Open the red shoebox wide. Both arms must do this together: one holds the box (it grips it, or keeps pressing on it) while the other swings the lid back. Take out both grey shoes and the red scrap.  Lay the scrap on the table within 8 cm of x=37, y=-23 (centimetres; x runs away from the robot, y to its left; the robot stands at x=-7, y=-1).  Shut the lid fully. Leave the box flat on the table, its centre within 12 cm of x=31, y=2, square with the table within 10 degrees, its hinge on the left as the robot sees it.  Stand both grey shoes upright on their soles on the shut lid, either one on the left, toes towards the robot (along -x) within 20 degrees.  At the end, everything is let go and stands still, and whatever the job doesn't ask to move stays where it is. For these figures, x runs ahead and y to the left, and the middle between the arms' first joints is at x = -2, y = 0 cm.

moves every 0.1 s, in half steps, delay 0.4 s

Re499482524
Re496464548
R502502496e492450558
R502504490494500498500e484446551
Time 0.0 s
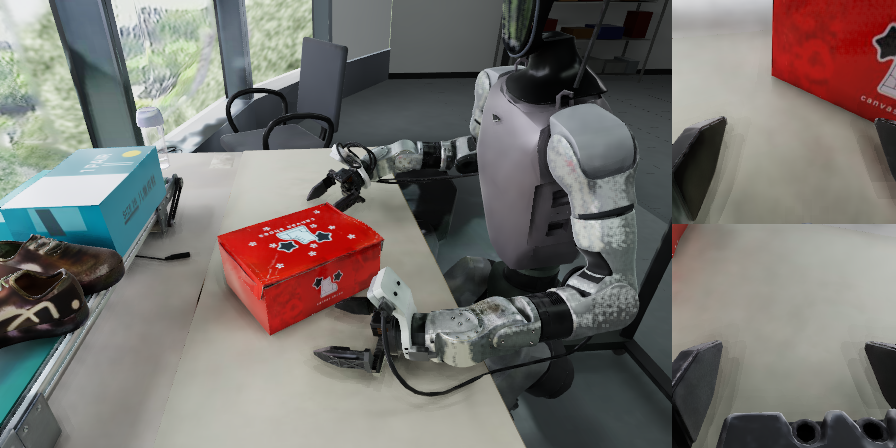C530 R490608448422541453449502586083e571582467 L494606358408524529529496595083e582590353

R502504494494502498500e480452539
R500502494494502500500
R500502498494502500500
hold
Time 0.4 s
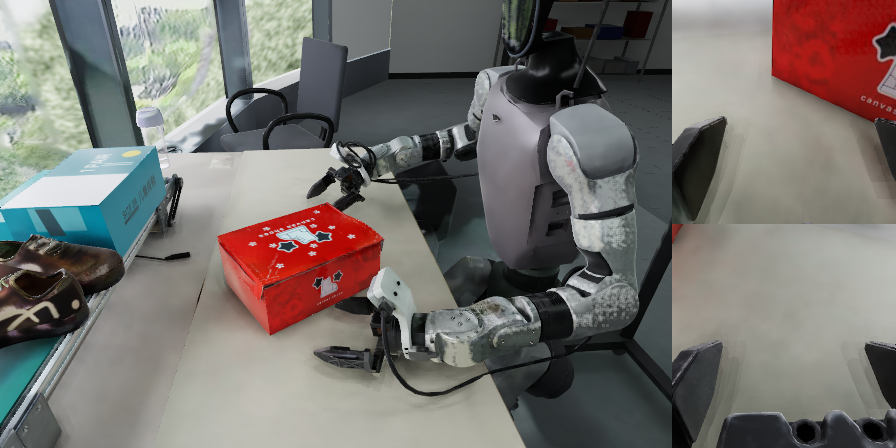C530 R490608449422542453448499586083e570576473 L494606358408524529529496595083e582590353

R496498504
R496496504
R496496506
R496496504
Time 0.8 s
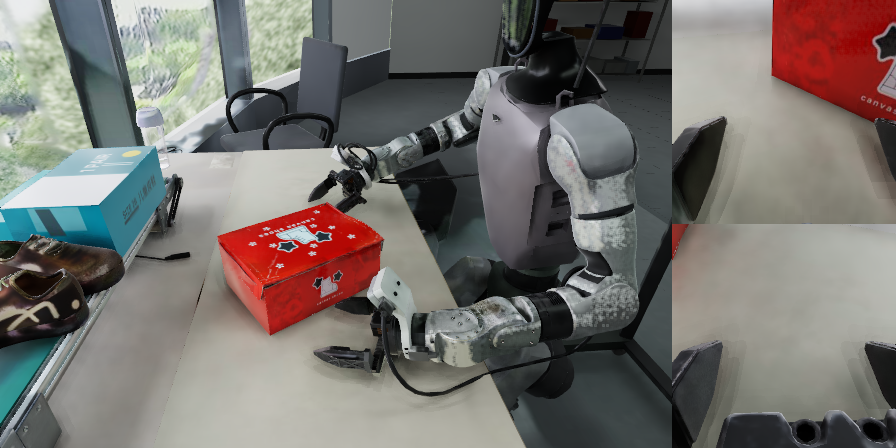C530 R490608448422541452448502586083e568572477 L494606358408524529529496595083e582590353

R494496506
R496496506
R496496506
R496496504
R496496504
R496496504
R496496504 Le503488474
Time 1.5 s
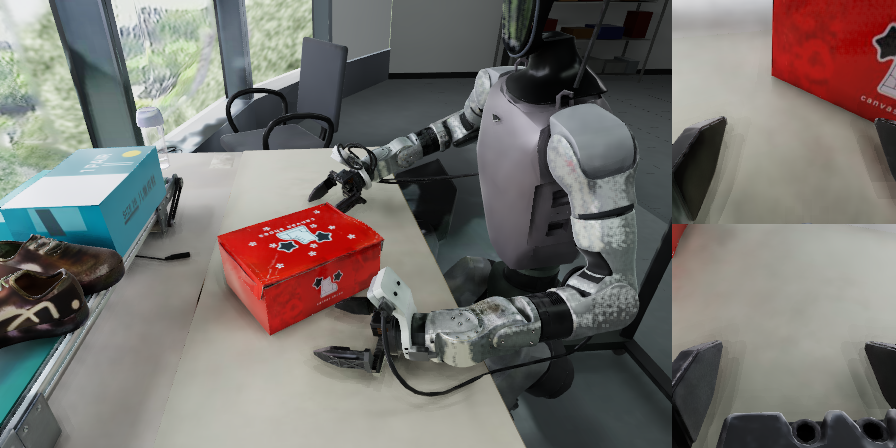C530 R490608448422541452448502586083e568572477 L494606358408524529529496595083e582589351

R496496504 Le502472446
R496496504 Le499460432
R496498504 L502504506e491458436
R498498504 L502504502506498498500e482454441
R498498504 L502504502506498498500e474452445
Le474460459
L500504498
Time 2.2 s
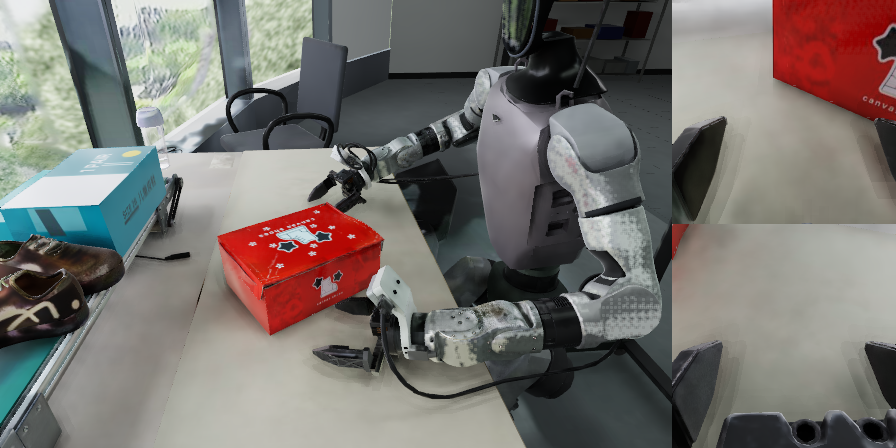C530 R490608448422541452448502586083e568572477 L494606358408525530531499595083e581583343

L500504494
L498500492
L496498490
L496496490
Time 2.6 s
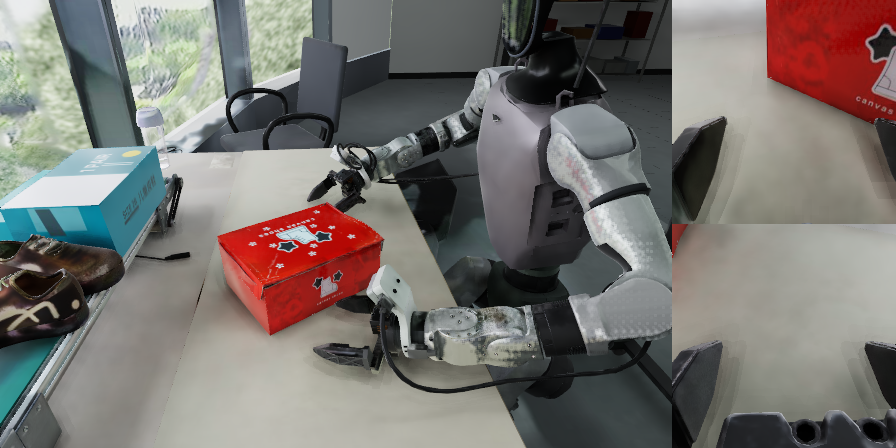C530 R490608448422541453449502586083e568572477 L495606359408525531531496595083e578577335

L496496490
L496496492
L496496492
L496496492
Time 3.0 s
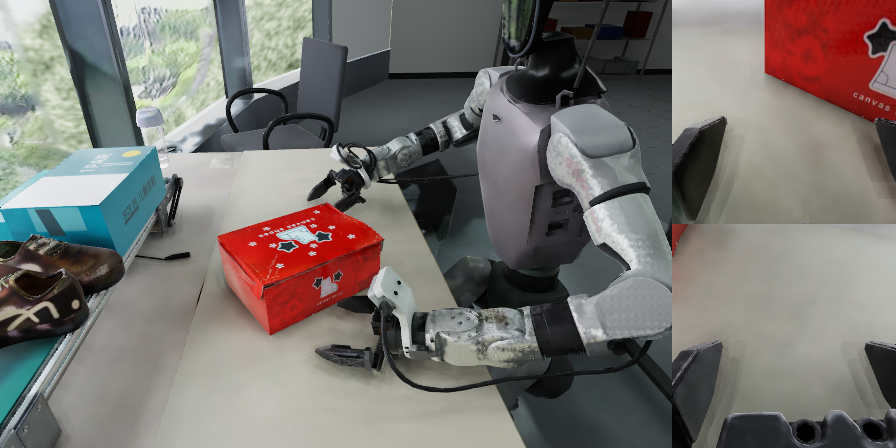C530 R490608448422541453449502586083e568572477 L495606359408525530530496595083e577576334

L496496492
L496496492
L496496492
L496496492
L496498494
L498498496
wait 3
R493488470500488500469 L515488519498496498469
R484474439500474500469 L530476539496492494469
R483468415500464498460 L540466560496492492460
R485472411500462496467 L543466568496492492466
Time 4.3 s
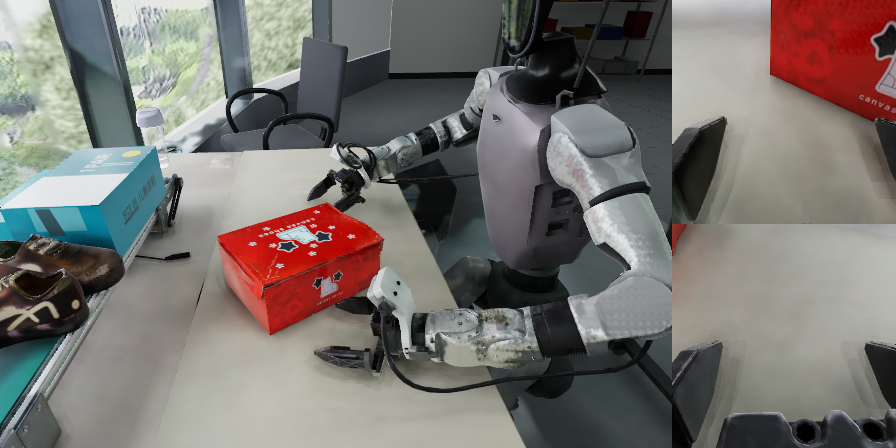C530 R490608448422541453449502586083e567572477 L494606358408524530530496595083e578576334

R487474413500462496460 L545468566496492492460
R487474413500462496473 L545468566494492492473
R487478417502464494490 L547468566494492492490
R485478417504464494500 L547468566494492490500
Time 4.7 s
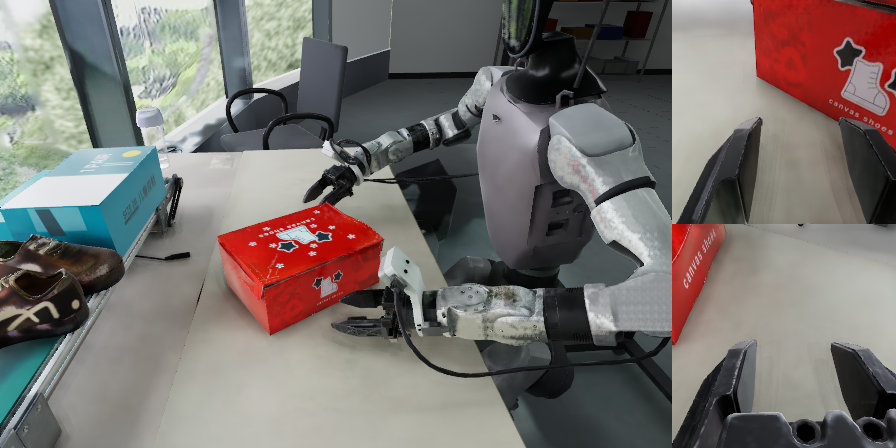C530 R485601436431540440435501576028e560571475 L500601365407529523523497597027e581574333

R494492448504476496500 L534480545498498494500
R501506480502490496500 L521492525
R504508496 L510504508
R500502496 L506502508
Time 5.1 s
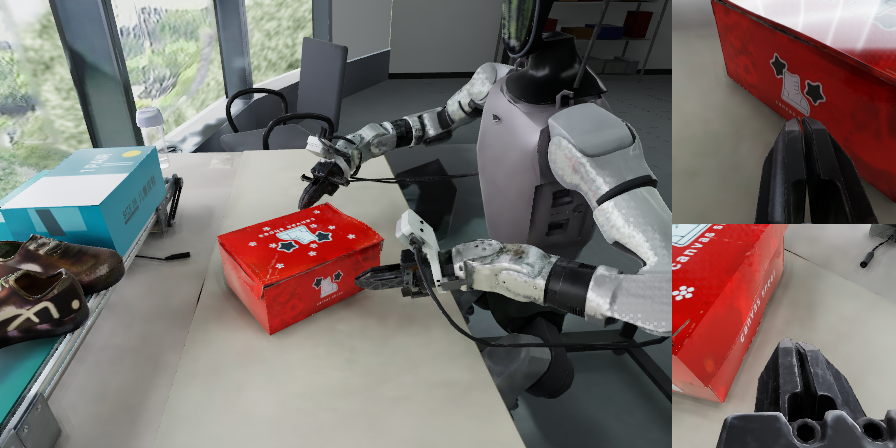C530 R482594421447540425419502559000e551570472 L507595375407534515516500599000e581574333

R500502496 L506502508
R500502496 L506502508
R500502496 L506502508
R500500496 L506502508
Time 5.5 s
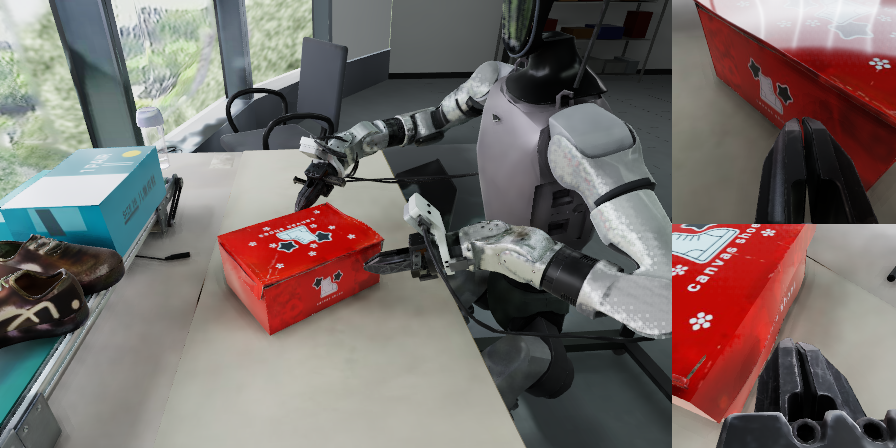C530 R482595419450541424417502555000e547569470 L509594377407535515516500599000e581575334

R500500494 L506500508
R502500494 L506500508
R500500494 L506500508
R500500494 L506502508
R500500494 L506502508
R500500494 L504500506
R500498496 L504500504
L504500504
L502500504
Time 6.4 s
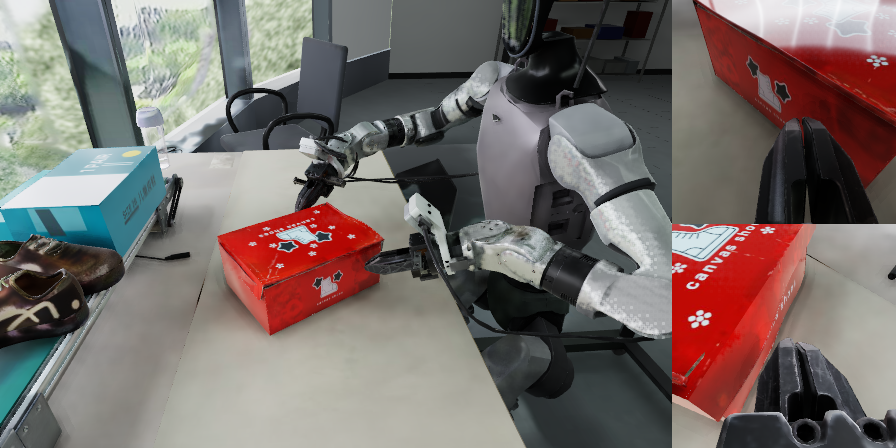C530 R482595419451541424417503555000e547569470 L509594378408535515516500599000e581575334

L502500504
L502500504
L502500504
L502500504
L502500504
L502500504
L502500504
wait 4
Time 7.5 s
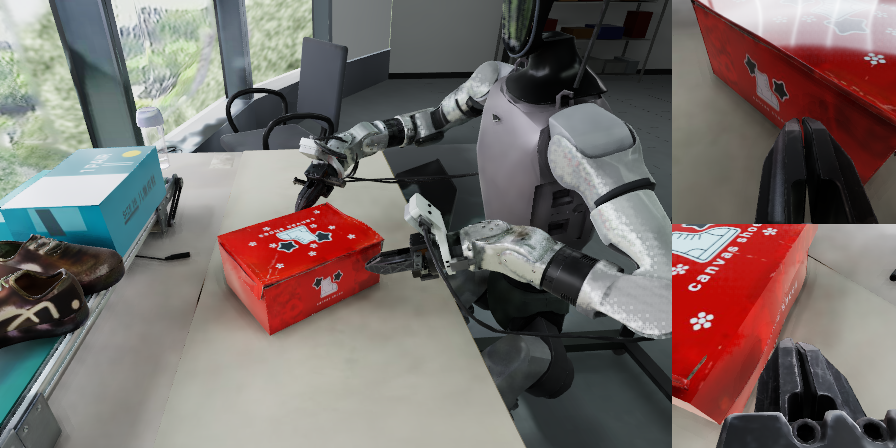C530 R482595418451541423417503555000e547569470 L509595378408535516517499599000e581575334

R510500488 L492500512
R519498477498500502500 L485498523
R525498471 L481502531
R525500469496500500500 L481510529
R519500477 L489512520496500494500
R523500475494492498500 L499512518500506494500
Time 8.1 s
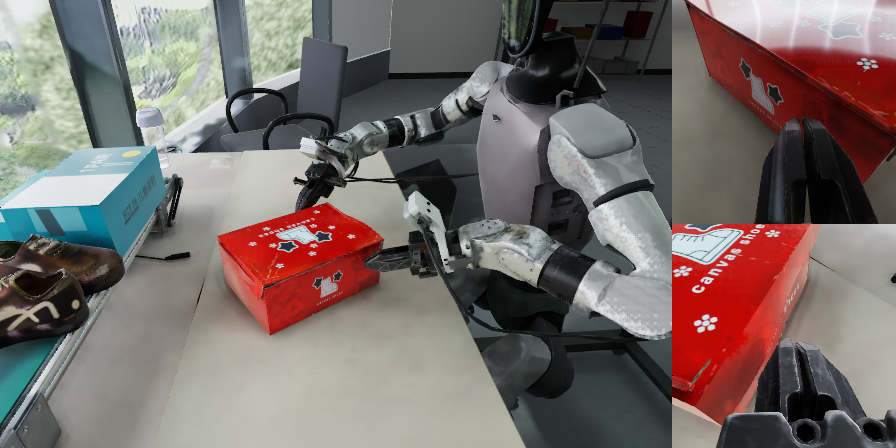C530 R483594417451541423416501555000e547570470 L508593381407533517517499599000e579577335

R531500473492488496500 L505510516502512494500
R537500475492488496500 L507510514504518494500
R551500478490490498500 L510510510504528494500
R561500478486492499500 L512508506504536494500
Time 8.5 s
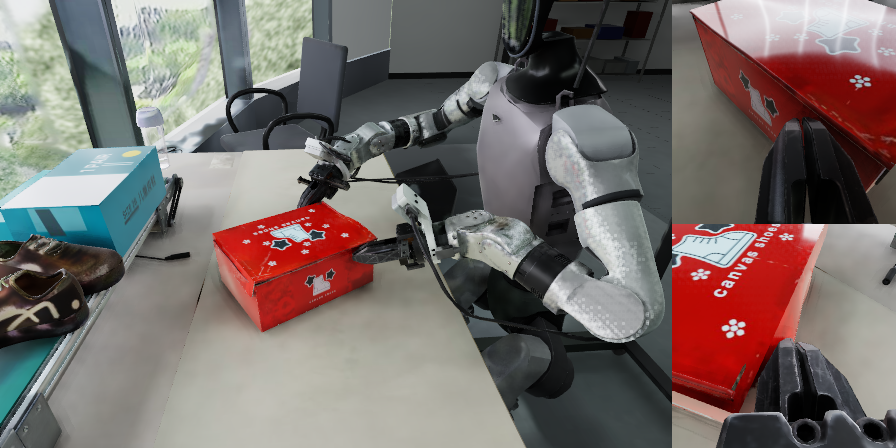C530 R483594417445541427420498560000e549570471 L505593382406533511512502599000e575580338

R567500477486494497500 L510506504504538496500
R569500475488494498500 L506502500506538496500
R569500475490494496500 L502496500506538498500e499450470
R569498473492494496500 L502494500506538500500
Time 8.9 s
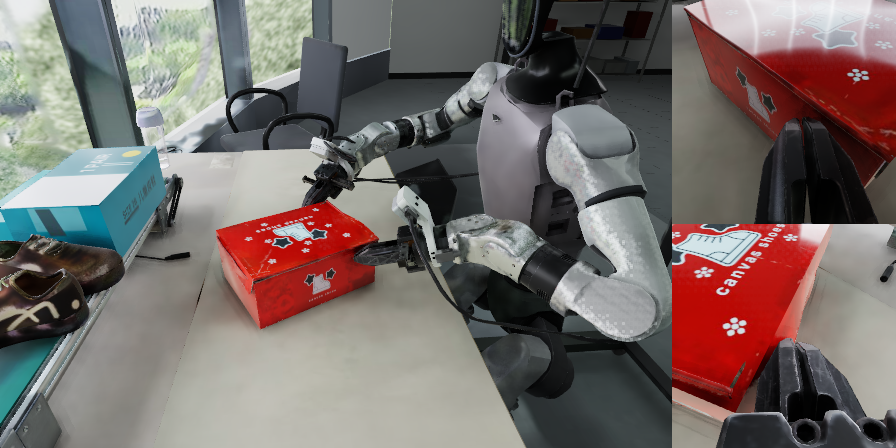C530 R486594418442539428421498562000e553570473 L506594382409535522525503597000e576576334

R569498471492492494500 L500492500508536500500
R569498469490492494500 L498492500508536500500
R569496467490492494500 L496490500506536500500
R569494465490492496500 L496490500506536502500
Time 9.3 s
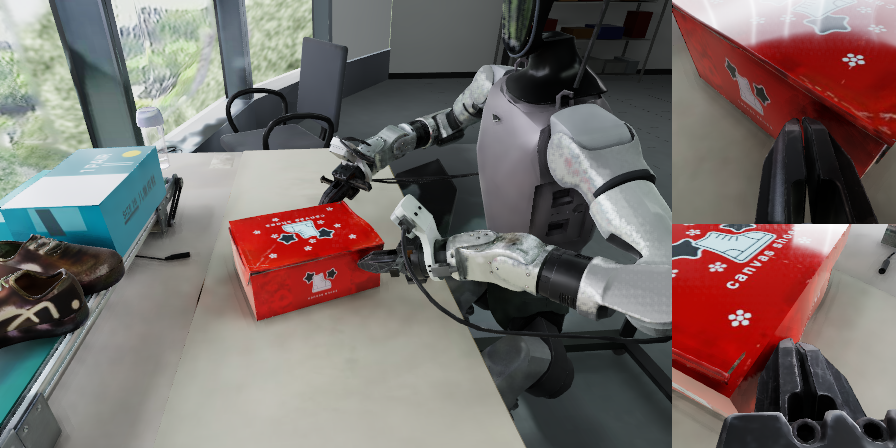C530 R493595419438537431425497566000e560571476 L507595380417538541545503589000e577568329

R555494464490488496500 L496490500506524502500
R541494464488486496500 L498488502506514502500
R526494493488484496500 L501488478506504502500
R521494523488484496500 L502488452506500502500
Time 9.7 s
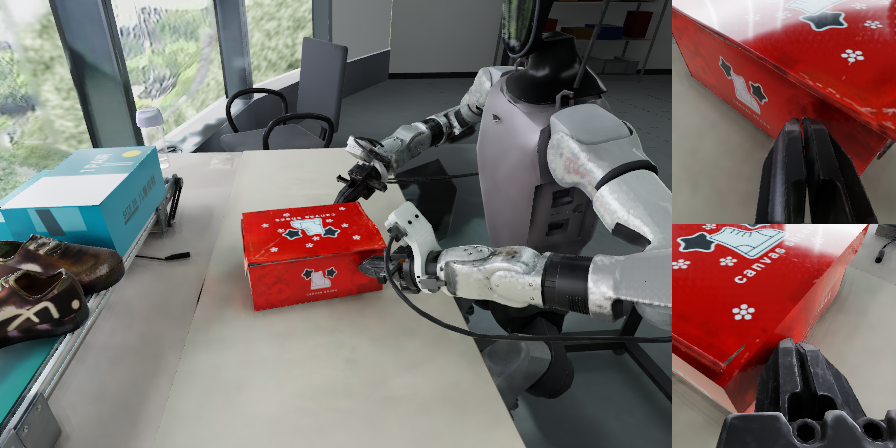C530 R500595420434538435429496570000e565570478 L507596380428538557562501578000e576563327

R507514522486482499500 L493486462504496502500
R483536521490488506500 L475486473500490504500
R482554507490484508500 L472488491500492504500
R488562506492482506500 L476494493500492502500
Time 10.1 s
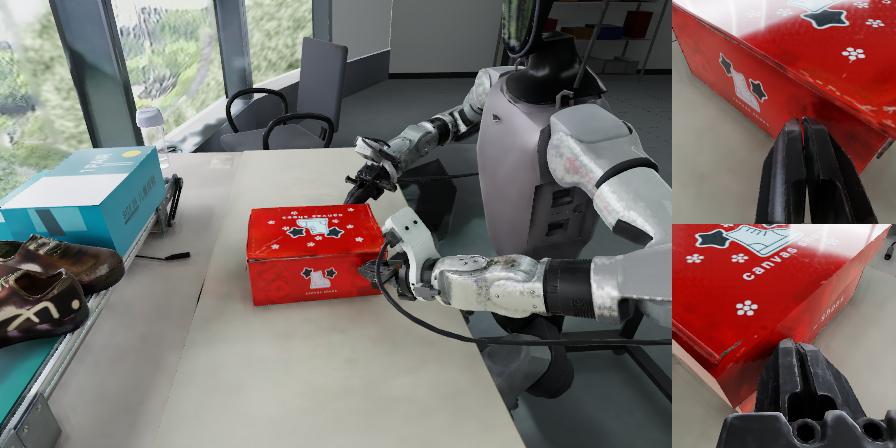C530 R505594419441536428423501564000e568570478 L509596377432537563568498574000e576561326

R498546506496488502500 L484498493500494500500
R504528506 L490500492
R508514504 L492500490
R506510502 L492498490
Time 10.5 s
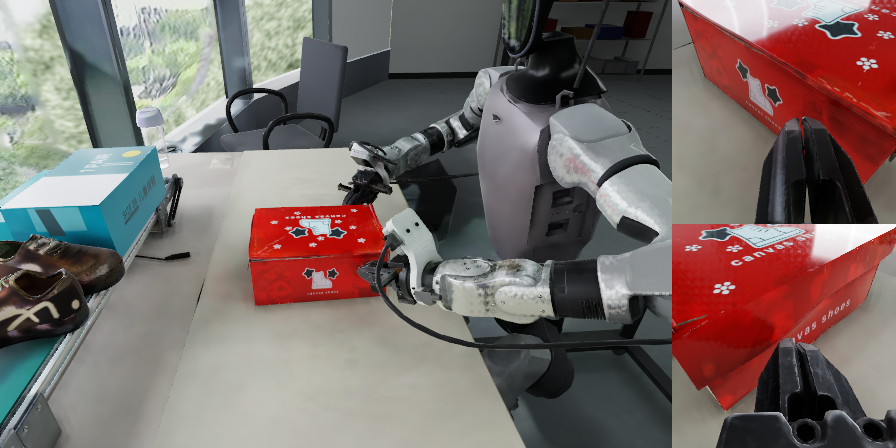C530 R501600421446527420418502557000e567573476 L506594376430535562566499575000e576560326

R506508500 L490496490
R506508500 L490496490
R506508500 L490496490
R504508500 L492498490
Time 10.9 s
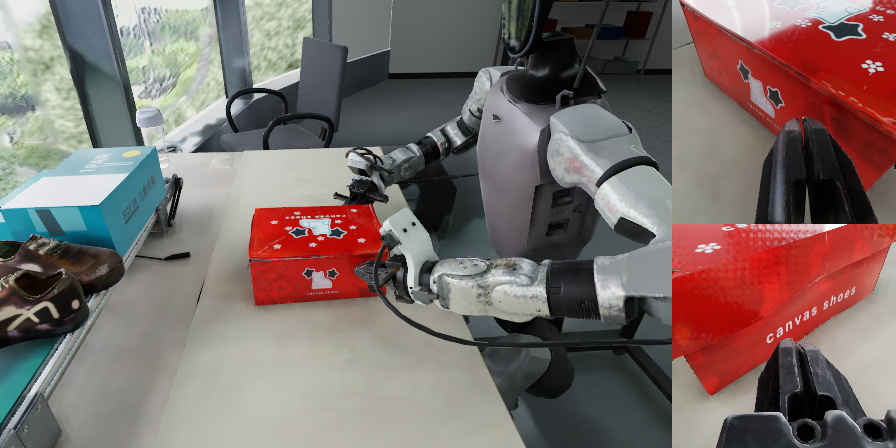C530 R501602422448526419416501555000e566575474 L506594376430536561565499576000e576561326

R504508500 L492498490
R506508500 L492498492
R506506500 L492496492
R506506500 L492498492
R506506500 L494498492
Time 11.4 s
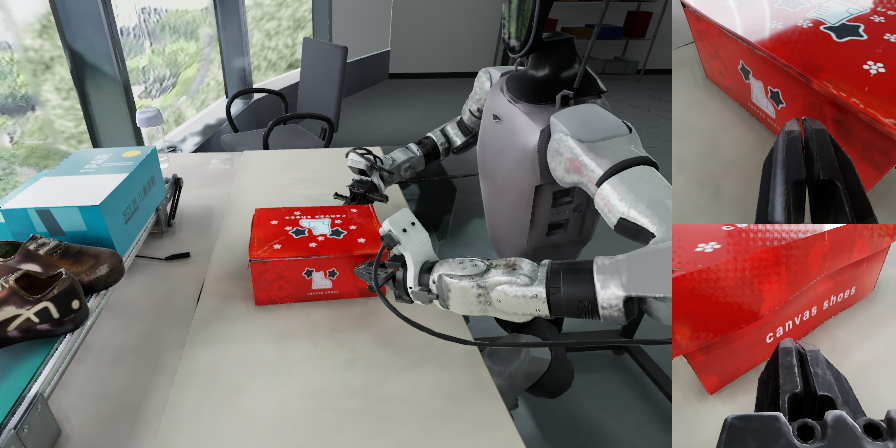C530 R501602422447526419416501555000e566575474 L506594376429536561565499576000e575561326

R506508500 L494498492
R506506500 L494496492
R506506500 L494496492
R506506500 L494498492
R506506500 L494496492
R504506500 L494498492
R504504498 L494496492
L494496492
L494496494
L494496494
L494496494
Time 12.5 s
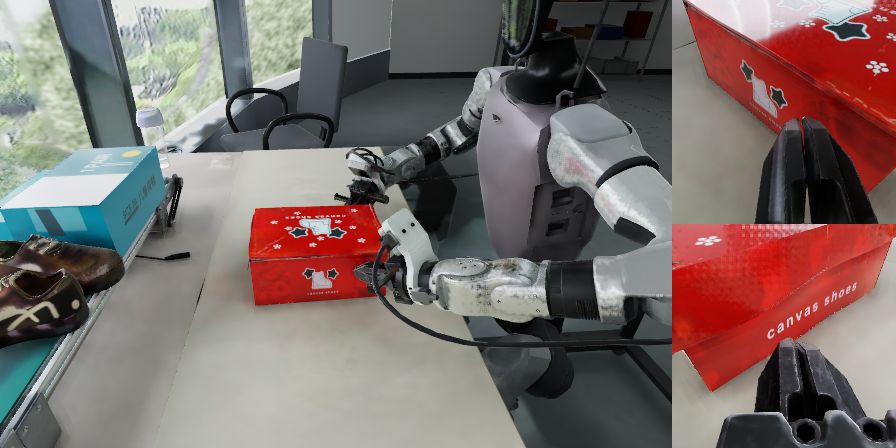C530 R502603421448527419416502554000e566575474 L506595375429536561565498576000e575561326

L494496494
L494496494
L494496494
L496498494
L498500496
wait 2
R497500484500492500500 L498500504
R493502466500482500500 L496498510500498502500
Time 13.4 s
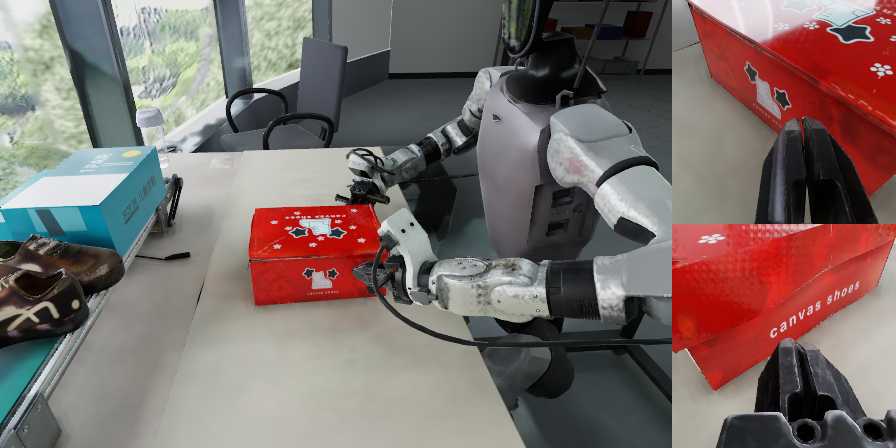C530 R502603421448527419416502555000e566576473 L505594375429536560564499577000e575561326

R493504472500484500500 L493498516
R498508492502494498500 L497502520
R500482502499500484500 L501502514
R500454502495502472500 L504504510
R498430498491504464500 L504502506
R500424494489506462500 L502502506
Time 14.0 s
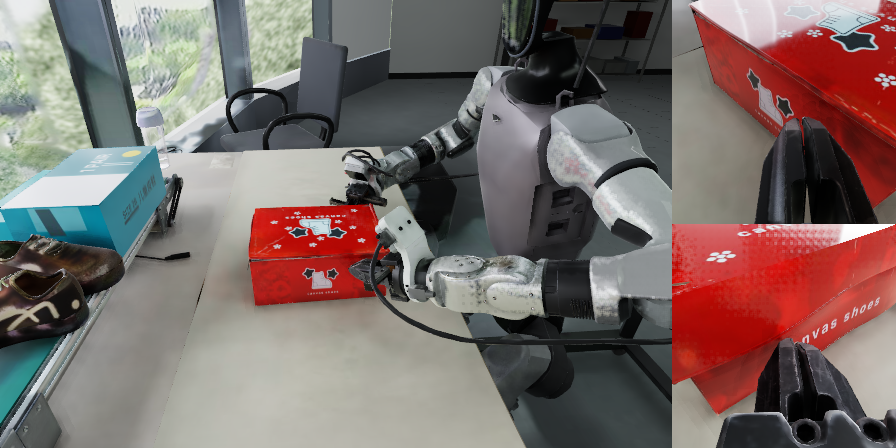C530 R501603417454526415412502548000e563575473 L503594376427535559563499578000e575562326

R500424494488506459500 L502500506
R500420492486504461500 L502500506
R501444484483506463500 L504500508
R501470478483510467500 L504500508
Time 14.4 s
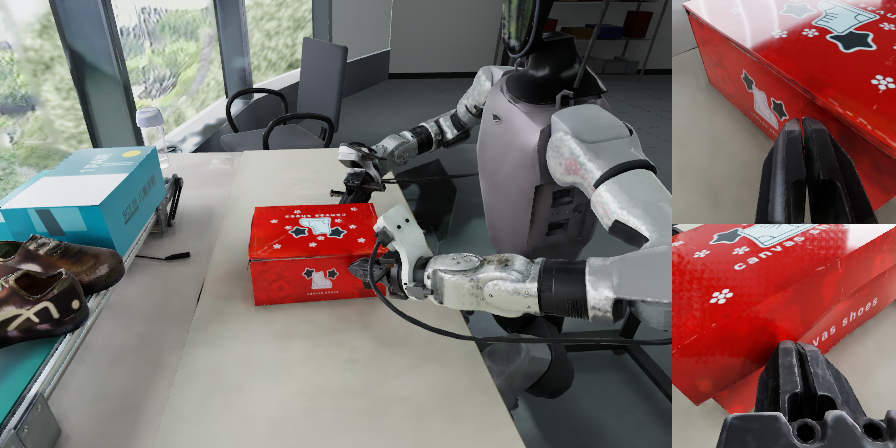C530 R501595418458534416416520550000e561570476 L504594377427535559563499578000e574563327

R499488476483512469500 L504500508
R497490474483512469500 L504498510
R495508484489508482516 L504498510
R492528496494506492516 L504498510
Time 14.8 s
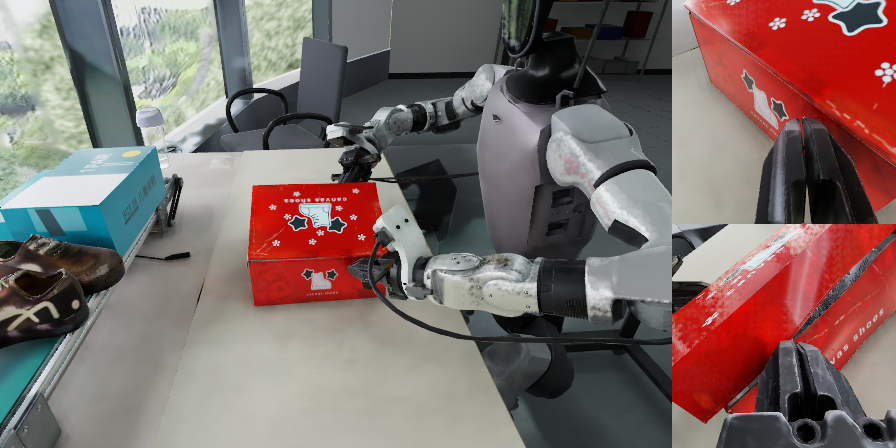C530 R502587416462537415426543552000e557566478 L503594377427536558562499578000e574563327

R492524504500504500511 L544494490483514521500
R494522508 L585488471464526545500
R498522510506502494500 L609472484447534570500
R498522510506502494500 L604450514445540586500
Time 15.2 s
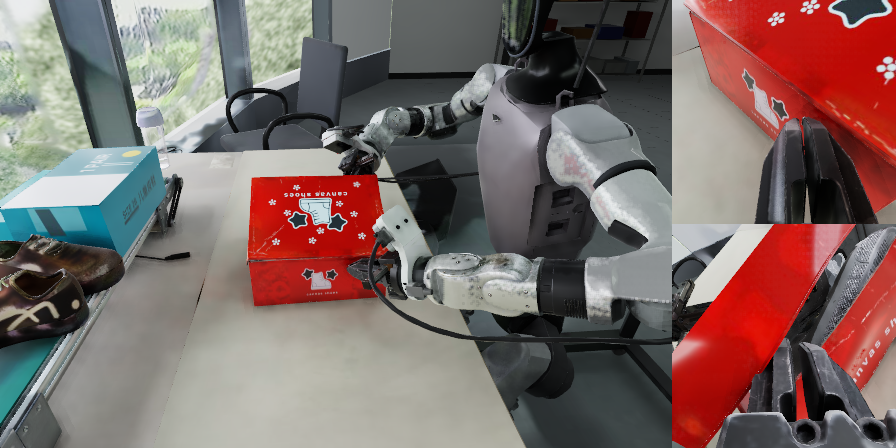C530 R502587411463533413434556550014e556568476 L503594377427536558562499579000e576561326

R498522510506502494500 L584454555449536584500
R498522508508504494500 L563458585455534578500
R498520508508504494500 L519470623463524569500
R498520510508504494500 L492488648468516555500
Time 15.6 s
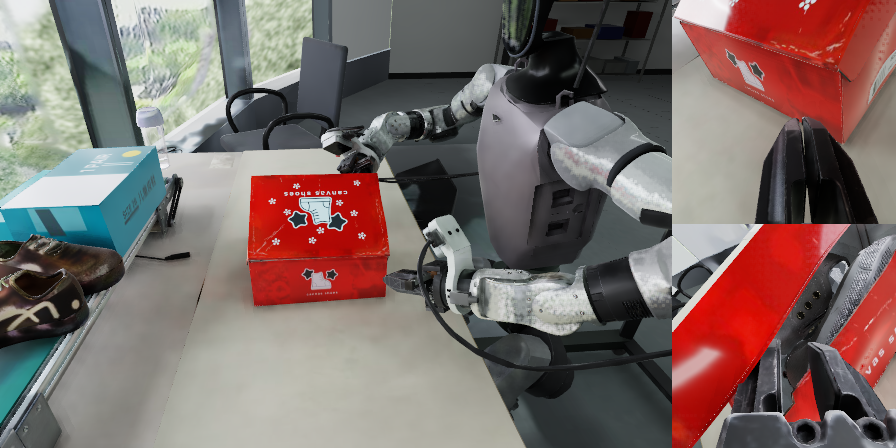C530 R501587411463531413433556548015e556569476 L520594372426532559567539563000e583555326

R498520510508504494500 L478494665472512547500
R498520510508504494500 L483508665470512541500
R498520508508504494500 L484514605477504523500
R498520510508504494500 L480522547484498505500
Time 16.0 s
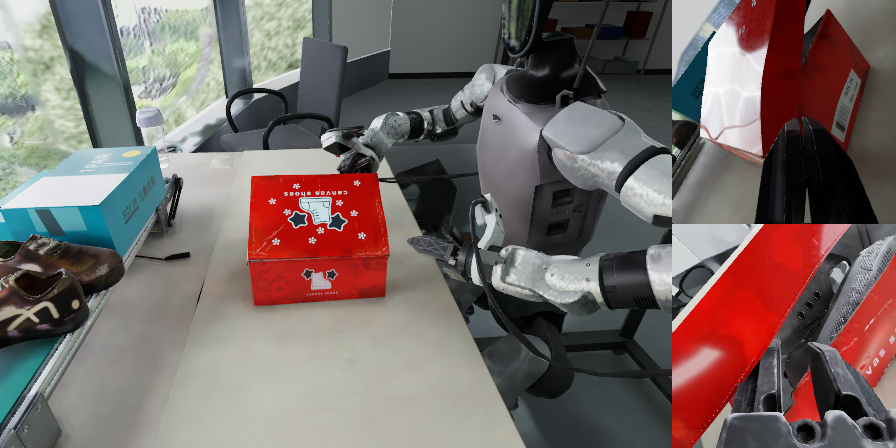C530 R501587411463531412432556548015e556569476 L523586392426510566547579540000e586563331

R498520510508504494500 L476520509492492496500
R498520510508504494500 L468508507500490498500e491520530
R498522510508504494500 L466506505500488498500e491520530
R498520510508504494500 L462504503500488498500
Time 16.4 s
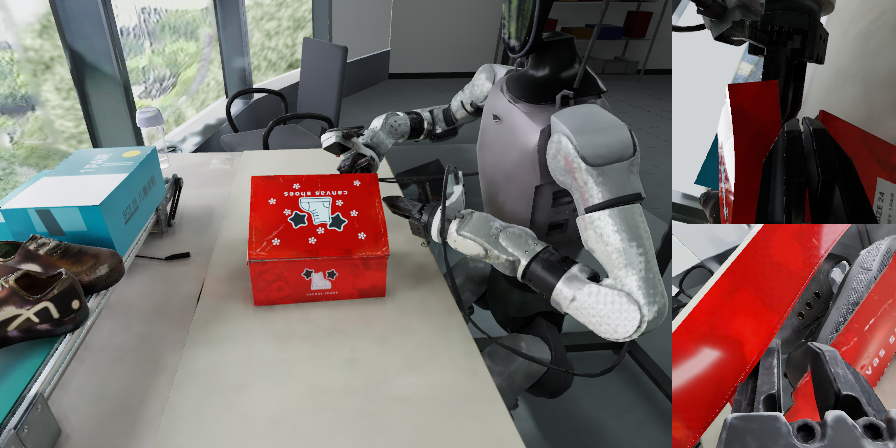C530 R501587411463531412433556548015e556569476 L518586412426505567532590529000e579585344

R498520510508504494500 L477470483506490502500
R502522508506502494500 L489442464512488504500
R502520508506500494500 L504420450520490505500
R502520508506500494500 L512412452524494505500
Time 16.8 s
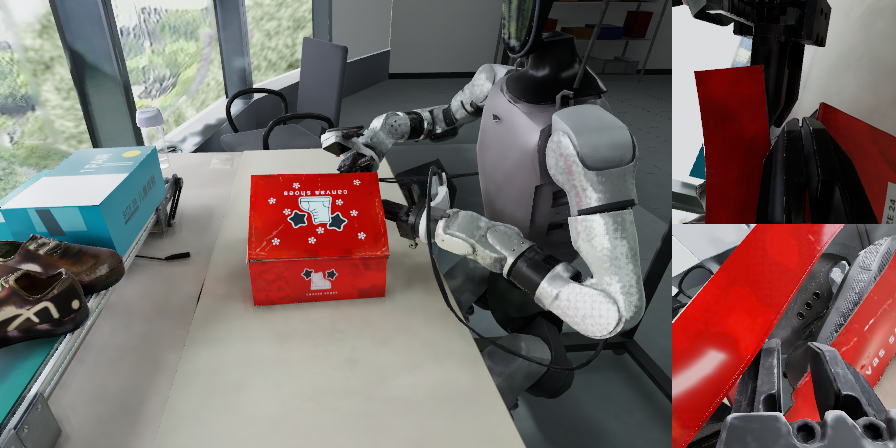C530 R501587411462531413433555549015e556569476 L512586413423506563531590530000e577587347

R502522508506502494500 L512422442532492497500
R502520508506502494500 L513428434542490492500
R502520508506502494500 L513440426551490488500
R502520508506502494500 L513448422553490488500e566476495
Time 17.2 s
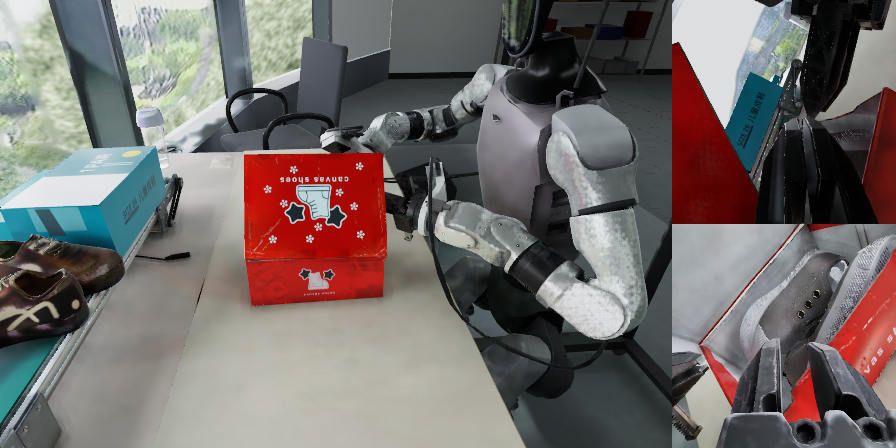C530 R501587411462531413433555549015e556569476 L510576405418500557527588539000e579585345

R502520508506502494500 L511462416557492484500e570474503
R502520508506502494500 L512470410561492484500
R502520508506502494500 L512490410559492476500
R502520508506502494500 L510504408555492468500
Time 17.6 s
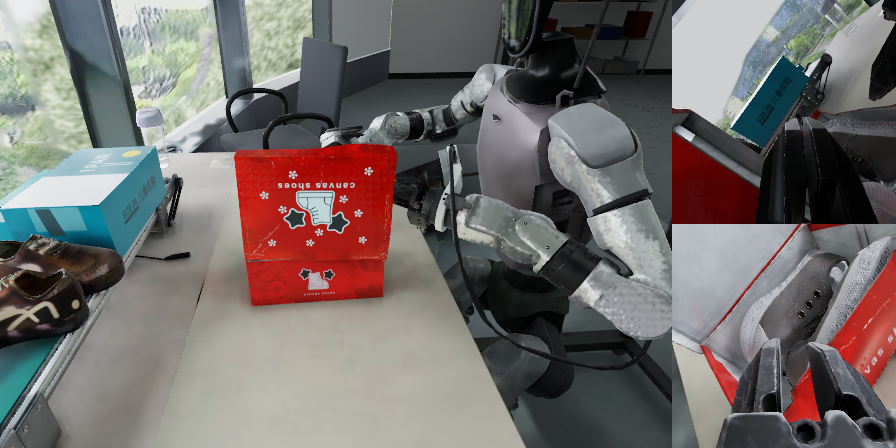C530 R501587411462531413433555549015e556569476 L512568391413494549529573561000e588581342

R502520508506502494500 L509518414549494464500
R502520508506502494500 L507530420545494464500
R502520508506502494500 L507542432539494466500
R502520508506502494500 L504548442533494467500e513472486
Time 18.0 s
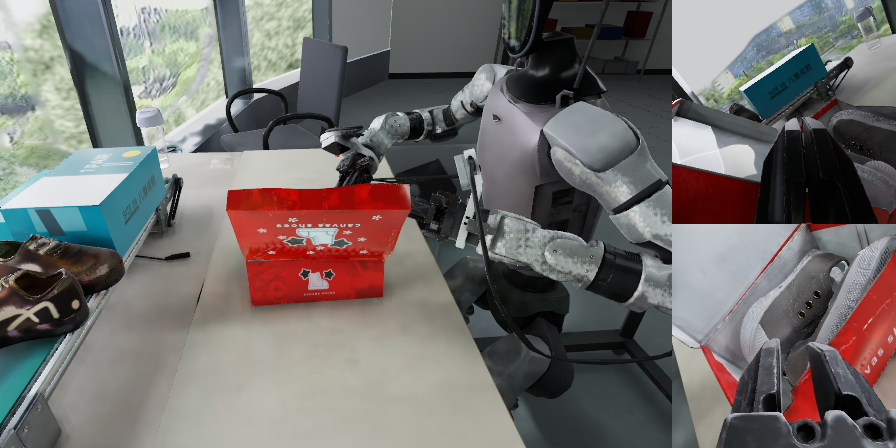C530 R501587411462531413433555549015e556569476 L513566375409492541533544583000e598576342

R502520508506502494500 L506556450529494467500e509474486
R502520508506502494500 L506560452529492467500
R502520508506502494500 L491532464519490475516
R502520508506502494500 L479508477507488480516
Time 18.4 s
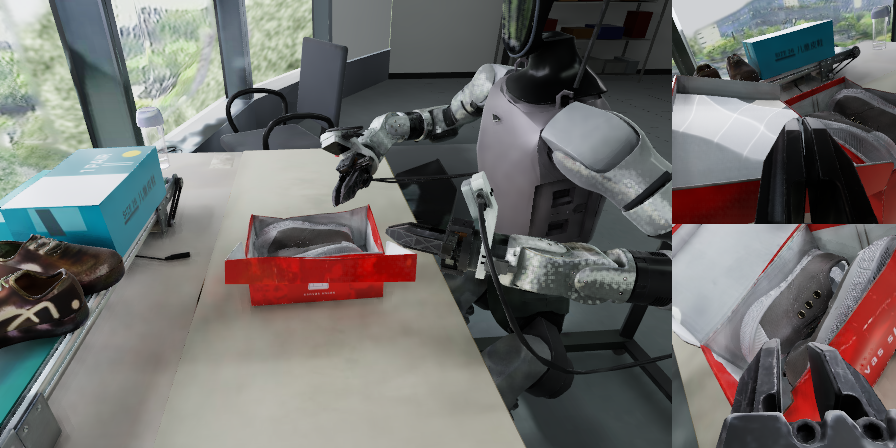C530 R501587411462531413433555549015e556569476 L514573363407503536536516592000e603571342

R491488528528508509500 L470492487501488484511
R478456547547514526500 L468484491500488488500
R453458522555532518530 L480492493500492490500
R433458473546544508530 L494500496500496494500
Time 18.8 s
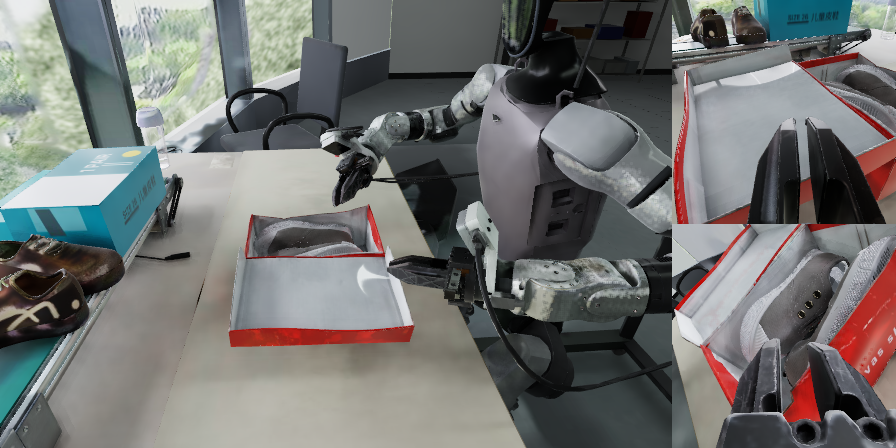C530 R501587411462531413433555549015e555568476 L513579356406513532533501595014e602568339

R426484445546554494517 L502504498
R428508449551558484500
R424520455553560482500
R422520459553562482500 L502504500
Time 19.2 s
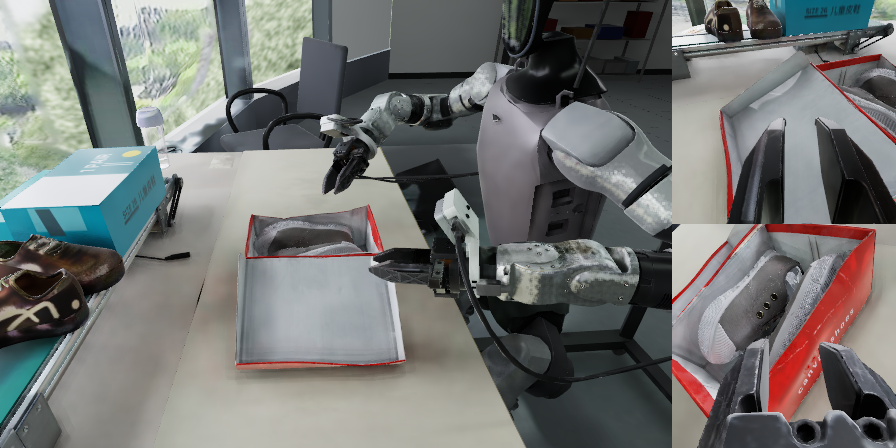C530 R493582414445551434439530574042e549563473 L509577355406518528528500596015e598567335

R445514482537544487500e456478398
R472508507518526495500e486494453 Le500490494
R485500517504512500500 Le500490494
R490486506498504504500
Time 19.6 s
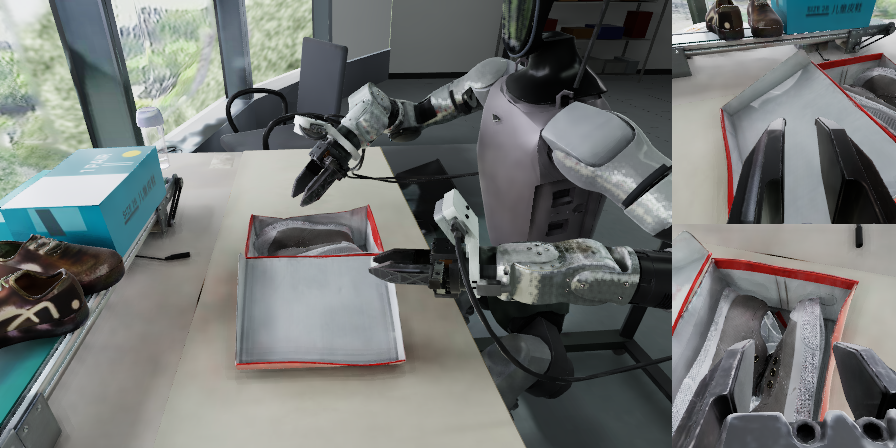C530 R481582402434570473467506594044e531562456 L509577355406518528528500596015e598567335

R490486500
R492486498 L502504498
R492486498
R492486498
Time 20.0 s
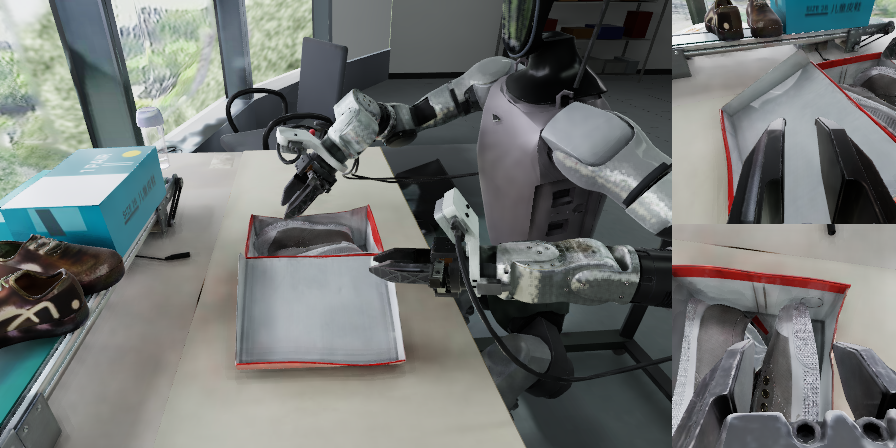C530 R478585403435575486477499597044e528561446 L509577355406518528528500596015e598566334

R492486498
R492486498
R494486498
R494490498
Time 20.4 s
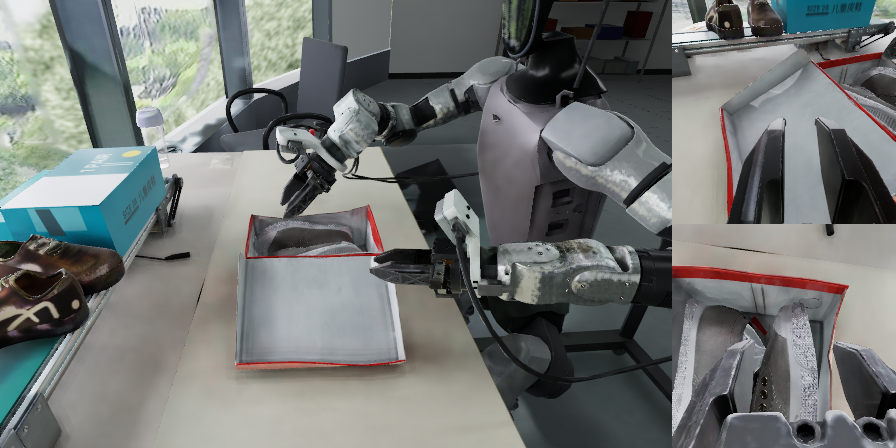C530 R478585403435575486477499597044e528561447 L509577355406518528528500596015e598566334

R498494498
R498494498
R498494498
R498494498
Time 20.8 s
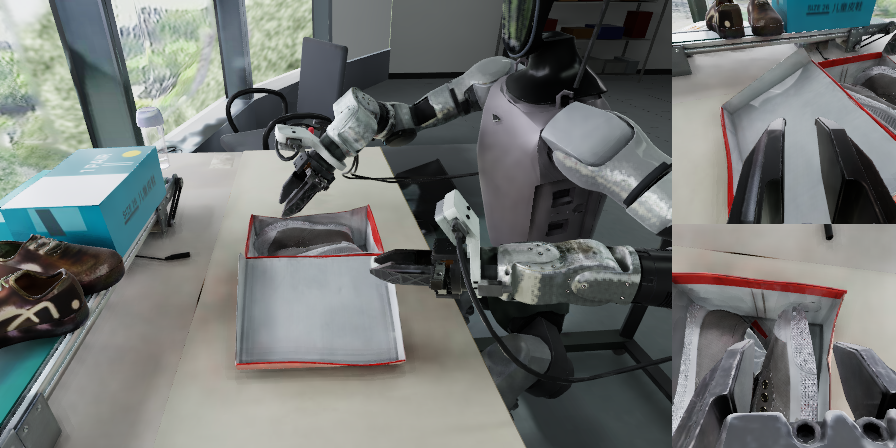C530 R478584403434574485478500597044e527560446 L509577355406518527528499596015e598566334

R498494498
R498496498
R498496498
R498496498
R498496498
R500496498
R500496498
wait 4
R482524491505502480500
R464550487510502460500
R472566497512504460500
R487570518511506472500
R499560516507502482500
R500548508504500488500
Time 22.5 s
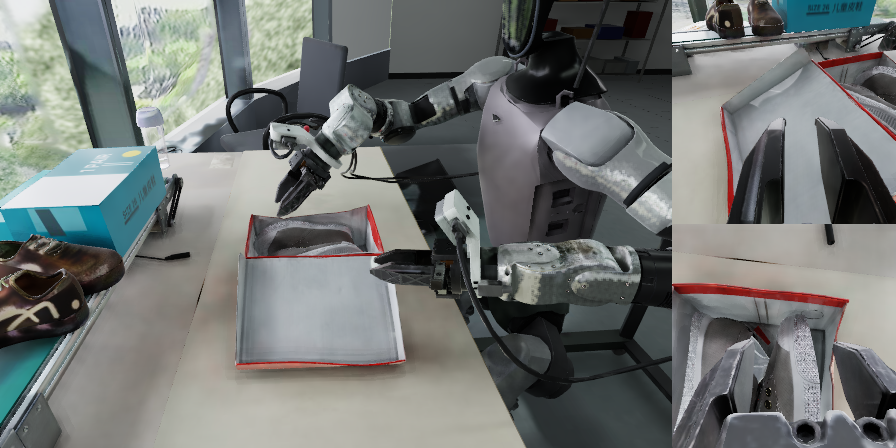C530 R474585399440579485477501597044e526557443 L509577355406518527528499596015e598566334

R500544506504500492500
R500542504504500494500
R500538504
R502538506
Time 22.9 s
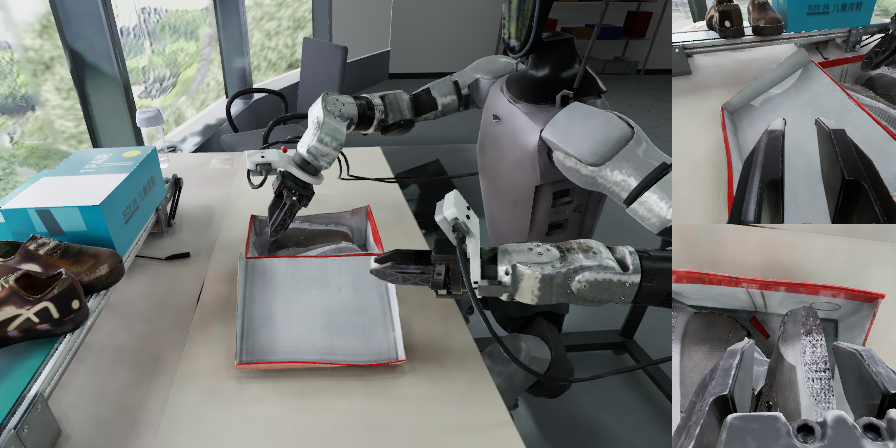C530 R473595400452587489479501598045e524553436 L509577355406518527528499596015e598566334

R502526504
R504520506
R504514506504500496460
R504514508504500496460
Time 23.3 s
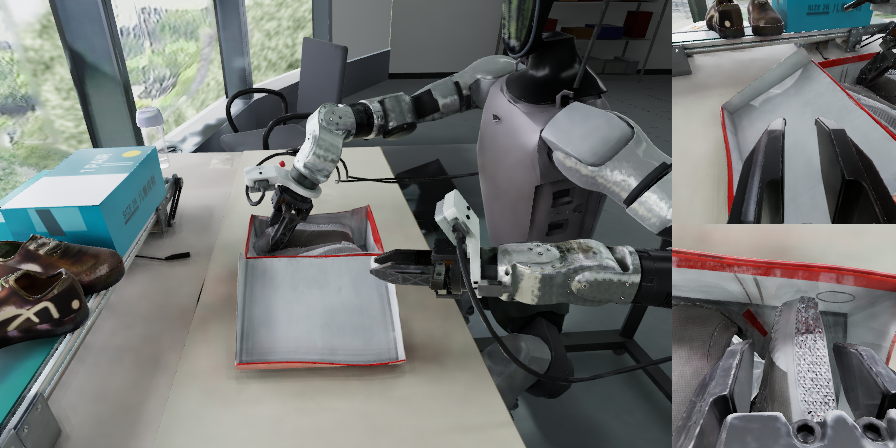C530 R472600400453588489479501598045e525553434 L509577355406518527528499596015e598566334

R504512506502500496468 Le498492494
R506508504502498498471 Le498492494
R506486504502498498471
R506464504504498498471
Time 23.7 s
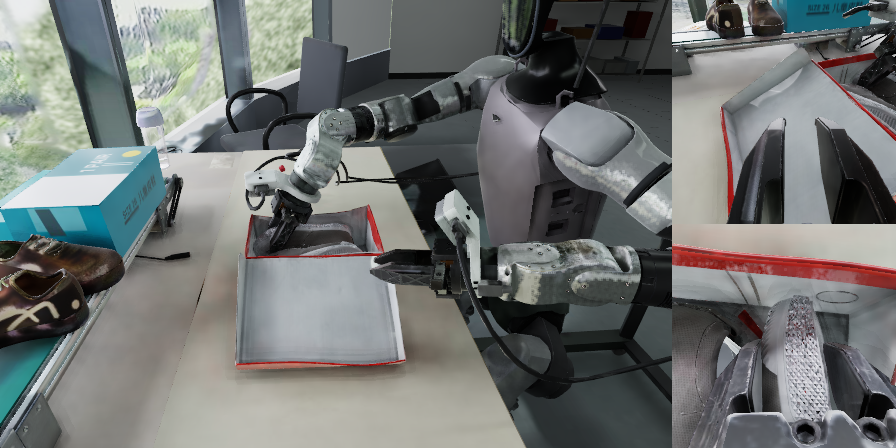C530 R472602401453588490480500598031e525554434 L509577355406518527528499596015e598565334

R506434498500498508490
R506412494497498520490
R502412494485508525490e507530526
R500422496477518527490e511542516
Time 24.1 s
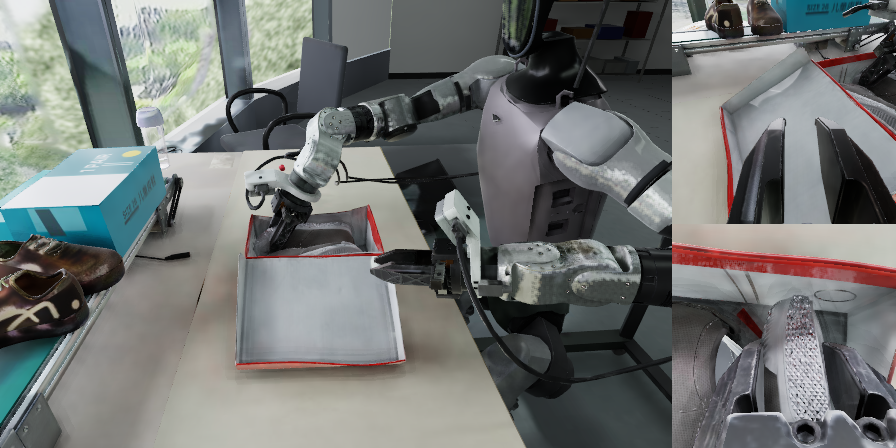C530 R473600401454588491480500598031e525554435 L509577355406518528528500596015e598564334

R490430512469532525490
R483430525467538525490
R487444536465542521490
R490454542463544519490
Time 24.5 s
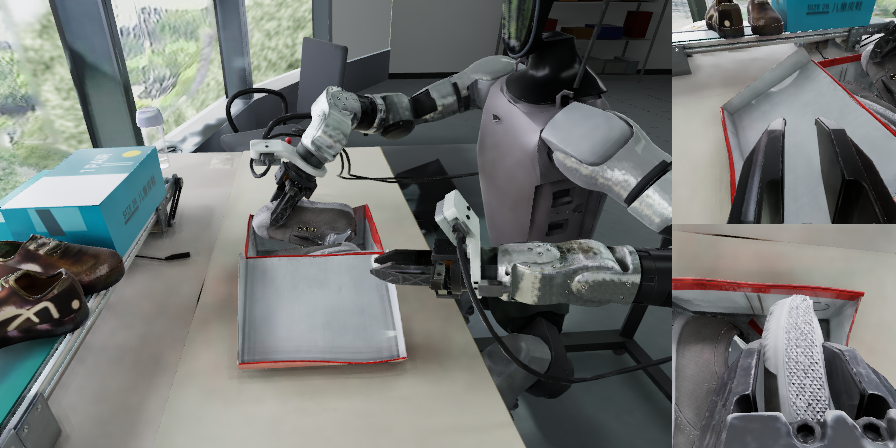C530 R474587401444582488484504599031e525556439 L509577355406519528528499596015e598564334

R490462550461548516490
R488466556461550516490
R488472562463552519490e526540501
R489478564463554519490e528540497 Le496490494
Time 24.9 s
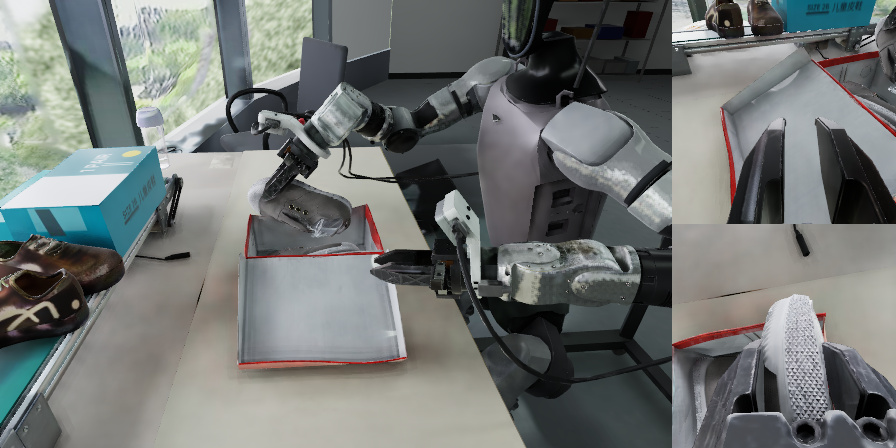C530 R471578407431572489508522597030e528563442 L509577355406519528528499596015e598564334

R491482570465554521490 Le496490494
R493484576467556521490
R499490574469552523490
R505494574469552523490
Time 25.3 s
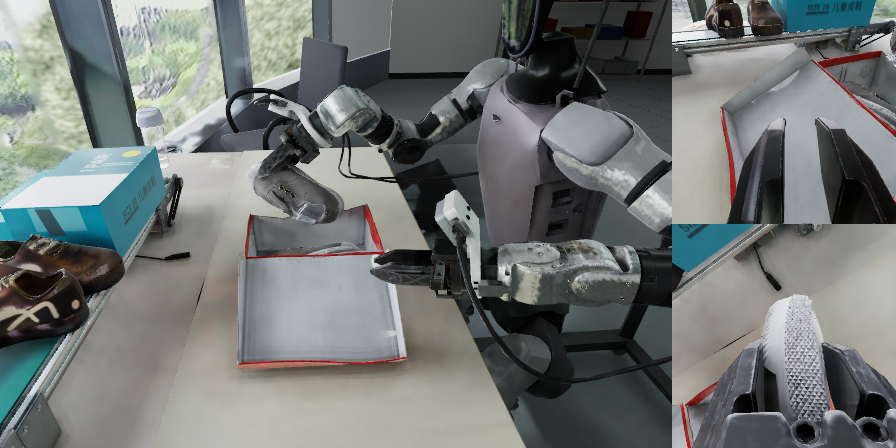C530 R469575417423564497534545583030e533570444 L509577355406519528528500596015e598564333

R511498574473550525490
R515500573477548527490
R523504573483546527490 L467500535498494490500
R529506571485542525490 L435500570495488478500
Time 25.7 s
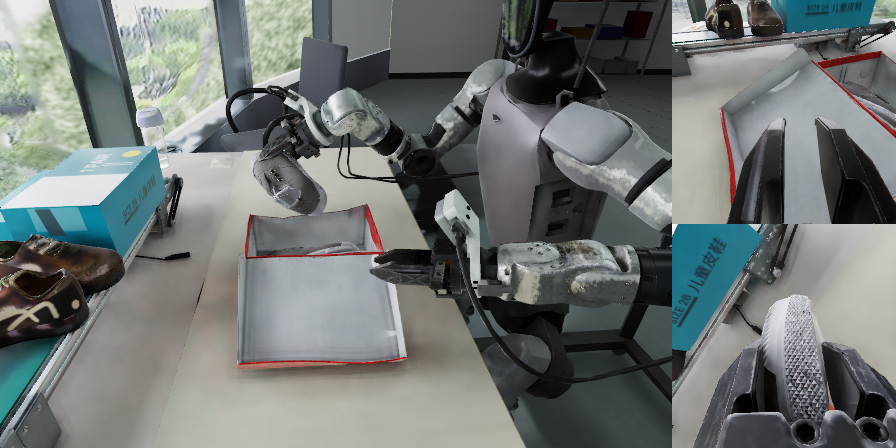C530 R469575430419557512553564556030e539577444 L509577355406518528528500596015e597563332

R539508568489538524490 L424508601493488470500
R543510566491536524490e553530484 L434534599494484460500
R552516560495532522490e561530484 L454558590494484456500
R558518560499530522490 L467574581492484454500
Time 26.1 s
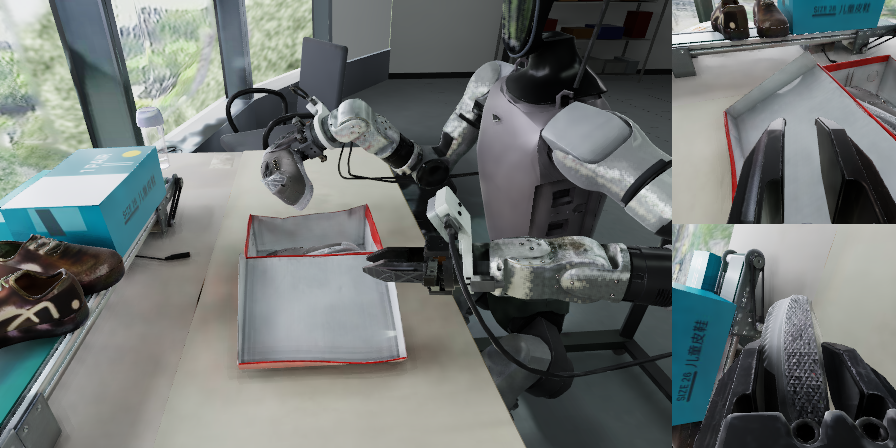C530 R472577444418549530557577530030e546583442 L502574360405519524524500597015e588565332

R539504538503518516490e540514506 L488564546489490466500e428520541
R539508528503514514490 L484550543489488472500
R524502511504506510490e528506511 L491530526493492484500e461508532
R539516518502510510490 L480530549497490482500
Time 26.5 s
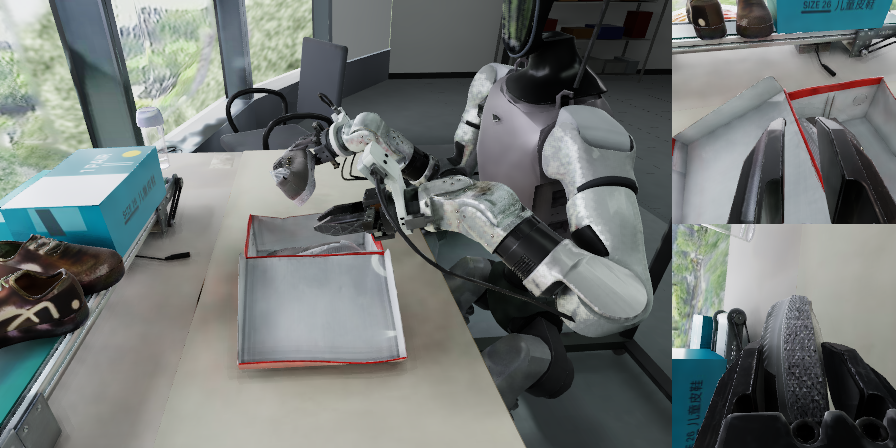C530 R481583457422543545554583513030e555587441 L491577377408537514514497599015e561571333

R524504507504504508490e530506511 L485522523492492488500e467506535
R541520516504506506490 L489508520496496494500
R549524520506506508490 L496500496
R540522512502504506490e548504506 L496492502e496498502
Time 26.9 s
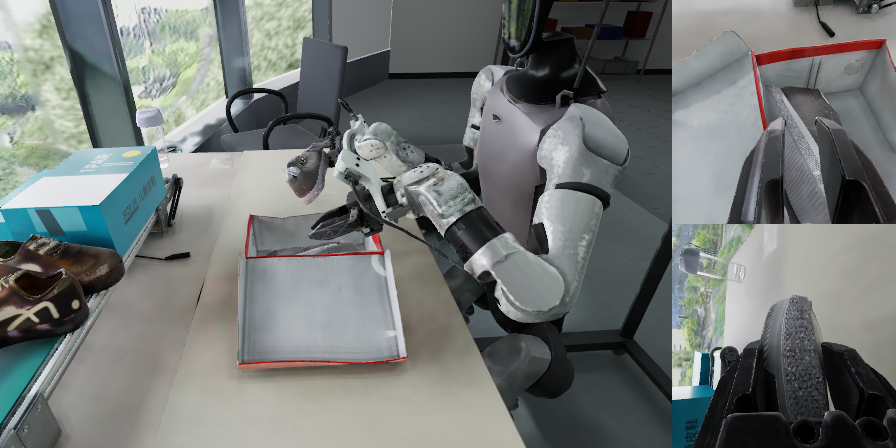C530 R487585464425539553550586508030e563589442 L489585383414550507507499600015e550575341

R534518507502502508490 L496490504
R538528507504502508490 L496490504
R532526503e540498504 L496490504e496498502
R520526499 L496490504
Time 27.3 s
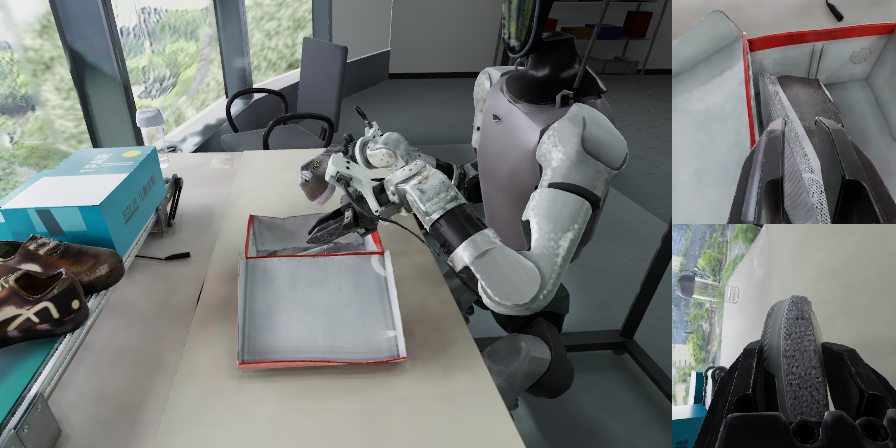C530 R495590469428537559549587505030e570590443 L488587385416554505505500600015e547576345

R516534497504498502490 L496490504
R516534495 L496490506
R506516490 L496490504
R502504488 L496490504
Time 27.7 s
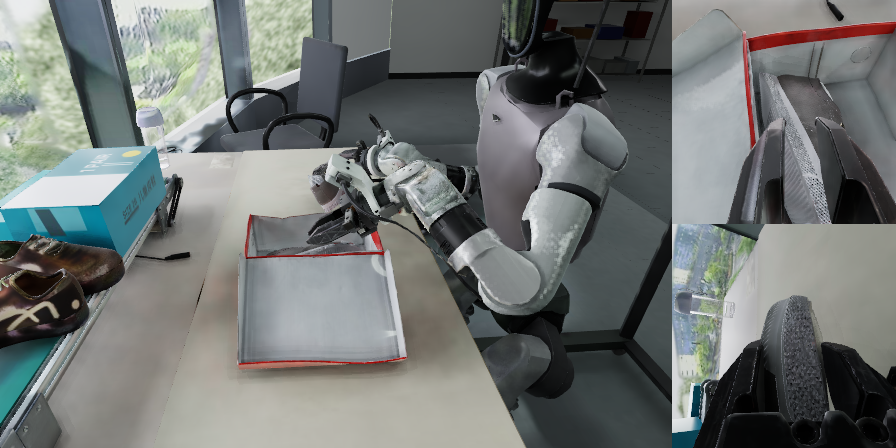C530 R500593472428533562545589505030e576590444 L488587385416554505505500600015e547576345

R502504488 L496490502
R502504488 L496490502
R502504488 L496492502
R502504488 L496492502
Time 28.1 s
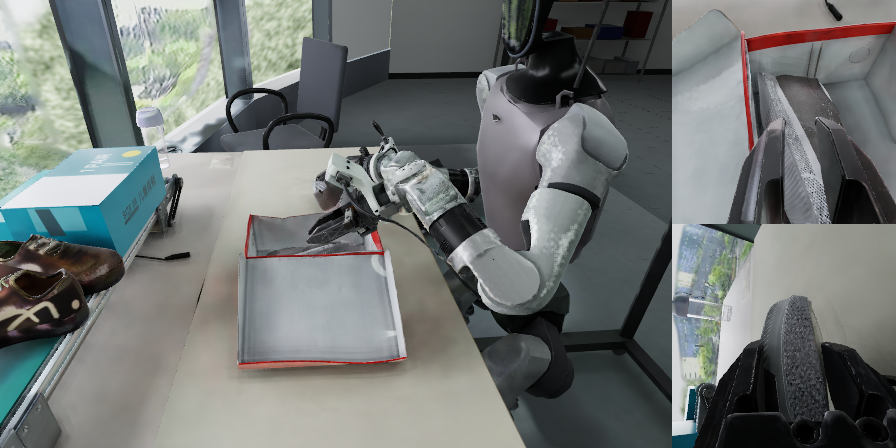C530 R502597473429533563545589505030e578590444 L488587385416554505506500600015e547576345

R502504488 L496490502
R502504488 L496492502
R502502490 L496492502
R500502492 L496492502
R500500496 L496492502
L496492502
L496492502
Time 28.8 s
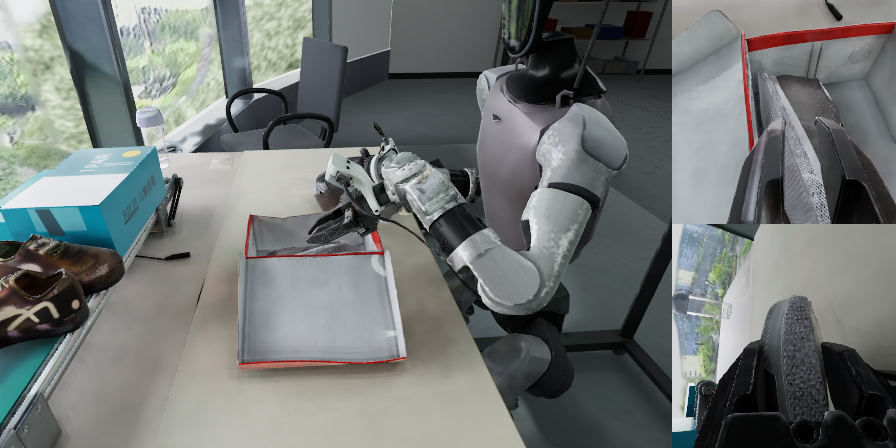C530 R502598472429533562546589506030e578590444 L488587385416554505505500600015e547576345

L498496502
hold
hold
R500500498500498500521 L496504510496498494540
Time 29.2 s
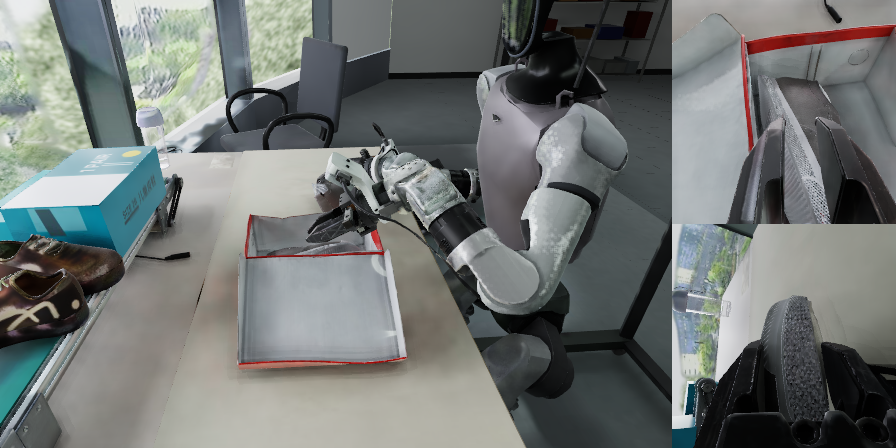C530 R502598471428533562546589506030e579590443 L487586386415553505506500600015e547576345

R500500500500498500521 L491508520495496486540
R500500500500500500517 L491516526495494480540
L493522522493492476533
L493524522493492476521
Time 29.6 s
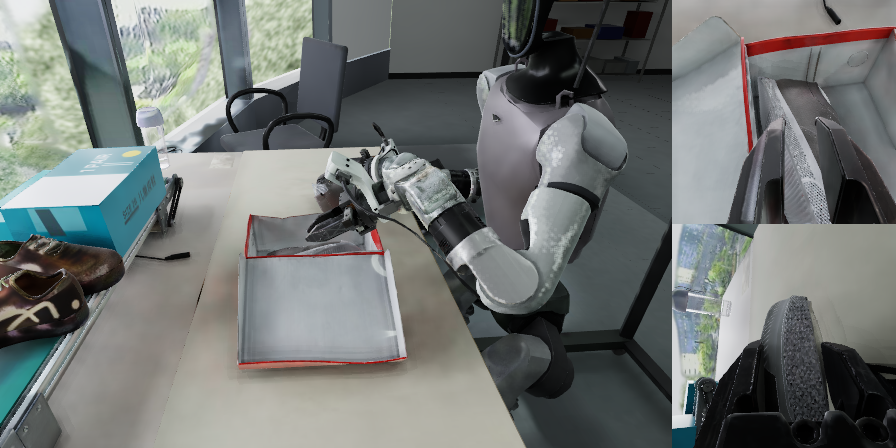C530 R502598471428533562546589506033e579590443 L487586386415553504505500600029e545575346

L493522522493492476508
Re500500508 L496516512495494484500e483494525
R530500497 L500510504496498492500
R558498494 L502504500
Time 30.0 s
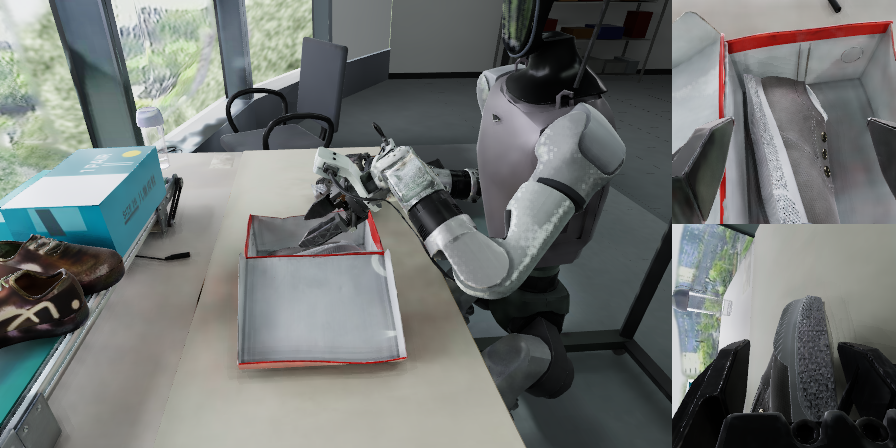C530 R502597471428532561545589507050e579590444 L485587391422563499501503600081e540574352

R554460492510486490500
R526420491523470483500
R497400482535454471500
R485404475539450464500
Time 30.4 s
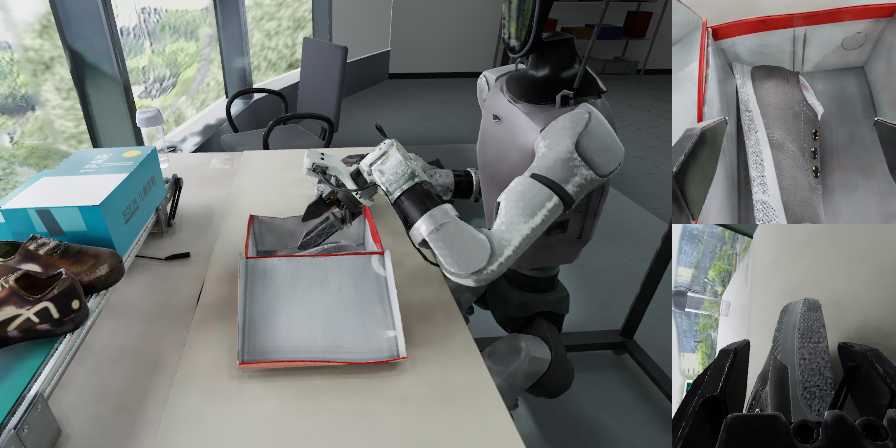C530 R507599471429534562548588506050e582589447 L484589392426568495499505600081e538574356

R471436465541446468496
R466466457539444472500
R460490450539444476494
R456492446539442478500
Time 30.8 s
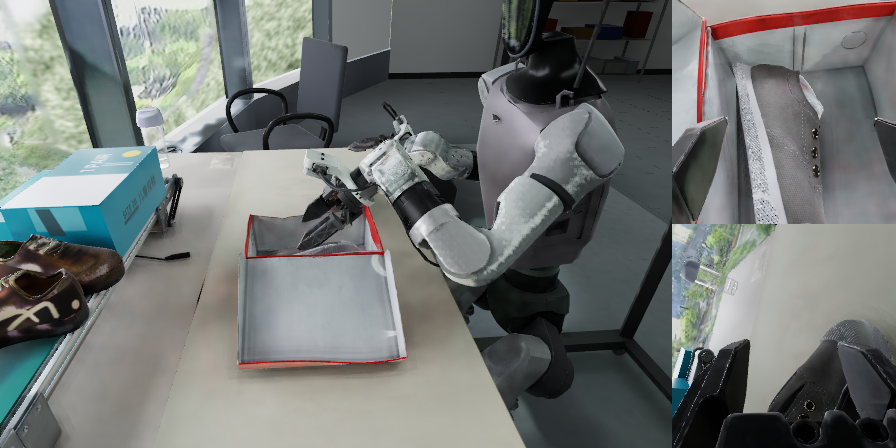C530 R508583469420533550554576535050e586584458 L485590392427568496499506600081e538574356

R452494446539442478495
R452498450541444476500
R452498452541444476500
R454502452541444476500
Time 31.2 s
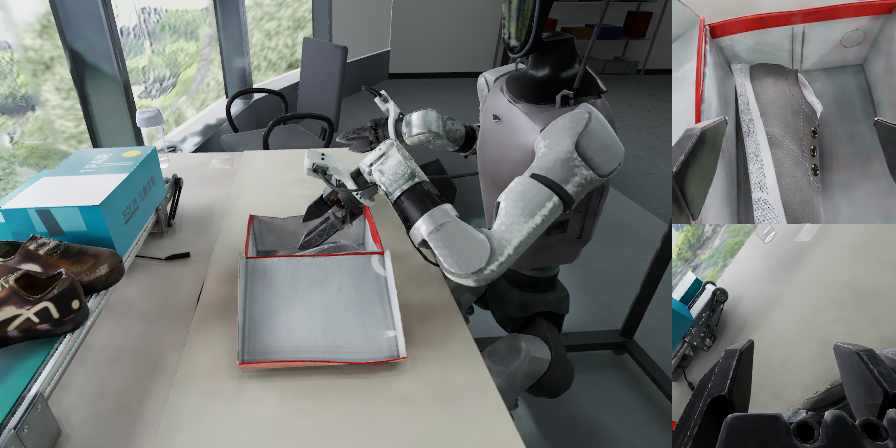C530 R501577459410535527543555572044e578576473 L485590392427568496499506600081e538574356

R473506473525466481500
R490510494510488488500
R498506506
R496496510
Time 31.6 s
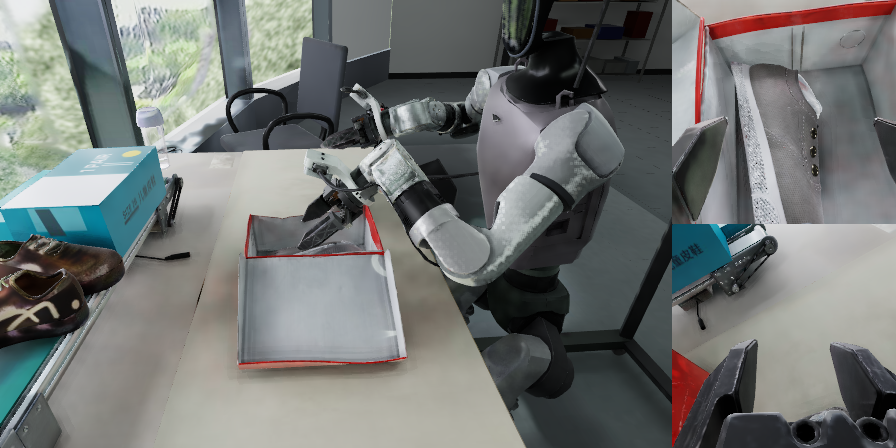C530 R492575449409541503516528595041e567567480 L485590392427568496499506600081e537574356

R494492512
R494490510
R494490512
R494490512
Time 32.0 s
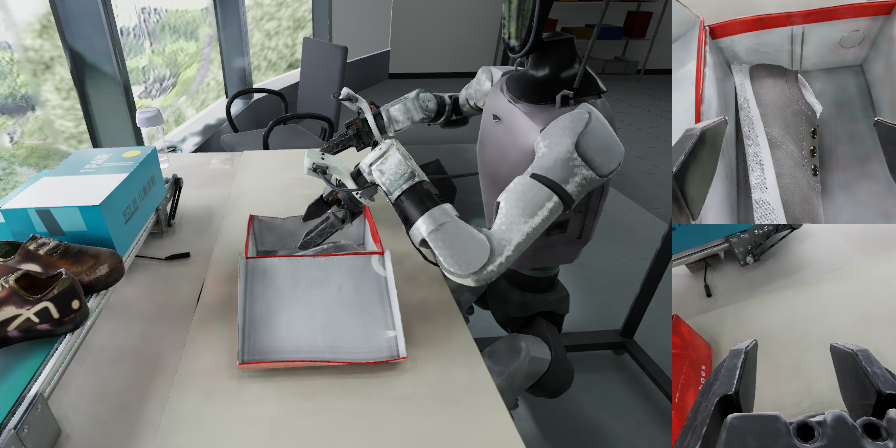C530 R492578447411546499511523597041e563564481 L485590392427568496499506600081e537574356

R494490512
R494490512
R494490512
R494490510
R496494506
R498498504
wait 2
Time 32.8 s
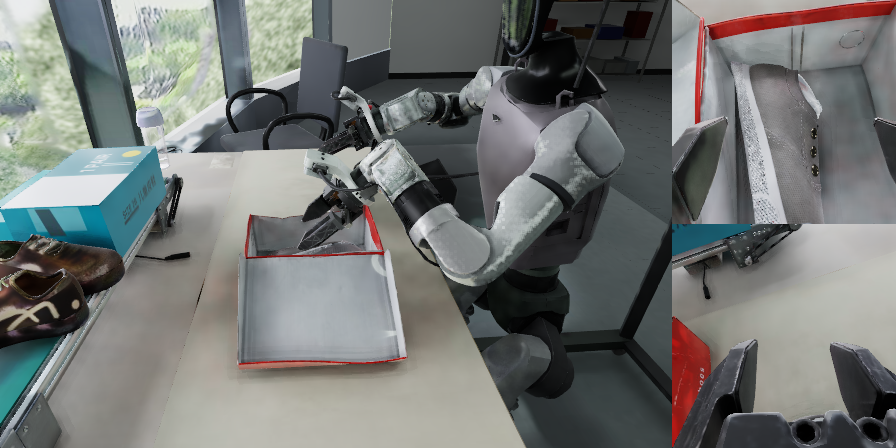C530 R491577448411546499511523597041e563563481 L485590392427568496499505600081e537574356

L498512498500500494500
L498524498500500488500
L496534498499500484500
L498538498499500482500
L498538498500498488500
L498536498500498492500
L498536500
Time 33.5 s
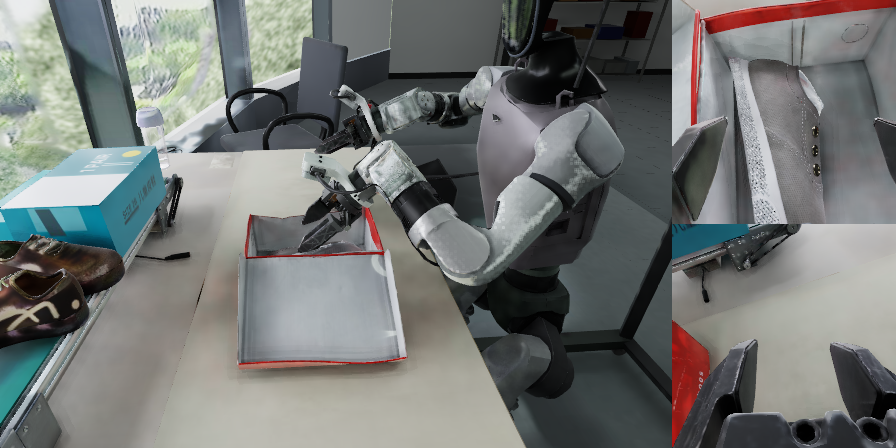C530 R491577448411546500512523597041e563563481 L484592392430571496500506600081e537574356

L496536496
L498524496
L498514498
L500508498500500500460
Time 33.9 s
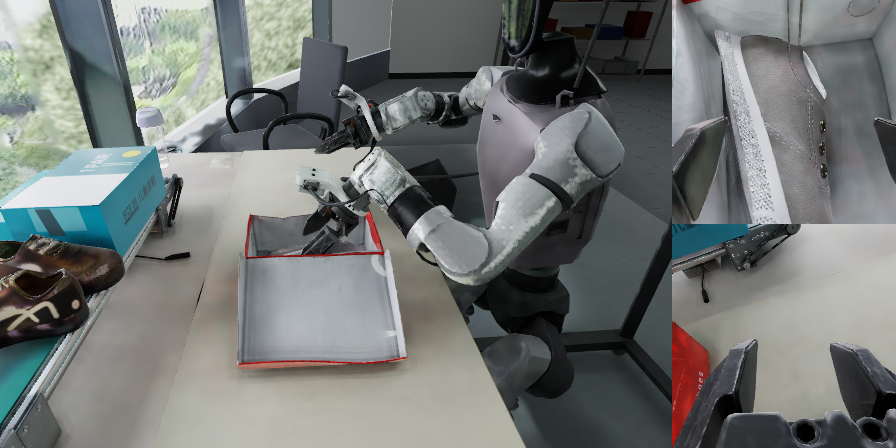C530 R491577448411546500512523597041e563563481 L484598393434575496501505600081e538574357

L500508496500500500460
L504508498502500498460
L504508498502500498460e508512504
Re500510496 L504506500502502498460e508512506
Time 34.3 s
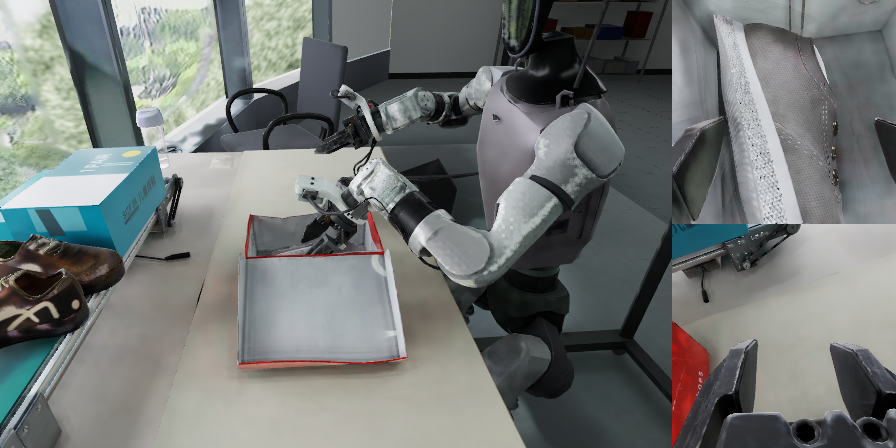C530 R491577448411546500512523597041e563563481 L484600392434575495499507600068e538575357

Re500510496 L504506498500502498460
L502470502504506502490
L502434504508510506490
L492404502513508515490
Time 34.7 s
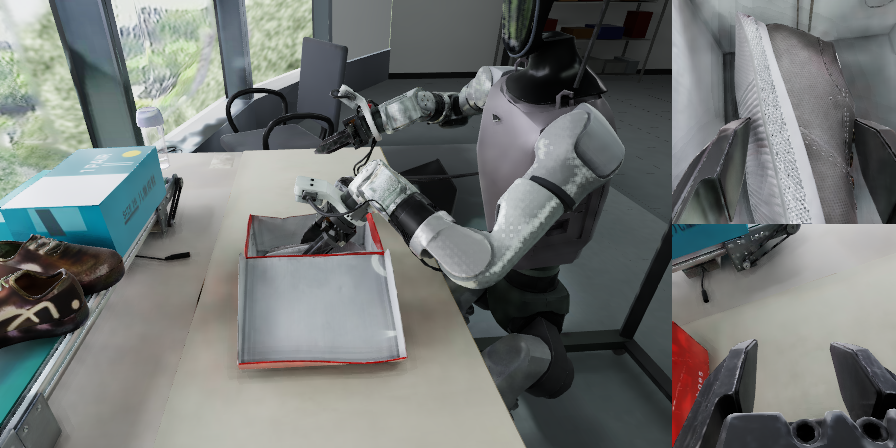C530 R491577448411546500512524596041e563564481 L484600391433574495499506600054e538575357

L484394497517504523490
L476404487523498523490
L469408479529496521490
L463418467537492519490
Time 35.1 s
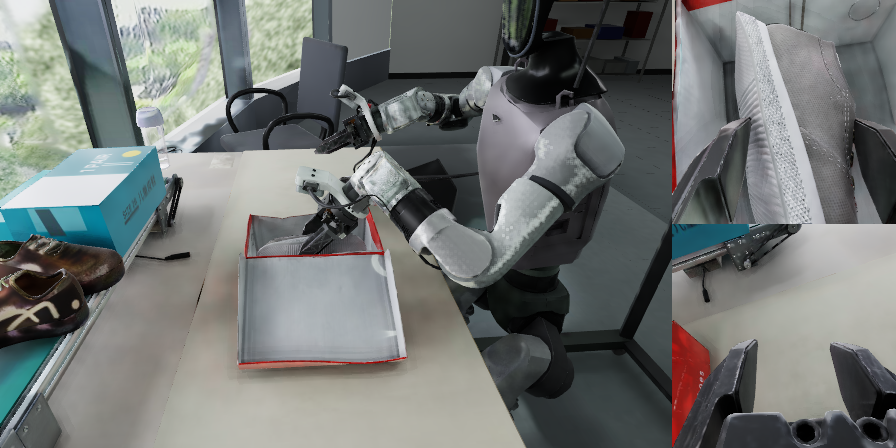C530 R491577448411546500512523597041e563564481 L483591392431572501504503600054e538574356

L464426459543490518490
L464440443547486516490
L467452431549484514490
L469466417552482510490e529518479
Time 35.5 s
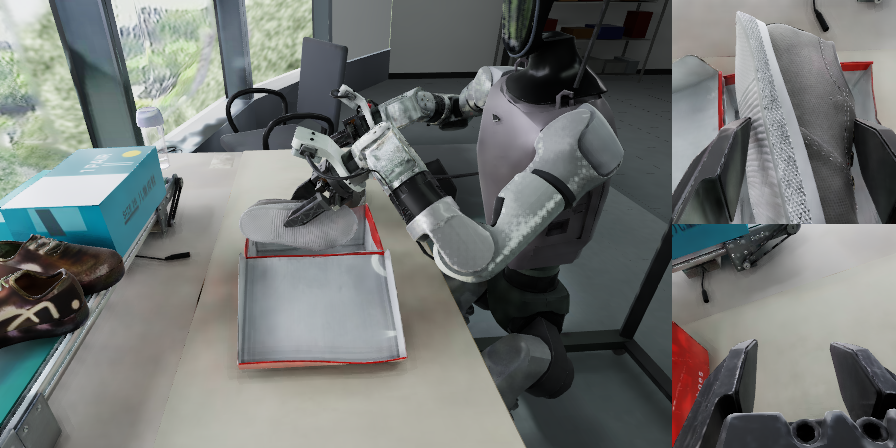C530 R491577448411546500512523597041e563564481 L479576389422562510503489599054e537570352

L472474407552482510490e531522483
R494510448506486490510e457514480 L480490395550480508490
R486518395515472481510e412518457 L485498383548478508490
R484530359521460473505 L495510382548478508490
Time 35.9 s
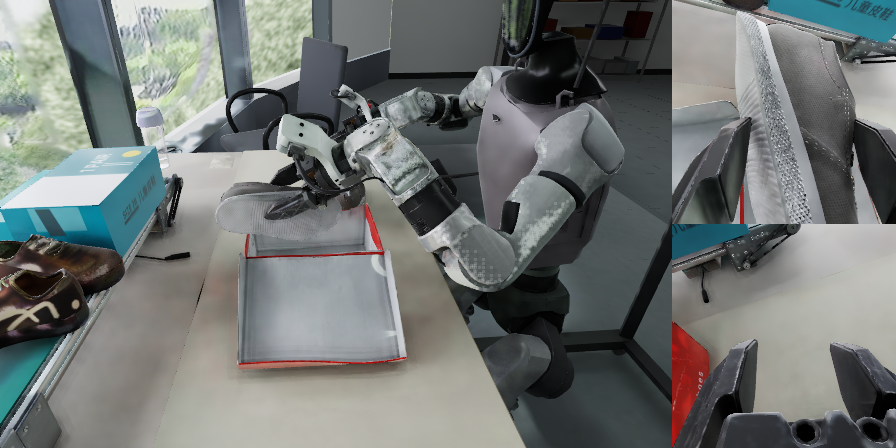C530 R491577448411546500512523597041e561565480 L473568379417552520497461592054e540570347

R492550360527460467500 L501514378548476508490
R493554362529460467500 L511522376546476508490e539520488
R491550362527460469500 L515524376544476508490e532516491
R489548365529462469500 L523534377538476507490
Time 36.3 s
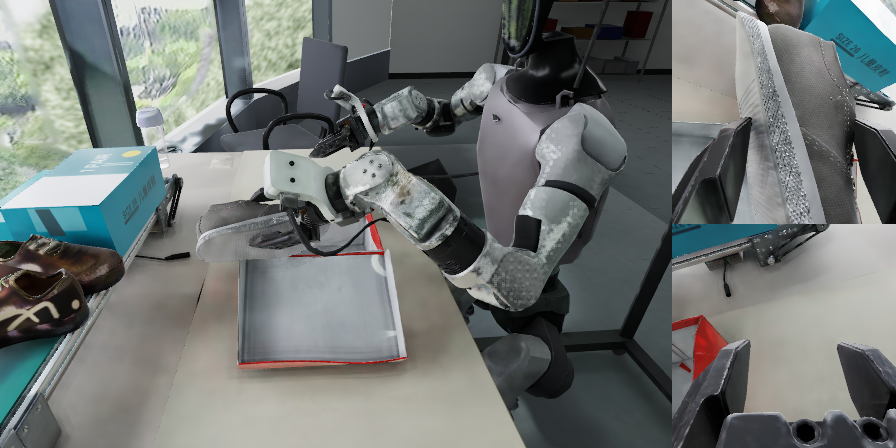C530 R487576433414550490500518598050e551566473 L471570361413543524489436576054e547574343

R487546367527462469500 L531544379534478505490
R493534420521476479500 L534546387532478505490
R497522474510490488500e492502460 L536544395530478505490
R502508498e505518484 L538546405526478505490e520500491
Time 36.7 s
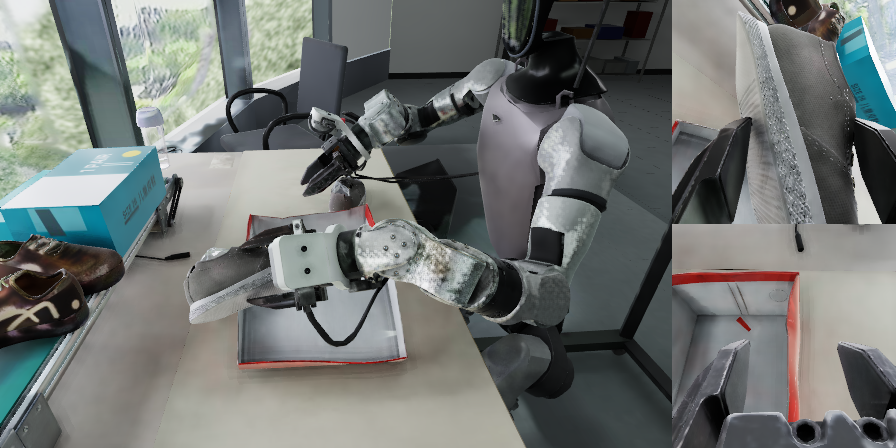C530 R485582407427565479477505597050e534565458 L473576341409535521481418554053e554577341

R498492496 L539544413522480505490e516498491
R494486500 L537546429518482505490
R498490496 L536548439514484503490
R498492494 L526542455510488502490
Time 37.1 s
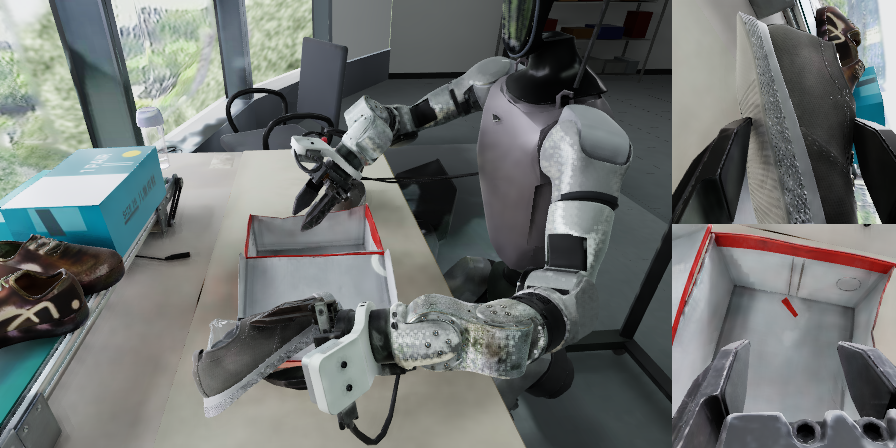C530 R485588396438575477466501594050e528562447 L479585323406530515477409535053e560577338

R500492494e503510486 L519540465506490502490
R500492494e503510486 L513526480
R498492498 L508510488
R496494502 L506502490
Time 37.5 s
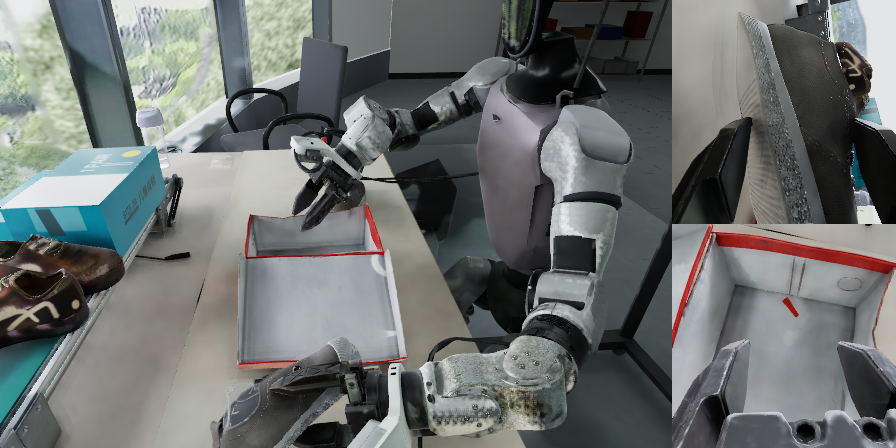C530 R484587397437574477467500594050e529564446 L485594314404526509476405522053e562577337

R500496498 L506500492
R500496496 L504500492
R500496496 L504500492
R500496496 L504500492
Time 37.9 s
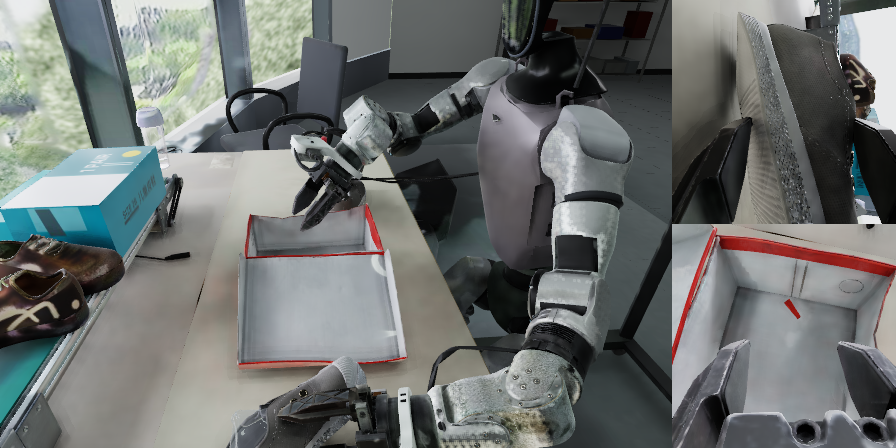C530 R484587397437574477466501594050e529565445 L486597312403525508477405519053e562577337

R500496496 L504498492
R500496496 L504498492
R500496496 L504498492
R500496496 L504498492
R500496496 L504498492
R500496496 L504498492
R500496496 L504500494
R500496496 L504500496
R500496496
R502498498
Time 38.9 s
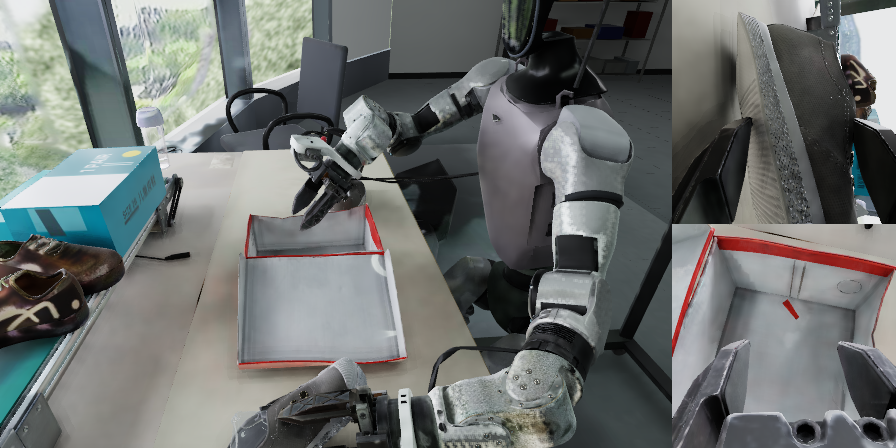C530 R484587397436574477467500594050e529565445 L486597311404526507476405520053e562577336

R502498498
hold
hold
hold
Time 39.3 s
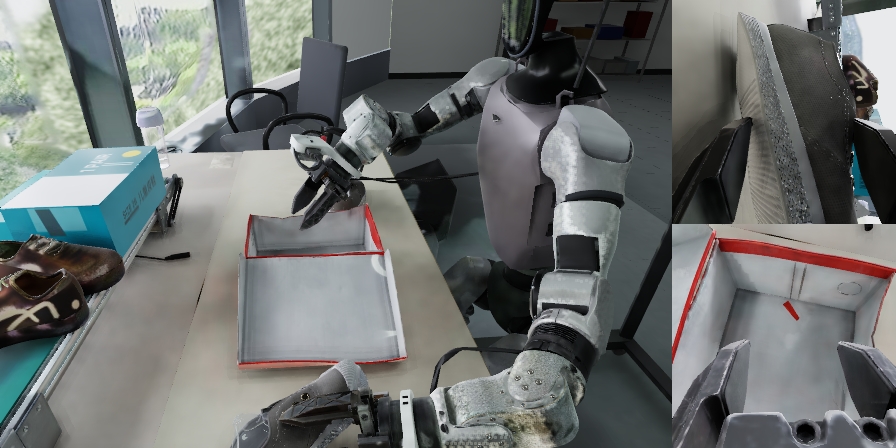C530 R484586397436574477467500594050e529565445 L486597311404526507476405521053e562576336

hold
L500498500498500500528
L498498500500500502528
L498500500500500502522
hold
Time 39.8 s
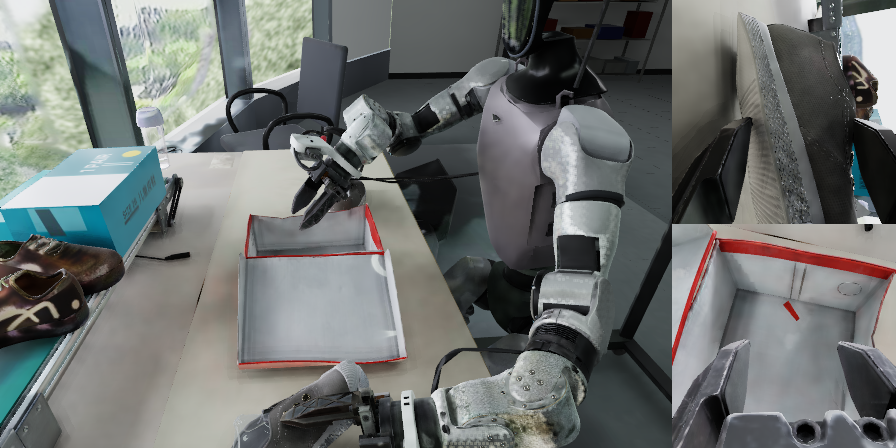C530 R484586397436574477467500594050e529565445 L486597311404526507476405520053e563576336

Re504508490
Re504508490
R496500504 L537496485
R494502510 L573492471
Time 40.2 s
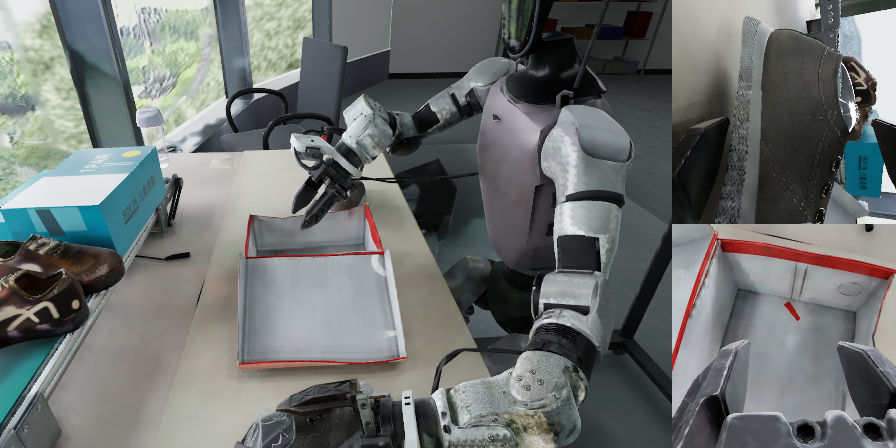C530 R484586397436573477466500594050e529565445 L486597311403525507477405521079e563576336

R498504506 L583472475482510503500
R498504506 L567450487466518509500
R498504506 L546436506438530510500
R498506506 L535434517420536507500
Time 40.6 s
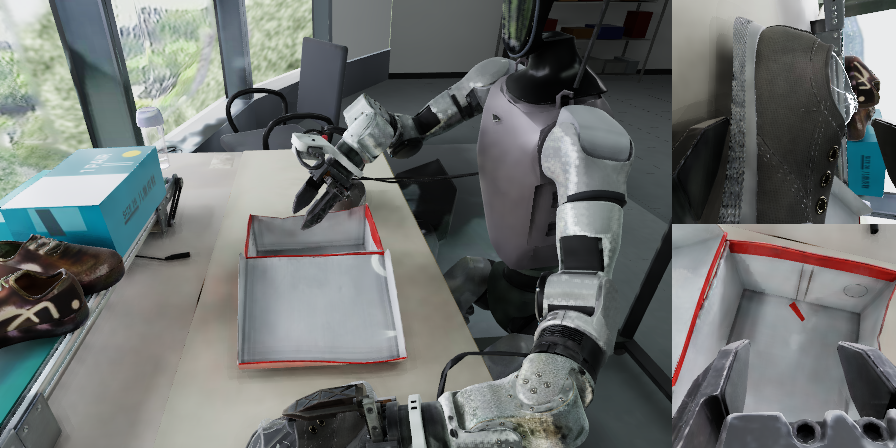C530 R485585396436573476465501594050e530566444 L493599308404528506473406521079e567576335

R498506504e506512490 L535440537414538511489
R498504504e506512490 L538452554417536513489
R496504508 L551478584431530517461
R496504512 L558498608443526522466
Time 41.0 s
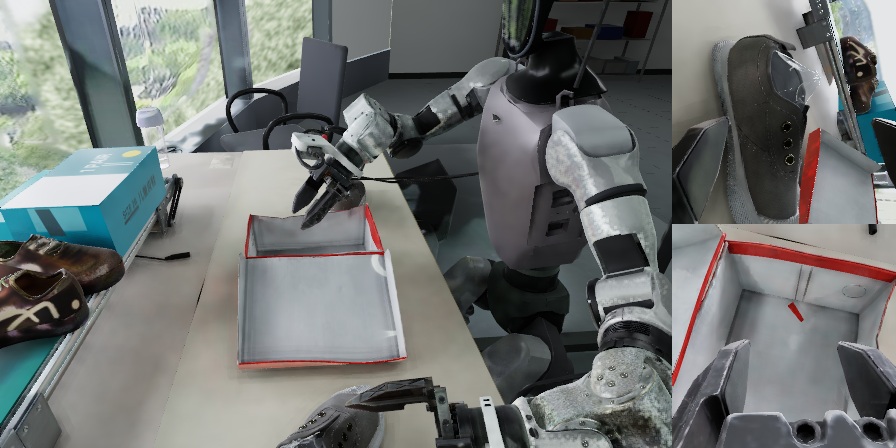C530 R484585396436573476465500594050e530566443 L503589307405527513483417553079e579573332

R498506508 L565512623449524524460
R498506506 L565512627447526526467
R498506506 L567522631447526522473
R498506506 L565526633447526520489
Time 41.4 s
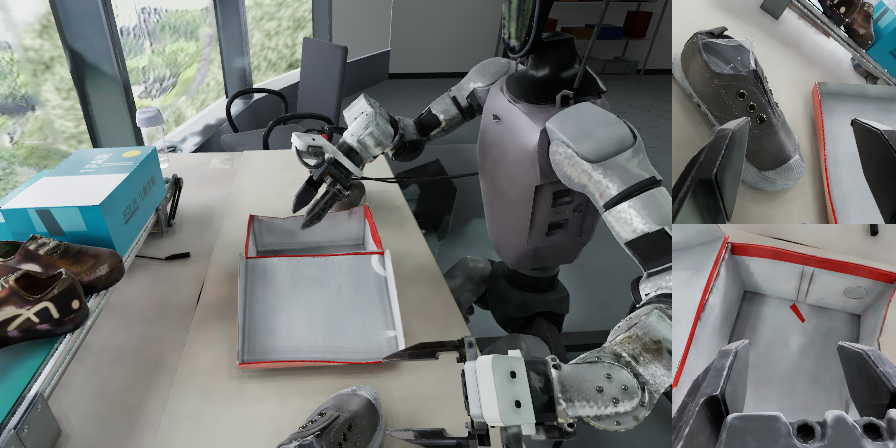C530 R484585395436573475465501594050e530567442 L513588322406528521502445583039e592573337

R480530491508484488521 L543540628453526520500
R461552476515466477520e469440477 L519552623457528518500
R453572476519462471511 L498566610465528515500e490522542
R457586484519468471500 L488576602472526509500e477526525
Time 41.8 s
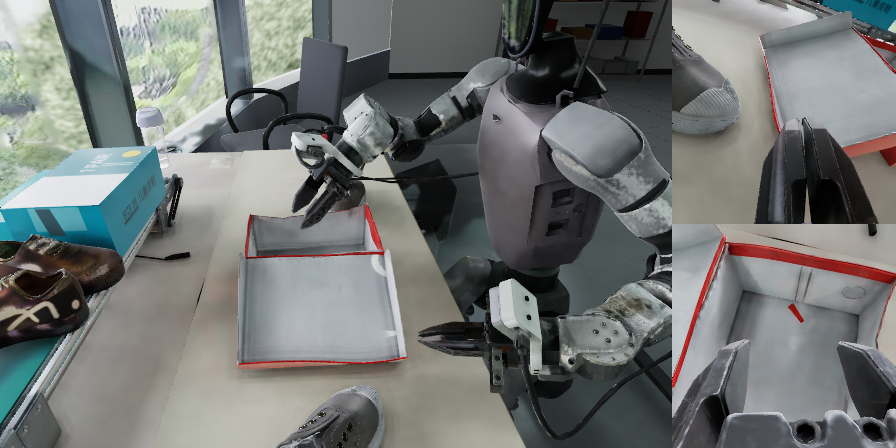C530 R484585396436573476465501594050e529564441 L524592344407522528521471593000e605577352

R464594495513482480500 L481556567484514503500
R466594505508496492500 L477534537492502500500
R474574511 L467518519498492496500
R477548513504504504500 L459514514500488494500
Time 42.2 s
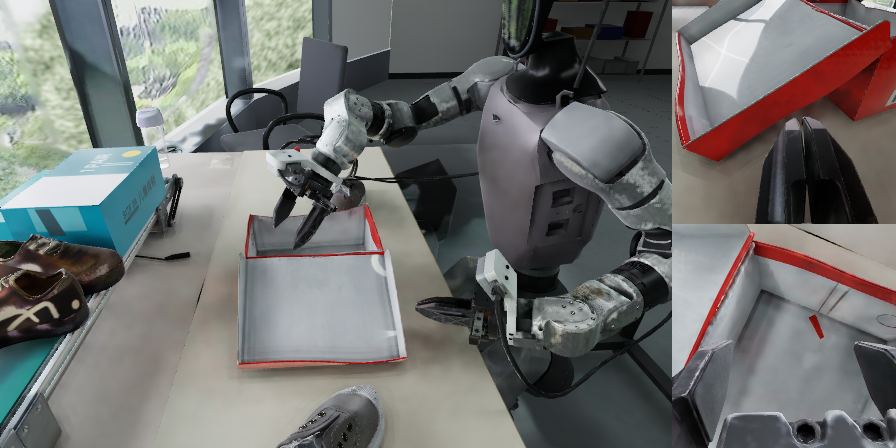C530 R478593389454582468444501583070e526557436 L524601364410518539539496592000e607581362

R481534513504504504500 L455514514502488494500
R486534509 L453510514502488496500
R490524512 L472510511502492496500
R491518518 L492514506502494494500
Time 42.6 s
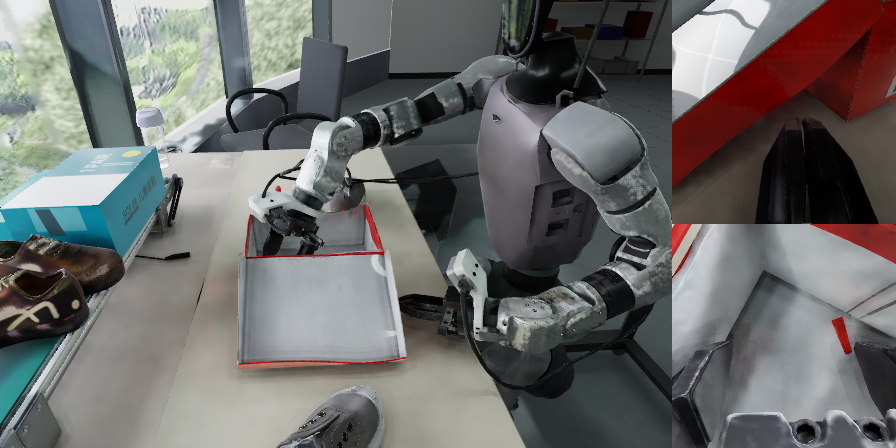C530 R475607387458585468442502582070e526554427 L517604369409519538539500592000e602585364

R499518518 L506488496506500508500
R499518518506502498500 L508458488511502522500
R501518516506502498474 L507436482515504531500
R501520520506502498474 L507426482515502533500
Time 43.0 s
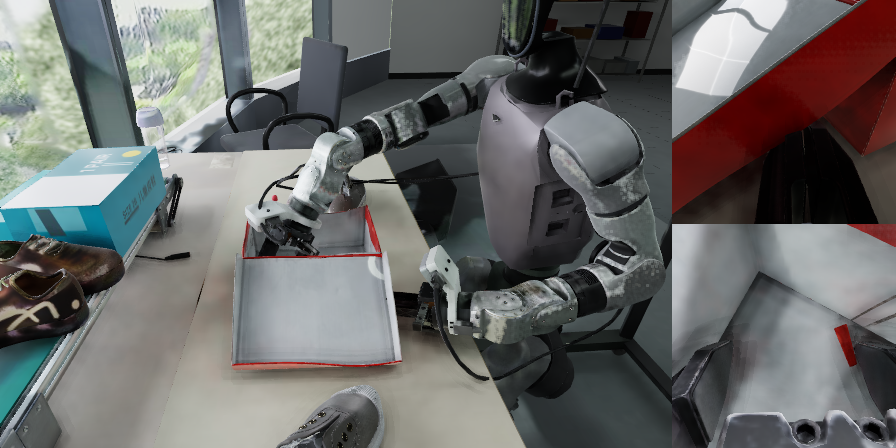C530 R473609386456584467442502582070e527554424 L511604370408519534535500594000e597587365

R508518512504500496460 L505418486511508520500
R512518504502498494471 L502408490508512510500
R514518503502496494467 L494396494504522502500
R518520499502496492480 L488394496506528500500e471480415
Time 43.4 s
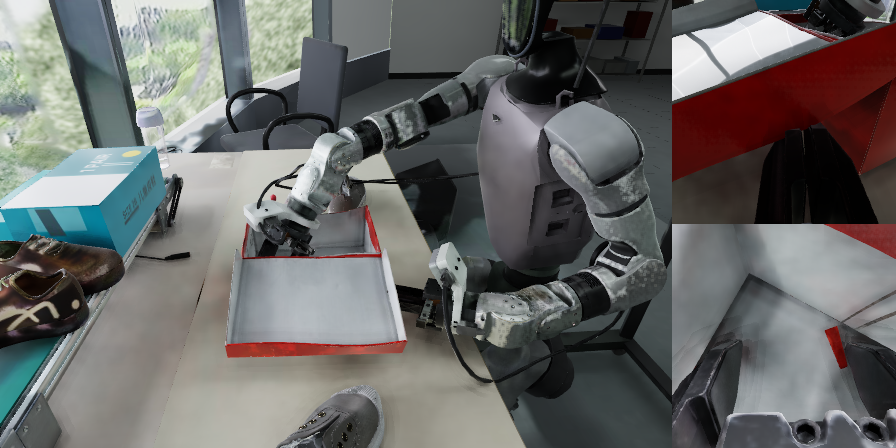C530 R471609388454583470444499583047e527553423 L511596368407503538538499593000e597587362

R522522495500496492493 L484400495504530498500e455476410
R516522505502500492500 L482412495506528496500
R518520501502498492500 L480424493504524494500
R510516506504500494500 L478436491502522490500
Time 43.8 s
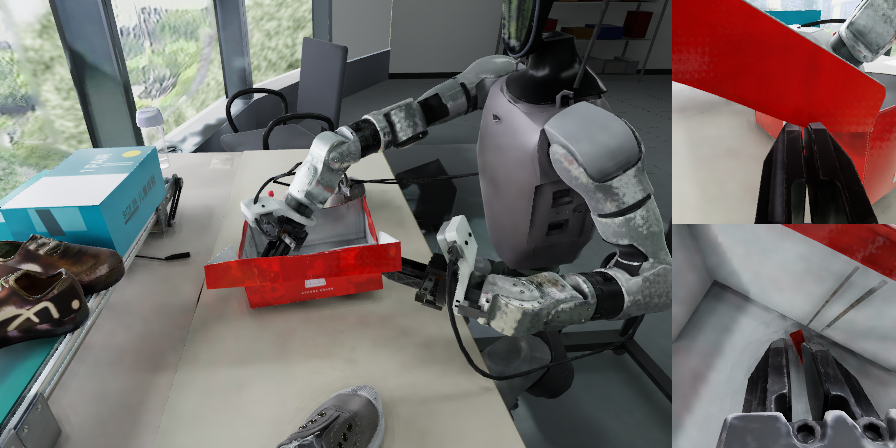C530 R471608389453583469444499583000e527553424 L510578366414499550550501587000e594585353

R512518502 L486466489504512490500
R510518506 L492490488506502492500
R514484509 L496504488504496496500
R518450511 L496502488
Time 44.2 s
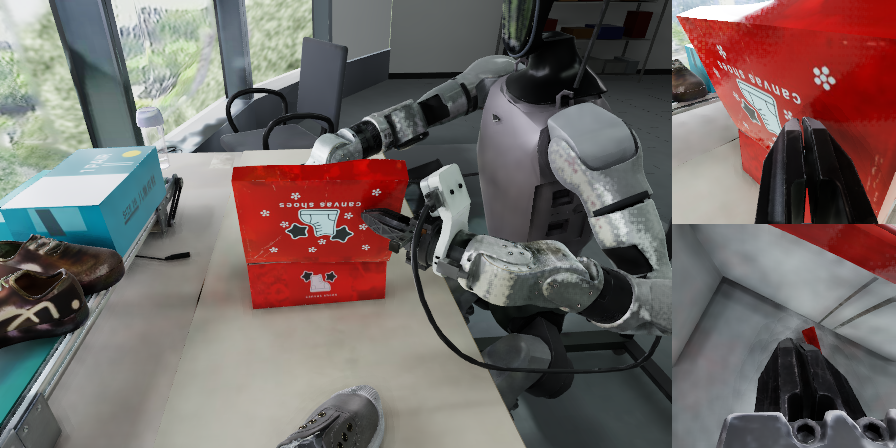C530 R472609388454584470444499583000e527554424 L506563367425500566566502575000e585581340

R524426507500498500500 L496502488
R520418505498502504500 L496502488
R515430515494512510500 L496502488
R511438520489520514500 L496502488
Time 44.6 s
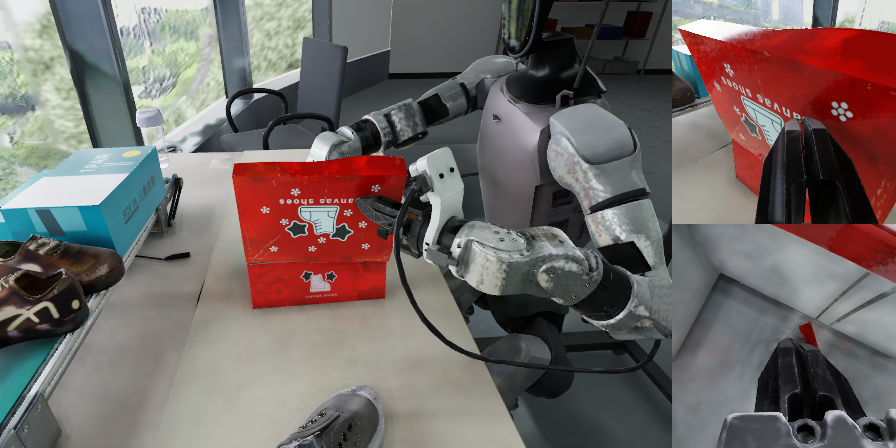C530 R473606390456585471445499583000e526554427 L505561367427501568568499573000e581578336

R507442526487526518500 L496500488
R503436528487526520500 L498502490
R501434530487528522500 L498502492
R499436532487528522500 L498502492
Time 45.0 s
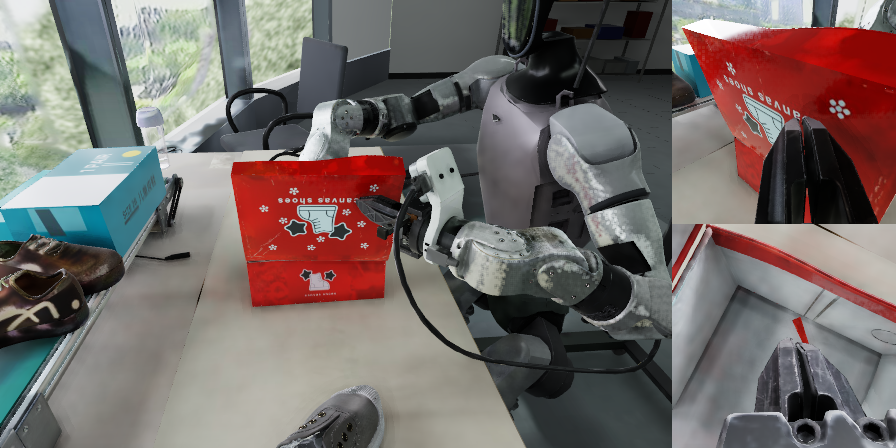C530 R475595393450582473450498587000e525555436 L505561367427501568568499573000e581578336

R499458520491518514500 L498502492
R498478512496510506500 L498502494
R498494506 L498502494
L498502494
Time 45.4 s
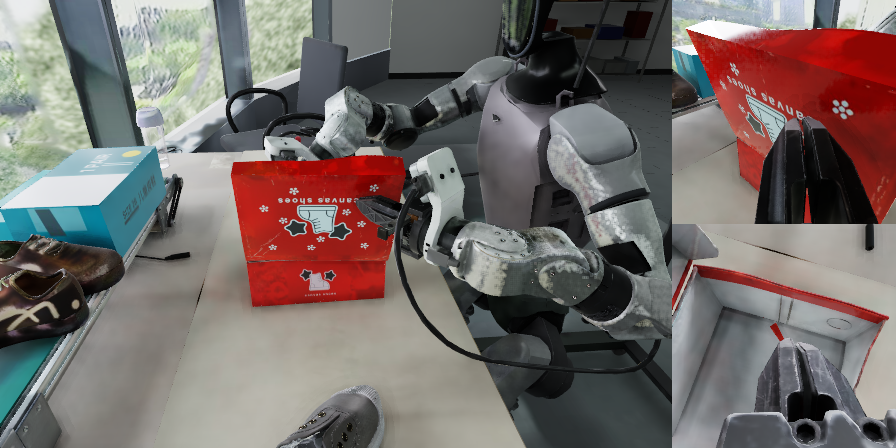C530 R476584398436573477465499594000e527561441 L505561366426501568568499574000e581578336

L498502494
L498502494
L498502494
L498502494
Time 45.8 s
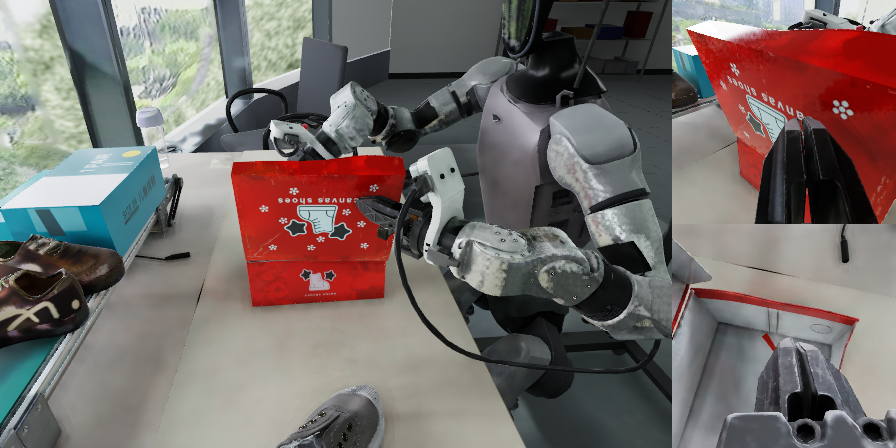C530 R475582399433571479469499595000e527562442 L505561366426501568568499574000e581578337

L498502494
L498502494
L498502494
L500502496
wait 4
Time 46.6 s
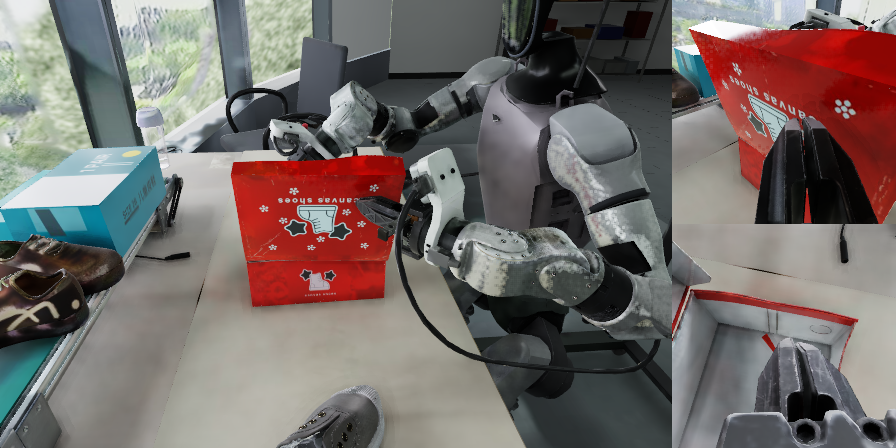C530 R475581399433571479469500595000e527562442 L505561366426501567567499574000e581578337

R500516488500492496540
R503532474502486492540
R503544466506482490540
R503548464508482490537
R501550468508482490524
R499550470508482488510
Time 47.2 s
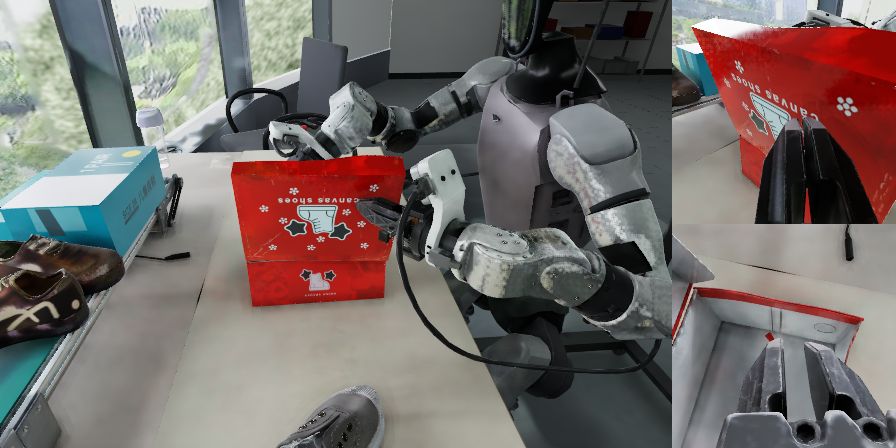C530 R476584397436573476466501594031e527561441 L505561366426501567567498574000e581578337

R493550478506488492500
R487552485504496498500
R482554493
R478552493
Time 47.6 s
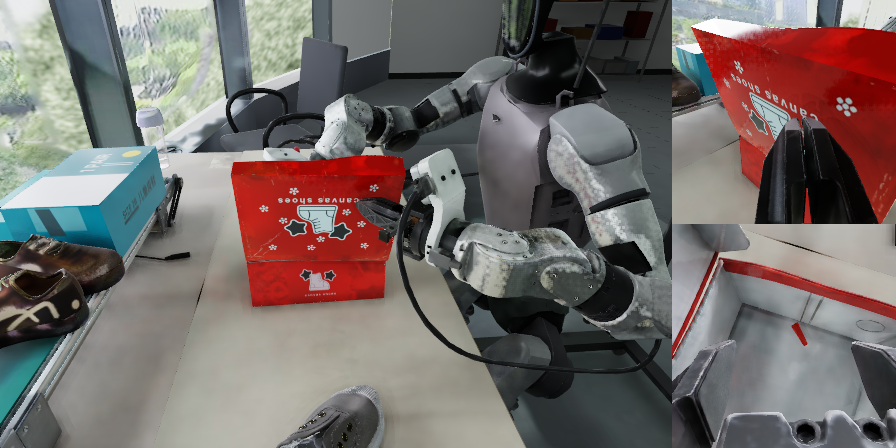C530 R477592391444578471455501589068e527560438 L505561366426501567567498574000e581578337

R484548499
R488538504
R490530502
R494532502
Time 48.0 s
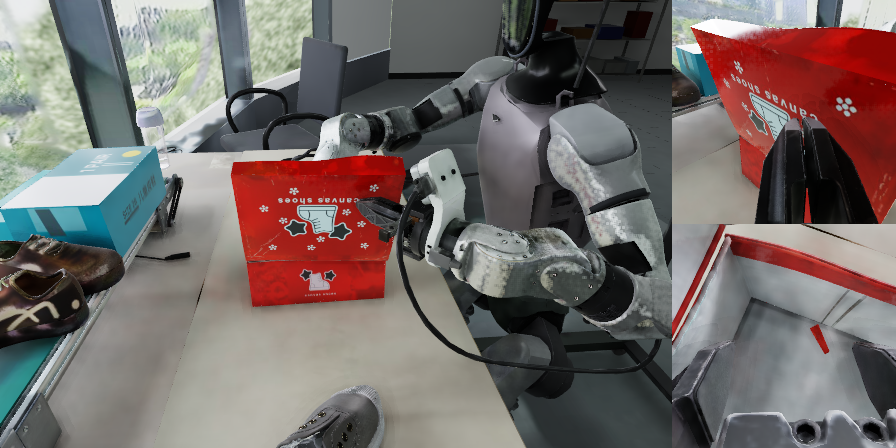C530 R474600387446579470454502589068e527559434 L505561366426501567567498574000e581578337

R496522502
R498512504
R500508504
R500506502
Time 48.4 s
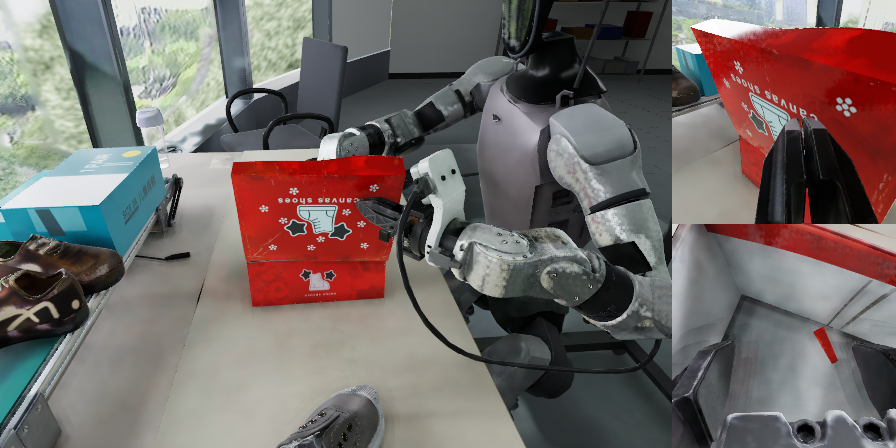C530 R473606387446579470454502589068e527560431 L505561366426501567567498574000e581578337

R502506502
R502504502
R502504502
hold
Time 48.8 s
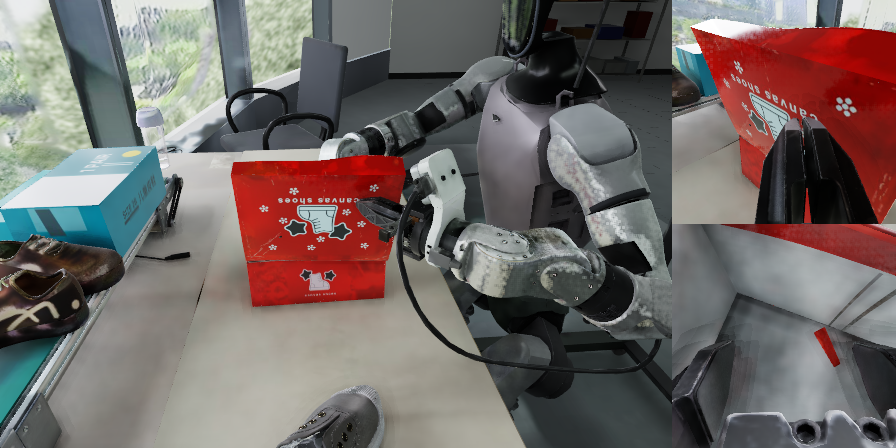C530 R472607387446579471454502589068e528560431 L505561366426501567567498574000e581578337

hold
R500506500
R498510498
R496514500
R496512502
R496510502
R500512504
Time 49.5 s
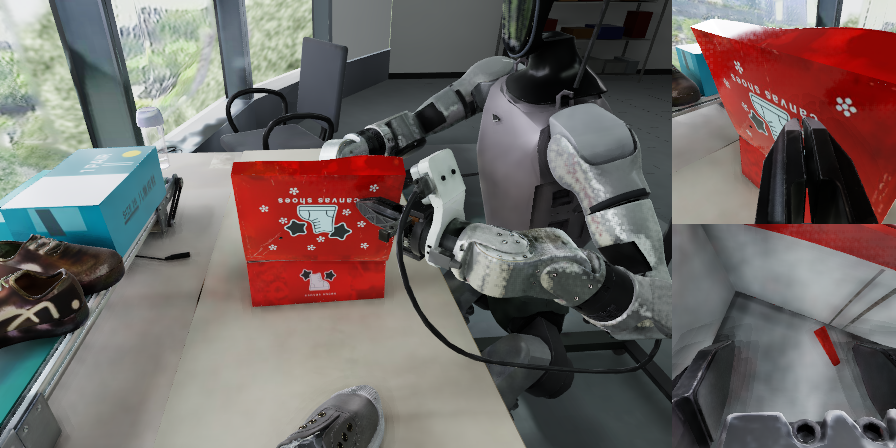C530 R473608387446579471454501589068e528560430 L505561366426501567567498574000e581578337

R502514506
R504514506
R504514506504500498480
R504514506504500496480
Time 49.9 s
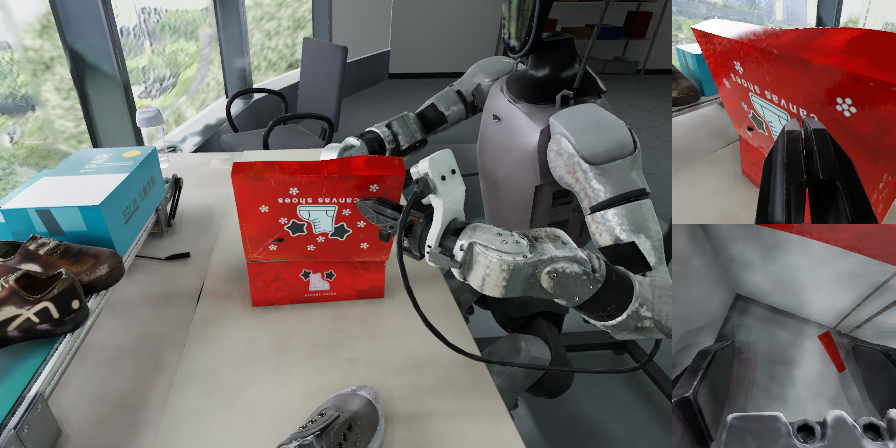C530 R472609386445578470454501589068e528560429 L505561366426501567567498574000e581578337

R508514502502498496469
R510514500502498496478
R512514494502496496470
R514514495502496494479
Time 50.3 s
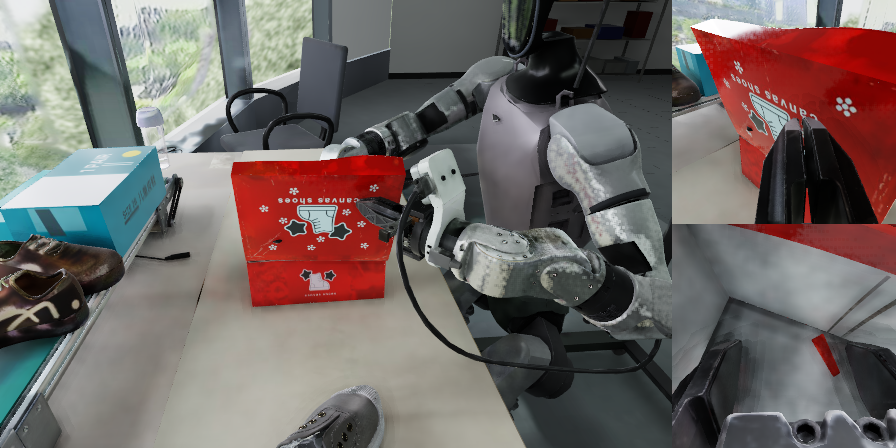C530 R470609388443578472455500589050e528560429 L505561366426501567567498574000e581578337

R514514495500496494481
R516514491500494494490
R514514493500494494493
R514514493500496494493
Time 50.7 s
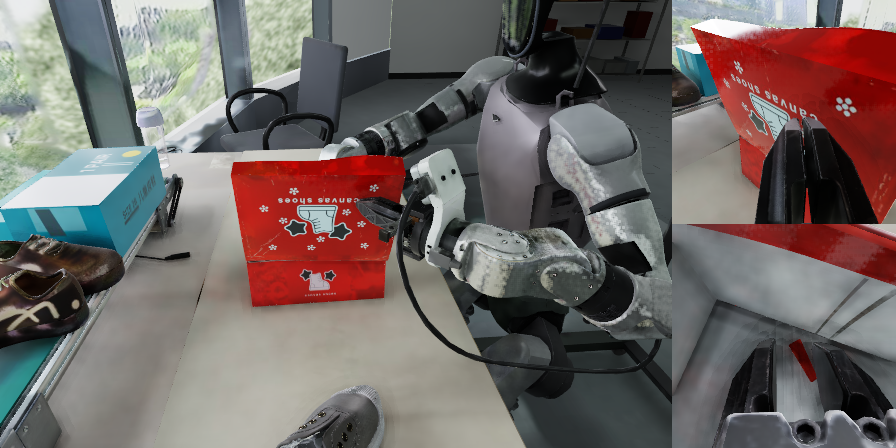C530 R470609389443577473456498590011e528560429 L505561366426501567567498574000e581578337

R514514493502496494494
R514516493502496496494
R514516495502496496494
R514516495500494496494
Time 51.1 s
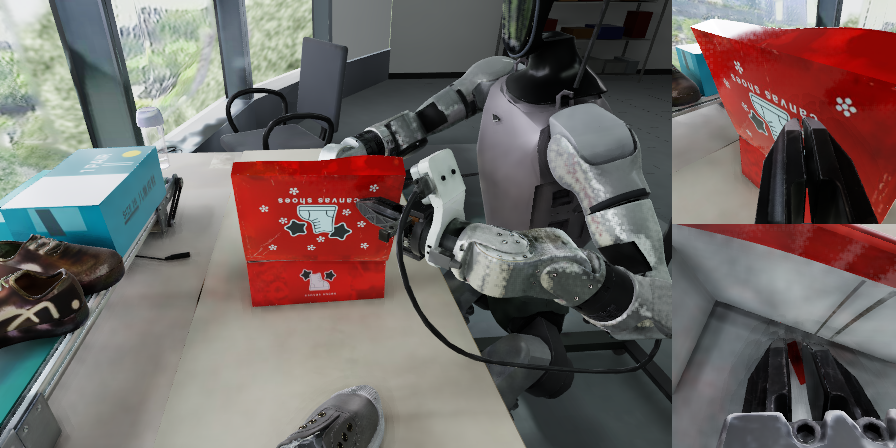C530 R470609389443577473456499590008e528560429 L505561366426501567567498574000e581578337

R516504495500494494494
R518492495500496494494
R522484495500496494494
R516476497
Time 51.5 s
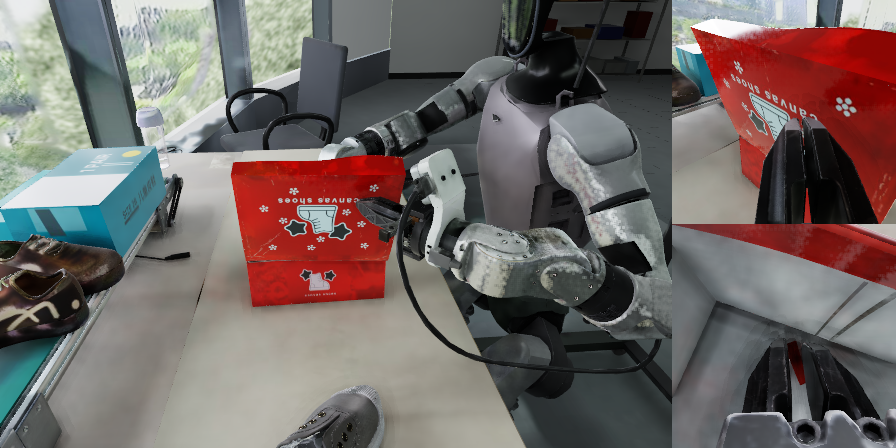C530 R470609389443577473456499590008e528560429 L505561366426501567567498574000e581578337

R508480498
R506492496
R500500500
R500500500
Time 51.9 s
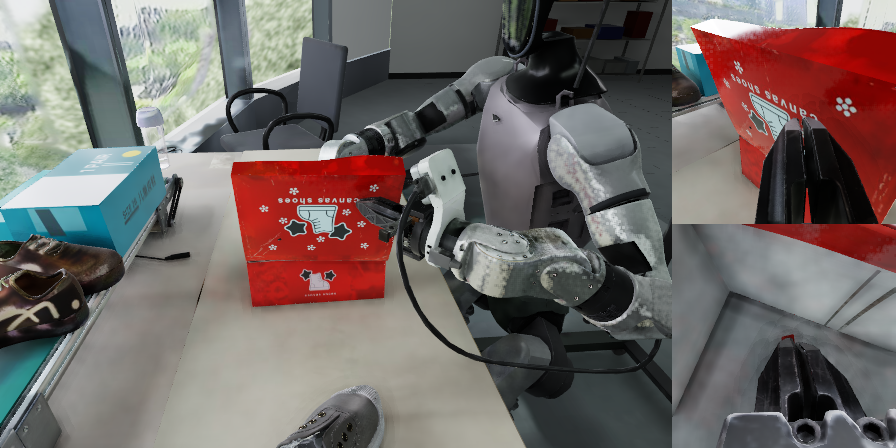C530 R472607388445579472454500589000e528560430 L505561366426501567567498574000e581578337

hold
hold
hold
hold
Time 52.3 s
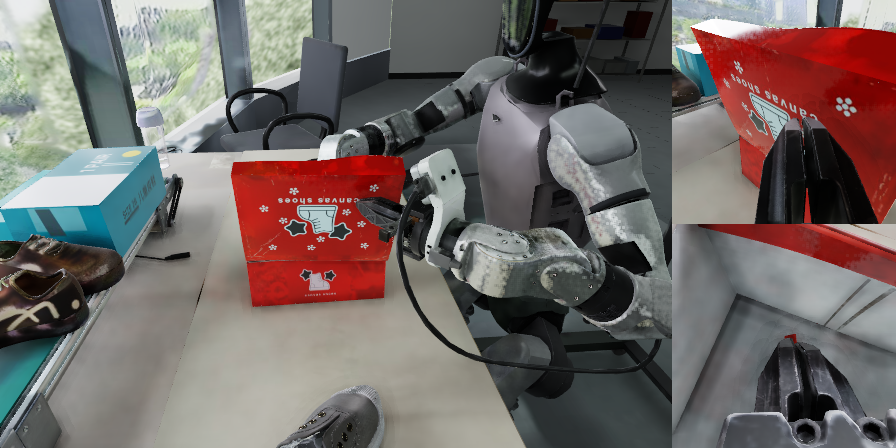C530 R473606388446579471454500589000e527560431 L505561366426501567567498574000e581578337

R502502500502500498530
R504504500504500496530
R504506502504500492521
R504508502504500492500
R504512502504500494500
R502514502
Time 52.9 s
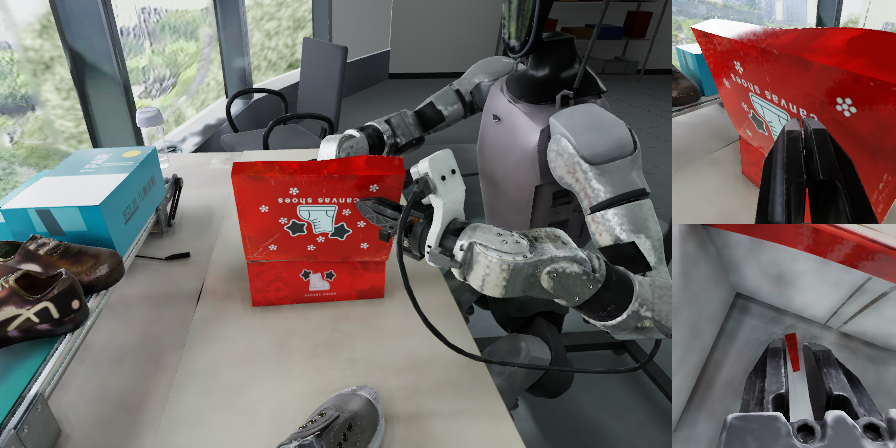C530 R473606388446580472454500589026e527560431 L505561366426501567567498574000e581578337

R500514502
R498514502
R498512502
R498514504
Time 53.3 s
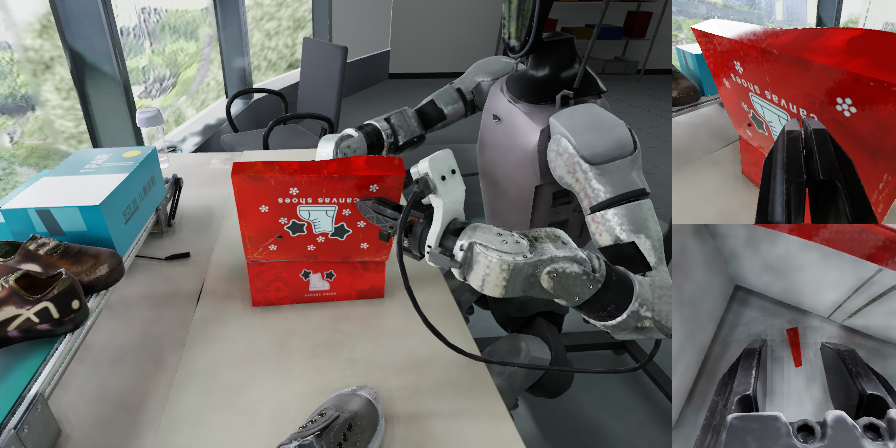C530 R474608388450582473454501589030e527558429 L505561366426501567567498574000e581578337

R500516504
R500516504
R502516504
R504516506
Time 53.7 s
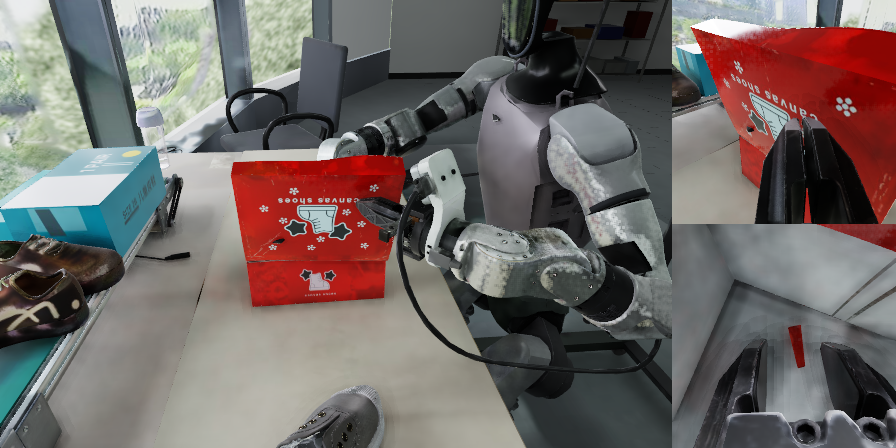C530 R473609388449582473454500589030e527559428 L505561366426501567567498574000e581578337

R506516508
R506516508
R506516508
R506516508
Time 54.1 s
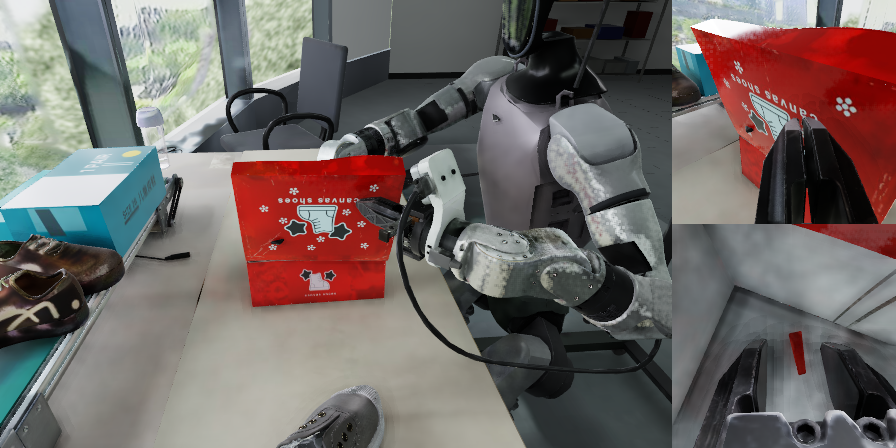C530 R473609387448581473454500589030e528558427 L505561366426501567567498574000e581578337

R506516508
R506516508
R506516508
R506516508
R506516508
R506516508
R508516508
R508516508502500496488
R508516508502500496488
R508516504502500496485
R510516500502498496490
R510516500502498496492
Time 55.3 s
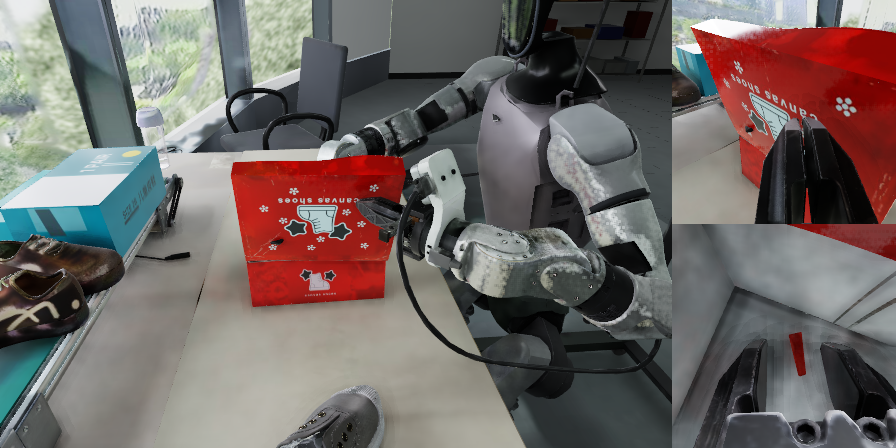C530 R472609388448581473454500589025e528558427 L505561366426501567567498574000e581578337

R512516498
R514518497500496494500
R514518495500496494500
R514518495500496494500
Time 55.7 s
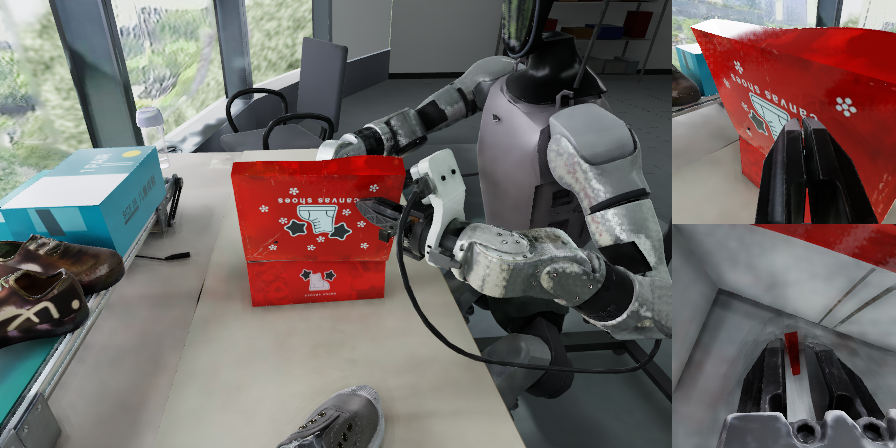C530 R471609389446581475456498590008e527558428 L505561366426501567567498574000e581578337

R514518497
R516518497
R516518495
R516518495500496494500
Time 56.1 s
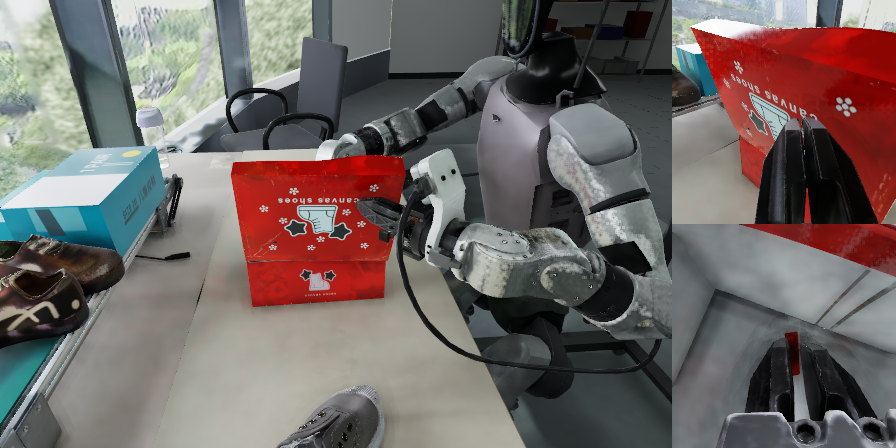C530 R471609389447581475455498589006e527558428 L505561366426501567567498574000e581578337

R516518497500498494500
R516518497500498494500
R516516495500496494500
R516518495500496494500
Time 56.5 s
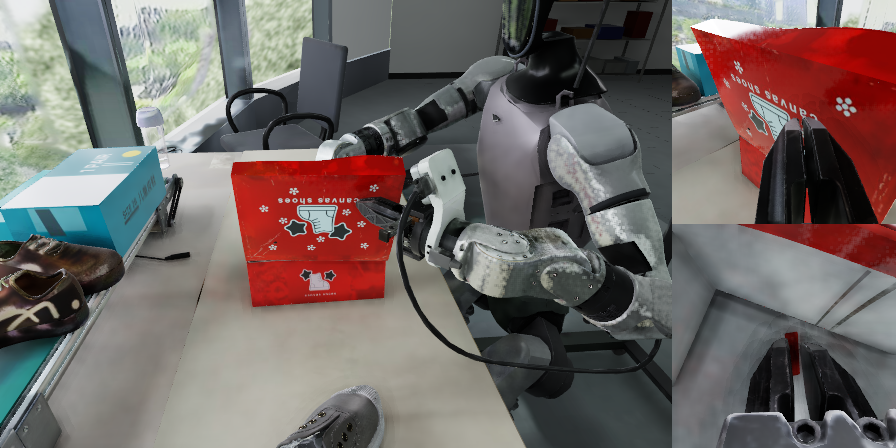C530 R471609389446581475455498589006e527558428 L505561366426501567567498574000e581578337

R516518497500496494500
R516518497500498494500
R516518495500496494500
R516518497500498494500
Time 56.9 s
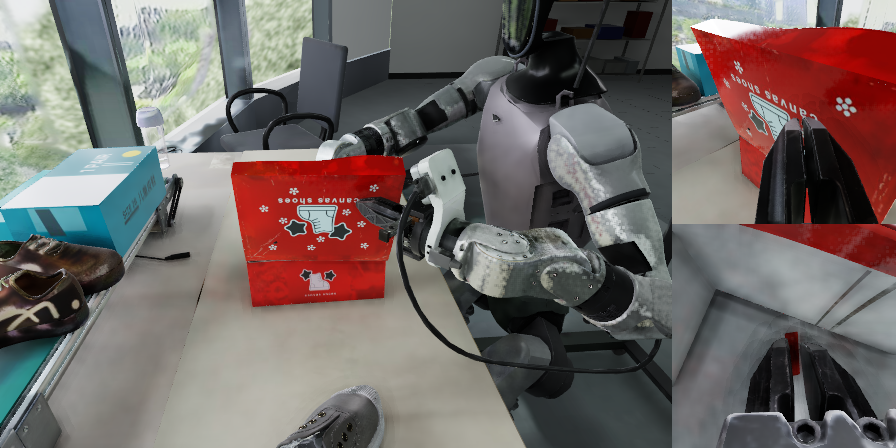C530 R471609389446581475455498589006e527558428 L505561366426501567567498574000e581578337

R516518497500498494500
R516518495500496494500
R516518497498496494500
R516518497498496494500
R512512494500498496500
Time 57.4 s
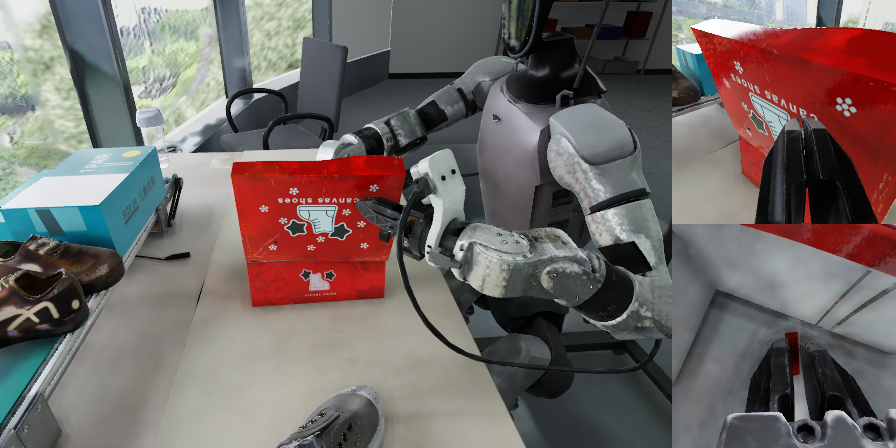C530 R471609389446580475455498589006e527559428 L505561366426501567567498574000e581578337

R508508498
R504504498502500498500
R502502498
R502498498
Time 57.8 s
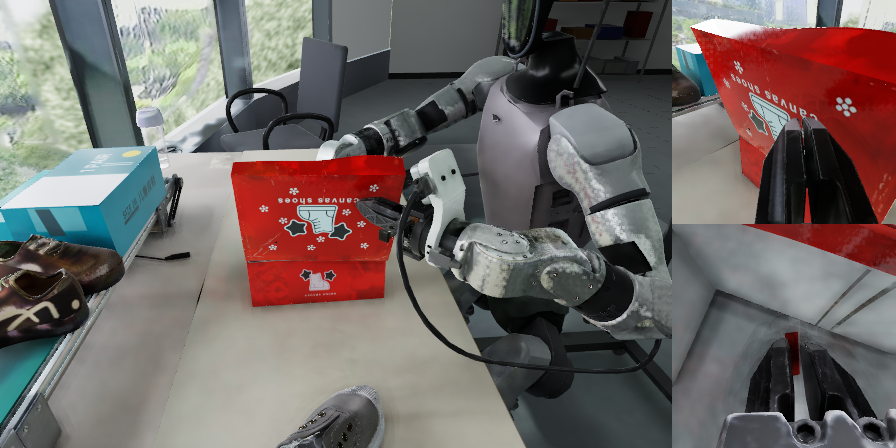C530 R471609389446580475455498589006e527559428 L505561366426501567567498574000e581578337

R504494496
R504486498
R502480496
R512460494
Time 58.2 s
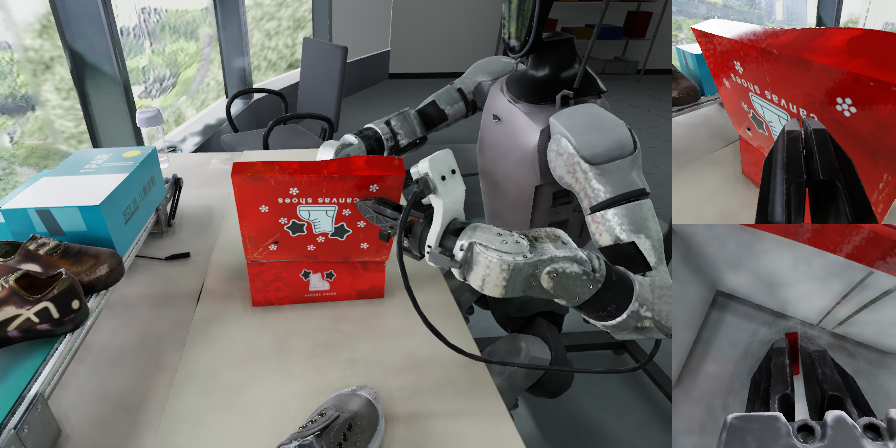C530 R471609389446581475455498589006e527558428 L505561366426501567567498574000e581578337

R524446495498498496500
R528434503494502500500
R527436515494508506500
R521432525491514514500
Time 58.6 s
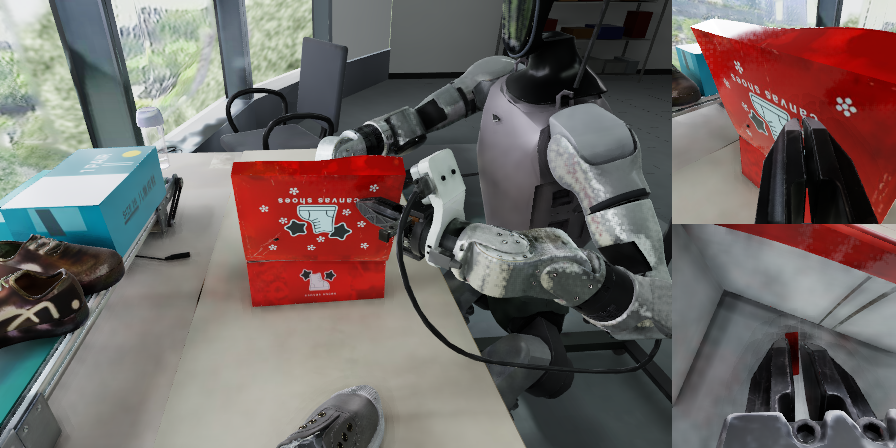C530 R472606389447581476455497589006e527558430 L505561366426501567567498574000e581578337

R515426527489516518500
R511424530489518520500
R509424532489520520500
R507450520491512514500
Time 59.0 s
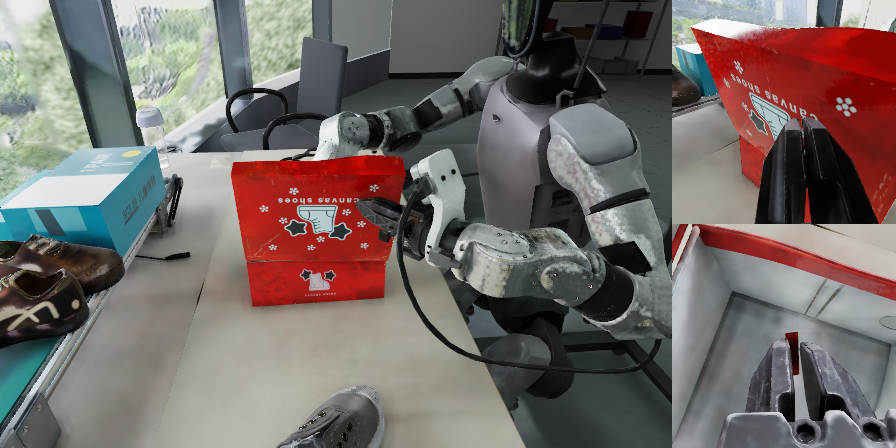C530 R476596392443579477460498592006e527560436 L505561366426501567567498574000e581578337

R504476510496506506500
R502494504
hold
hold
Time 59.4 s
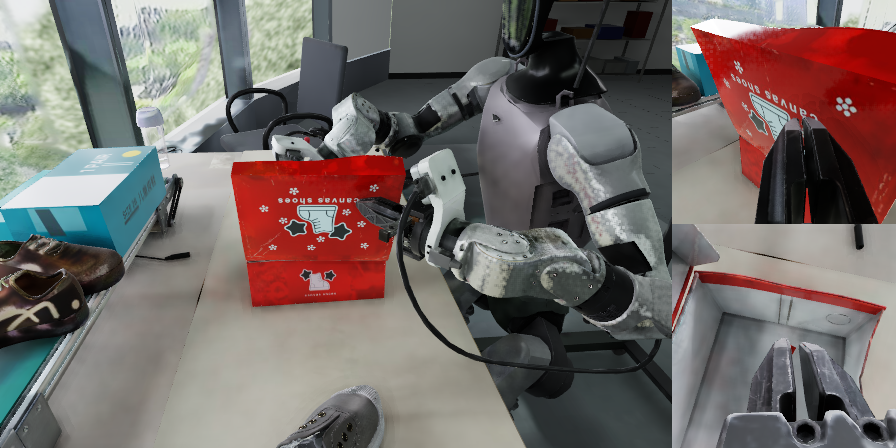C530 R477584397433571480470499596005e528564440 L505561366426501567567498574000e581578337

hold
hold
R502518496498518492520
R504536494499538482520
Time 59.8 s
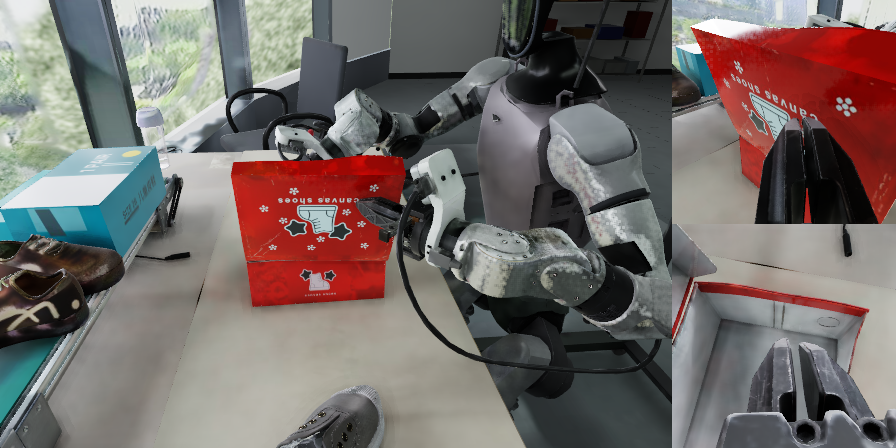C530 R477583398432571481472499596005e529564440 L505561366426501567567498574000e581578337

R502550494499552476511
R498552506503558474500
R496550506505558476500
R498550506505558476500
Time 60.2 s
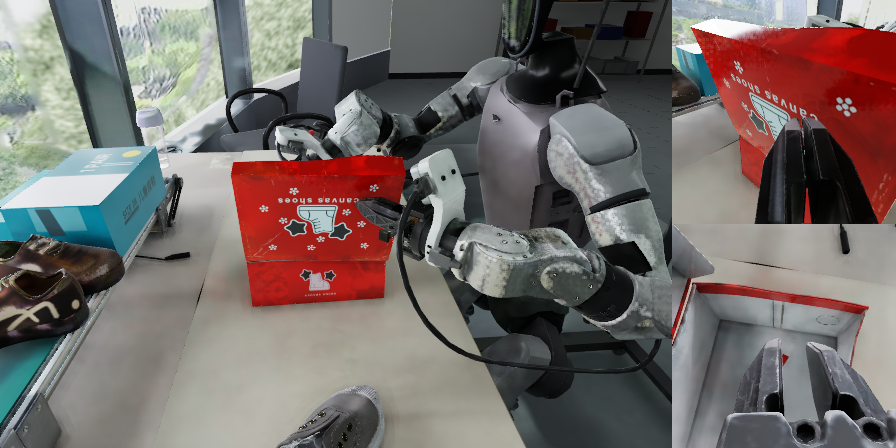C530 R478585396434574485479501598023e529565437 L505561366426501567567498574000e581578337

R492562510505540486500
R487574514504522494500
R488560512504506500500
R494544508
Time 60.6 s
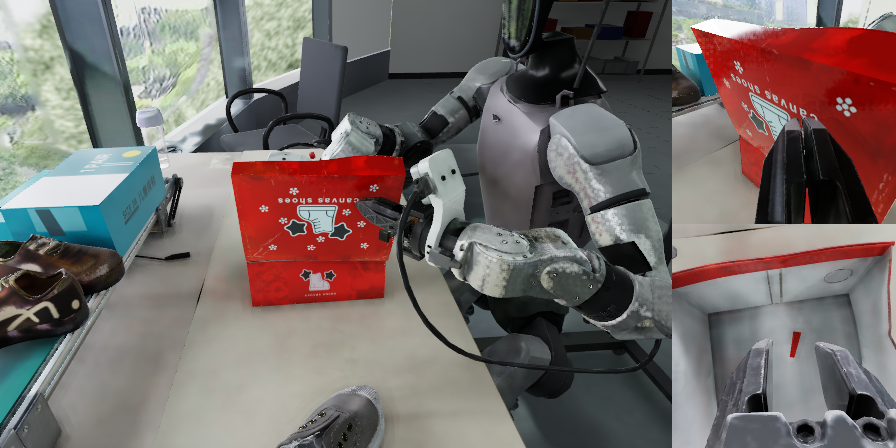C530 R479594394445583506512501599024e531565428 L505561366426501567567498574000e581578337

R496532502
R496530504
R498520504
R498508502
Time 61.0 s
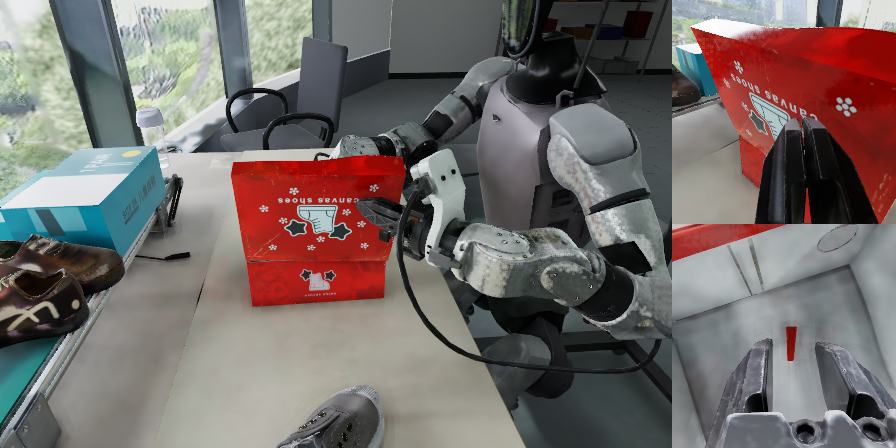C530 R478604395449586511521500598024e531564424 L505561366426501567567498574000e581578337

R500504502
R500504502
hold
hold
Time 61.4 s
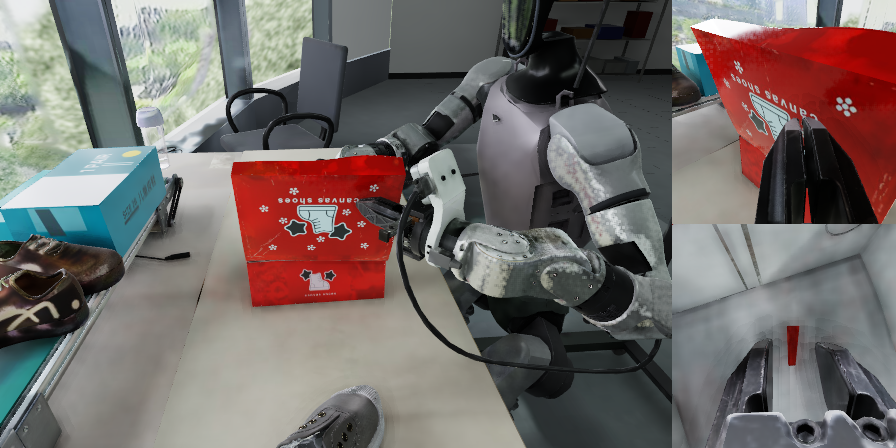C530 R477607395449586511522500598024e532564424 L505561366426501567567499574000e581578337

hold
R498506502504502504500
R498514504
R500514506
R500512502
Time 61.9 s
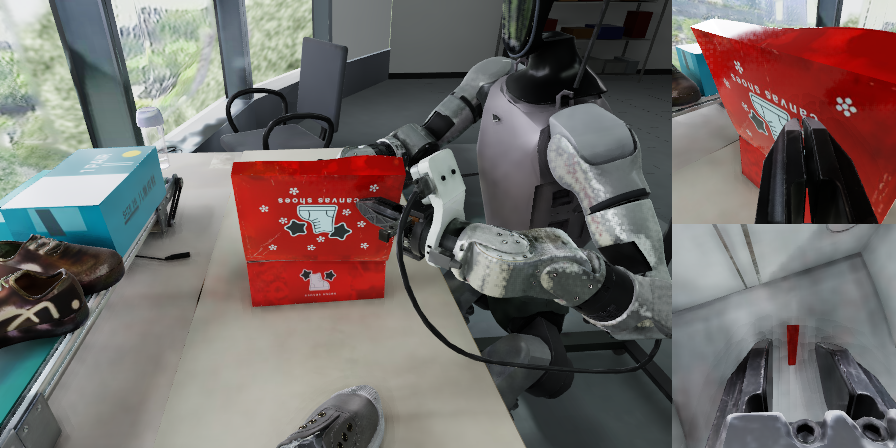C530 R477608395449585511521500598024e532564424 L505561366426501567567499574000e581578337

R500510502
R500514504
R500514504502500498489
R502514504502500498489
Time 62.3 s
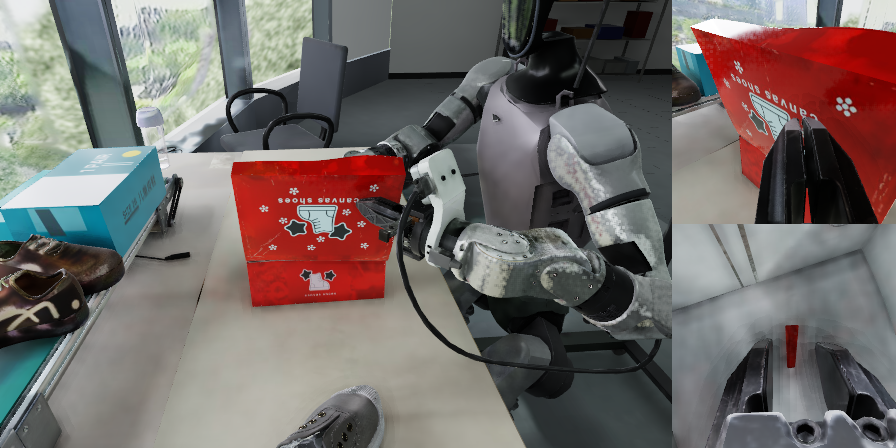C530 R477609396448585512523500597024e532564423 L505561366426501567567499574000e581578337

R504514506502502496481
R506514504500500496486
R506514502
R506514500
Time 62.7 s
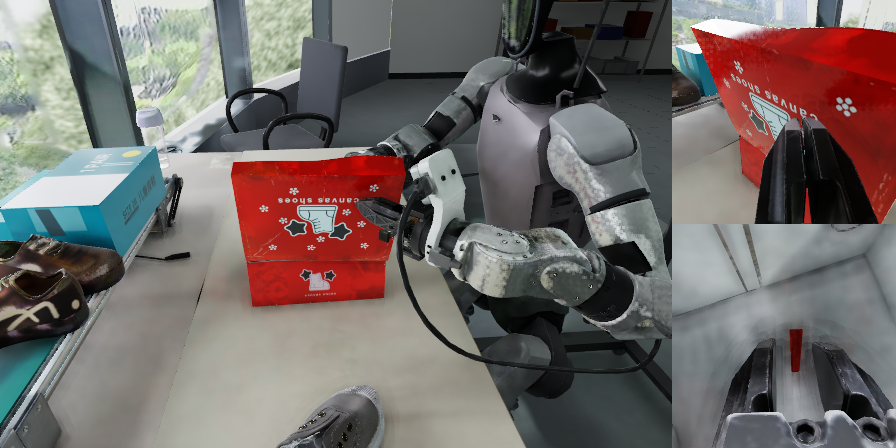C530 R476609395447584513523499597015e532564423 L505561366426501567567499574000e581578337

R506514502
R506516502
R506516502
R506516502
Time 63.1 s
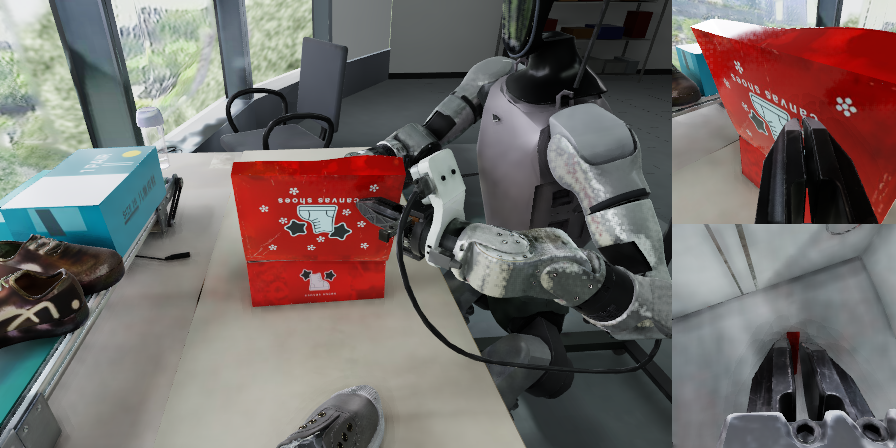C530 R476609396447584514524499597005e532564422 L505561366426501567567499574000e581578337

R506516500
R506516500
R506516502
R506516502
R506516500
R508516500
R508516502
R506516500
R506516500
R508516502
R508516502
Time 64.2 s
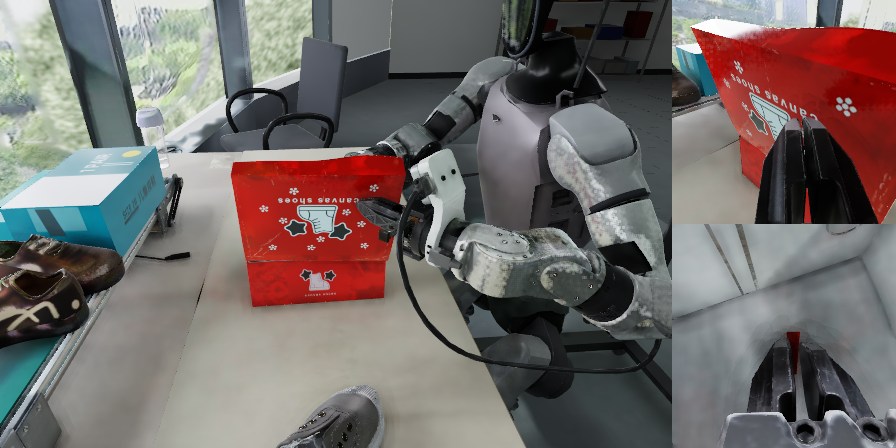C530 R476609396447584514524499597005e532564422 L505561366426501567567499574000e581578337

R506516500
R506516502
R506516502
R508516500
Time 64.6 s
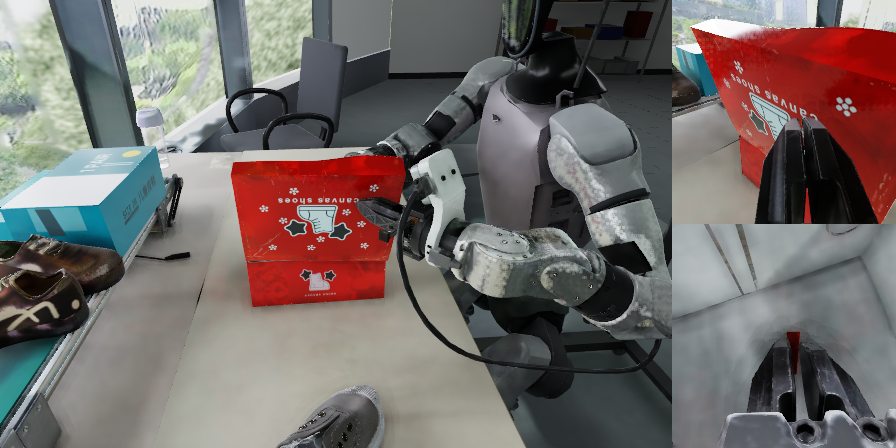C530 R476609396447584514524499597005e532564422 L505561366426501567567499574000e581578337

R508516502
R506510500500500498497
R504506500
R502504502
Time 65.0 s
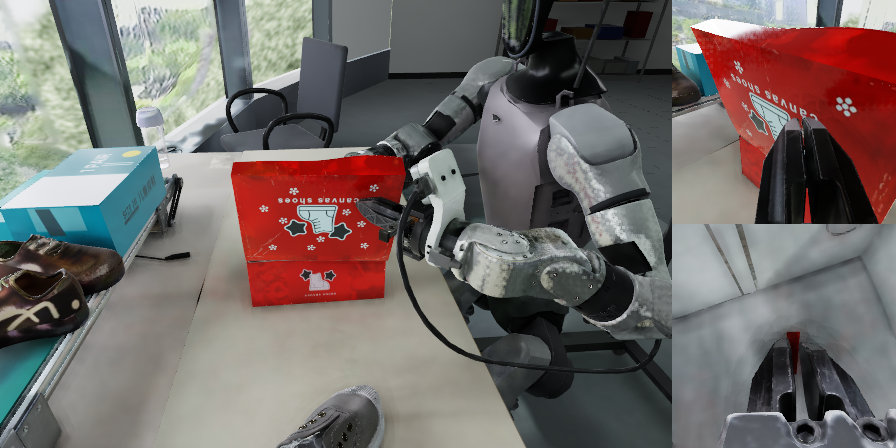C530 R476609396447584514524499597005e532564422 L505561366426501567567499574000e581578337

R500500500500500500497
R500496500
R500494500
R502490498
R500488500
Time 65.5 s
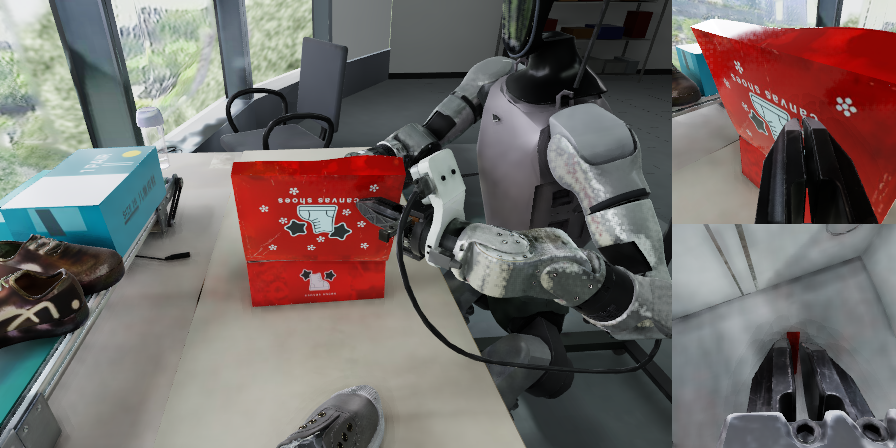C530 R476609396447584514524499597005e532564422 L505561366426501567567499574000e581578337

R500492500
R500496500
hold
hold
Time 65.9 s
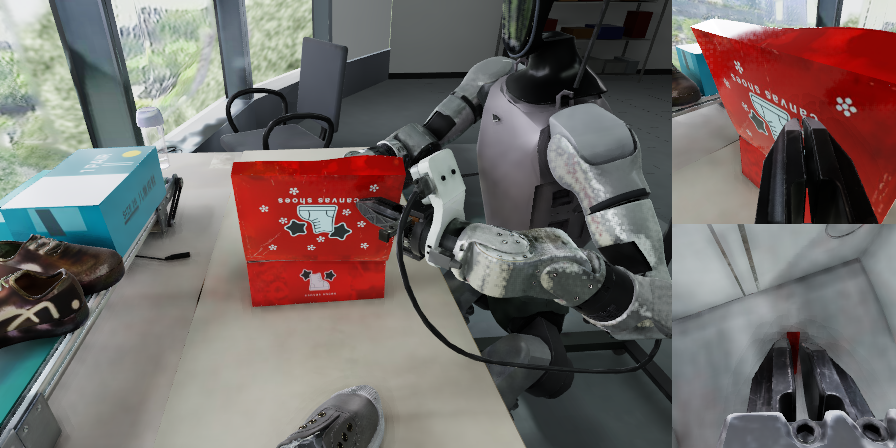C530 R476608396447583514524499597005e532564422 L505561366426501567567499574000e581578337

R502472500
R504446500
R506430500500494502497
R506426502500488504497
R502422508500474510497
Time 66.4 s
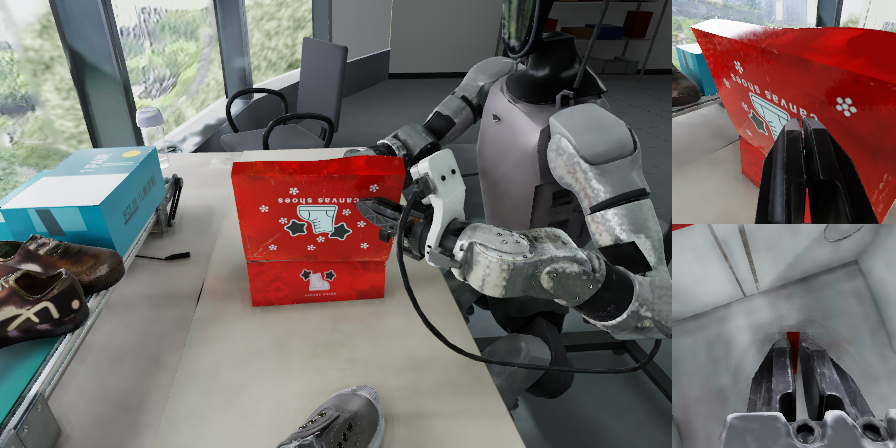C530 R476607396447584515524498597005e532564423 L505561366426501567567499574000e581578337

R499422514499464514497
R499430526499458516497
R499438534499456516497
R493462574499460514497
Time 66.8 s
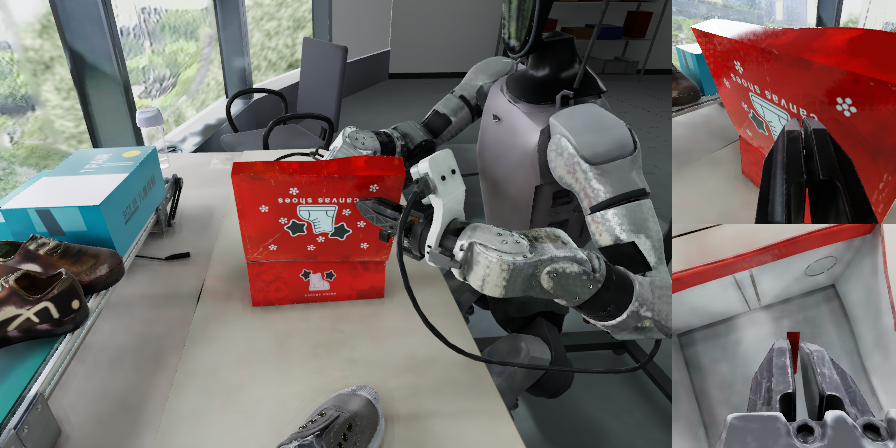C530 R476594397444582511518499598005e530564428 L505561366426501567567499574000e581578337

R486480606498462512497
R483498627496464512497 L491490538500508500500
R483504627494464510497 L483480575502516500500
R483524623498472504497 L482484607498522494500
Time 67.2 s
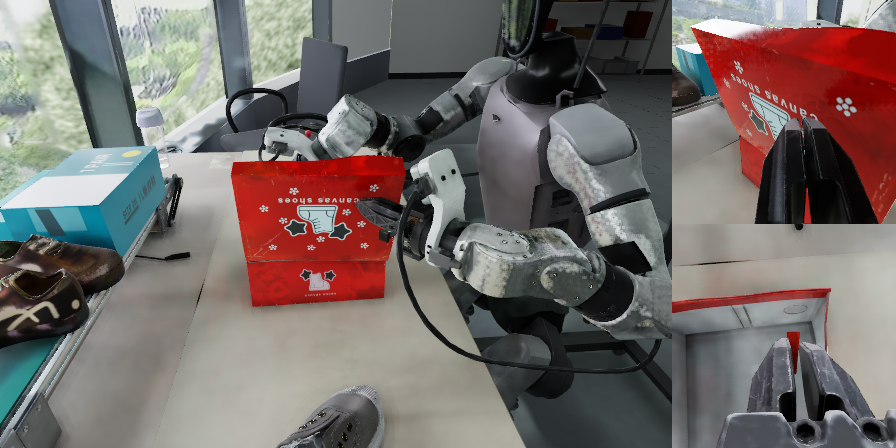C530 R475584406435576498495498600005e529563440 L505561366426501567567499574000e580578337

R484540611500480496497 L486498614492522488500
R486564600500486488497 L488522614485520483500
R486580606503494484497 L490538612483518479500
R491578588503498486497 L492560604479516477500
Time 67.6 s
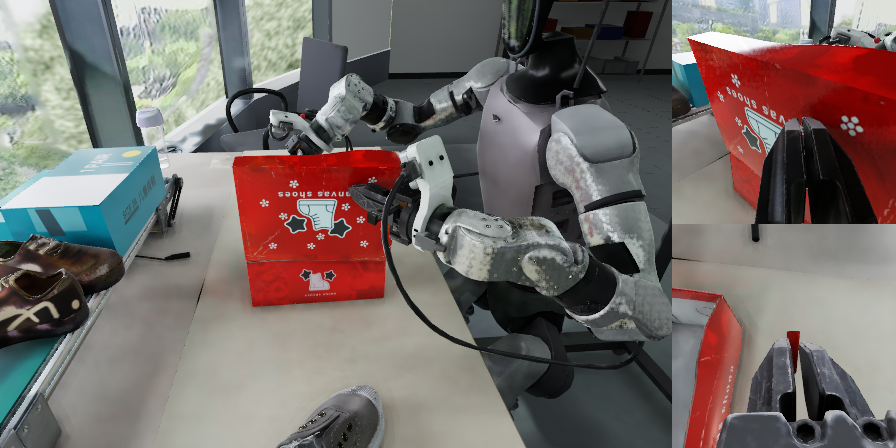C530 R471586432433573484476499597005e533562460 L502557375430500571571500570000e574578336

R491570574504500490497 L496572598475514475500
R494550548502502494497 L497578576475510479500
R495536532 L496576554477506481500
R495526516 L495574538481504485500e482500511
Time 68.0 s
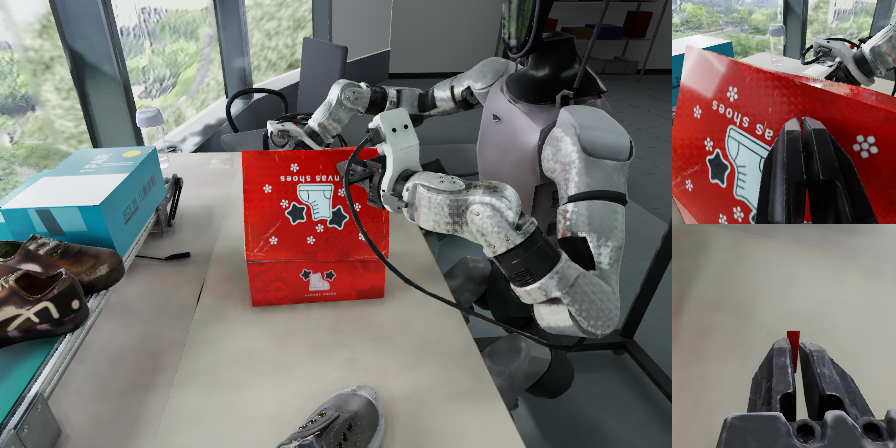C530 R470599447442579480468501595005e537558468 L500561395438513578578500562000e561578338

R495526514 L495568532482504487500
R495516514 L495522462494478498500
R497506514 L494474394506452508500
R497500514500504502523 L494452352510432512540
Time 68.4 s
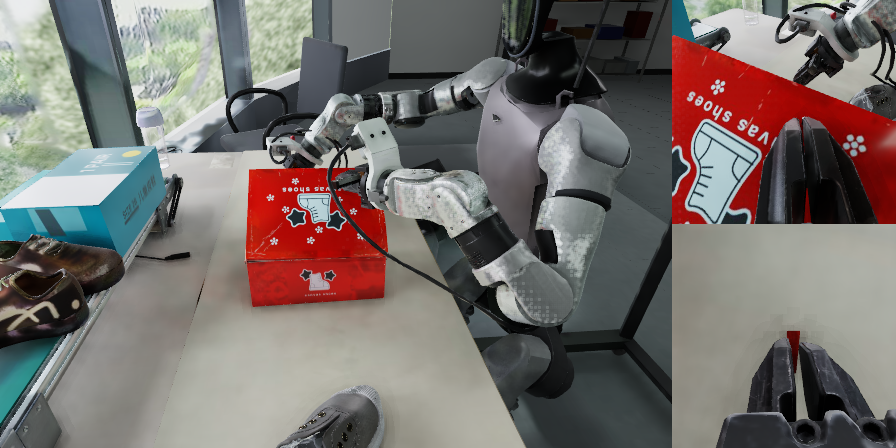C530 R470606451444581480468501595005e537559468 L499574406445530578581498558000e555578341

R498498512500504502523 L486446345509426514540
R498496510500504502515 L478470339504420510540
R498494510 L475490333500414504540e556498492
R506448510 L473502331498412502538e538500497
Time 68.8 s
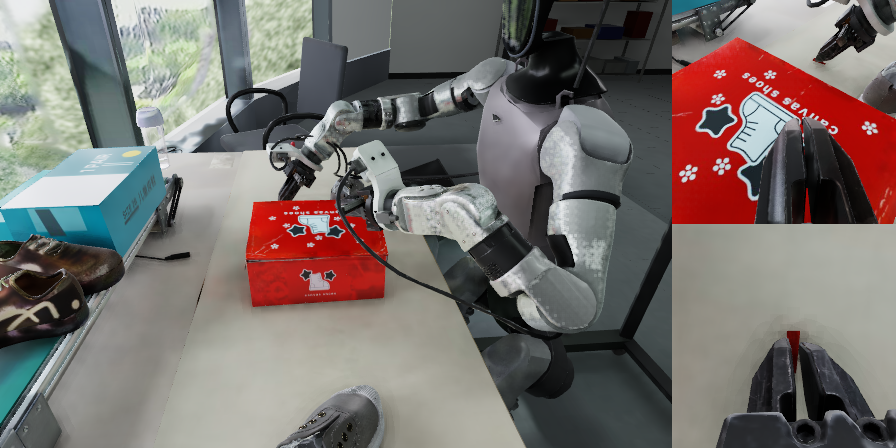C530 R470609452444581480468501595011e537560467 L499577391429533562565497576011e562578338

R516402513 L475508331498412500522
R532386509489480514540 L482516341500412496507
R542400502479456525540 L492522354502414492500
R552416502473438537540 L501524378504420488500
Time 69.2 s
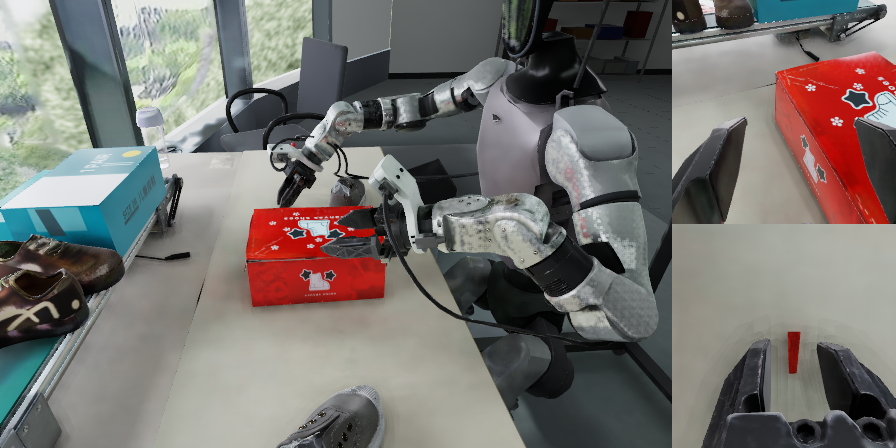C530 R470608452444581481468500595026e539559469 L495576363407532519520499598075e573579337

R552416494468428545523 L506528396507424486500
R556426500472428543511 L512530408509428484500
R560436504476430539500 L514532410509428484500
R569464515483436527500 L515532413509430482500
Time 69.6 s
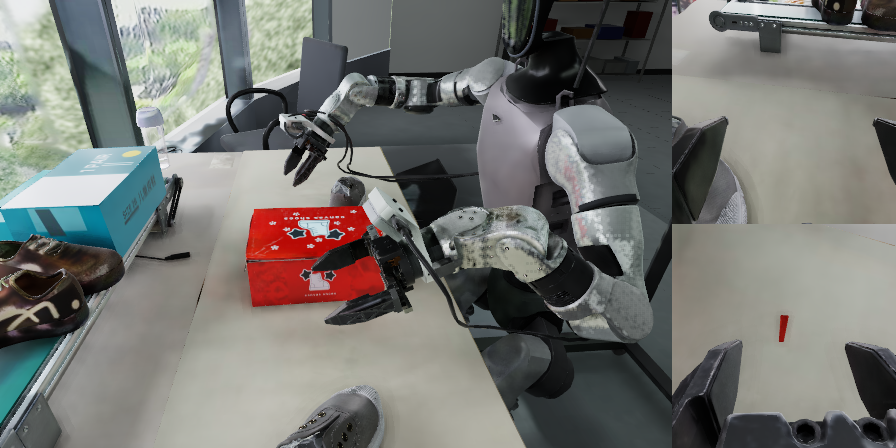C530 R479593455443574464451505587071e547553478 L493578336411534470467498595081e572582340

R577484523487440520500 L516530411507428482500e445496518
R581496525491442514500 L512520442504452488500
R585504527494444512500 L507512474500478494500
R553502524498466508500
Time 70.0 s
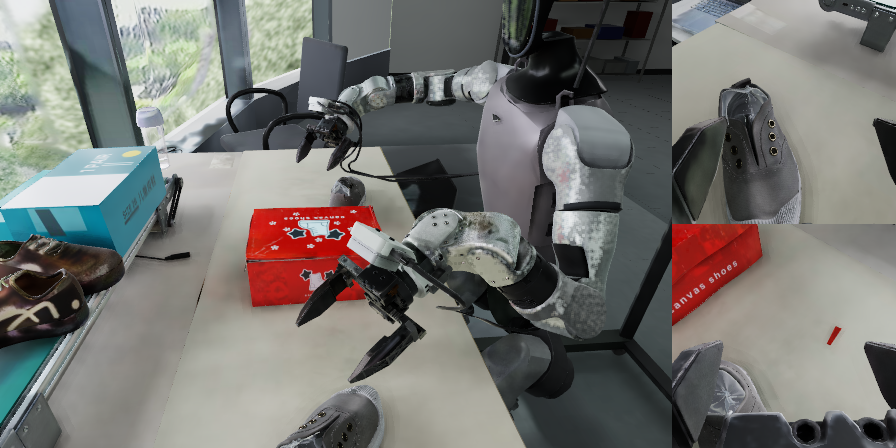C530 R491585454455554429418506556082e557552483 L495583321435544438430497572081e564584344

R521498521500488506500 L496498502
R501494516 L496496504
R497494514 L496496504
R496494512 L496496504
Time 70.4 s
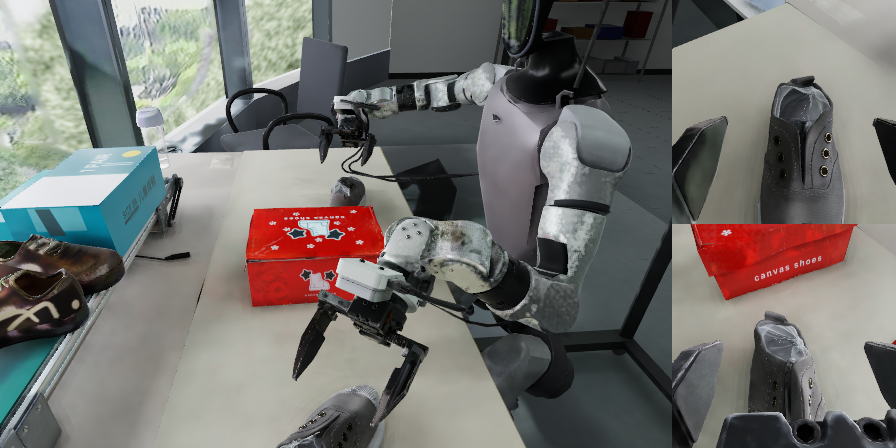C530 R505586456480547414403504524082e559555483 L497586313452548427417500555081e559584346

R496494512 L496496504
R496494512 L496496504
R496494512 L496496504
R496494512 L496496506
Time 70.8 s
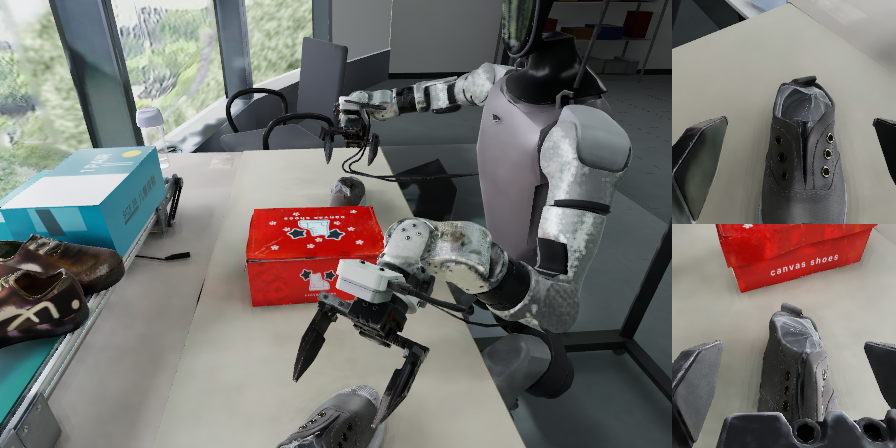C530 R506586456481547414403504523082e559556483 L497586313452549427417500555081e559584346

R496494512 L496496504
R496494512 L496496502
R496494512 L498494502
R498496512 L498494502
R500498508 L498496502
R500498504 L496496502
L496494502
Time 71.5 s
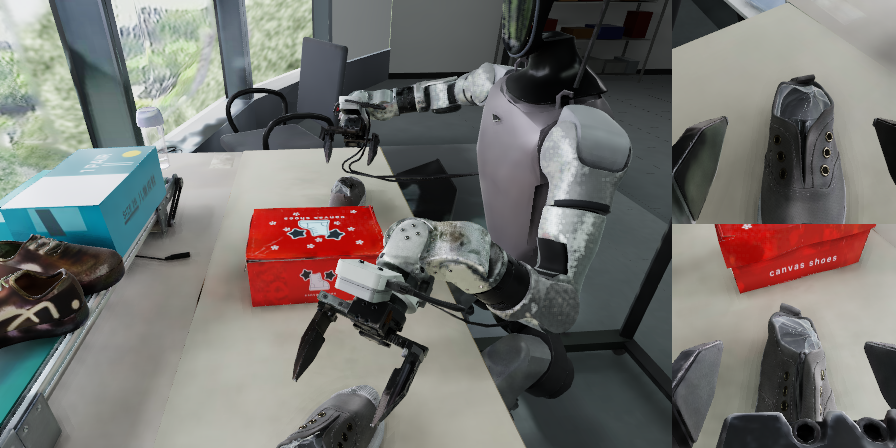C530 R505586457480547414403503524082e559556483 L497586313452548427417501555081e559584346

L498494502
L498496502
L496496502
L496496502
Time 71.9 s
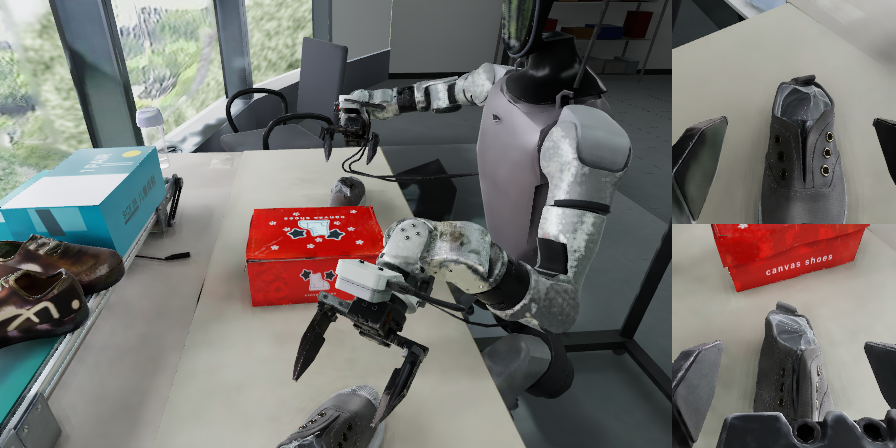C530 R505586457479547414403503525082e559556483 L497586313452548427417501555081e559584346

L498496502
L498496502
R499528482510500498500 L484524487508504496500
R495558464520500495500 L471552473516506491500
R498576458522498493500 L471566467518506489500
R497576464518498493500 L477564469514502491500
R497566474512498496500 L483558477508502494500
R497560482510498498500 L485552485
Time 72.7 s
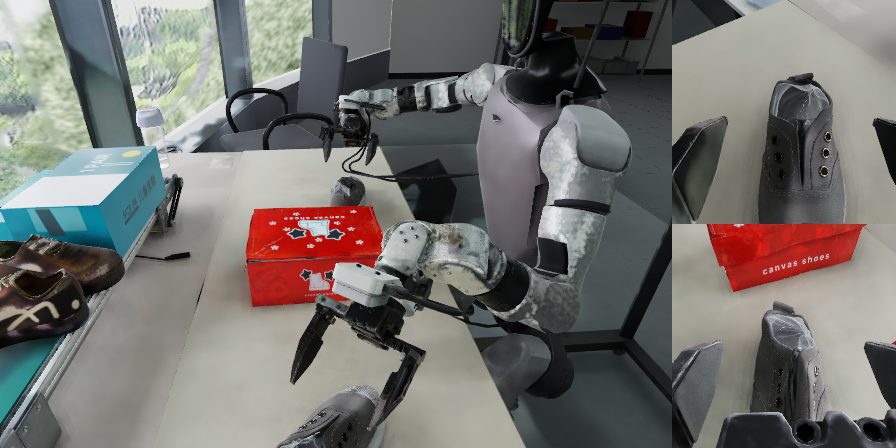C530 R505589455479551417403501526082e559556483 L494590312452553430418501557081e559583345

R498538492506498500500 L490530492
R498520498 L496510496
R500506498502498500460 L496500500500500500460
R500504496502498500460 L496498502500500500460
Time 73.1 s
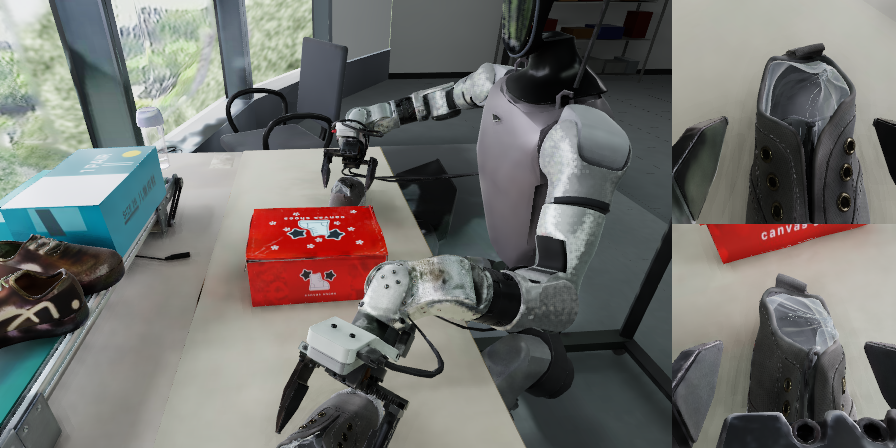C530 R504601450481558420403503525082e558560481 L492602307453560435419500558081e557582344

R500504496502498500460 L496498502500500500460
R500502496500498500467 L498498502500500500462
R500502498500498500468 L496498502500500500463
R500502498500498500469 L496498502500500500464
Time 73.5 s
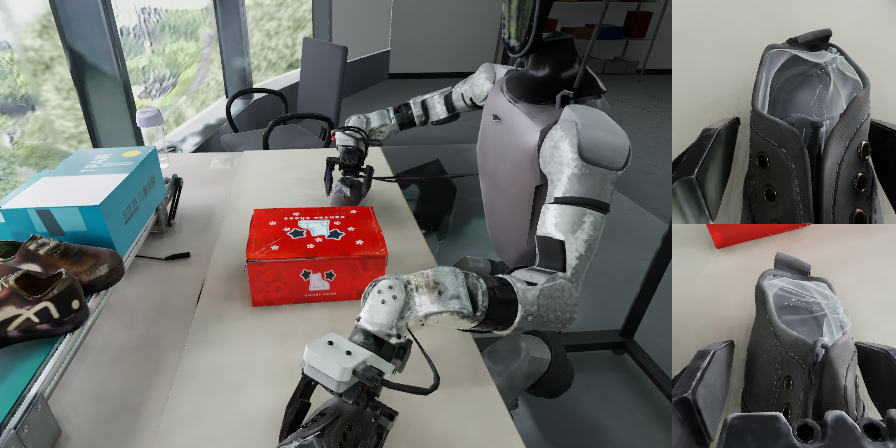C530 R504603450481559421403502525055e557561481 L491603307454560435419500558059e557582344

R500502498500498500469 L496496502500500500464
R500502496 L496496502
R500502496 L496496504
R500502496 L496496504
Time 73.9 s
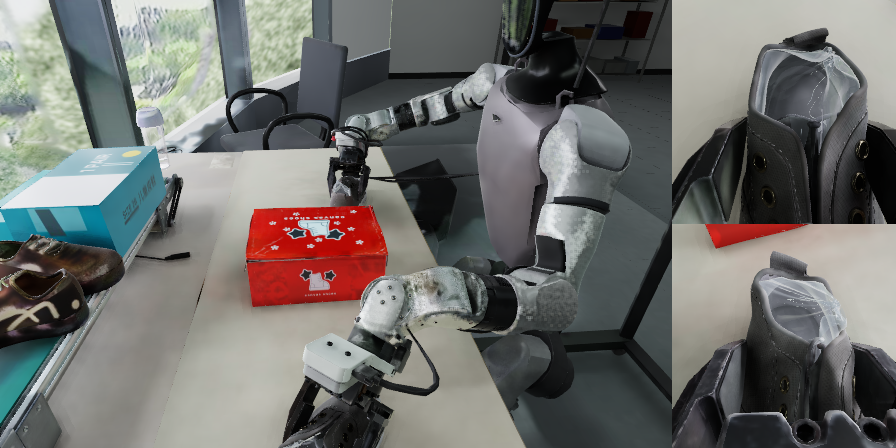C530 R504603450481559421403502525053e557561480 L491604307454560435418500558057e557582344

R500502496 L496496502
R500502496 L496496502
R500502496 L496496504
L496496502
R500464494498500500490 L496460506498508504490
R500426492494500500490 L494422510496514506490
R499396486490500502490 L492390512494518510490
R497388482488500504490 L492382512494518510490
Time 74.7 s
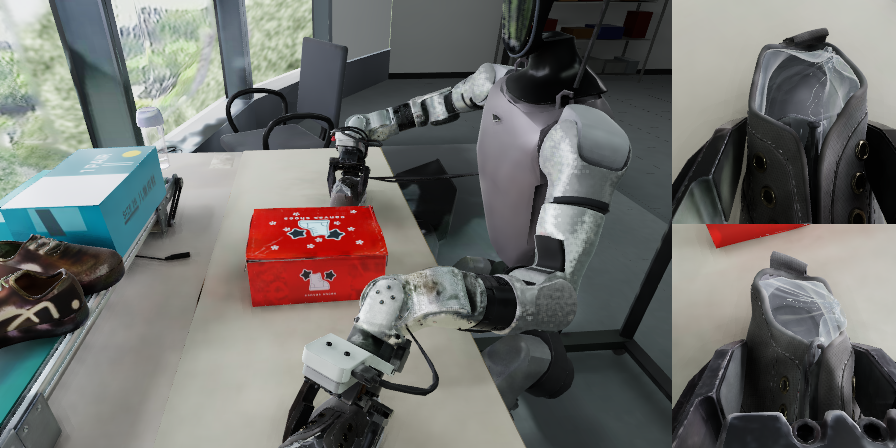C530 R504603450481559421403502525053e557560481 L491604307454560435418501558057e557581344

R499426486490500502490 L494422510496512508490
R500464490492500502490 L496460506500506504490
R498488496 L498486502
R498492498 L496488502
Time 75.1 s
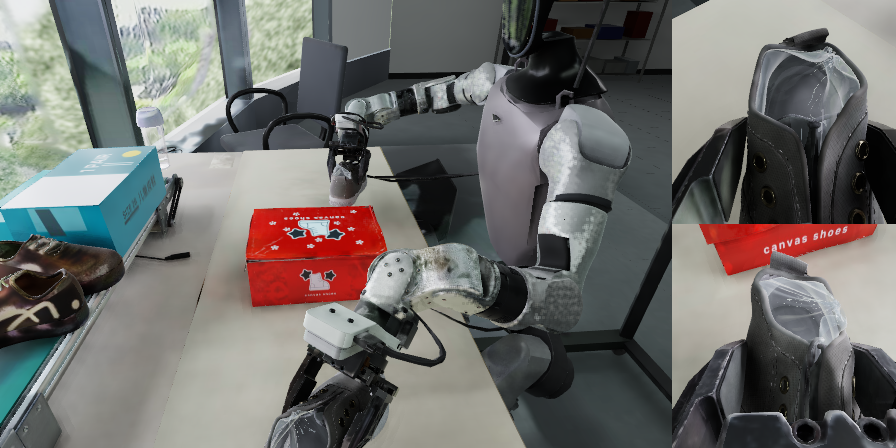C530 R504589449481557420403502525053e558554483 L491589307448557436423501564057e556579341

R498492498 L496488500
R498492498 L496488500
R498492498 L496488500
R498492500 L496490500
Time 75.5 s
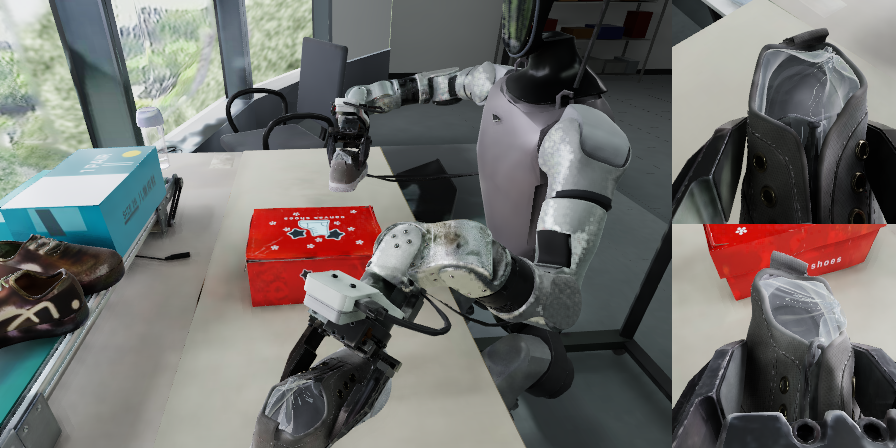C530 R504585448481555419403503525053e559551484 L491586308446557438425501566057e555577340

R498494500 L496490500
R498496500 L496490500
R498496500 L496488500
R498496500 L496490500
R498496500 L496490500
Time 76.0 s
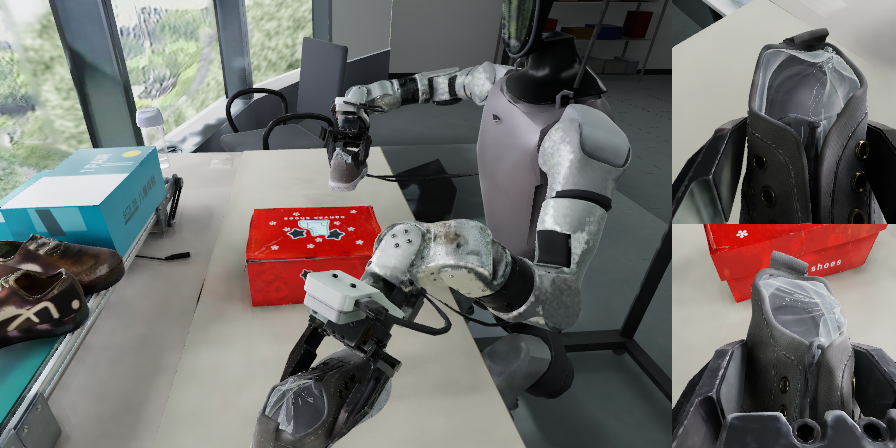C530 R504585448481555419403503525053e559551484 L491586308446557438425501566057e555577340

R498496500 L498492498
R498496500 L498492498
R498496500 L498492498
R498496500 L498492498
L498492498
L498494500
L498494500
L498494500
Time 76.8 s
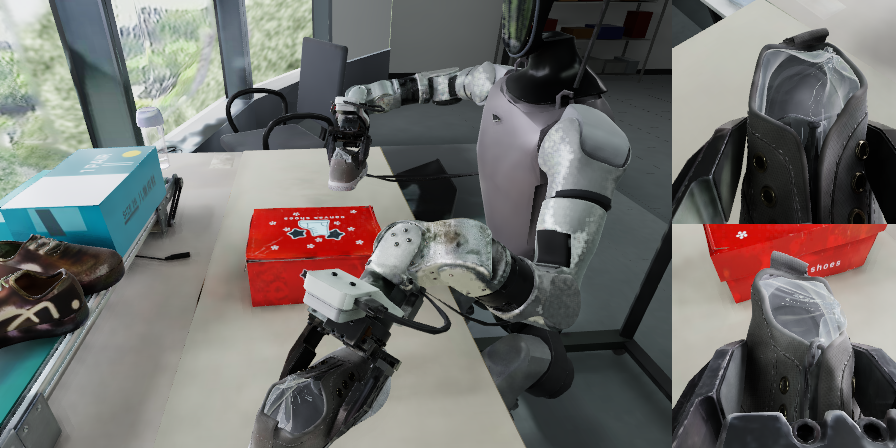C530 R504585448481555418403502525053e559551484 L490585308446556438425501566057e555577340

L498494500
L498496500
L498496500
L498496500
L498496500
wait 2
R485472485498538500490
R469444469494576502490
R456434446492592502490
R443434432488590506490
R439448432492584506490
R442468438496578500490
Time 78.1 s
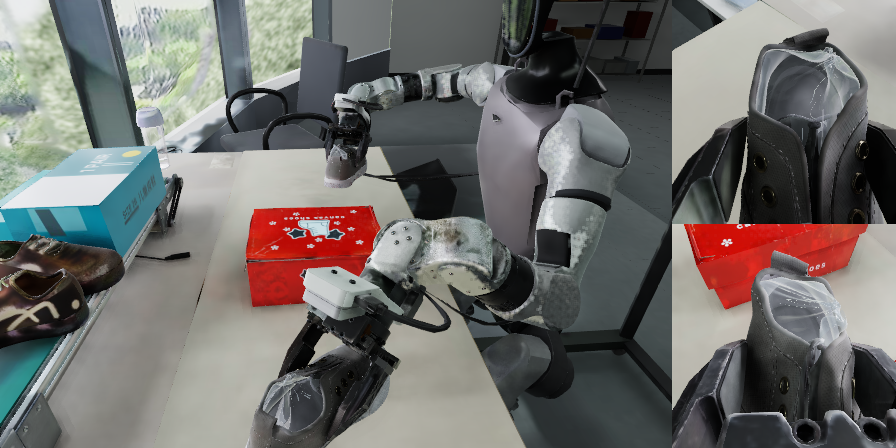C530 R501581448463556426411501546053e561548485 L490584308445556438425500566057e555577340

R452498436500570492490
R458518438505564486490
R466532437507556486490
R468532439509552486490
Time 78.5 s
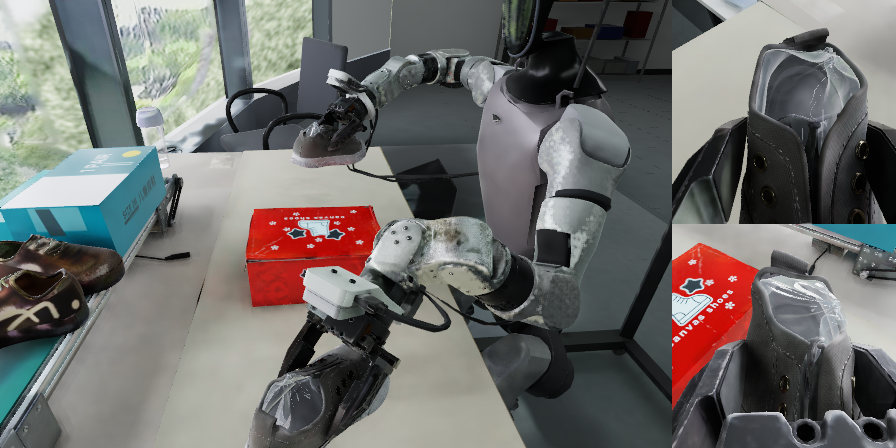C530 R489566434425546452446500584053e557545483 L490584308445556438425500566057e555577340

R474536441508546488490
R480534439506540490490
R490542446506532492490
R492542450506526496490
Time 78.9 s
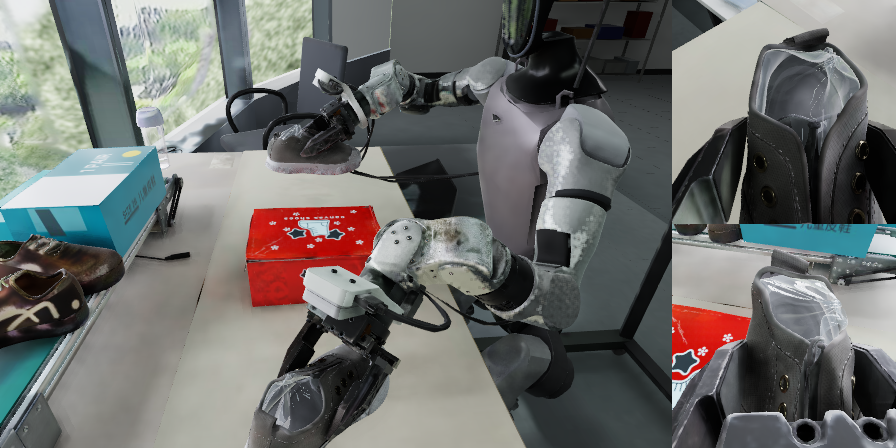C530 R482568420416550478476502597053e539555470 L490584308445556438425500566057e555577340

R495548466506520496490e496536438 L497478526498522502490
R497552472504516498490e506538452 L492456550496542504490
R498534488504510500490 L487444578494558506490
R496510496504504504490 L482450593496560506490
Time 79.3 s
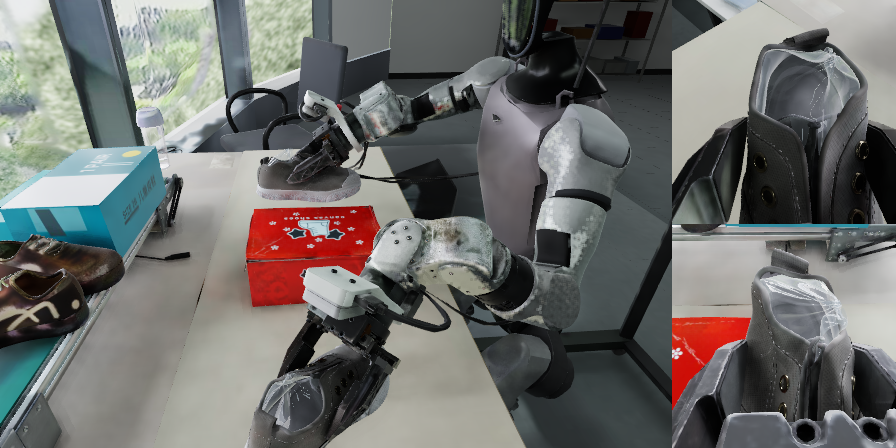C530 R481575408418557495494501600053e530561454 L490584308445556438425500566057e555576339

R498500496502500504515 L482462607498558504490
R500500496502500504515 L482466613498556504490
R500502496502500504512 L481474621498552502490
R502502494 L483484623498548500490e482484499
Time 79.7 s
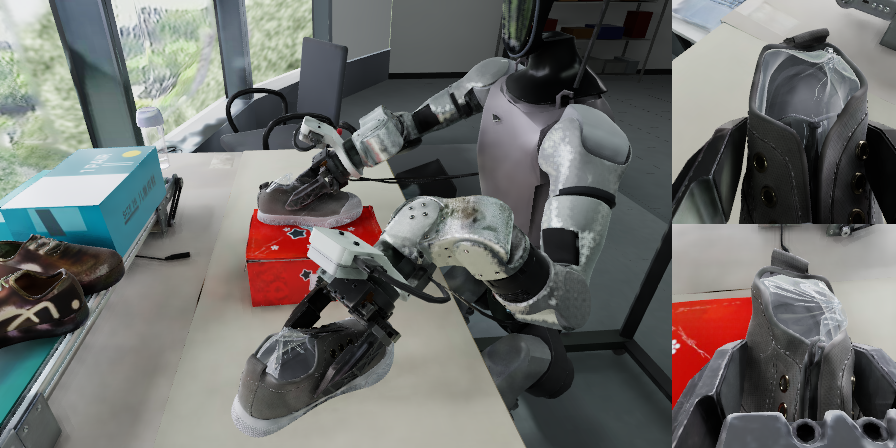C530 R480581405419559501501500600053e530565448 L488576319428552454446500584057e555574337

R502502492 L485492626500542498490e476486505
R502502492 L487498626502538496490
R510460498501492516506 L489504626504532496490
R518418503501488530506 L493512620500526494490
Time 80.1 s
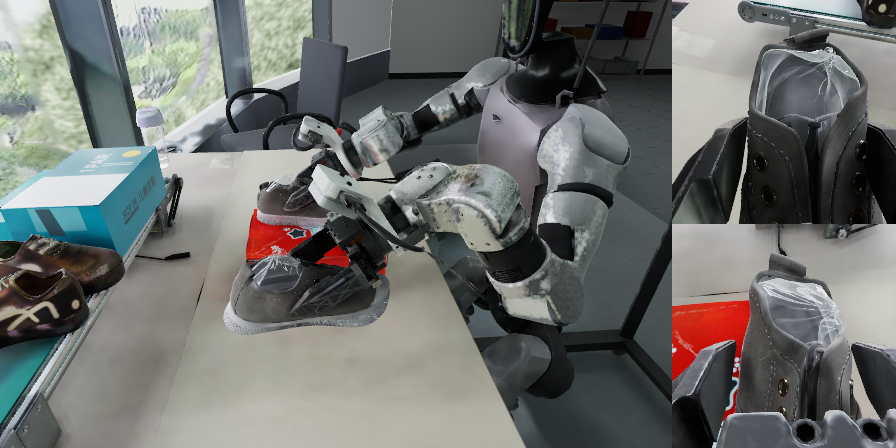C530 R480581405419558502502500600067e530565448 L484569338416549478475500597057e552572338

R519414533499478534513 L496518612500520494490
R514434559497472530511 L496520606500516494490
R508462592497466524506 L498526592500510492490
R508474596495460520500 L501528584498504492490e478506539
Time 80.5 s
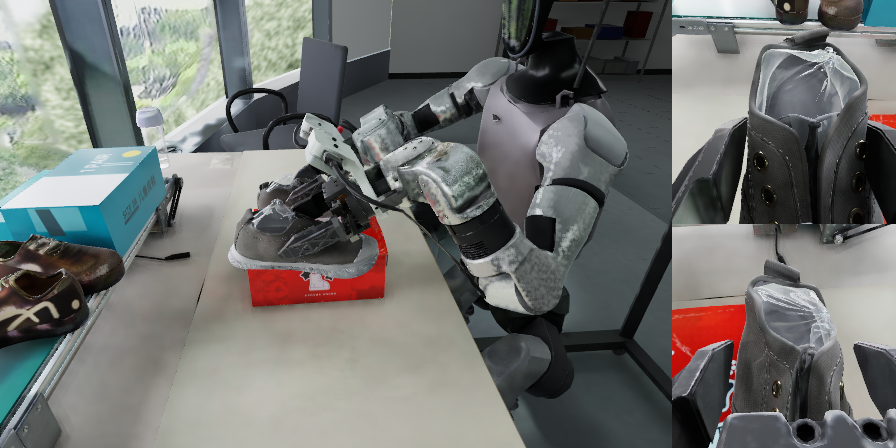C530 R480576407415552501501499600072e532564453 L481568359414550495494500600057e546571341

R504478604495460520500 L501536566498498492490e487510534
R500474602493460524500e621462583 L502540556498496494490
R496472558493474520500e572478541 L500546542500496494490
R491470520495486516500 L501550526498494494490
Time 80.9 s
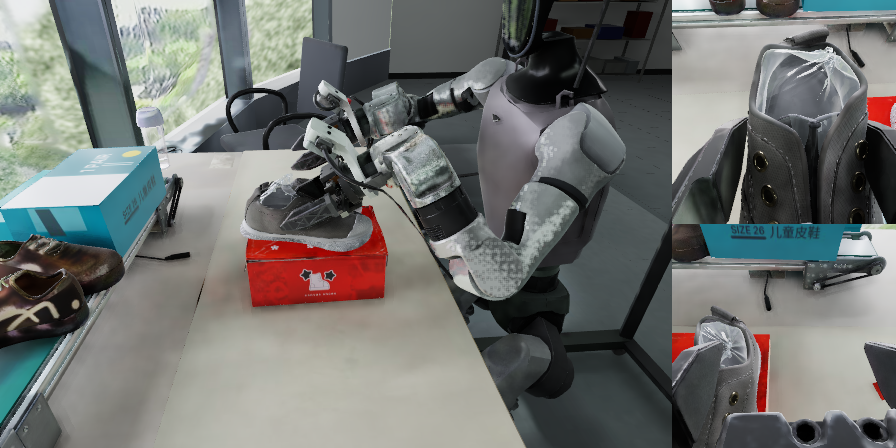C530 R481570426410541487486499599082e541559470 L481572377415553502502499600057e541573349

R492476496498494510500 L500534512498496496490
R496496504 L500516508
R498500504 L500504506500500500514
R498500504 L500504506500500500510
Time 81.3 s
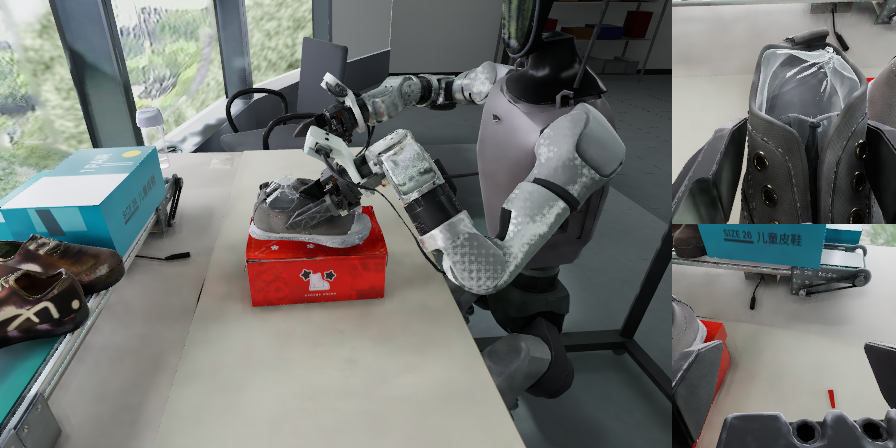C530 R482567438410533471469502595082e557554483 L481579384417556499499500600057e540576354

R498500504 L502504506500500498508
R498502504 L502506506
R498502504 L502506506
R498502502 L502504506
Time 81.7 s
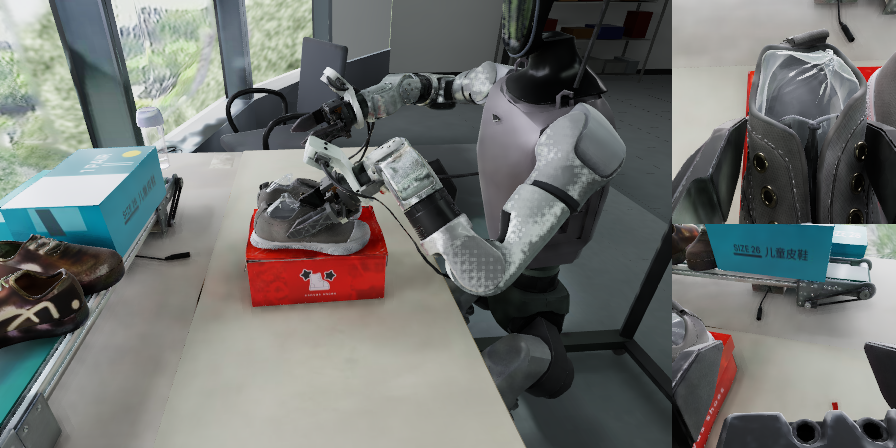C530 R481566438410532470469502595082e556554483 L481581385417556498498501600067e541577355

R498502502 L510462502501508514505
R498502504 L518420499501512528505
R498502502 L521416465503516532513
R498502502 L521436435505518528511
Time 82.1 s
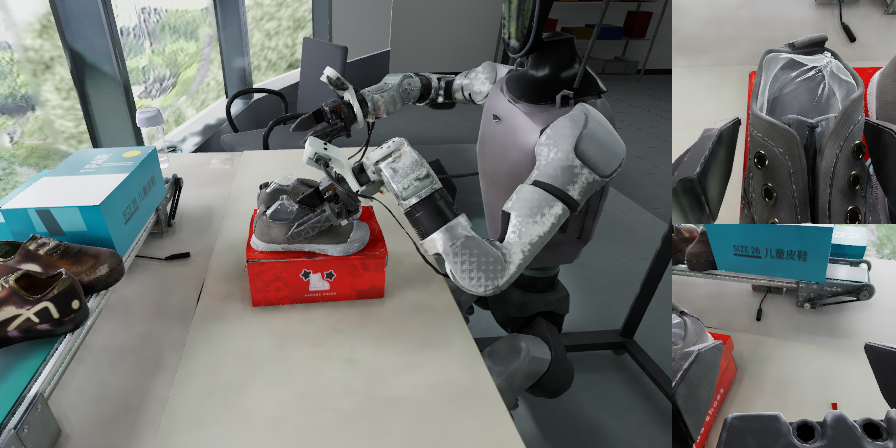C530 R481566439410532470469502595082e556554483 L481581385418557497497501600067e541576354

R498502504 L520466399505518520506
R498502502 L518476389505518520500
R498502502 L513478374503516520500
R498502504 L511472368503514522500e612474442
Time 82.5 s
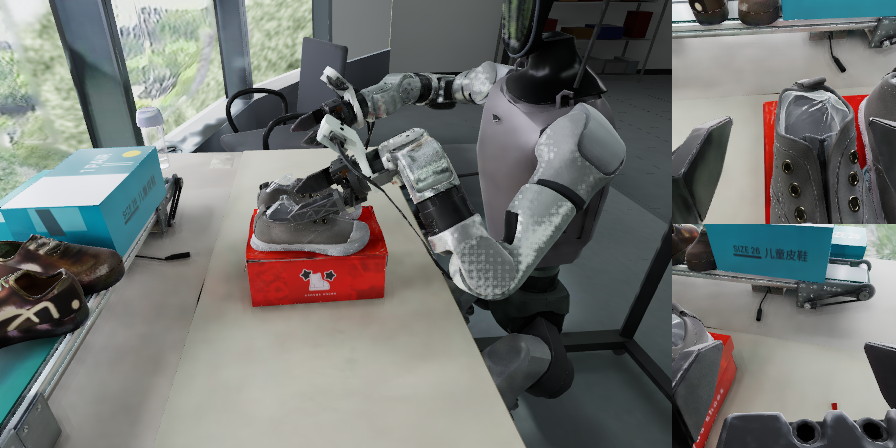C530 R481566438410532470469502595082e556554483 L484570377410543503504502600081e546575347

R498504502 L504472408503508518500e571478467
R498504502 L496476452503500514500
R498504504 L494484488504500508500
R498504502 L498500490
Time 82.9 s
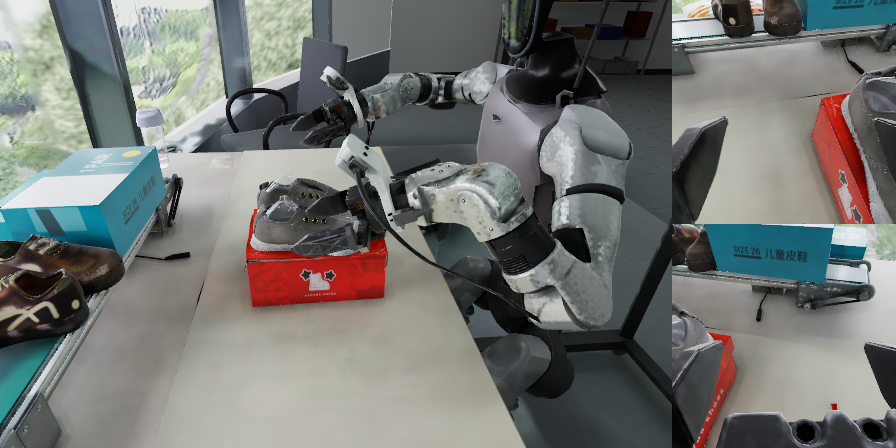C530 R481566438410532470469502595082e556554483 L488569357408537515516500599081e561572334

R498502502 L498502490
R498504504 L498502488
R498504502 L500502490
R498504504 L500502490
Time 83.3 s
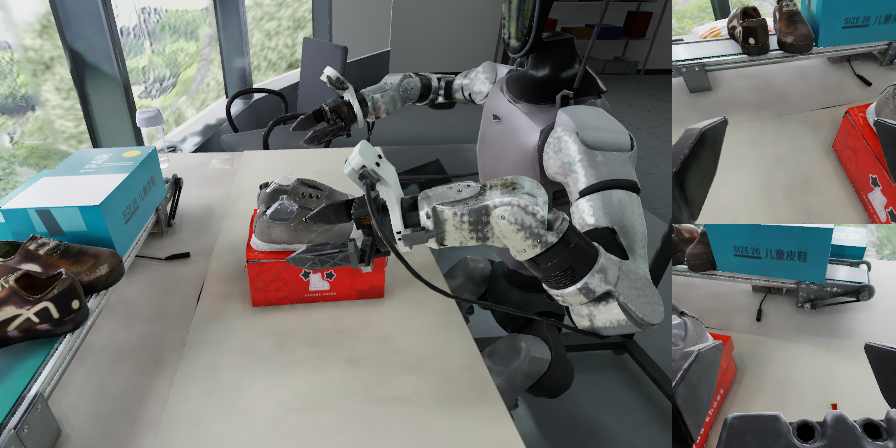C530 R481566438410532470469501595082e556554483 L487566353406531518519499598081e567570331

R498504504 L500502490
R498504504 L500504492
R498504504 L500504492
R498504504 L500504492
R498504502 L500504492
L500504490
L500502492
L500502494
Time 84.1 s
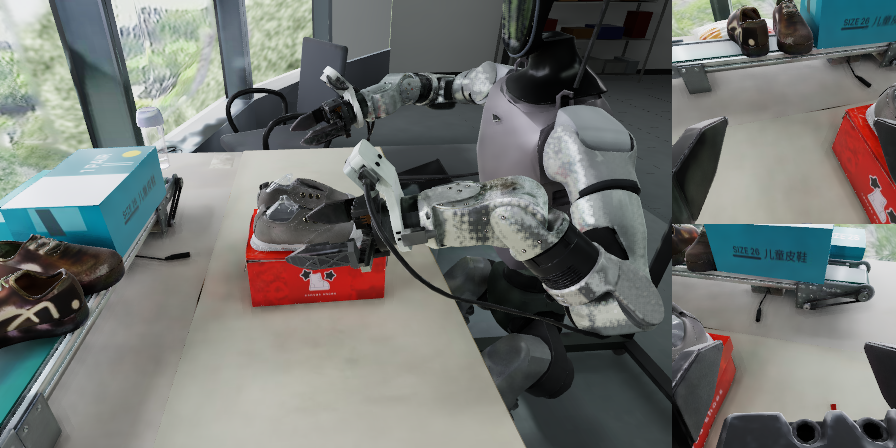C530 R481566439410531470469501595082e556554483 L487566352406530518518499598081e567570331

L500504496
L500504496
L500504496
L500504496
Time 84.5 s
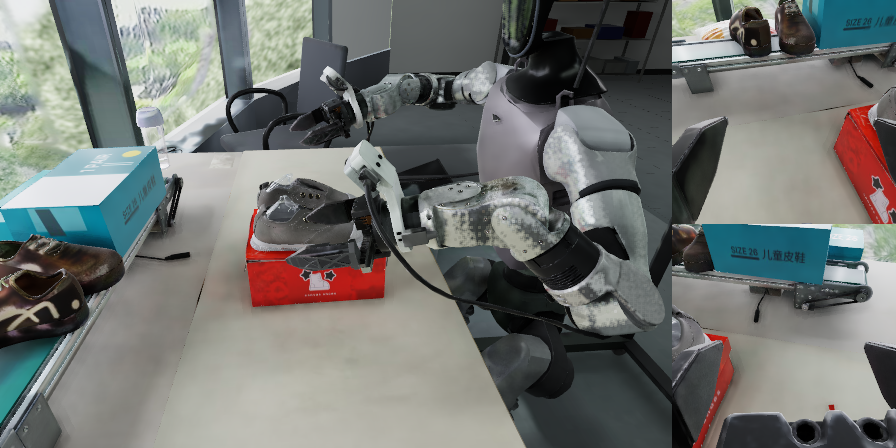C530 R481566439410531471469501595082e556554483 L487566352406530517518499598081e568570331

L500502496
L500504496
L500504496
L500504496
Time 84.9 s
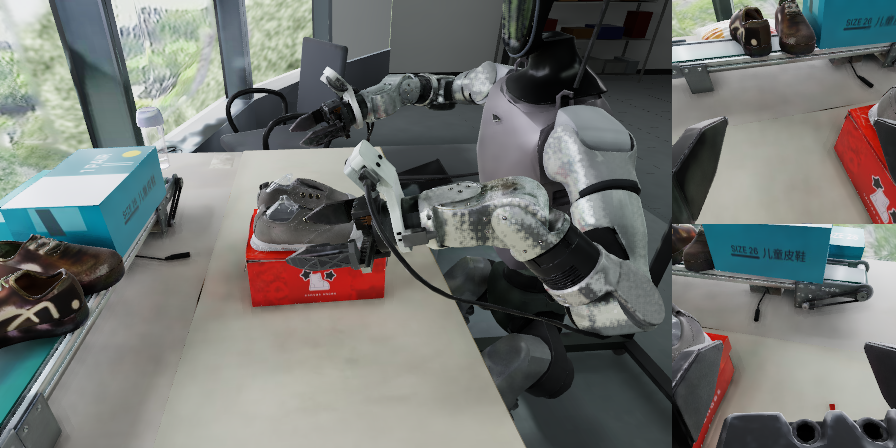C530 R481566439410532471469501595082e556554483 L487566352406530517518500598081e568570331

L500504496
L500504496
L500504496
L500502496
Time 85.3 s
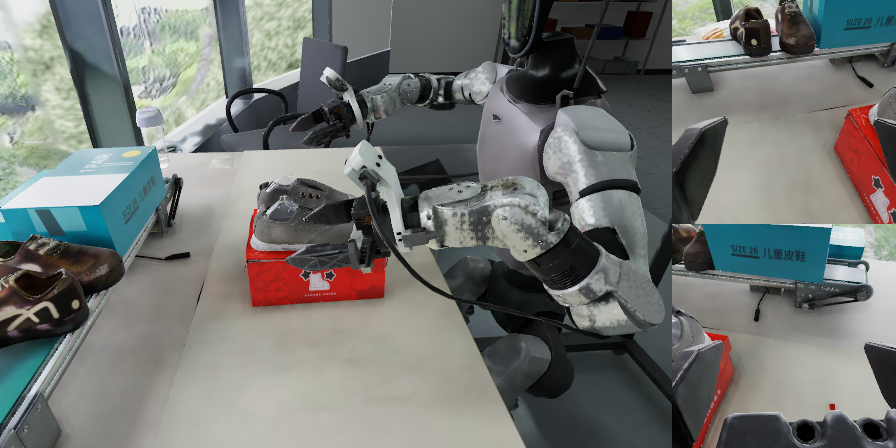C530 R481566439410532470469501595082e556554483 L487566352406530517518500598081e568570331

L500504496
L500504496
L500504498
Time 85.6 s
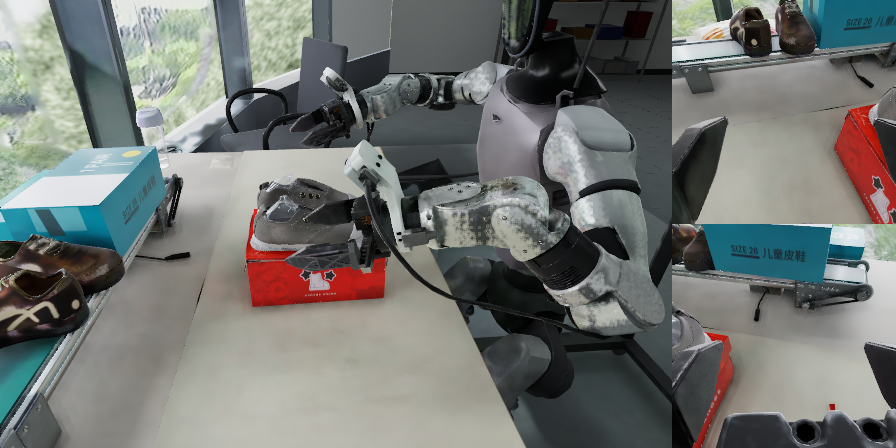C530 R481566439410532470469501595082e556554483 L487566352406530517518500598081e568570331

done
